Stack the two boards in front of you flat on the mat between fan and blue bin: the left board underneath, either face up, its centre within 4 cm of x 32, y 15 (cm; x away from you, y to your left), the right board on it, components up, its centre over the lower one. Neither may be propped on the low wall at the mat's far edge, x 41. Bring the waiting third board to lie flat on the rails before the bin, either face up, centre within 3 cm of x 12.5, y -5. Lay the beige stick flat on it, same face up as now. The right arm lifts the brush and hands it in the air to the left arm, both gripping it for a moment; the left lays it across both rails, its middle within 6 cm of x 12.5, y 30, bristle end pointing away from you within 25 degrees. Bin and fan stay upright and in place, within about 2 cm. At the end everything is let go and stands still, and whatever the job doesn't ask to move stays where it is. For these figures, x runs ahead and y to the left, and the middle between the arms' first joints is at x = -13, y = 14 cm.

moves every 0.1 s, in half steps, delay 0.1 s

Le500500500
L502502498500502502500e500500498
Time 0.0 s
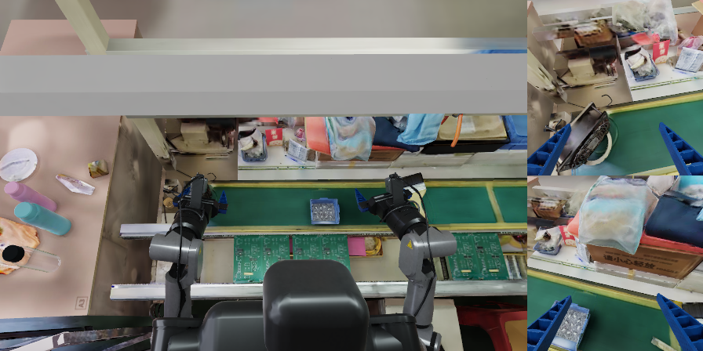C568 R584758346476558578596501529101e596747234 L453761343512559580599501484101e440755235

L502506498498506504500e500500496
L504510496499508506500e498500496
L503514494499510508500e497500492
L507518491499514510500e497500490
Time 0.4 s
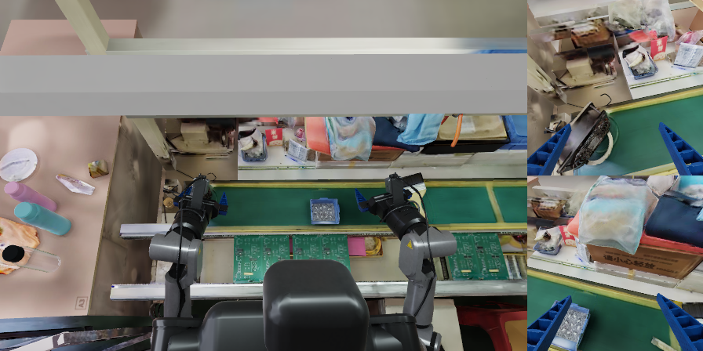C568 R584758346476558578596501529101e596747234 L453761343513560579598504481101e440755235

L509522489497516512500e497500490
L509524487497518512500e497500490
L510526485498520514500e497500488
L508528483498522516500e495498487
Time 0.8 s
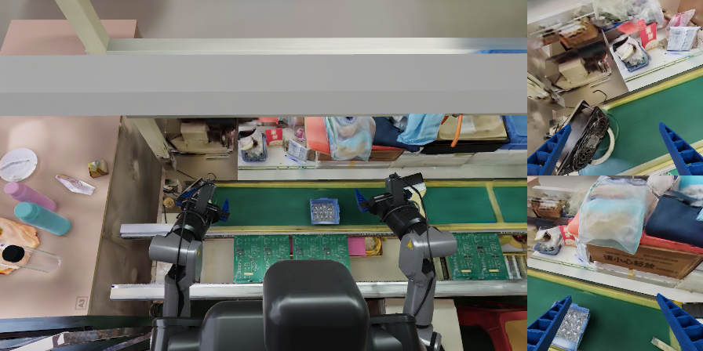C568 R584758346476558578596501529101e596747234 L456766341518562576593514467101e440755233

L510528483498526516500e495498487
L512530481498526516500e494498485
L510530479500526516500e494498483
L512532477500530518500e494498481
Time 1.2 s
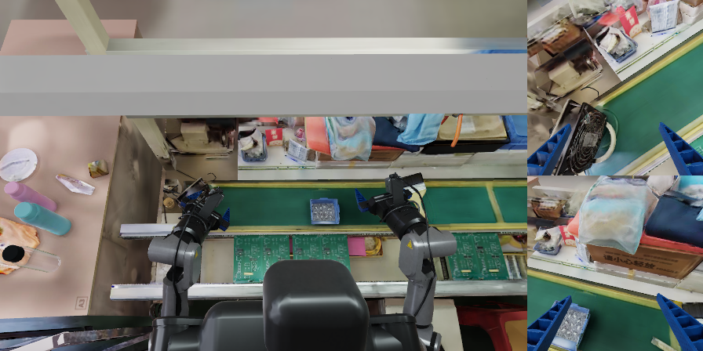C568 R584758346476558578596501529101e596747234 L458771337523565573585523452101e439755230

L514534476500530518500e494498481
L513534474502532518500e496498478
L515534472502534518500e495496476
L513534470504534516500e493496477
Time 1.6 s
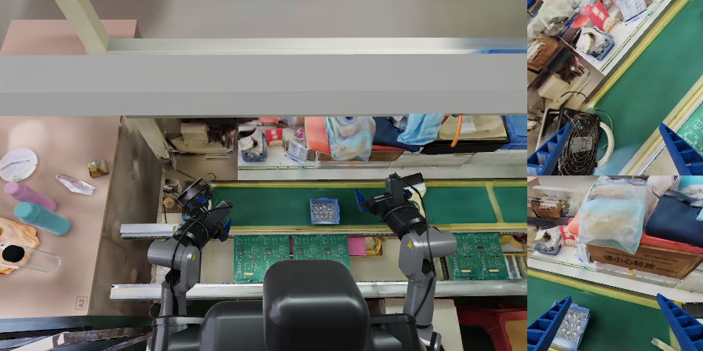C568 R584758346476558578596501529101e596747234 L462778332532568566564536432101e438754226

L513532470506534515500e493496477
L512534466506534517500e495496476
L514532466506536517500e494496479
L514532464506536515500e494494479
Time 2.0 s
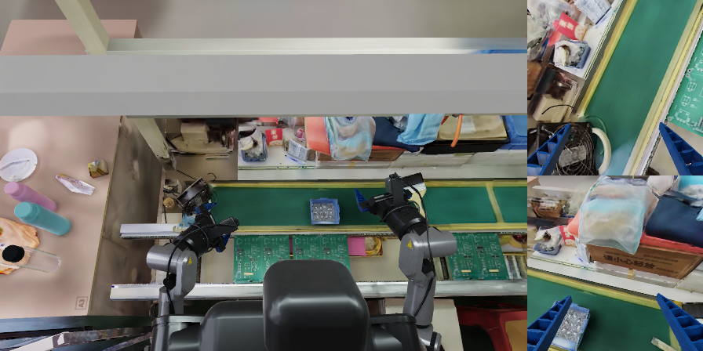C568 R584758346476558578596501529101e596747234 L465784326540569560539547421101e437754221

L514530466509536513500e493494477
L514528464509536513500e495494474
L512528462509534513500e495494476
L512526464511534511500e495492474
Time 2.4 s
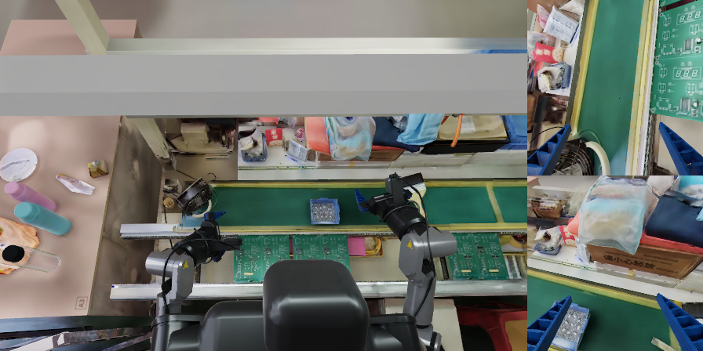C568 R584758346476558578596501529101e596747234 L468789319548570553511556418101e436752217

L512526464513534511500e495492474
L512522464515532510500e495492474
L512520462515532510500e495490474
L510520463515530508500e496492478
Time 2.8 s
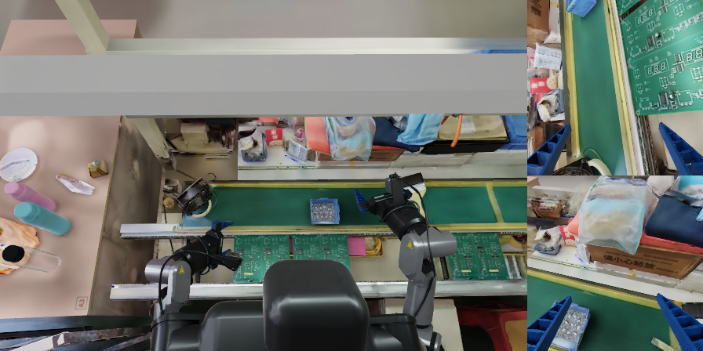C568 R584758346476558578596501529101e596747234 L471793312554568549488564424101e435751213

L508518467515530508500e496492478
L508518467515528508500e494490481
L508514467517526506500e496490478
L508514467517526506500e498490478
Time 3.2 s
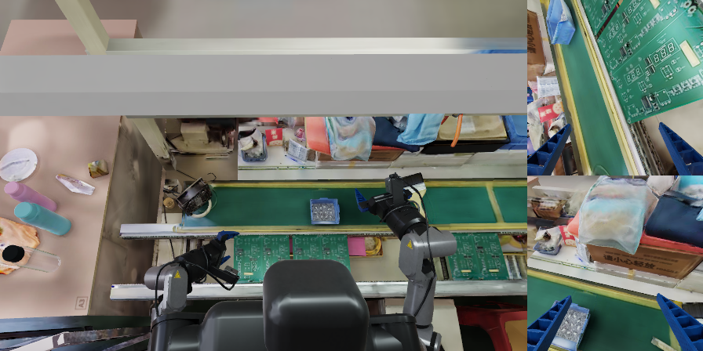C568 R584758346476558578596501529101e596747234 L474797305561566544465572440101e434749208

L505512469517524506500e496490480
L505510471519522506500e496490480
L505510471517522506500e498490480
L505510471517520504500e496490482
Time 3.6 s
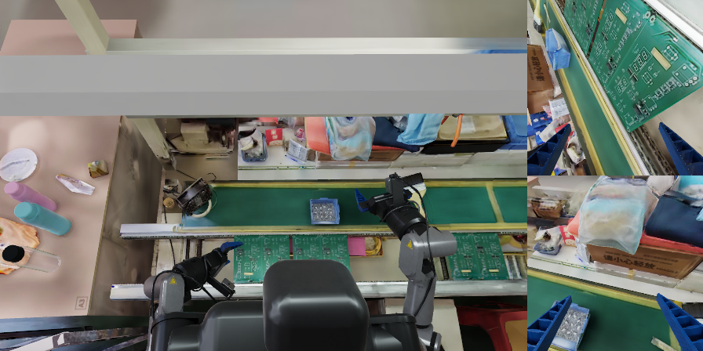C568 R584758346476558578596501529101e596747234 L475799299566563541452577459101e433747204

L503508474517518504500e496490482
L501508474515516504500e498490482
L502506478515514504500e498492486
L500506480515514504500e498492486
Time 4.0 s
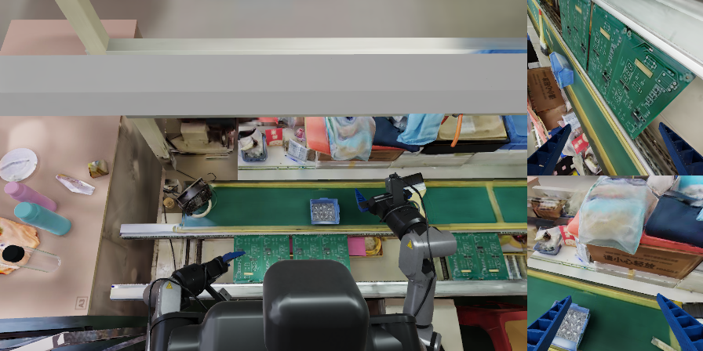C568 R584758346476558578596501529101e596747234 L476800294569560540445580475101e433745201

L500506480512512503500e497492488
L498504484512510503500e497492488
L498504484512510503500e499492488
L500504486510508503500e499494490
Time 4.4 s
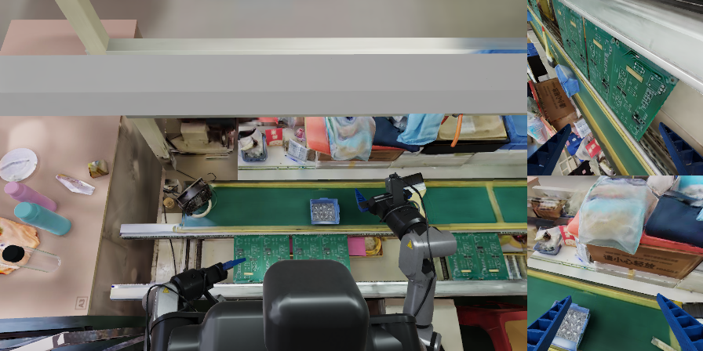C568 R584758346476558578596501529101e596747234 L476800291571557540441580491101e432744198

L499504488508506503500e499494492
L499502490506506503500e499496494
L499502492504504502500e499496494
L499502494e500496496
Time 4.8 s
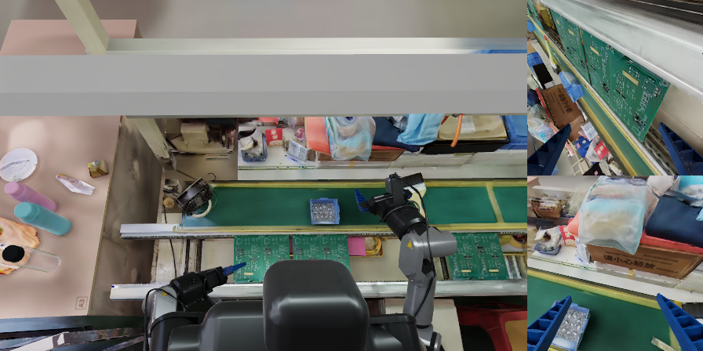C568 R584758346476558578596501529101e596747234 L476801289572556540439579498101e432743197

L497504494502502500500e500498496
L498502498e500498498
hold
hold
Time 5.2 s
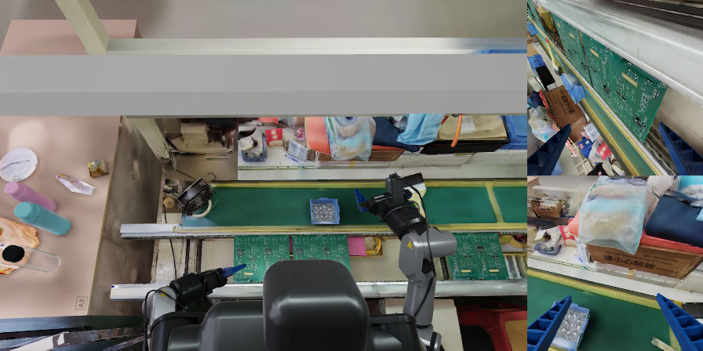C568 R584758346476558578596501529101e596747234 L476801288573556540439579500101e432743196

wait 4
L509520505
L515536510
L519532512500500500500
L519520512e493504513
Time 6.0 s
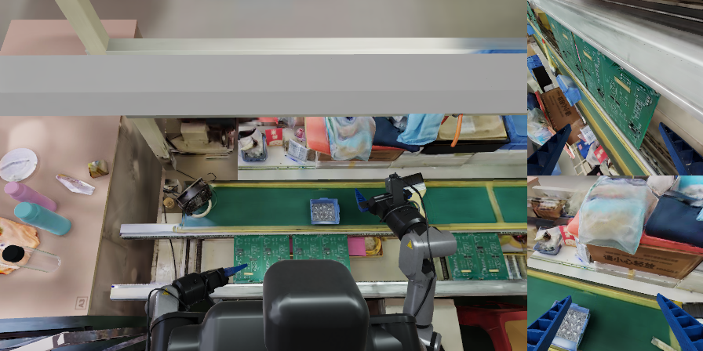C568 R584758346476558578596501529101e596747234 L477806289572556540439579500101e433744198

L521514512e487502509
L519512508
L515508506
L513506507
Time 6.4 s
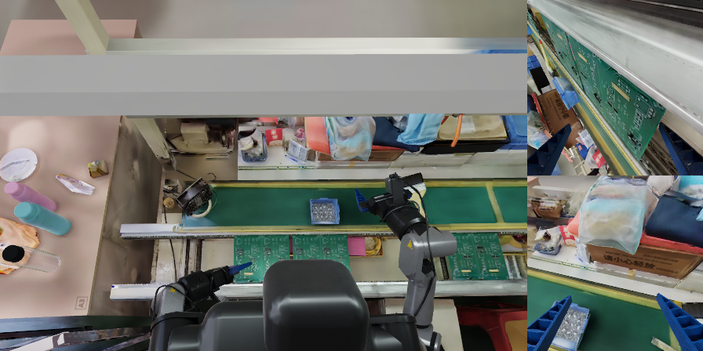C568 R584758346476558578596501529101e596747234 L481809291572556540439579500101e432745200

L513506507
L511506507e489500507
L511506507e485498508
L511506505
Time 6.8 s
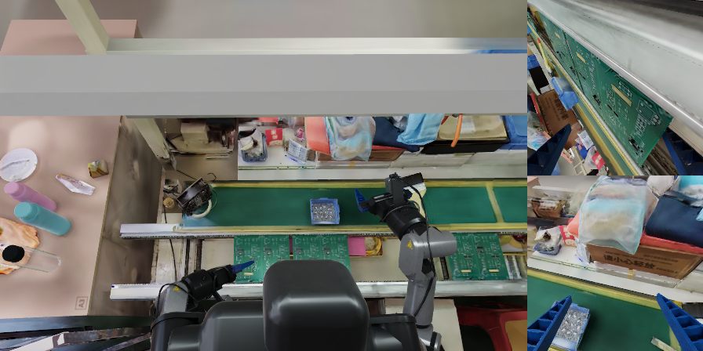C568 R584758346476558578596501529101e596747234 L482810292572556540439579500101e432746201

L508504503
L504502502
hold
hold
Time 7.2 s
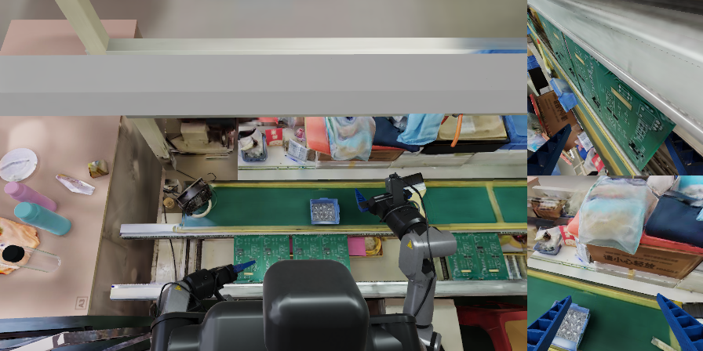C568 R584758346476558578596501529101e596747234 L483811292572556540439579500101e431746202

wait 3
L496488502502498496460
L490476503501498490460
L486474502500500486460
L486478500500500486460
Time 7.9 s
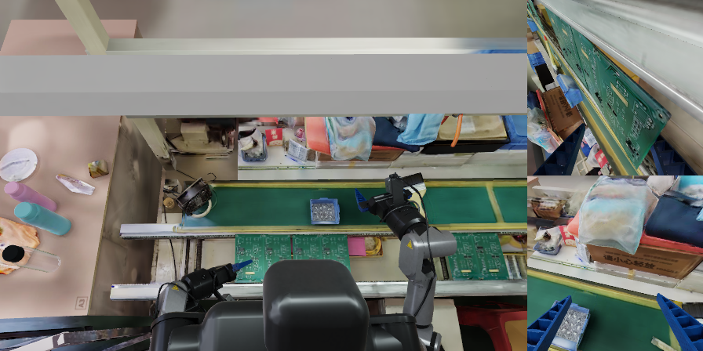C568 R584758346476558578596501529101e596747234 L483808293575552541443582500062e431746202

L490478501498500486460
L492478501498500486460
L494478501500500486475
L496480500500500486492
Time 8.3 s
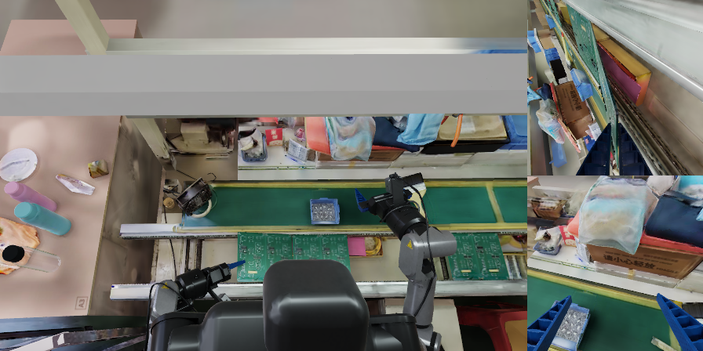C568 R584758346476558578596501529101e596747234 L482804293580545540451587500007e429745203

L498482500501500488495
L500480502501500488500
L500460500499500488500
L498442500499498490500
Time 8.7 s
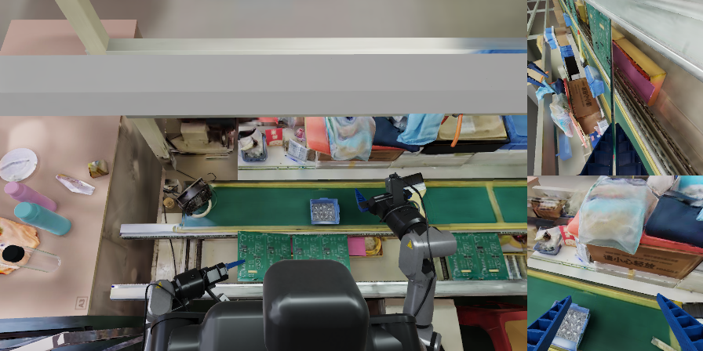C568 R584758346476558578596501529101e596747234 L482798293584535540461592500002e429746204

L498458500
L498488498e488492497
Le488494501
hold
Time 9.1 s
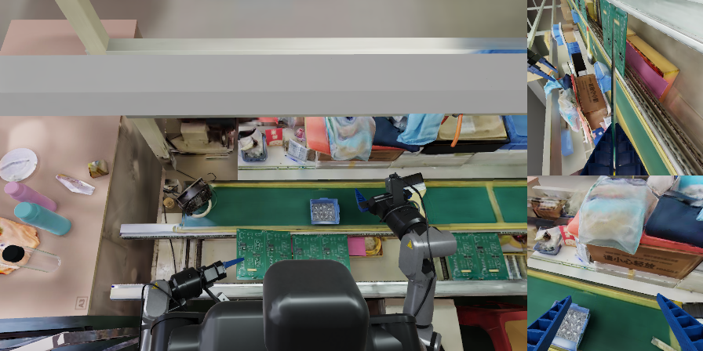C568 R584758346476558578596501529101e596747234 L482792293585533541464593500001e428744202

hold
hold
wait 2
R525512485499504492460 L502498516
R547524471497506486460 L505500532
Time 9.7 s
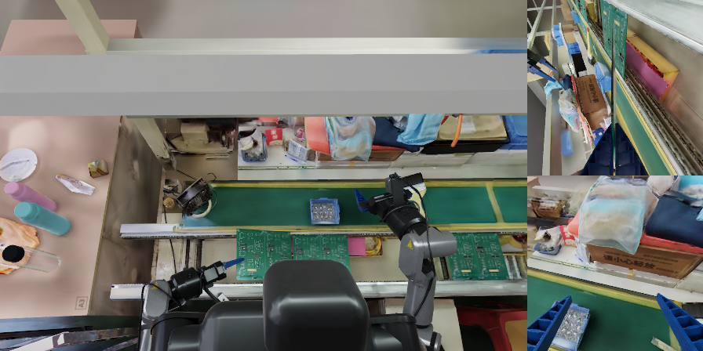C568 R585758346477558578596500528094e596747233 L482792293585533541464593500001e427744203

R558532461496508484471 L506500540502498500499
R542520475497506488490 L503500526
R539520474497506488500e516486466 L503500526
R551524468498506486500e515486456 L504502534500498498499
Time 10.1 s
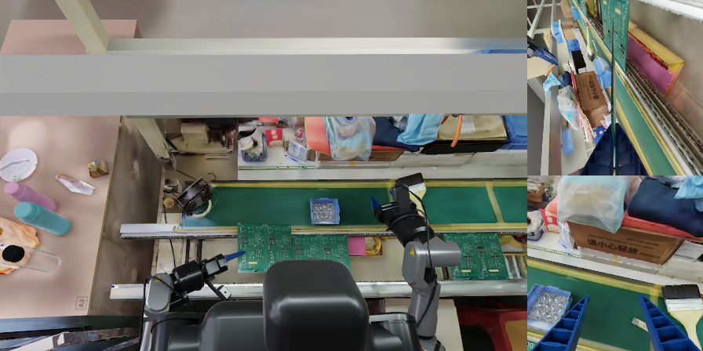C568 R594763341485562577597493525059e596746227 L483792299585532542464593500001e427746207

R558534460494508483500 L507500542
R539522474497506488500 L505500526
R538518476499504490500 L505500528500498498499
R551524468497508486500 L506502534
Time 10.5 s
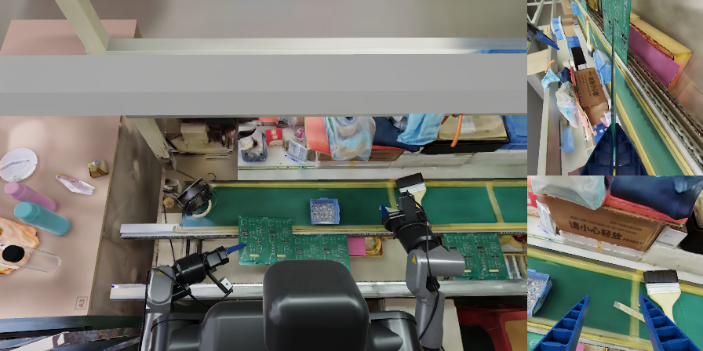C568 R604767335495564577596482520058e598744219 L483792305585531543465594500001e427748212

R560532461494510485500 L506498540500498498499
R535522474497506490500 L505498526
R539524472497506490500 L505500528
R551526468497506486500 L506502534500498498499
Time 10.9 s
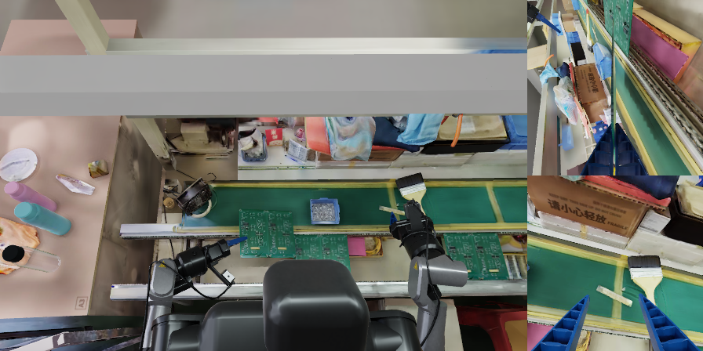C568 R613772329505565576595474516058e597743214 L484792311585531544466594499001e427749217

R562534459496510484500 L507500542
R539522474497506490500 L505500528
R537524472495506490500 L503498528502498498499
R551524468496506484500 L504500534
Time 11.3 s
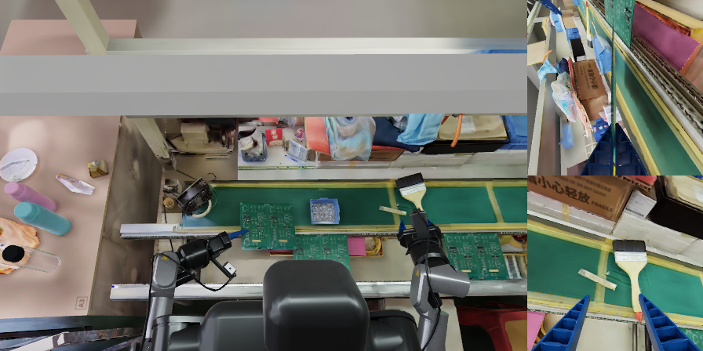C568 R623777323514566574593465513058e595742209 L485792318584530545467594499001e428751223

R560532459496510482500 L507498542500496498499
R539524472497506490500 L505498528
R537524472497506492500 L505502524
R551524466497508486500 L505504530e495500529
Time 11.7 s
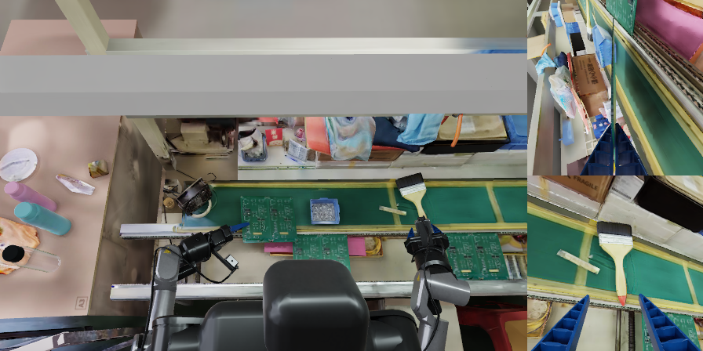C568 R632781318524565572589456509058e593741205 L485792324584529546468595498001e429752228

R558532460494510485500 L506500536502498498499
R537522474497506490500 L502500522
R539522472497506490500 L504504518
R551526466496506484500 L504508522
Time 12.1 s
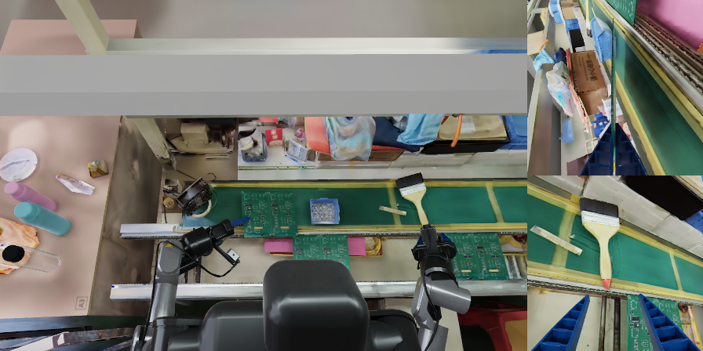C568 R641786312534564569585448506058e591741203 L486793329584528547469595498001e429752232

R560534457496508484500 L503508524
R537522472497506490500 L502504516
R538524476497506490500 L503506510
R550530475499506488500 L503510508
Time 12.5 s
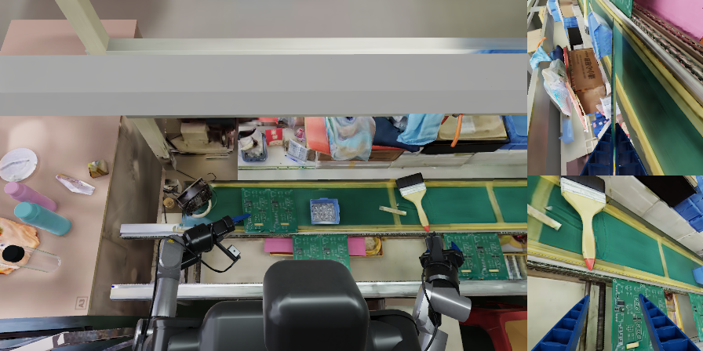C568 R651791306543561567580440504058e589741201 L487795332583528547468595498001e430752236

R555538470497508488500 L501510510
R538526480497506492500 L501506508e493496511
R526524495 L501504506e491496509
R525526503 L500508502
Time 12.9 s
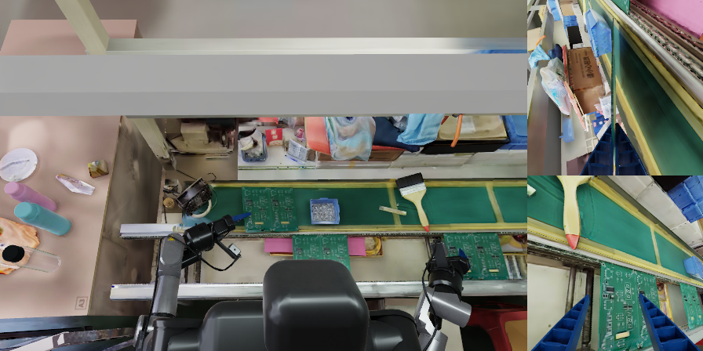C568 R660797301549559564576435502058e589742202 L487797333584528547469595499001e430752238

R523526506500500498500 L500508504
R517522506 L500506504
R513518507 L502502504
R511514505 L502500504
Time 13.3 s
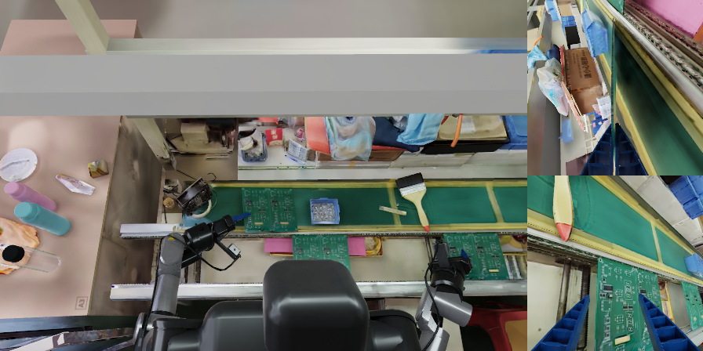C568 R664802302550559564575434501058e591743205 L486798334583529547468595498001e430752239

R509510505 L502500502
R506508503 L502502502
R506508503500500498500
R506510503e497506512
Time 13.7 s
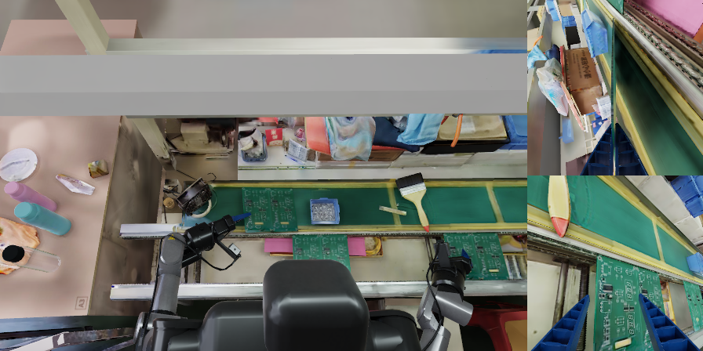C568 R666804302550558564575434501058e593743207 L487799334584528547469595498001e430752240

R506510503 L500502502
R504506502
Le490496503
Le490496501
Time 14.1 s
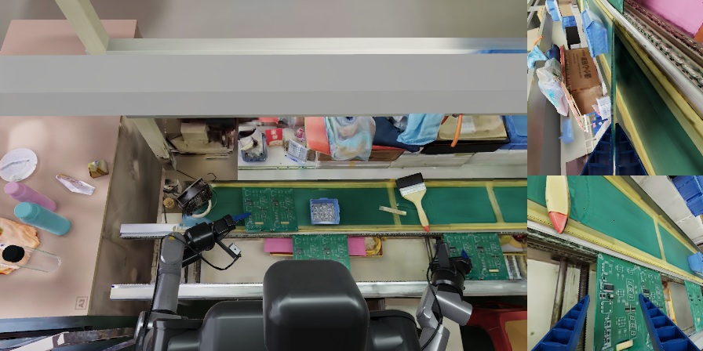C568 R667805302551558563575434501058e592743208 L487799334584528547469595499001e430752240

hold
hold
hold
L498502504496486504540
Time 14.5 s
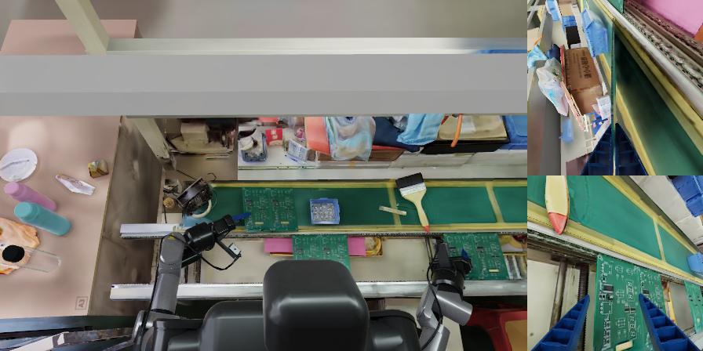C568 R667805303551558564575434501058e593743208 L487799334584528547469595499001e429751239

L497504508495474509540
L500502502495474509540
L504498502495476511540
L504496504497476510540
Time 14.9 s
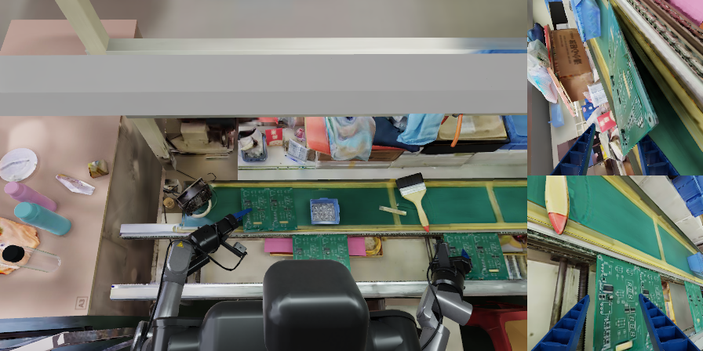C568 R667805303551558564575434501058e593743208 L486799337572535560464593489052e429752232

L504496504497476510540
L505498506495474513525
L507496507497476512510
L509494509499476510500
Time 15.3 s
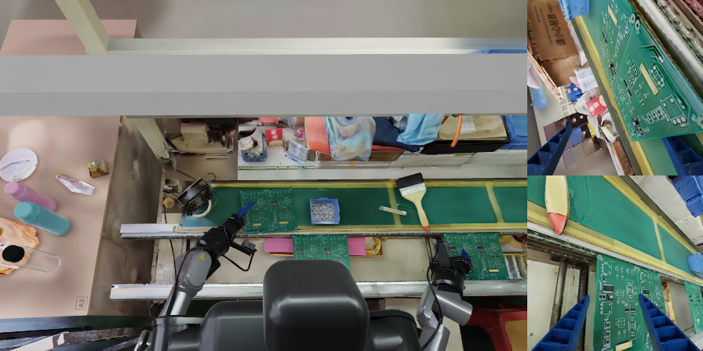C568 R667805303551558564575434501058e593743208 L486799338556543571459589479099e432753226

L503496514497474510500
L483496506496484504500e523502487
L462496498498494500500e453490497
L464470480
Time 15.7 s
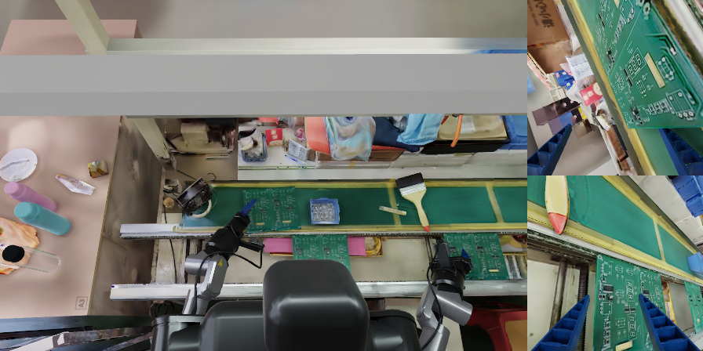C568 R667805303551558564575434501058e593743208 L485799340544547577458586471100e443755221

L486432467
L495412456
L501404454e493486452
L501442472e487490473
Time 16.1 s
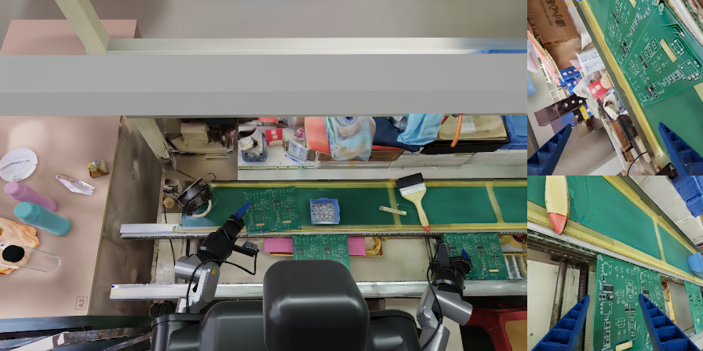C568 R667805303551558564575434501058e593743208 L482784333544547576457586472100e439753215

L501486490
L498504496
hold
hold
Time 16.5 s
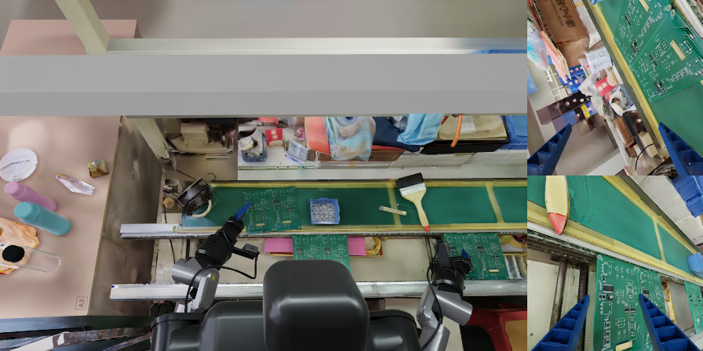C568 R667805303551558564575434501058e592744209 L482780331544547577457586472100e438752212

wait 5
R504524504503498488500
R509544507504496479500
R498548502501498488500
R503528512
R512518519
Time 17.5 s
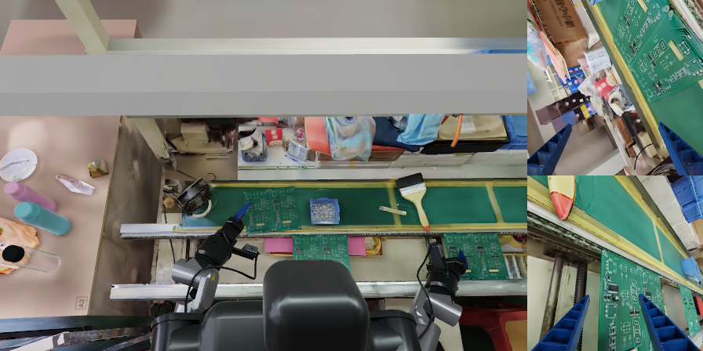C568 R669811304555552565567426501058e590746213 L482780331544547577457586472100e438752212

R514514521
R510512517
R507510513
R505508511
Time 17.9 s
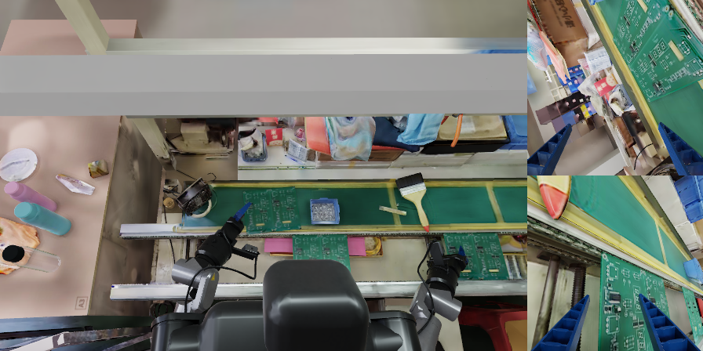C568 R672814307555552565567426501058e593746218 L482780331544547577457586472100e438752212

R505506511
R505508510
R507508509
R505506508
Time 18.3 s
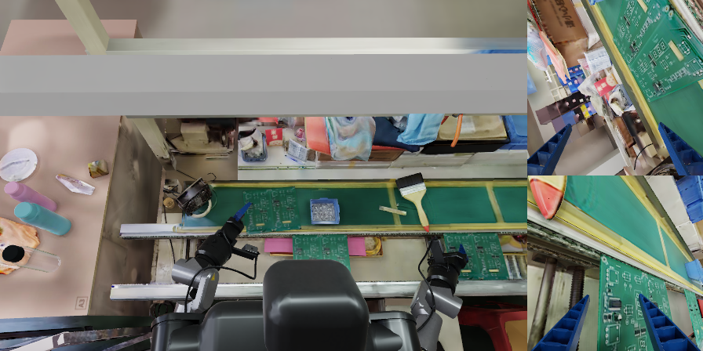C568 R673816309555552565567426502058e594746221 L482780331544547577457586472100e438752212

R501504506
hold
hold
hold
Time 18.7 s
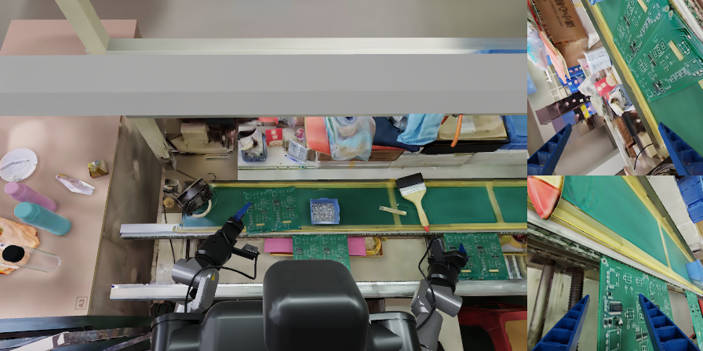C568 R674816310555552565567426502058e595746222 L482780331544547577457586472100e438752212

hold
R500500500502500500460
R500500500502500500460
R500500500500500500462
R500500500500500500481
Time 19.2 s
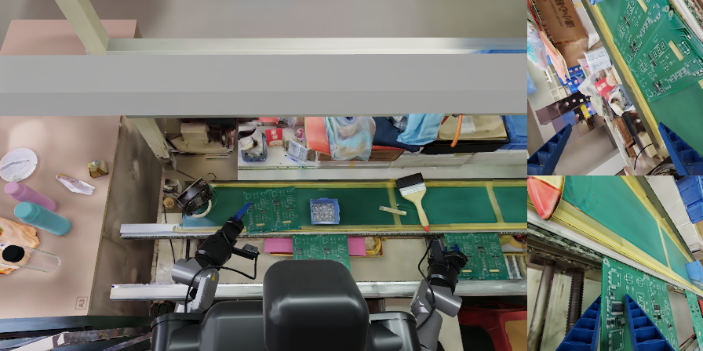C568 R674816310555551566567426501026e595746222 L482780331544547577457586472100e438752212

R500502498498500500481
R500502498498500500481
R480490498
R461478496500500502490
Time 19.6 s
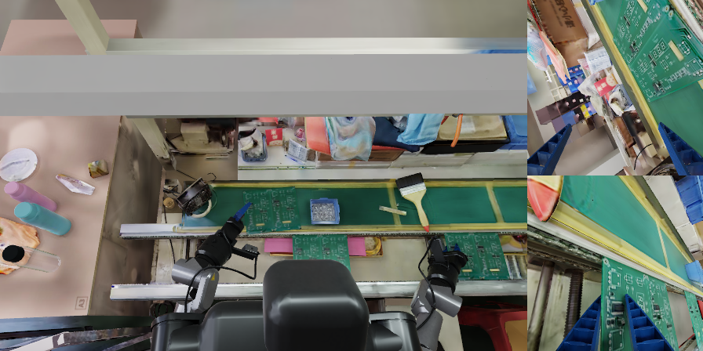C568 R673815310555551566567426501025e594746221 L482780331544547577457586472100e438752212

R439484497504496504482
R429496496506494503484
R425506492504494504485
R423508494504492504486
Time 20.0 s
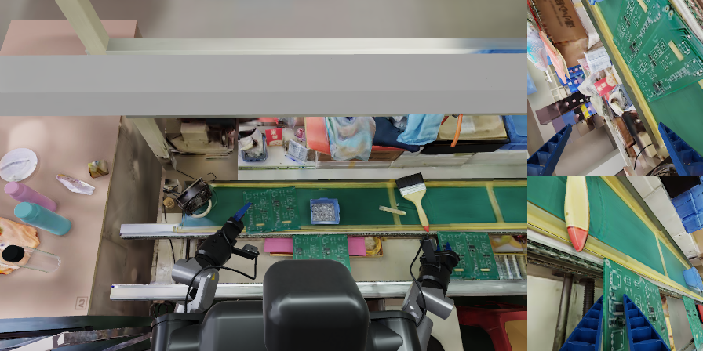C568 R664811310554549569567426500021e588748216 L482780331544547577457586472100e438752212

R423508494504492504486
R427508494505494506490
R451508493502496504490
R459508494500496504490
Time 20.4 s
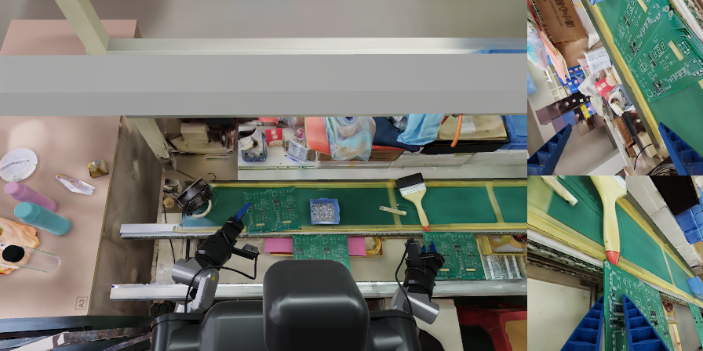C568 R649811310549546574568427500019e579749210 L482780331544547577457586472100e438752212

R459508494500498504490
R461508494502498504490e473502491
R467508496
R473508495500498502490
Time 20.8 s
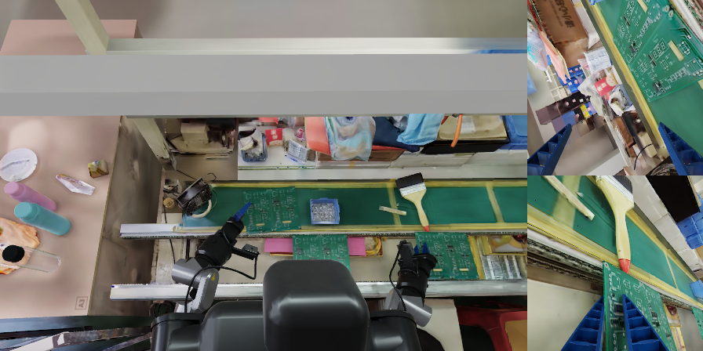C568 R643810310547545576569427500019e575749208 L482780331544547577457586472100e438752212

R477508494
R479508494
R479508496500498504490
R481508496
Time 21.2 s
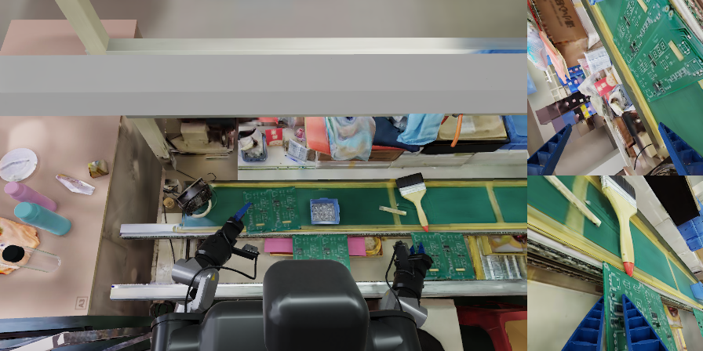C568 R639810310546544577569427500018e573749207 L482780331544547577457586472100e438752212

R481510494
R483510496
R487510495
R491510495
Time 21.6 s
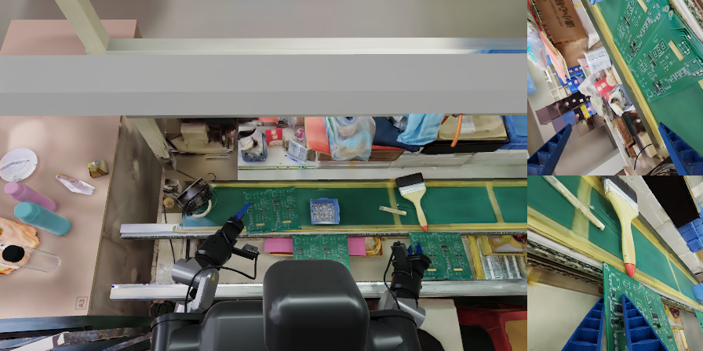C568 R637810310546544578569428500018e572749206 L482780331544547577457586472100e438752212

R491510495
R491510495
R493510495
R493510495
R493510495
R493510495
R493510495
R493508495
R493508495
R496510496
R496510496
R496510496
R493516495494502517514
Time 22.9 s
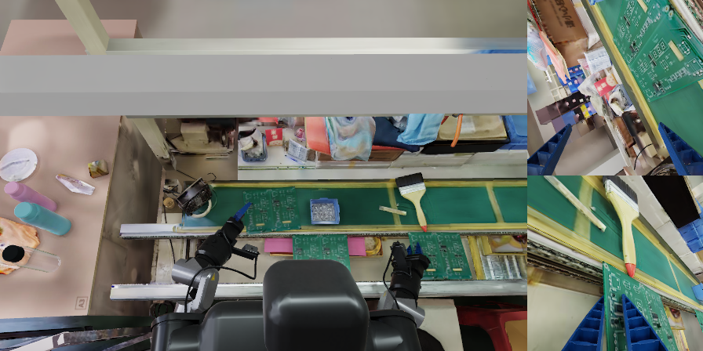C568 R637810310545544578569428500018e572749206 L482780331544547577457586472100e438752212

R491522495487506530514
R494514497487506532509
R500500502491508531500
R494486501489508527500
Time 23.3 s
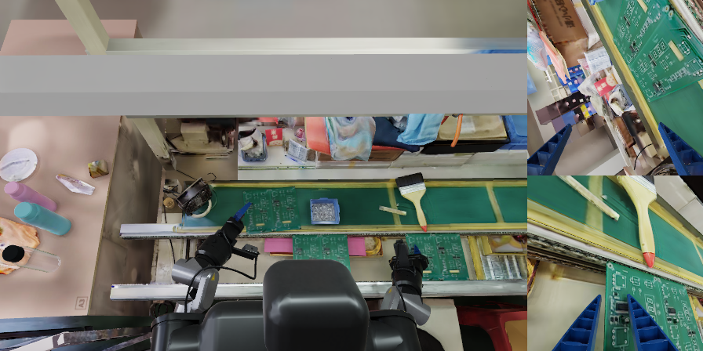C568 R634816308537560571583445503031e575749206 L482780331544547577457586472100e438752212

R486472500487508526500e528492497
R520448500491506513500e551484492
R558430498492502497500
R578454494491504493500
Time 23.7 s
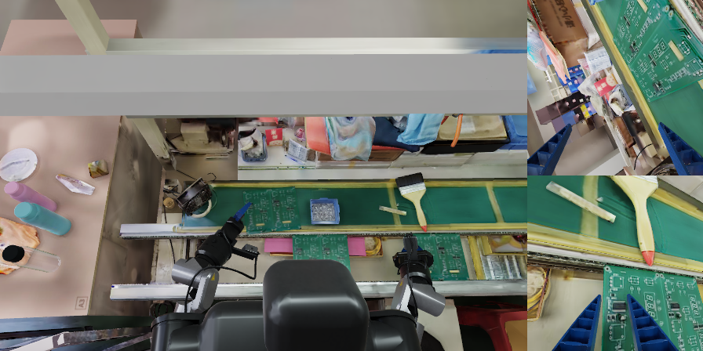C568 R635810308531571564591458503031e581747207 L482780331544547577457586472100e438752212

R578480496493506493500
R578494494491506495500
R548494499496504496500e538488512
R550492501496504496500e538486514
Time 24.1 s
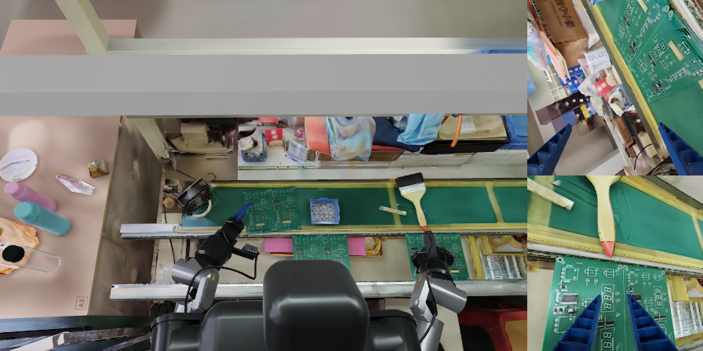C568 R649806306535573558589455502031e591745209 L482780331544547577457586472100e438752212

R562500495492504497500
R578496494491506493500
R548494499495504494500
R548494499496504496500
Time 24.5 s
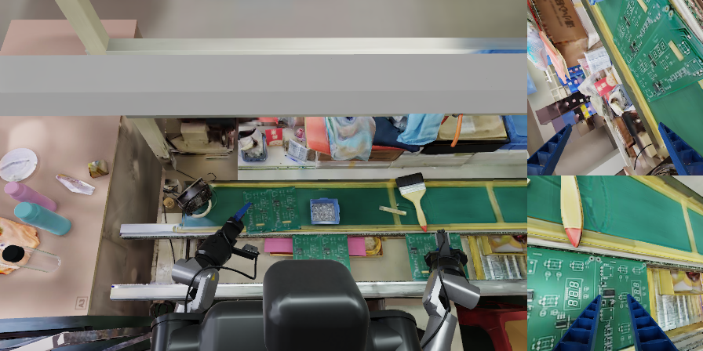C568 R660806305539575553588453502031e598742213 L482780331544547577457586472100e438752212

R564496497492504497500
R578494496491506495500
R548494501496504496500
R548494499496504496500
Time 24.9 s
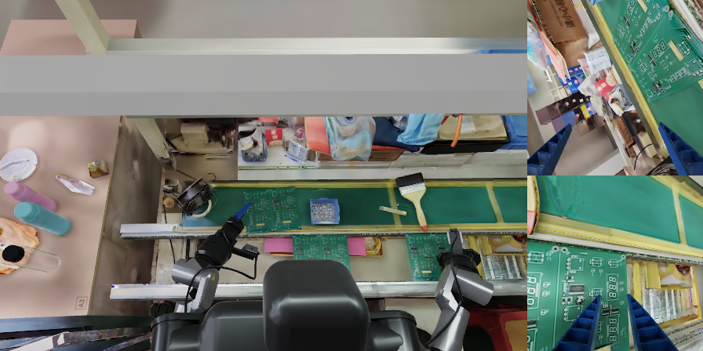C568 R672807304542577547587451502031e604739218 L482780331544547577457586472100e438752212

R564496499493504495500
R576494498491506495500
R546494501496504496500
R546500501496502496500
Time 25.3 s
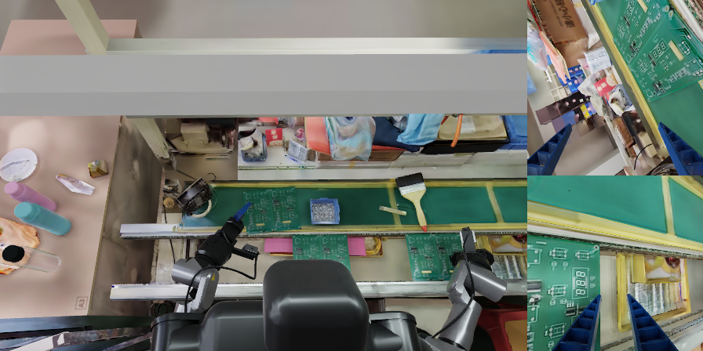C568 R684807302545579541586450501031e609736225 L482780331544547577457586472100e438752212

R560510497492504497500
R568506499493506495500
R543528505
R525556503498502498500
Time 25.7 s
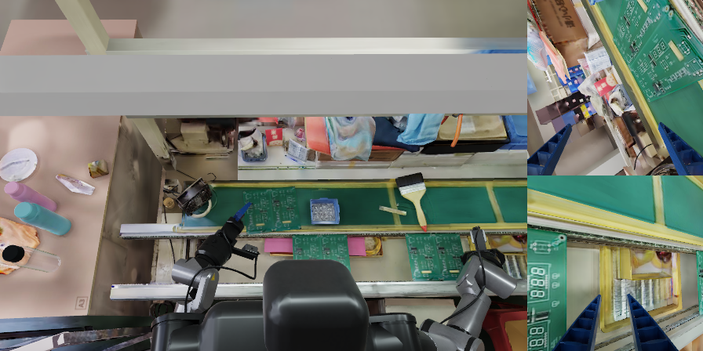C568 R695809301549579537585447502031e613733234 L482780331544547577457586472100e438752212

R510548503
R499514506
R493494507
R474496503
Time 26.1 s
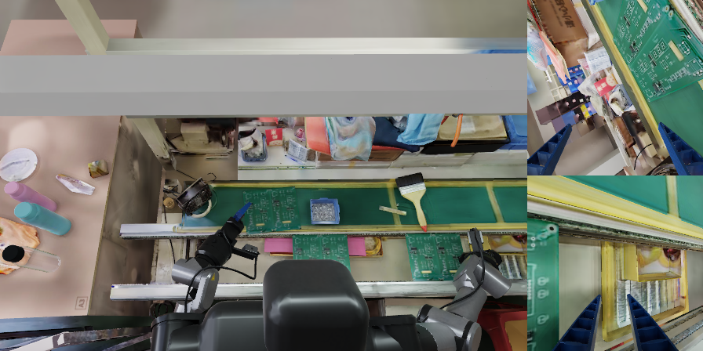C568 R696816302549580535585447502031e613733240 L482780331544547577457586472100e438752212

R462500498
R443502496503498514500
R431504493503498526500
R449504491500498520500
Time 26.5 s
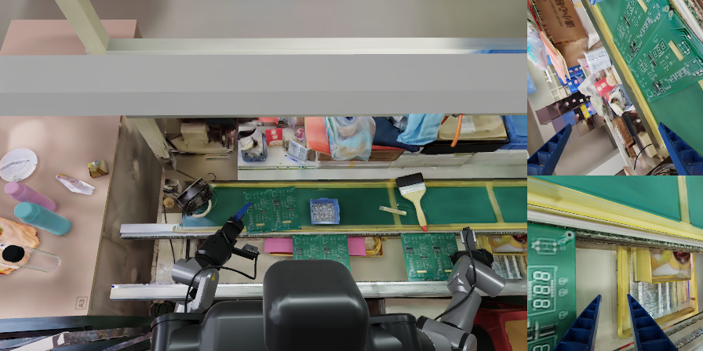C568 R687816302543582537588453501030e611736234 L482780331544547577457586472100e438752212

R447504496502498522500
R435504495503500530500
R453504493502500522500
R453502497502500522500
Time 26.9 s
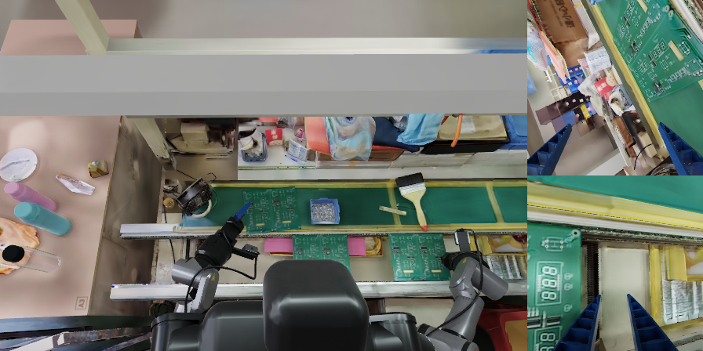C568 R675817301528588538595469502030e611736230 L482780331544547577457586472100e438752212

R435502497501500528500
R452500499502498522500
R454500499504500518500
R439502497502500520500
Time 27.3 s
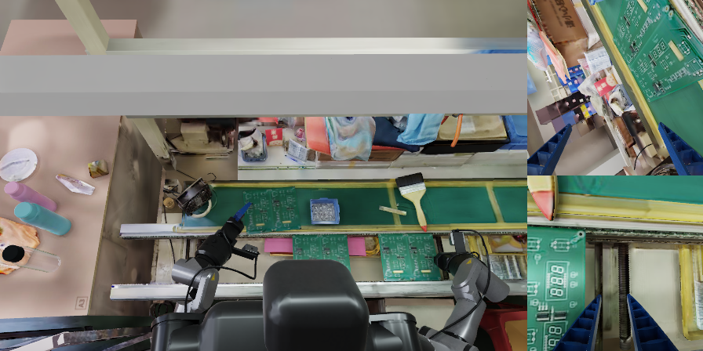C568 R663818301512591539599486502031e611736228 L482780331544547577457586472100e438752212

R429504496502500522500
R431502497504500516500
R431500497503500512500
R427500498503500510500
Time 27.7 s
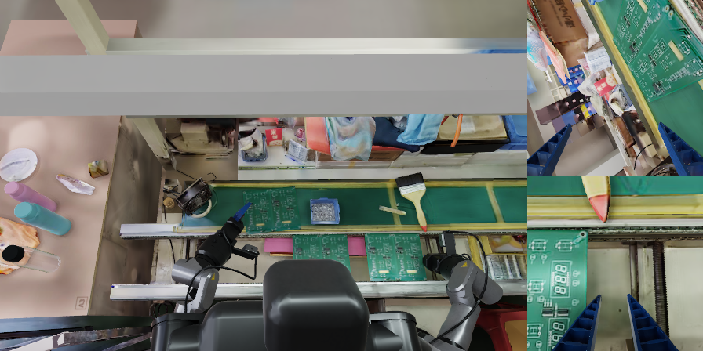C568 R649818301499591541600500502031e608738224 L482780331544547577457586472100e438752212

R456502499
R453502497502498504500
R439500497503500506500
R445502498
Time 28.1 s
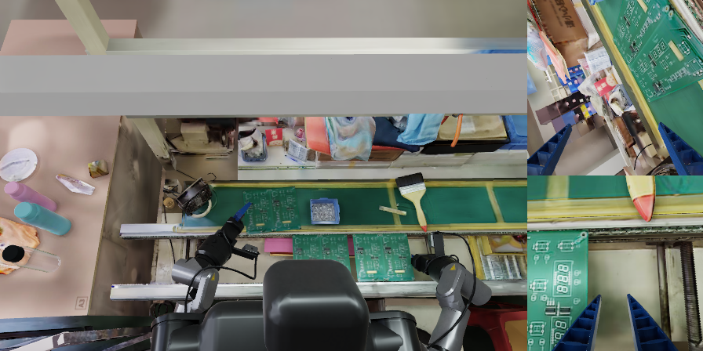C568 R637818301495590543600504502031e603740219 L482780331544547577457586472100e438752212

R447502498502500504500
R437500499503500506500
R433502497503500506500
R436502499503500506500
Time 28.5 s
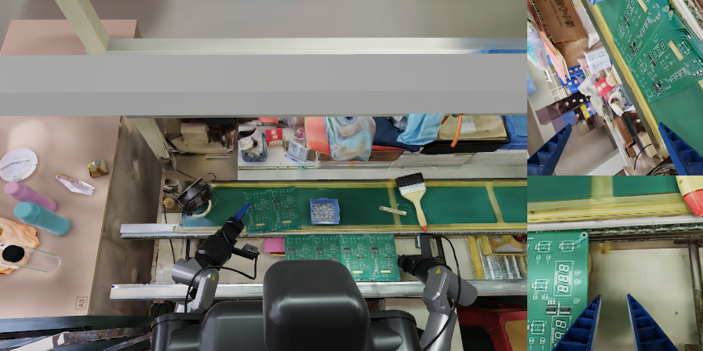C568 R627819300492590544600508502031e598742215 L482780331544547577457586472100e438752212

R429502498503500506500
R427500498505500506500
R451500497
R454500499502500504500
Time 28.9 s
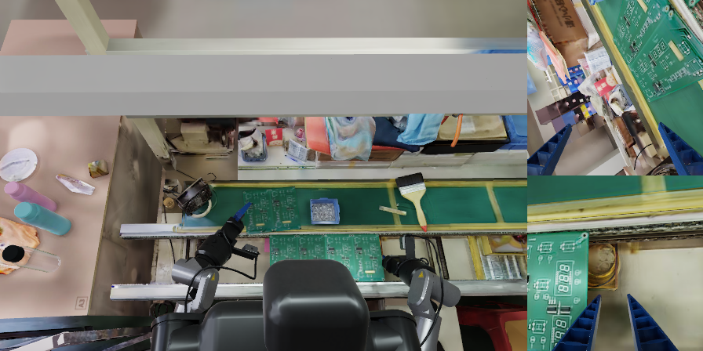C568 R611819300488588546599512502031e591745211 L482780331544547577457586472100e438752212

R442500500503500506500
R426500500503500508500
R454500499e492496481
R452500499502500504500e496492480
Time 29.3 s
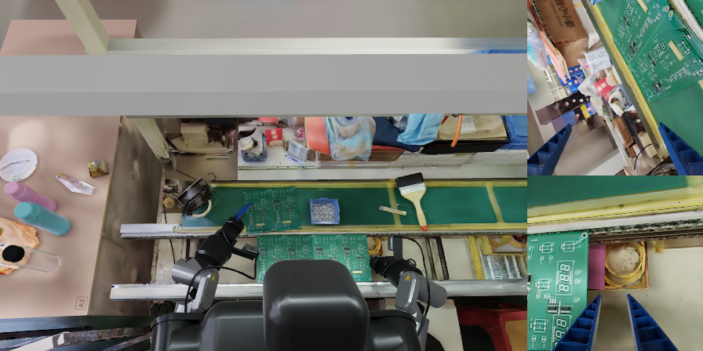C568 R600819300485587547599516502031e585746208 L482780331544547577457586472100e438752212

R441500496502500504500
R435500497503500506500
R448500500
R456498501504500500500e500492484
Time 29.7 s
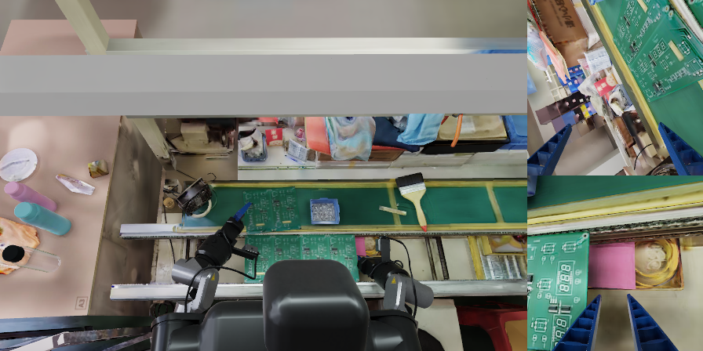C568 R589819300482586548598519502031e582746205 L482780331544547577457586472100e438752212

R483450506e532480482
R514406502
R523430510
R513478505
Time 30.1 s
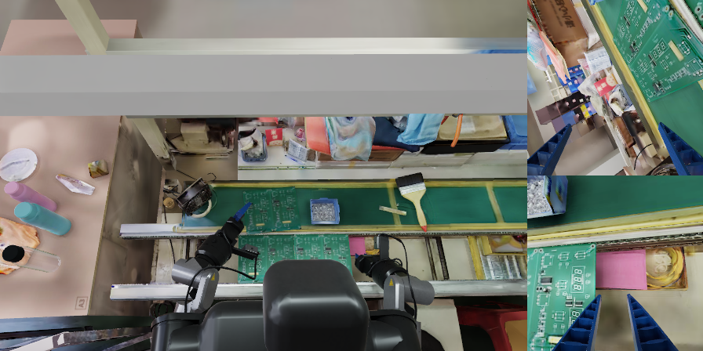C568 R585810300481585549598520502031e586744202 L482780331544547577457586472100e438752212

hold
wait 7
L500504498e500500498
L499514490498504502500e499498494
L498528478495508507500e497496490
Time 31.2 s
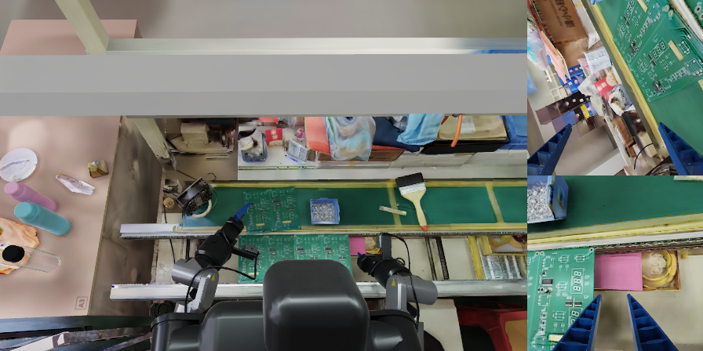C568 R587808300482585549598519503031e587743202 L482780330544547576457586472100e438751211

L492542467491512509500e495494487
L491550455489516509500e492492483
L488554447489518509500e492490479
L489556439489522509500e491488477
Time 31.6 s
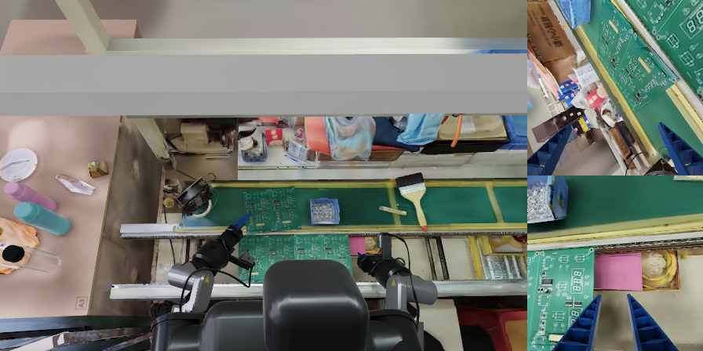C568 R587808300482585549598519503031e587743202 L481788323549554568449581473100e436750209

L491552433491524507500e491488475
L490546431493526507500e491486473
L492540428494526505500e491484473
L492528430498524502500e491484473
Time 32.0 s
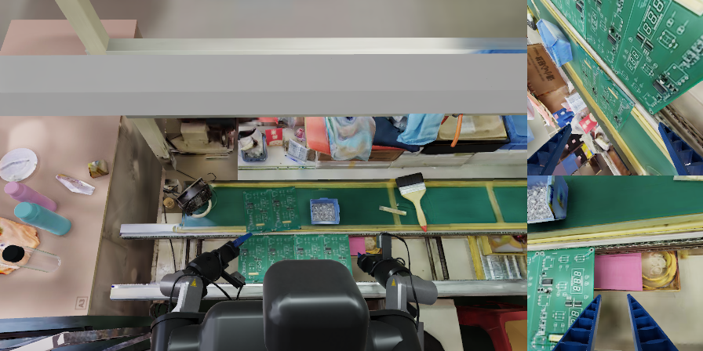C568 R587808300482585549598519503031e587743202 L481798309558560555439577480100e435748204

L495522432500524500500e493484475
L495514436500522498500e493486477
L494506444502518496500e494486481
L493502454504516496500e494486483
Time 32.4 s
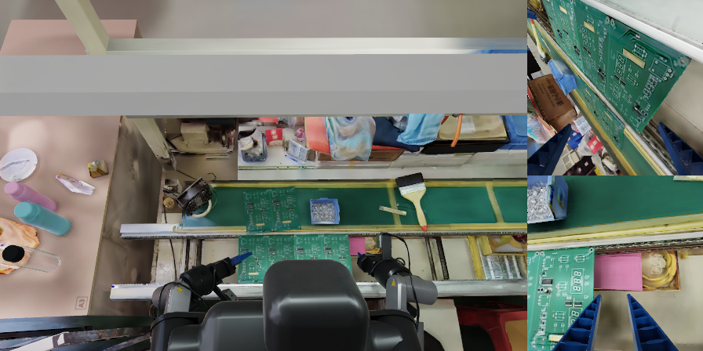C568 R587808300482585549598519503031e587743202 L480801295567559545437577492100e433744199

L494502464504512498500e495490487
L495500474504508498500e497492488
L496500484502506498500e497494494
L497500494e498498498
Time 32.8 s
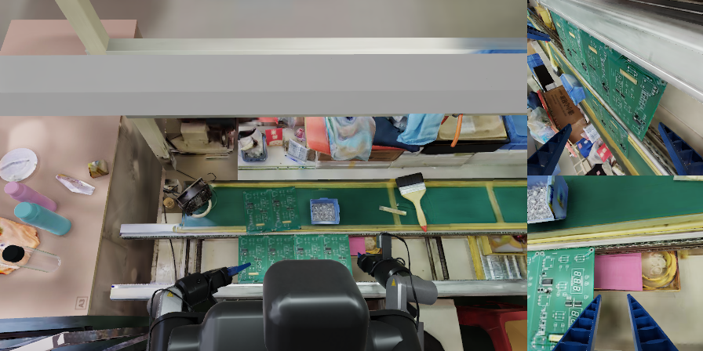C568 R587808300482585549598519503031e587743202 L480801288572556540439579499100e432743196

hold
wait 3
L511518505
L519534510
L523534512502498500500
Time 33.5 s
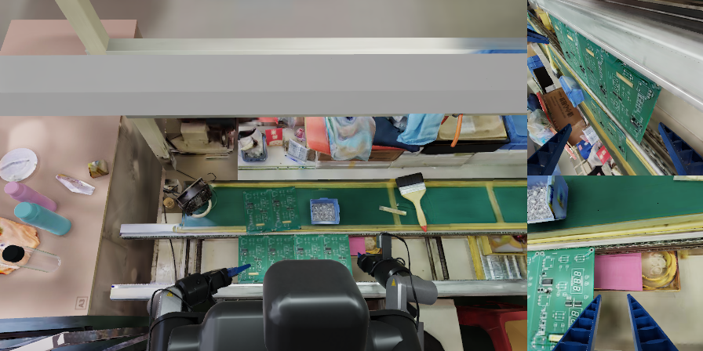C568 R587808300482585549598519503031e587743202 L480804288572557540438579500100e433743197

L522522514
L521516512e488504515
L519512512e480502516
L515512504
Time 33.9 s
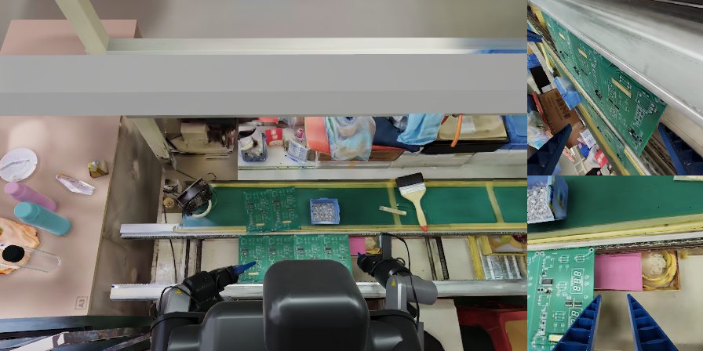C568 R587808300482585549598519503031e587743202 L484808291572556541438579500100e434745199

L513508505
L509506505
L511506507
L511508507e487502511
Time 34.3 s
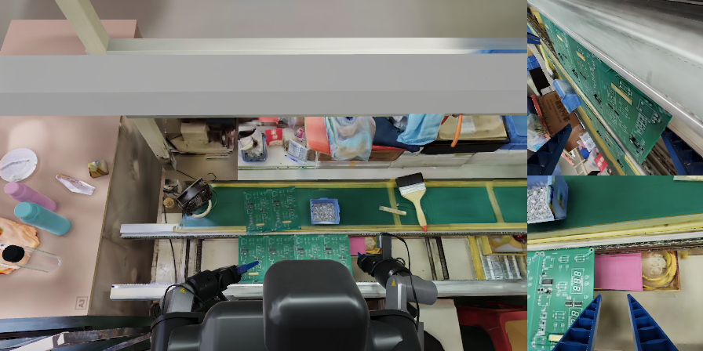C568 R587808300482585549598519503031e587743202 L486809291572556541438579500100e433745201

L511506507e485500512
L506504501
hold
hold
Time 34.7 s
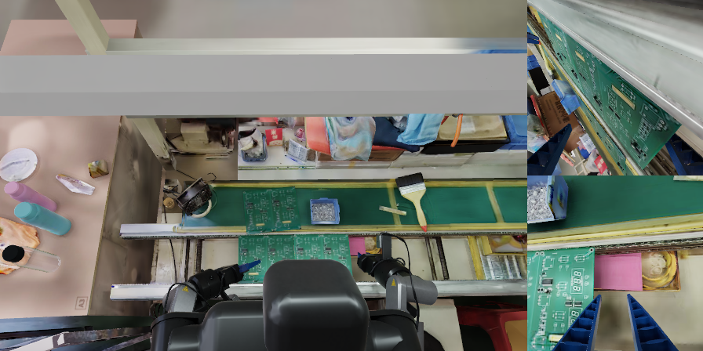C568 R587808300482585549598519503031e587743202 L488810292572556541438579500100e431746202

hold
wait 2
L496492500499502494460
L490482501498502486460
L486476502500500486460
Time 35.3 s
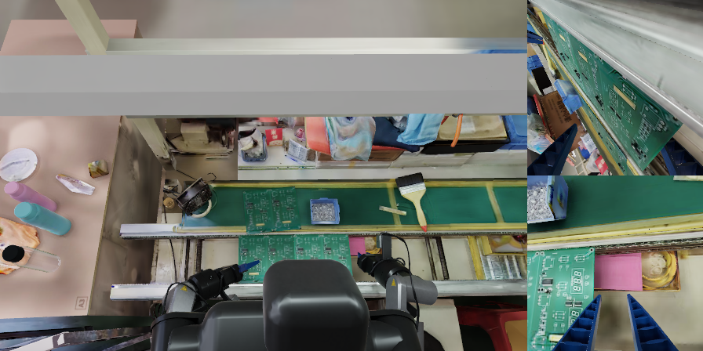C568 R587808300482585549598519503031e587743202 L488809292574554540441581500077e431746203

L488476501500500486460
L492476501500500486460
L492480501501500488460
L496478500500500486476
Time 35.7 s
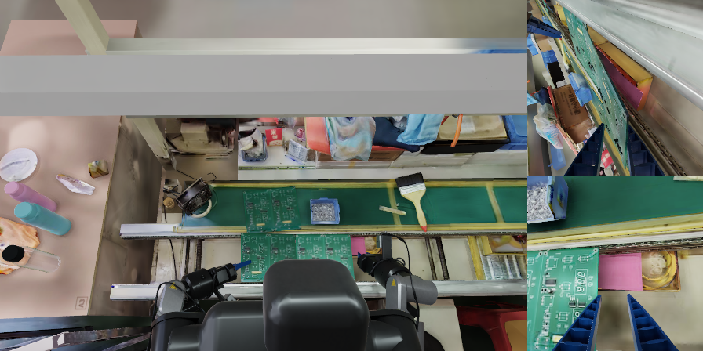C568 R587808300482585549598519503031e587743202 L486804292580546540450587500016e429745203

L498480500500500486493
L498482500501500488495
L502480502500500486500
L500460502501500488500
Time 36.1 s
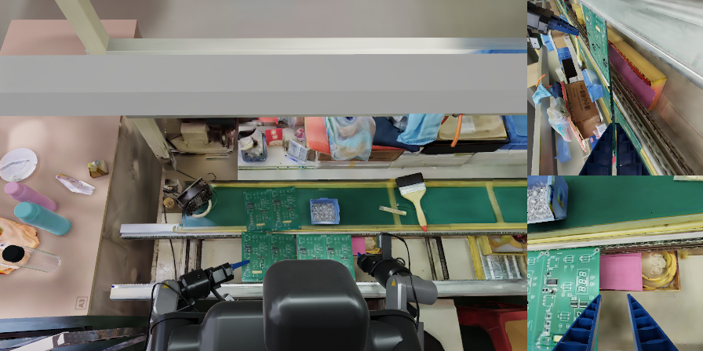C568 R587808300482585549598519503031e587743202 L486800292584537540460592501003e429745204

L498442502499500492500
L500458500
L500486498
hold
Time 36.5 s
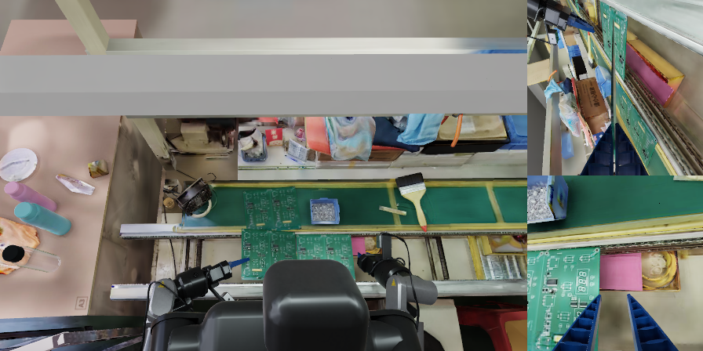C568 R587808300482585549598519503031e587743202 L486792293586533540464593500001e428744203

hold
hold
R524488514502498498515 L501498524502498498499
R549476527505496493515 L501498548502496496499
R564470533507496489509 L501496562502494496499
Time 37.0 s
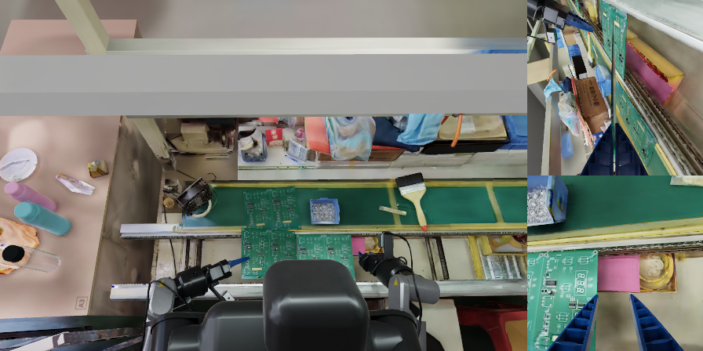C568 R590806302483585550598518504041e589743203 L486792295586532540465594500001e428745205

R539482522503498494500 L500498540
R537482522503496494500 L500498540
R547478527505494491500 L502500552500498498499
R564470533507496489500 L503496564502496498499
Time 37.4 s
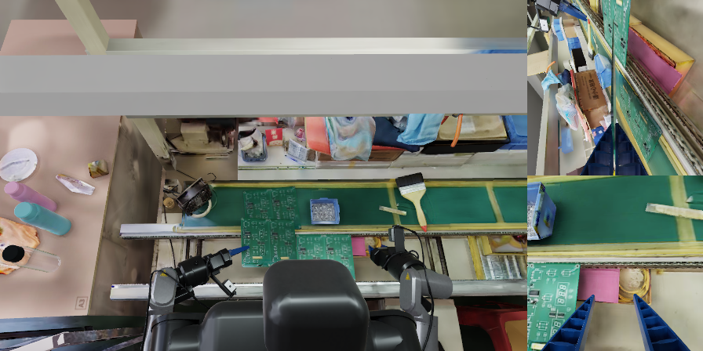C568 R597802306485584552599513507046e594741206 L486792303585531542466594499001e428748211

R539482522505498493500 L502498538
R541486524505498493500 L502498538502498498499
R551488529505496493500 L501502550500496498499
R566482537507494489500 L503496564502496498499
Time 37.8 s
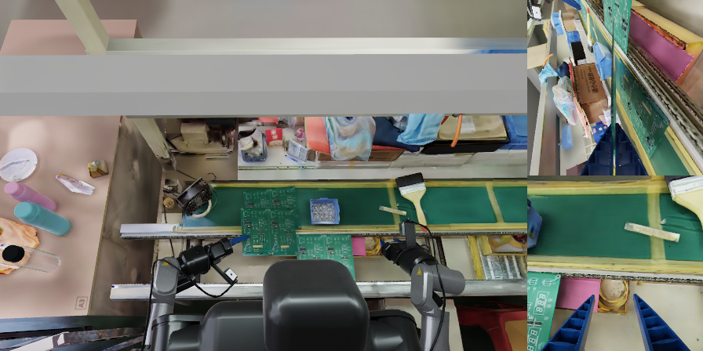C568 R609798312489583555599506510046e600739209 L486792314585530544467595499001e428750219

R541490522505496493500 L502496540
R541496524505498493500 L500498538502496498499
R553500528505496491500 L501502548
R564498537507496491500 L502498558502496498499e497502551
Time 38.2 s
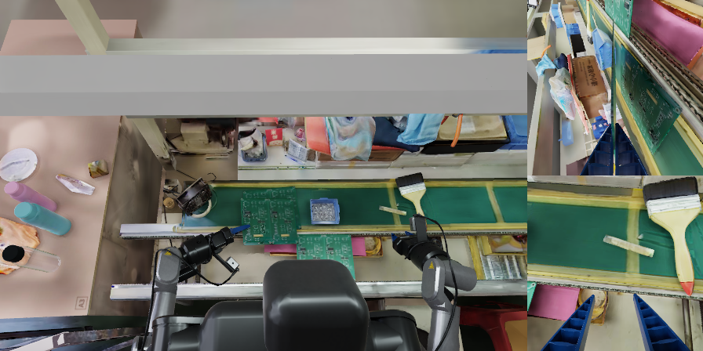C568 R619796317492581558599500514046e604738214 L486793323584529546468595498001e429752227

R539498524506498495500 L502496538
R539504522503498494500 L502508522
R554512530505496491500 L500516522
R558512534507496491500 L503514526500498498499
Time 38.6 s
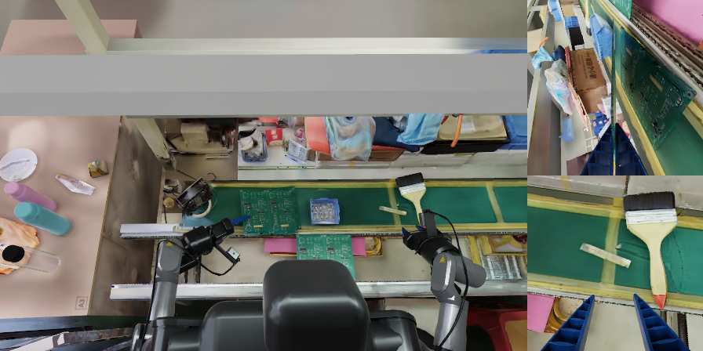C568 R627796322494579561599494516046e607737218 L486793330583528548469595498001e429752233

R536508520504498496500 L504506518
R528508517504498496500 L503506510
R528510519504496496500 L501508508
R528510517502498498500 L501508508
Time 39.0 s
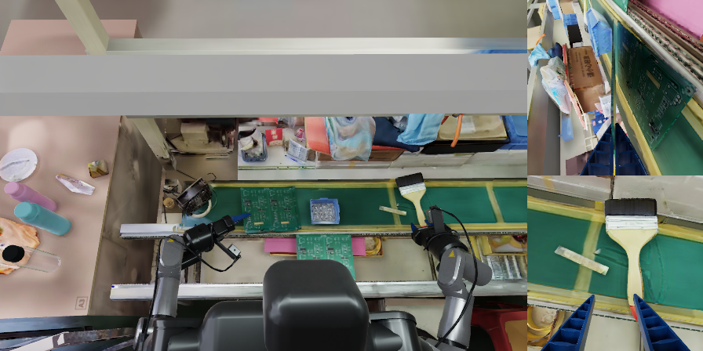C568 R637798327497577564597488519046e609736224 L486796333583528548469595498001e430752237

R524506516502498498500 L503506506
R517504512502498498500 L502504504e493496511
R513504511502500498500 L502502504e491496509
R509504509 L500504502
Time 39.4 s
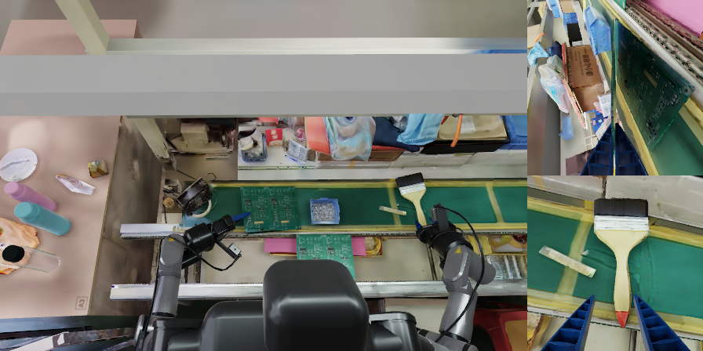C568 R642799329497576565597486520046e611736227 L486797334583527549470595498001e430752238

R507504507502498498500 L500504502
R509504507 L500504504
R509504507 L502502504
R509502507502500498500 L504500502
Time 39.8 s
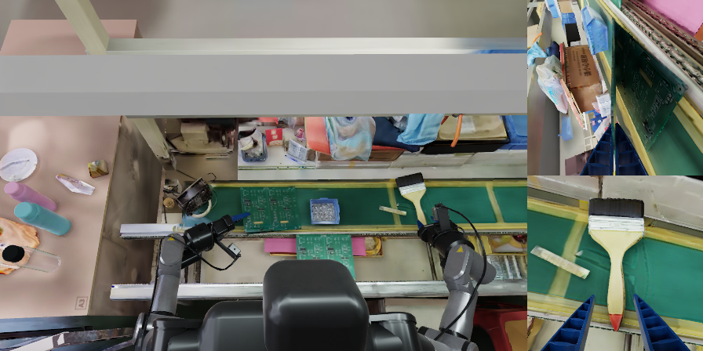C568 R644800330498575566597484520046e611736229 L486799334583528549469595497001e430752239

R505502506
hold
hold
R496502500
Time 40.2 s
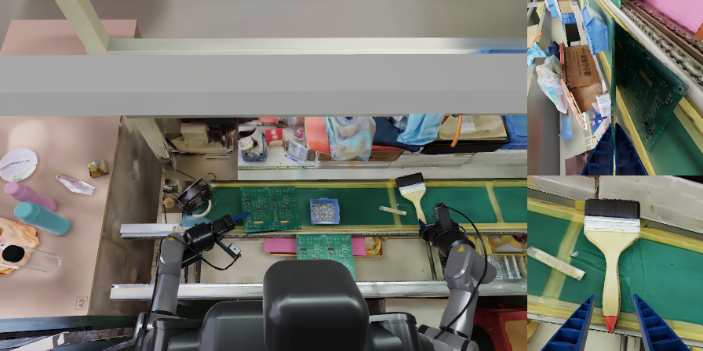C568 R645800331499575566596483520046e611735230 L486799334583528549470595498001e430752239

R496502500
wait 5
L498502504498490504540
L497504508495480511540
L500502504495476513540
L502498502497476512540
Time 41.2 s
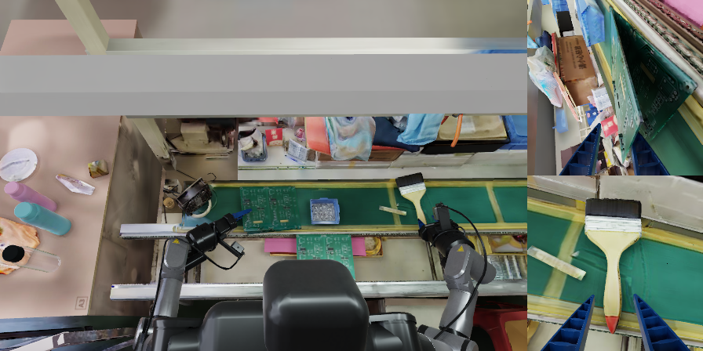C568 R645800331499575566596483520046e611736230 L486799336576532556466594493038e430752235

L502500502495474513540
L502500504495474513540
L503498506497476512525
L505496508497476510510e529508475
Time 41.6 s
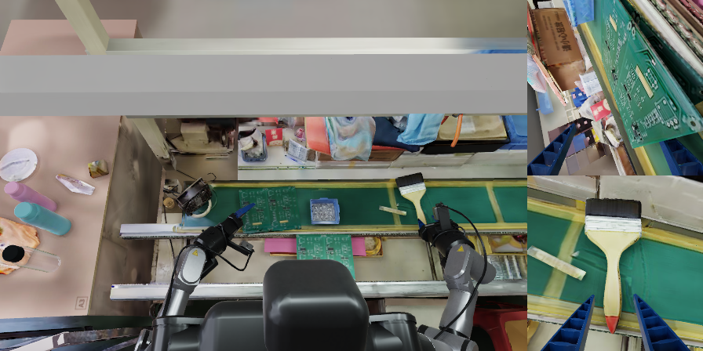C568 R645800331499575566596483520046e611736230 L486799338561541568460590482094e432753227

L505496510497476510500e556512474
L505496511497476512500
L483498506499484506500
L462498498500494500500
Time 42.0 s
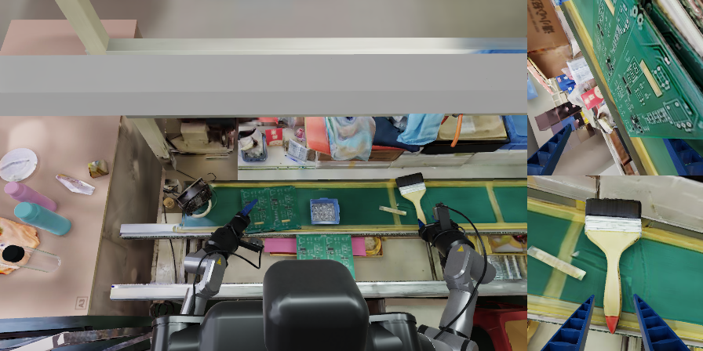C568 R645800331499575566596483520046e611736230 L487798340546547575457586473100e442755222

L460470480e449486477
L476434466e460484462
L501414454504502500500
L511408449504500498500
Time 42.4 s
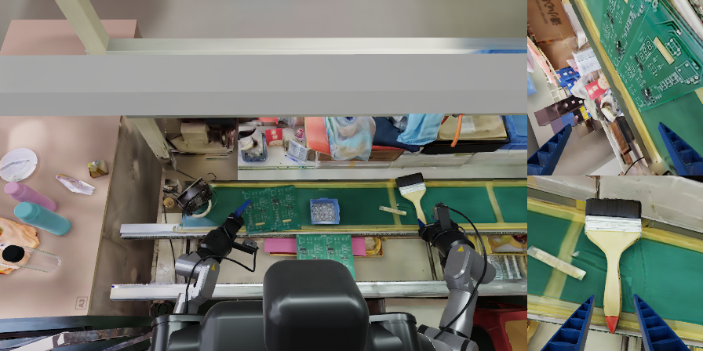C568 R645800331499575566596483520046e611736230 L482789336545546576458586473100e437753217

L524412443507500489500
L536416440512502483500e485474437
L545426435512504481500e477466436
L549428434514504478500
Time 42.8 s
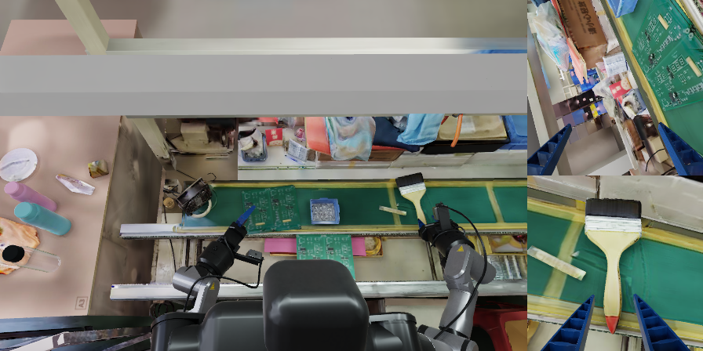C568 R645800331499575566596483520046e611736230 L488770325550537579466592479100e437749205

L551428434514504476500
L551430432514504476500
L530460459507502487500
L510494483
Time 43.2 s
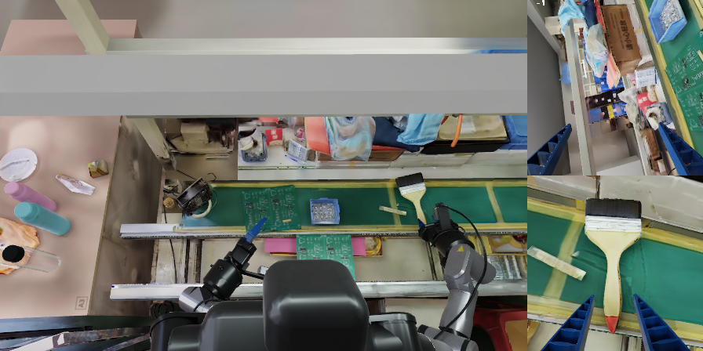C568 R645800331499575566596483520046e611736230 L498756313556520580480597490100e435742194

L500500498
hold
hold
R501518510497500510500
R502532518496502519500
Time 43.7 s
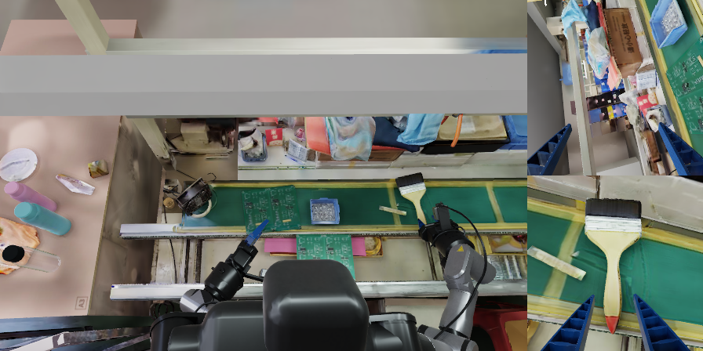C568 R645800331499575566596483520046e611736230 L499755311557520580481598489100e436741193

R506522515498502514500
R504514516
R502516516
R500514516
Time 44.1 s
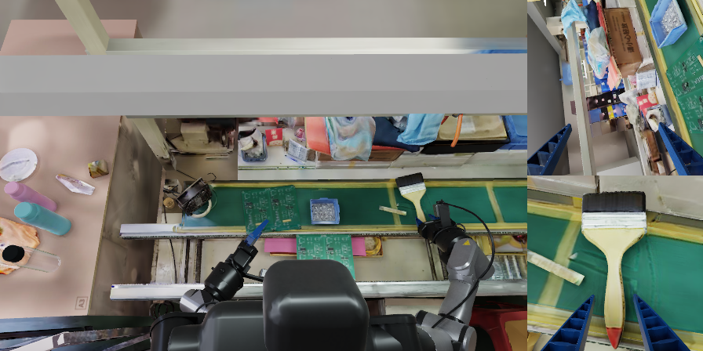C568 R645806335492576565598493520046e611735239 L498755311557520580480597489100e436741193

R499512512498502502500
R499512510
R501510508
R501510508
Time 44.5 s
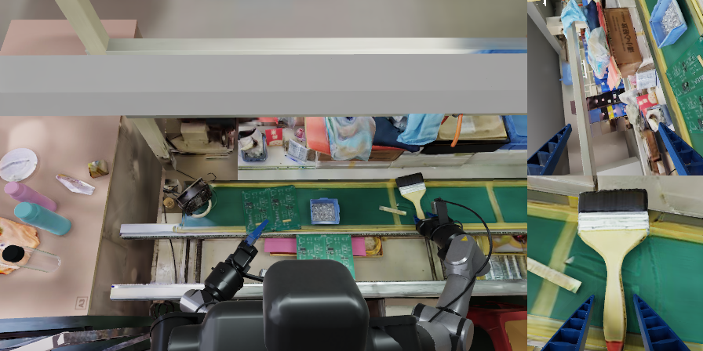C568 R645809337492576564598494520046e611735243 L498755311557520580480597489100e436741193

R501510508
R499510506
R500506504
hold
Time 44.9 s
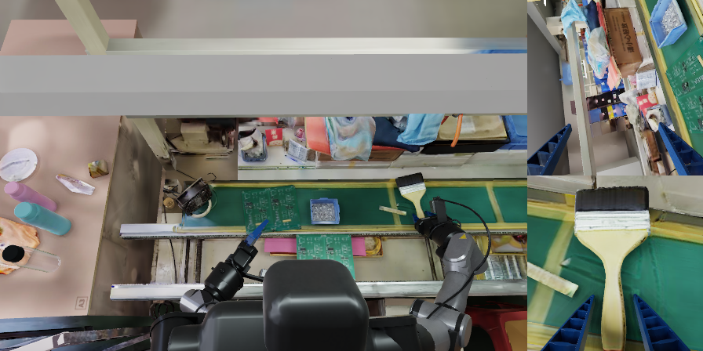C568 R645810338492576564598493520046e610735245 L498755311557520580480597489100e436741193

hold
hold
hold
R500500500500500502460
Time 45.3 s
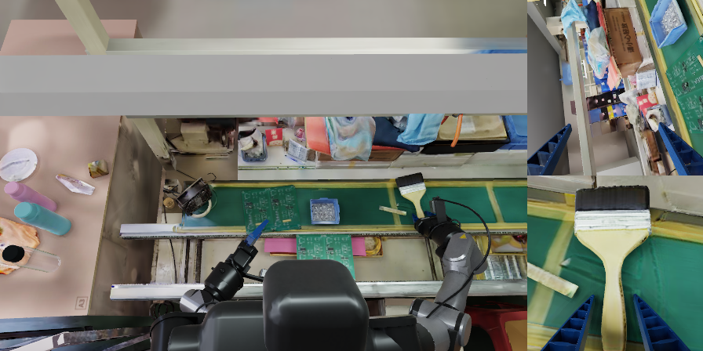C568 R645811339492576564598494519046e610735246 L498755311557520580480597489100e436741193

R500500500500500502460
R502498500500500500468
R502498500500500500477
R502498498500500500477
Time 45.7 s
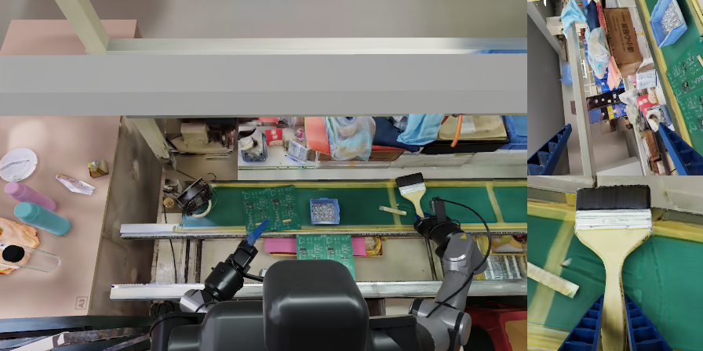C568 R645811339491576564598494520023e610735245 L498755311557520580480597489100e436741193

R502498500500500500477
R497460494
R493422489500500502490
R486408485497496510490
R476414481492496519490
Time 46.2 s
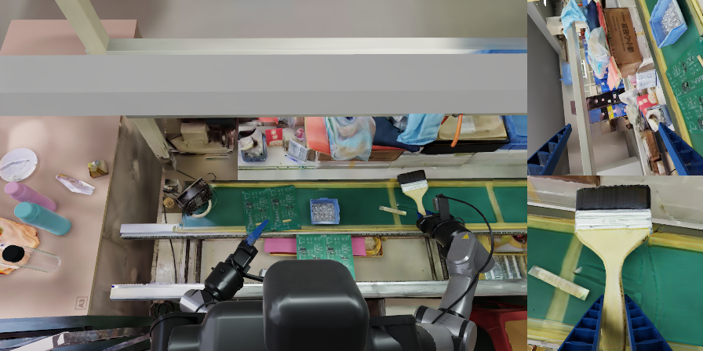C568 R642801338489576564598498520023e612733241 L498755311557520580480597489100e436741193

R472414485490496523490
R468418485491496525490
R485450494496498515490
R500482500
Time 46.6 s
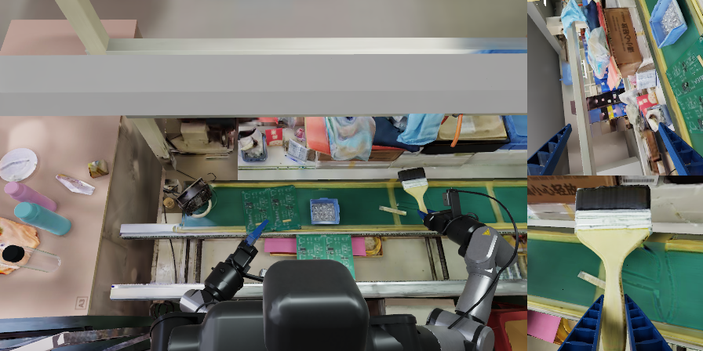C568 R636785334474577558596516522023e618728239 L498755311557520580480597489100e436741193

hold
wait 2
R471494495495498511490
R441488490492496521490
R433486493492496521490
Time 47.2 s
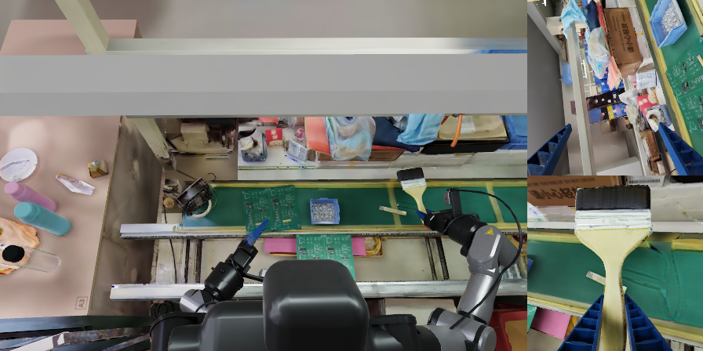C568 R632784333469577556595523522023e618727239 L498755311557520580480597489100e436741193

R433488491492496523490
R428488490493494525490e510488495
R433488491492496523490e511484495
R438494485488496519490
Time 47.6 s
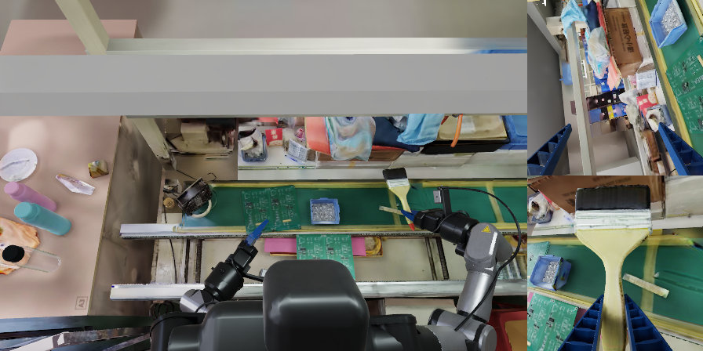C568 R617780332454572551589540523023e618727239 L498755311557520580480597489100e436741193

R432492485488494523490
R432490489492494523490
R431488491492496523490e506492497
R426488490491496525490e510488497
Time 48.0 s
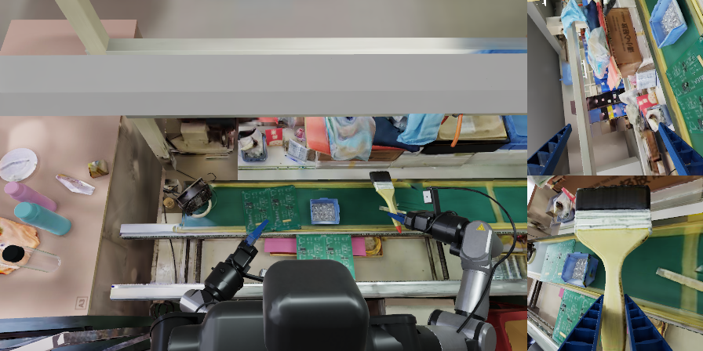C568 R603778329440567545580556522023e618727239 L498755311557520580480597489100e436741193

R438494485490496521490
R436494487490496523490
R430492487491494525490
R432492489490494523490e501498506
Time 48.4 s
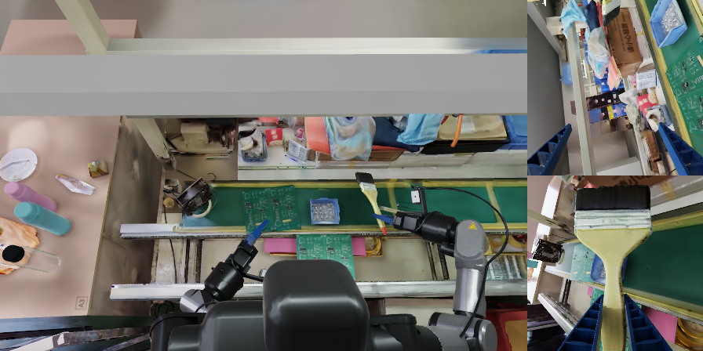C568 R590776327428558539568571520023e618727239 L498755311557520580480597489100e436741193

R435490491490496523490e504494504
R434494487490496523490
R436492489492496523490
R432492489490496523490
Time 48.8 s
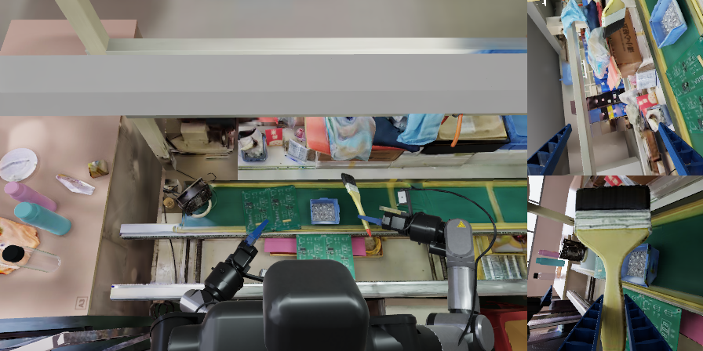C568 R576774325418547533554583517023e617728240 L498755311557520580480597489100e436741193

R428490490491494525490e491510509
R432490489493494525490e493506511
R438496489490496523490
R432494489489496525490
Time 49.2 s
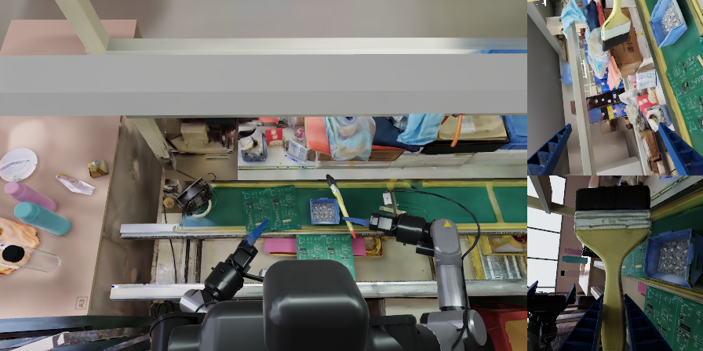C568 R563772323410533528538592513023e614731242 L498755311557520580480597489100e436741193

R437494491490496523490
R437492493492496523490
R430490489491496527490e477518513
R438492489490496523490e483514512
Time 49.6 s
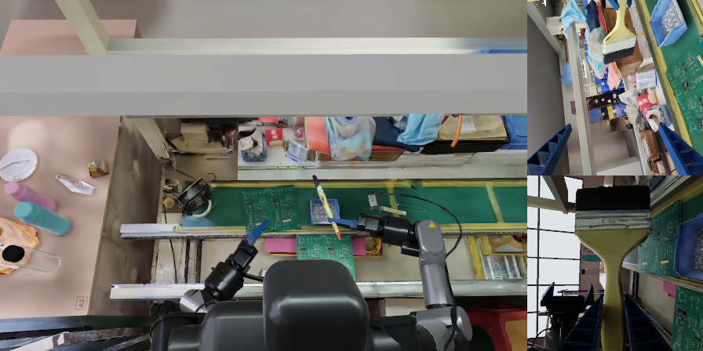C568 R550770321405518524520598507023e609736243 L498755311557520580480597489100e436741193

R440498488490494521490
R431494491491494527490
R437494491491496525490
R439492491490496523490
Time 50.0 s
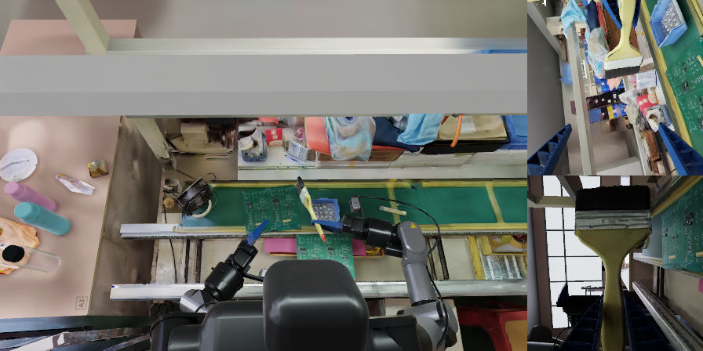C568 R538769319402505520505600502023e604740246 L498755311557520580480597489100e436741193

R432490489491496525490e466520516
R439492491492496523490e470516517
R439496491490494523490
R432492489489494527490
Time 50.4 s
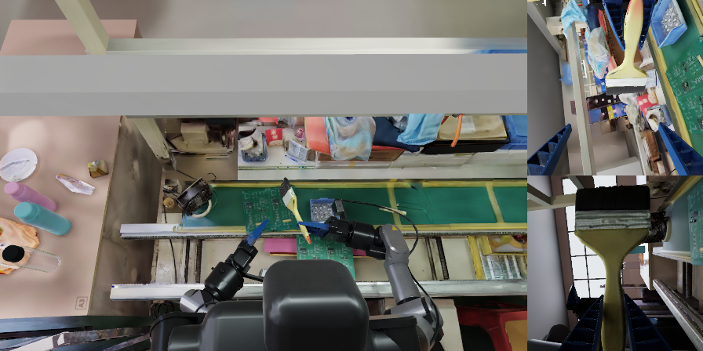C568 R525768317402487518486599494023e596745248 L498755311557520580480597489100e436741193

R439490491492496523490
R445476494491496527490
R445462496488494534490
R445448496486492538490e454510521
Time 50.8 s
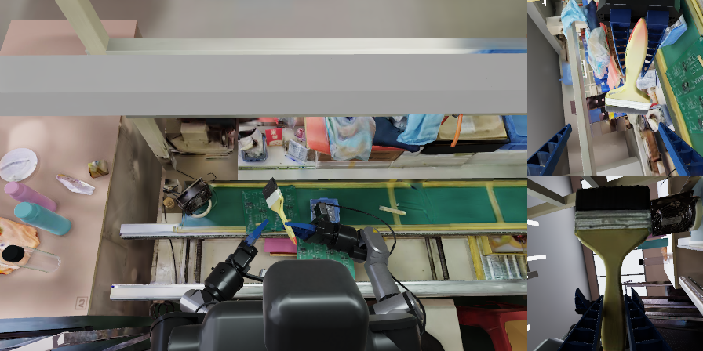C568 R513764315406469517467594487023e586749251 L498755311557520580480597489100e436741193

R454440499488494538490
R471466495494496519490
R490490497496498504490
hold
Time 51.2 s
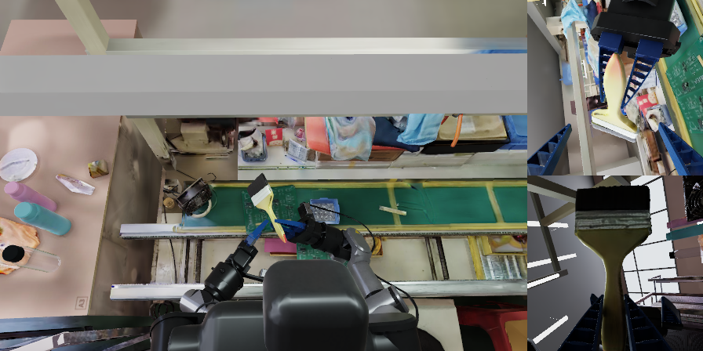C568 R506755315413453516450584479023e579750253 L498755311557520580480597489100e436741193

hold
hold
hold
L512504519506500497460
L522508534510498495460
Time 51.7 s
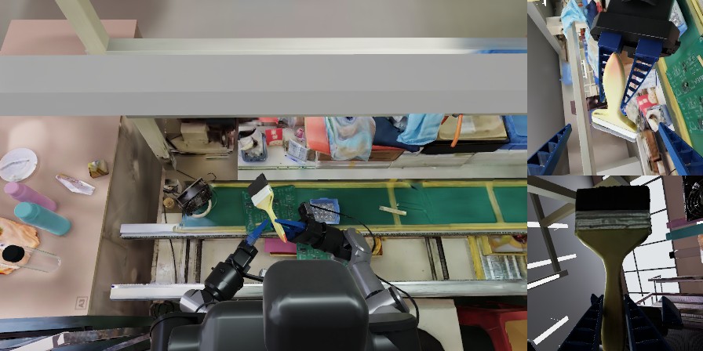C568 R506755315413453516451584479023e579750253 L499755312556519580481598490093e436742193

L526508533508498495464
L516502518504500498483
L512500517502500500493
L512502519
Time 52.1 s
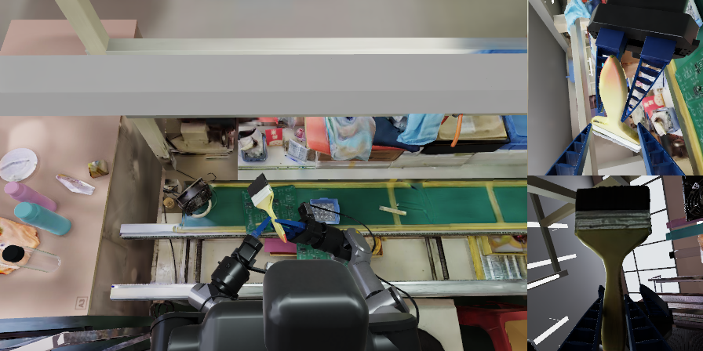C568 R506755315413453516451584479023e579750253 L502756317556515582483598494051e438746198

L512504519
L510504515
L509502511
L507502511e496506517
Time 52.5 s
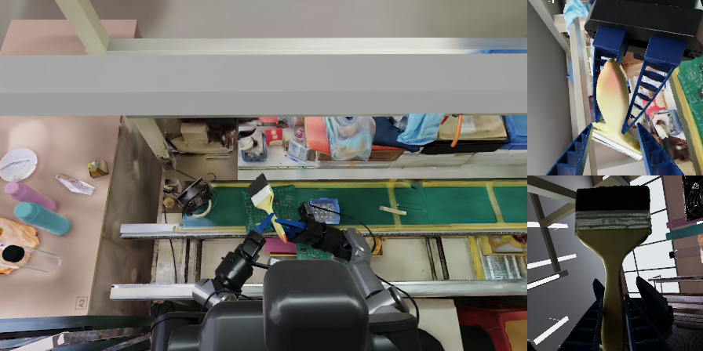C568 R506755315413453516451584479023e579750253 L504757320556514582483598494050e441748201

L507502511e492506517
L509500509
L507500509
L505502506
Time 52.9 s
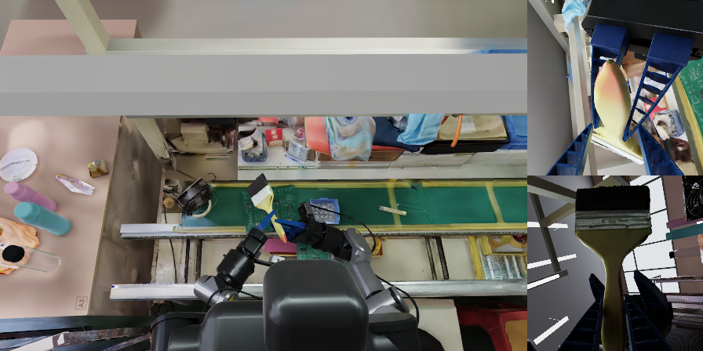C568 R506755315413453516451584479023e579750253 L506757322556514582483598494050e441749203

hold
hold
hold
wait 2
L502500500502500500460
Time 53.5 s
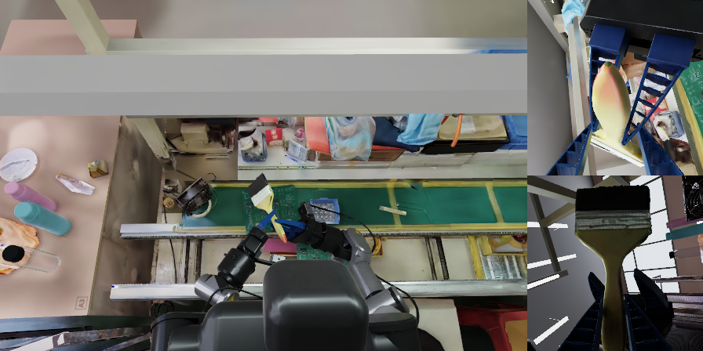C568 R506755315413453516451584479023e579750253 L506757323556515582483598494050e441749204

L500500500502500500460
L502500500500500500463
L502500500500500500480
L500500500500500500480
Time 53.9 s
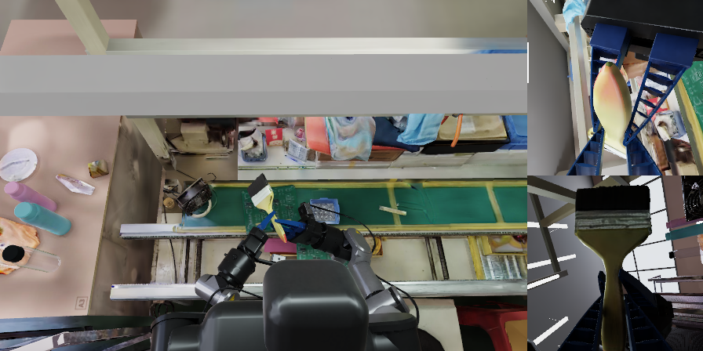C568 R506756315413453517451584479023e579750253 L506757323556514582483598495021e441749204

L500500498500500500480
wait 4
R500498500500500502540
R500498500500500502540
R524514495507498487533
R549530493513498472513
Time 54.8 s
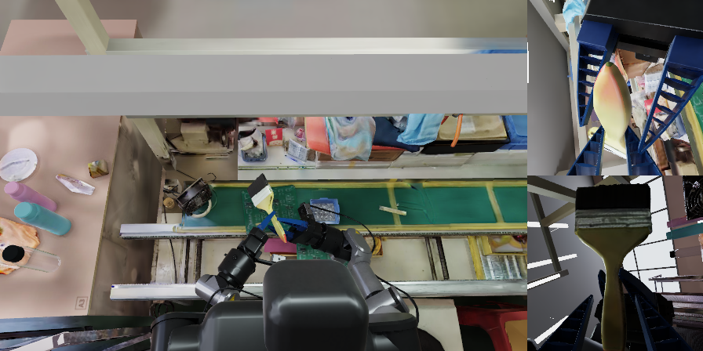C568 R506756314413454516452585479055e580750253 L506757323556514582483598495021e441749204

R544524495510498479500
R546522499510498479500e553476508
R558528500513496470500e566466513 Le487500507
R544520501510498477500 Le487500507
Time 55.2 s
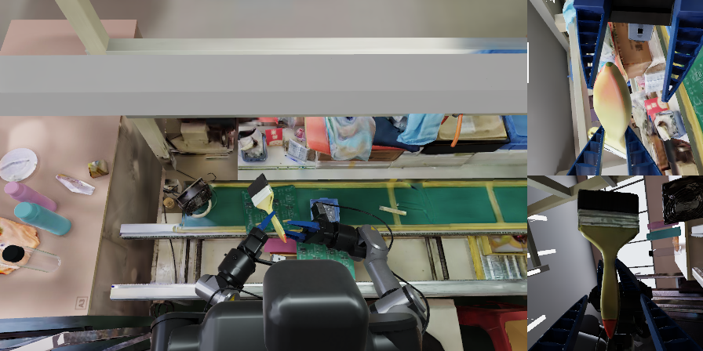C568 R514760313407466511464592484062e588747253 L506757323556514582483598495021e441749204

R541516508510498479500 L493510495499504508490
R556520512513496472500 L485520488496506517490
R544514513510498479500 L485514494495504513490
R544512513512498479500 L483514492495502513490
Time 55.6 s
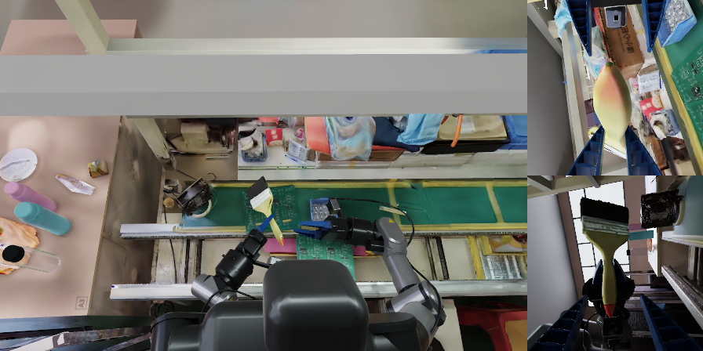C568 R525765314402483507483598491062e598741256 L505760321557519580478597493021e437749204

R558520514515498472500e544458519 L481522488496504517490
R546510513510498481500e536462518 L485516492497502512490
R543516511508496479500 L483516492497502512490
R558522514513496470500 L478522486494504517490
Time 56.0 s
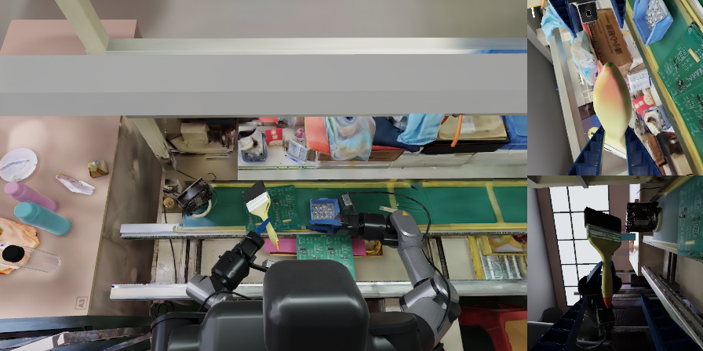C568 R535768316400499504499600500062e606734259 L502764319557527578468594491021e434747203

R546512515510500479500 L483518492495504513490
R544512513510498479500 L485514492497504512490
R558520514515496472500 L481522488496504517490
R546510515512498479500 L485516492497502512490
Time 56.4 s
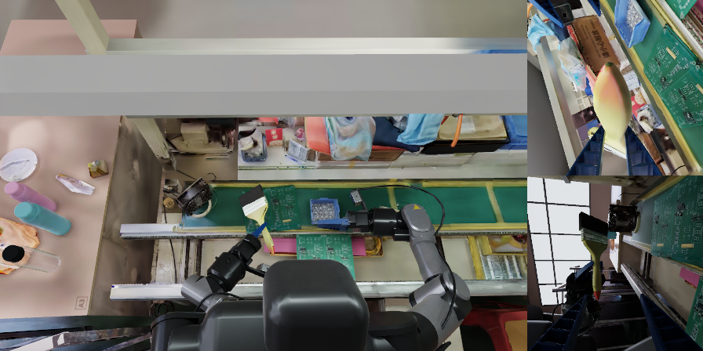C568 R545772319401516503517598508062e610728261 L499768316556535575458590489021e431746203

R544512513510500479500e523464510 L483518492495504513490
R558520516513498472500 L478522486494506517490
R545514511508498479500 L483514492497502512490
R546512513510498479500 L485516492497502512490
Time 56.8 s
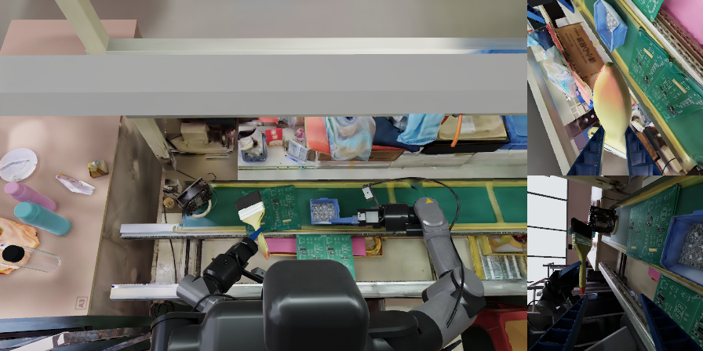C568 R554775321405531503531594516062e614722262 L495772313555543572450585487021e428745203

R560520514513496470500 L480524486496504517490
R546510513510498479500 L483516492497504512490
R544510513510498481500 L481518490495504513490
R558520516513496472500 L476526484496504517490
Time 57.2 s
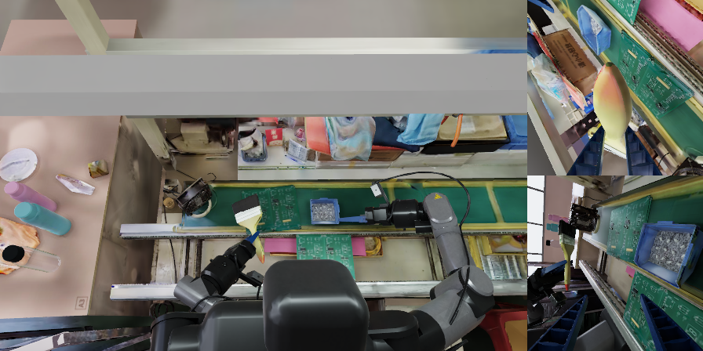C568 R564778323412547504546586523062e618717263 L492776311552551569441580486021e426744203

R544510513510498479500 L483518492497502512490
R544510513512498479500e514468500 L483522488495502513490
R560518514515496472500 L476526484496504517490
R545512511508498479500 L481520488497504512490
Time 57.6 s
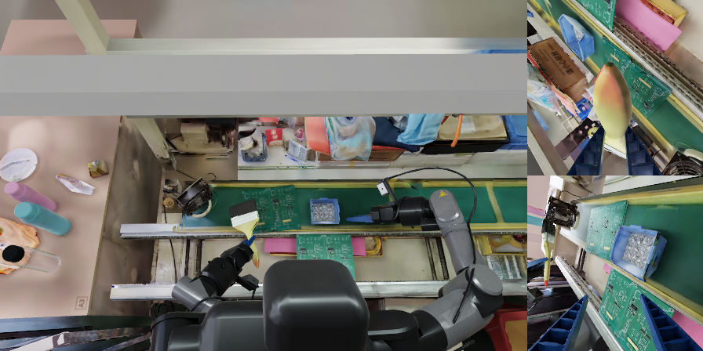C568 R574782326421561507560574531062e620712263 L488781308548558566433573486021e424742202

R543512511508498479500 L481522488495504513490
R558518516513496472500 L474530483494504517490e505498489
R546510513510498481500 L479520488497504512490e511500489
R543510511510498481500 L478524486497502510490
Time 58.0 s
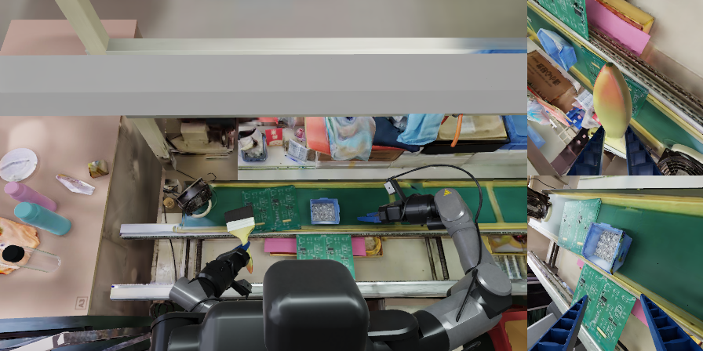C568 R584785328432572510570561537062e622707262 L484786305544565562425565486021e423741201

R560518516515496470500 L470534481494504517490
R545510509510498479500 L478528484495502513490
R543512507508498481500 L476528484495502513490
R560520514513496472500 L469540477494504517490
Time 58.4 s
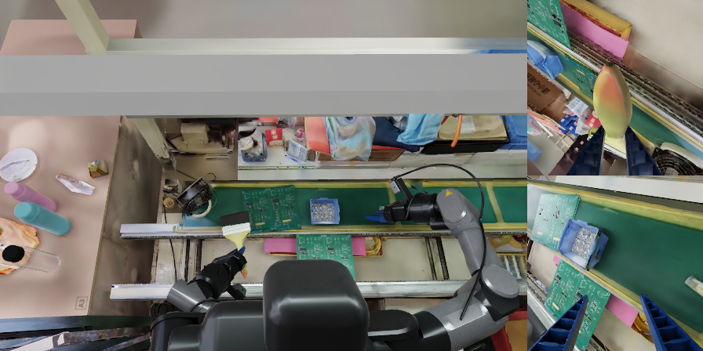C568 R594788331444581515578546543062e624704261 L480791301540570559419557486021e423740200

R545512509510498479500 L476530482495504513490e509498487
R543512507508498479500 L478530482495504513490e514498484
R562520511513498472500 L468540479494502517490
R545512507510498481500 L474532483495502513490
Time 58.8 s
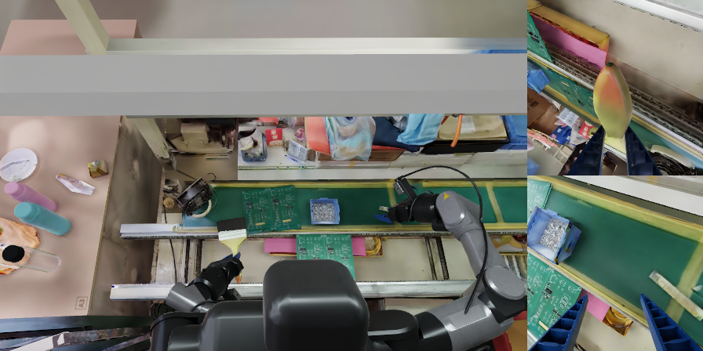C568 R604791333459588522584527548062e625701259 L475798297534576556413548488021e423739198

R543514505508498481500 L480532486497502508490
R554520512511496475500 L480540486497502510490
R545516507508498479500 L482538484495502511490e521504488
R529520507505500489500 L493528493e527506489
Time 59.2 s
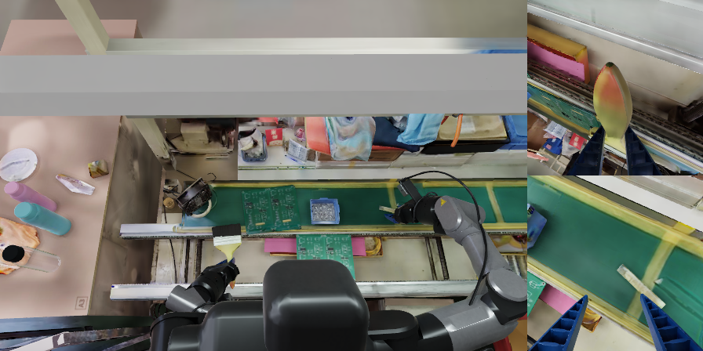C568 R614795335472592528586510551062e626700258 L470805294529580553409541488021e424739196

R523524510503500494500 L494524499
R521528508501500494500 L496522500
R515522508 L496518500
R511514511502500498500 L498512502
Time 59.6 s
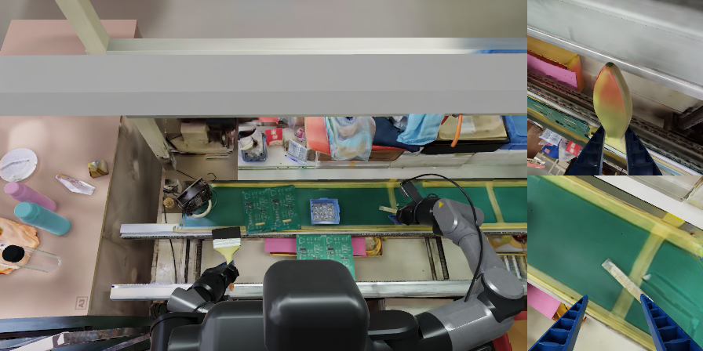C568 R618799336477593529586505551062e625702259 L470809293528581552409539488021e427739195

R509510509502500498500 L500510502e523506493
R509510507 L500508502e525508491
R509510507502500498500 L496510500
R507508505 L496510500
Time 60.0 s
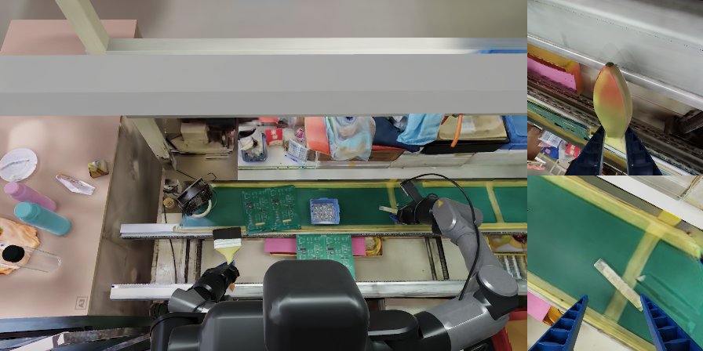C568 R621802338478593530586503552062e624705260 L470811293528580552409540488021e430740195

R507508505502500498500 L498508502
R507506505 L498506502
R502504504 L498504500e514504497
L498504500e514504497
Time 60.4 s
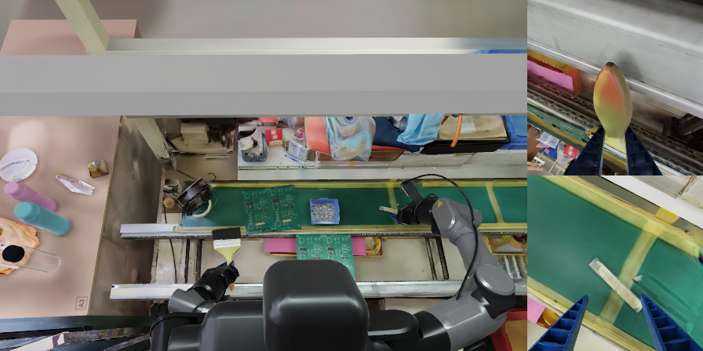C568 R622803338479593530586502552062e623706260 L469812293528580552409540488021e430741195

L498504500
hold
hold
L498502498
L496502498
L496502500
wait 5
R500504502
R498508504
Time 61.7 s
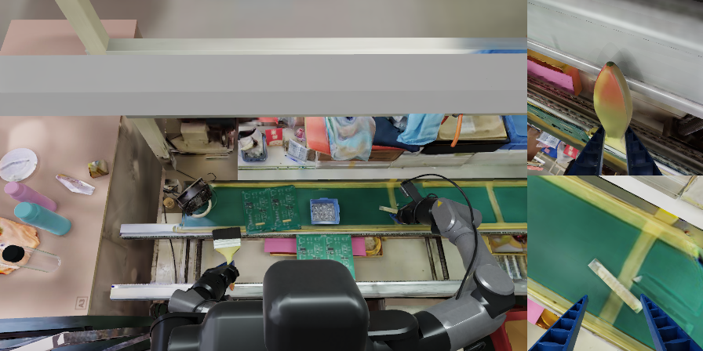C568 R622804339480593531586502552062e623706261 L470813294528580553409540488021e432741194

R498512504502500498500
R498512504
R496512500
R498514500
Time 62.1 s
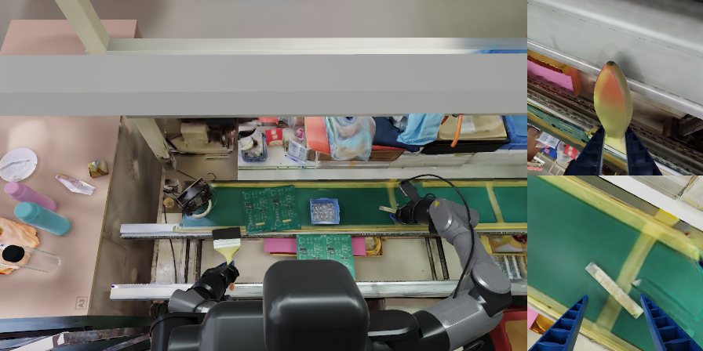C568 R622806340481593532586500552062e622708262 L469813294528580552409540488021e432741194

R498512504
R498512504
R498510504
R498512504
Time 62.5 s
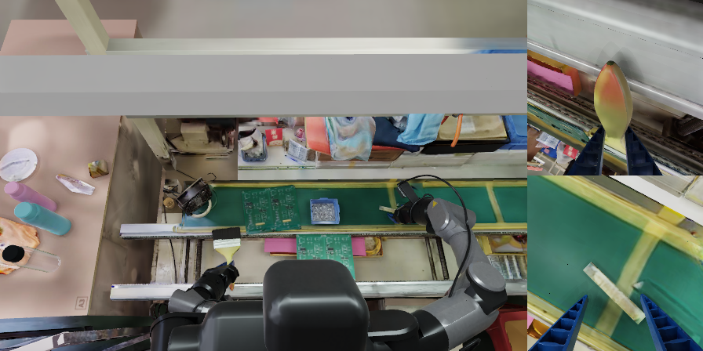C568 R621808340481593532586500552062e621710263 L469813294528580552409540488021e432741194

R496512504
R496512502
R498508500
R500506500
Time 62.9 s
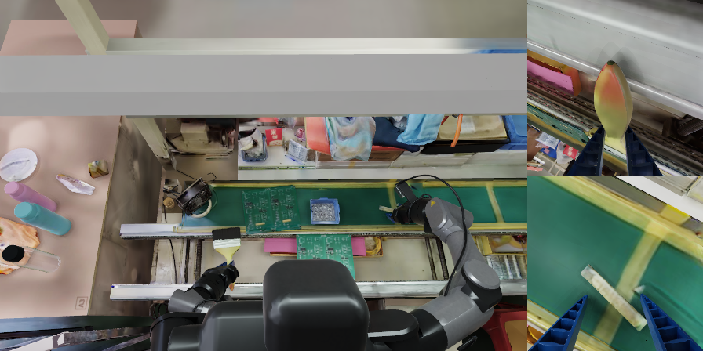C568 R621810341481593532586500552062e619712264 L469813294528580552409540488021e432741194

R500504500
R500504500
R500504500
R500504498
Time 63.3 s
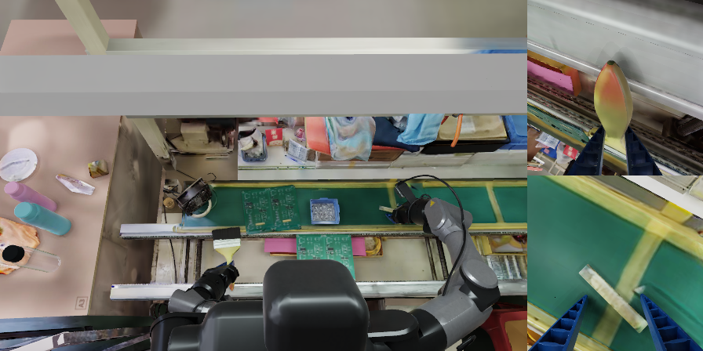C568 R621812341481593532586500552062e619713264 L469813294528580552409540488021e432741194

R498506500
R498506498
R500500500
hold
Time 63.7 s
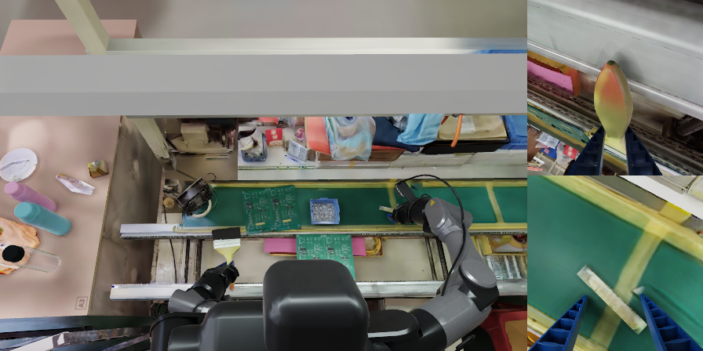C568 R621812342481593532586500552063e618713265 L469813294528580552409540488021e432741194

hold
hold
R500502498500500500460 L502500500500500500540
R500500500500500500460 L502500500500500500540
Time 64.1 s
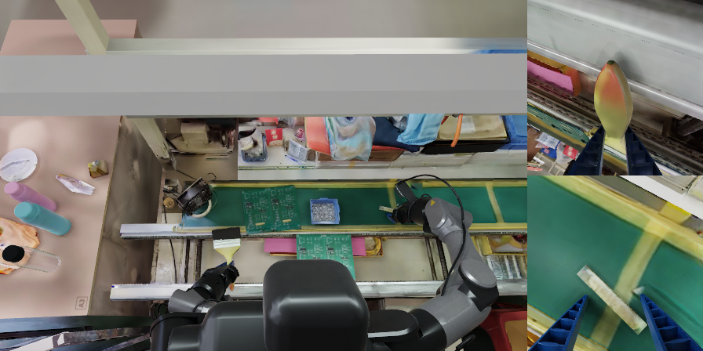C568 R621812342481593532586500552056e618713265 L469813293528581552409539488024e432741194

R500500500500500500460 L502498500502500500540
R500500500500500500470 L500498502502500500523
R500500500500500500482 L502498502500500500508
R500500500500500500485 L502498502
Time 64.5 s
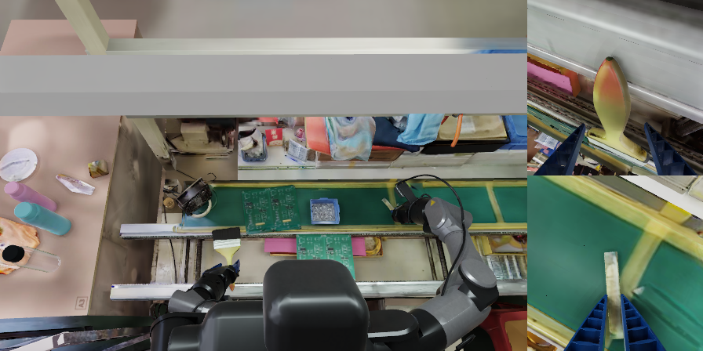C568 R621812342481593532586500552015e618713265 L469813293528581552409539488069e432741194

R500500500500500500485 L502496504
R500500500500500500485 L502496504
L502496504
R497470492 L495456507
R493440487 L487416507
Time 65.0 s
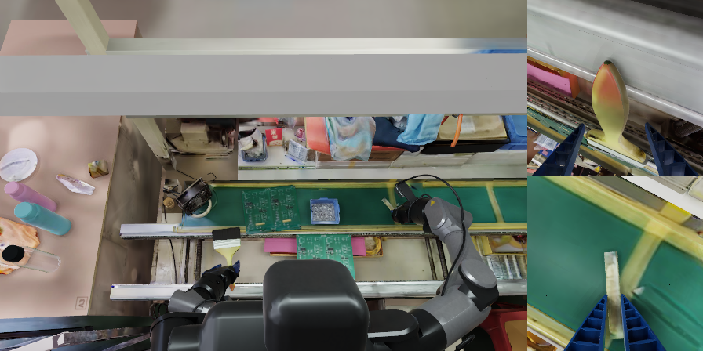C568 R621811341480593532586501551015e619712264 L469812293528581551409539487069e431741194

R496426484 L487404526
R494428483 L492408541
R497458488 L500440534
R502486496 L502476516e507506505
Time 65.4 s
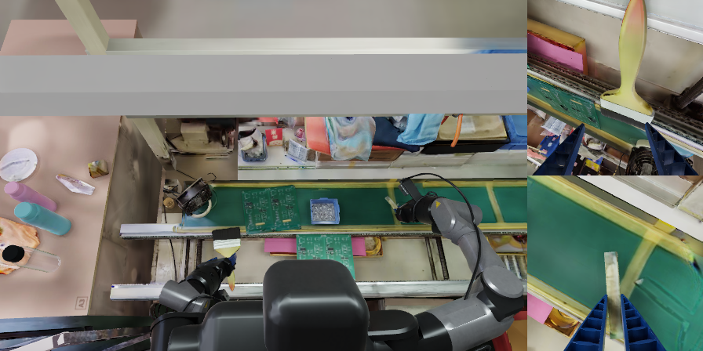C568 R619799339480593532586501551015e625702259 L467797296527582551409539486069e428741197

Le510502497
hold
hold
hold
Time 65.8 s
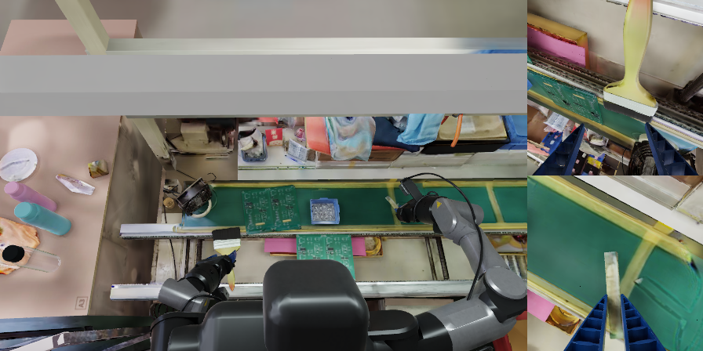C568 R619797339480593532586500552015e626701258 L467794298527581552409539488069e428742198

hold
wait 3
R472502485
R446504470500504500490
R437506459
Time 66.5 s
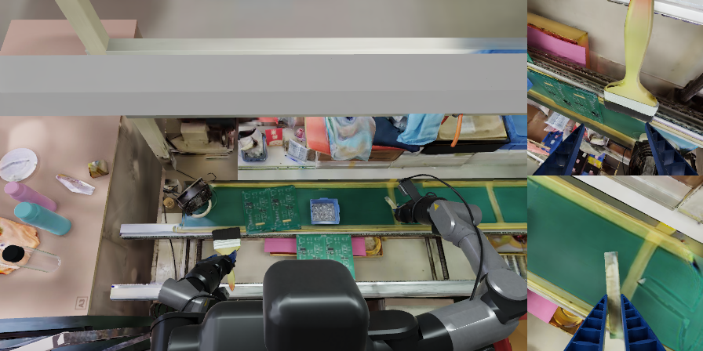C568 R616797337481593533587500550015e626699257 L467794298528581552409539488069e428742198

R439506458
R439504460500502500490
R437504461
R437506459498500500490
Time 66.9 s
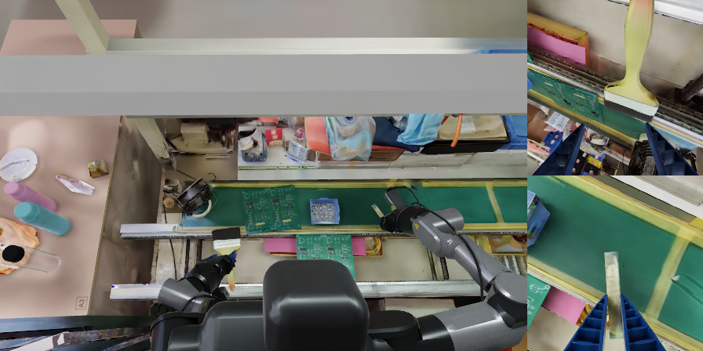C568 R604797330482593533588500548015e628694254 L467794298528581552409539488069e428742198

R437506461
R438504463500502500490
R437504461
R435504459500500500490
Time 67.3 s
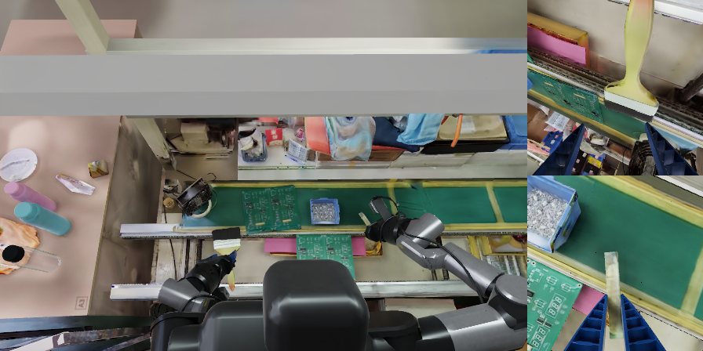C568 R591798322483593533589500546015e629694252 L467794298528581552409539488069e428742198

R434504463500502500490
R432504463
R432506463500502502490
R434506463e493548489
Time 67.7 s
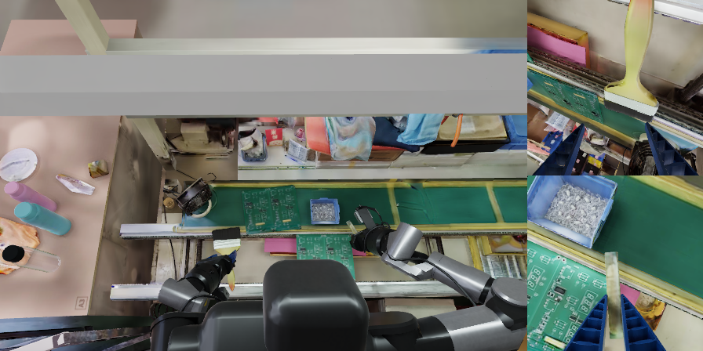C568 R579799314485593534590499544015e628699251 L467794298528581552409539488069e428742198

R433512461e489556489
R433516461498502502490
R436518463
R440524466
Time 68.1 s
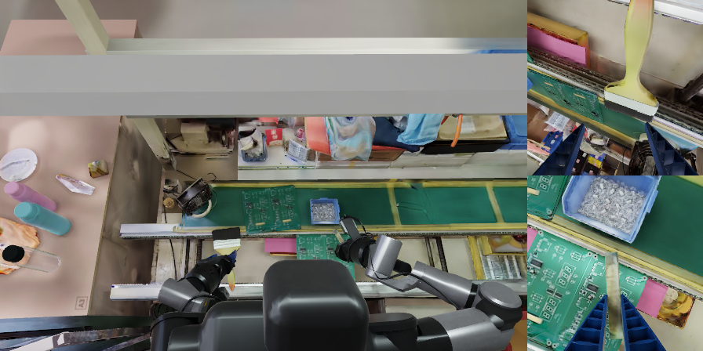C568 R567801307485593534590499543015e626709250 L467794298528581552409539488069e428742198

R448530469
R457528473e475560477
R466522480e477552474
R474518485
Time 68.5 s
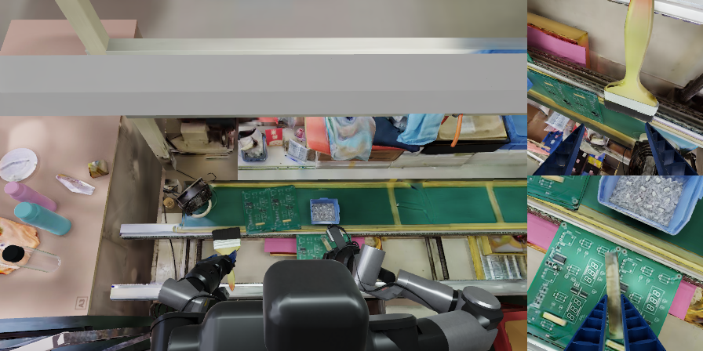C568 R557807302485593533590499543015e622719248 L467794298528581552409539488069e428742198

R485518492
R491518493
R493518495
R494516497e490520483
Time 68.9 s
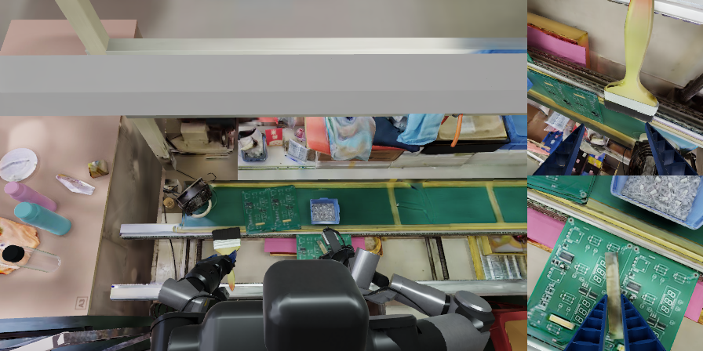C568 R555810300484593533590500543015e619724245 L467794298528581552409539488069e428742198

R494514497e490520481
R496512498
R496512498
R496510498
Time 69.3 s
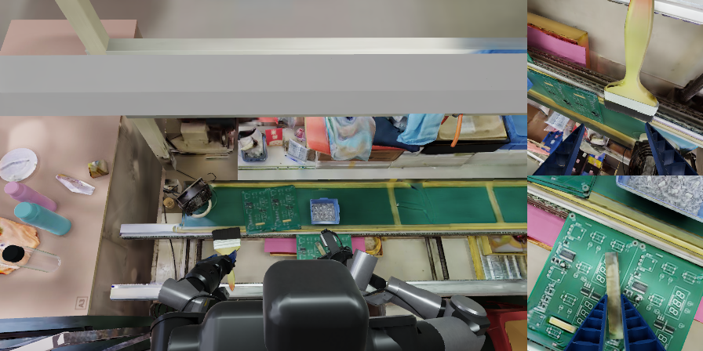C568 R554812299484593533590500543015e617727243 L467794298528581552409539488069e428742198

R496506498
hold
hold
hold
R498500500500502502540
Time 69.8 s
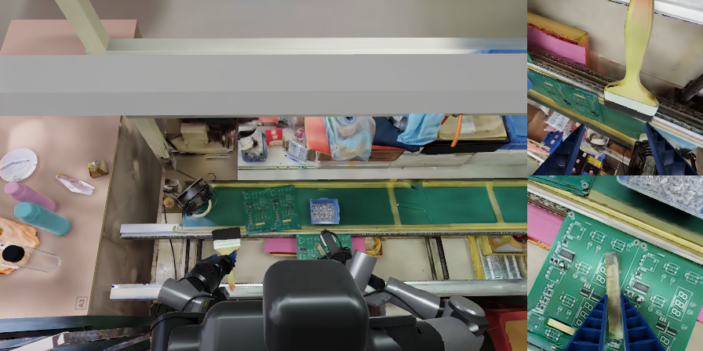C568 R554813299484593533590500543015e617728243 L467794298528581552409539488069e428742198

R500500500500502500540
R502480502502500500540
R500458504502500500538
R516436514508502501523
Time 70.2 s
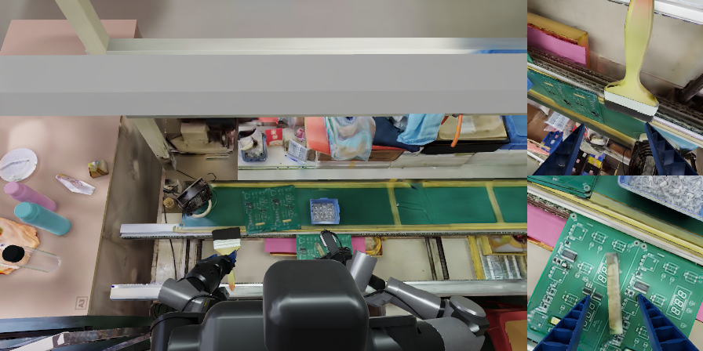C568 R553811299484593533590500543063e618727243 L467794298528581552409539488069e428742198

R527424525516500502510
R537422526520500500500e533454466
R539422524520502500500e530454463
R523454512510502501500
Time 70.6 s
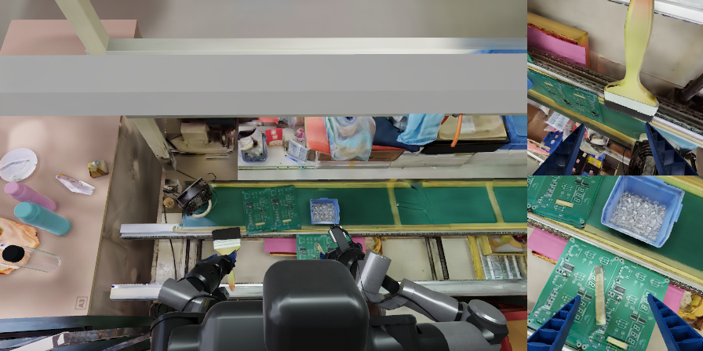C568 R559796304483588544591496542080e623719240 L467794298528581552409539488069e428742198

R510486503
hold
hold
hold
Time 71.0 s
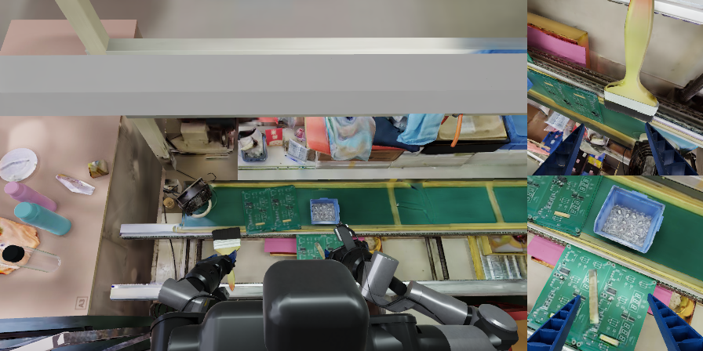C568 R561792305484587546591495541080e625715238 L467794298528581552409539488069e428742198

hold
hold
hold
hold
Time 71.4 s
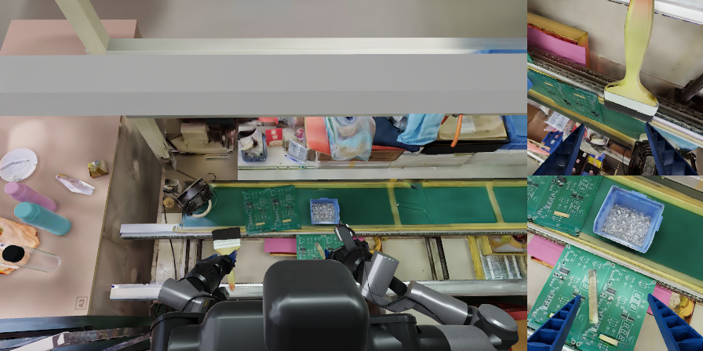C568 R561792305484587546591495541080e625715238 L467794298528581552409539488069e428742198

hold
hold
hold
hold
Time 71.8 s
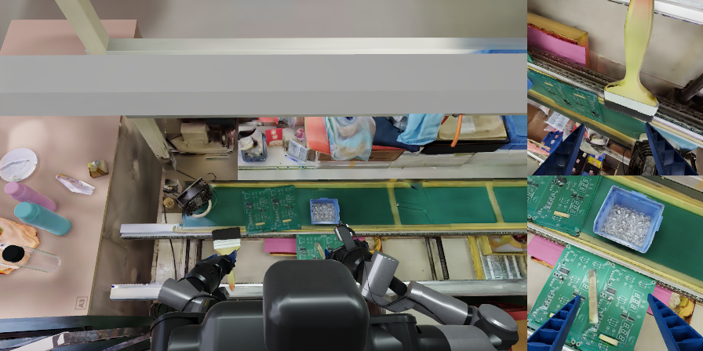C568 R561792305484587546591495541080e625715238 L467794298528581552409539488069e428742198

hold
hold
hold
hold
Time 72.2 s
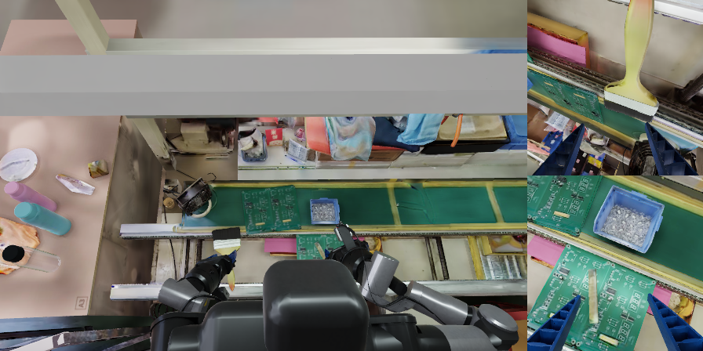C568 R561792305484587546591495541080e625715238 L467794298528581552409539488069e428742198

done
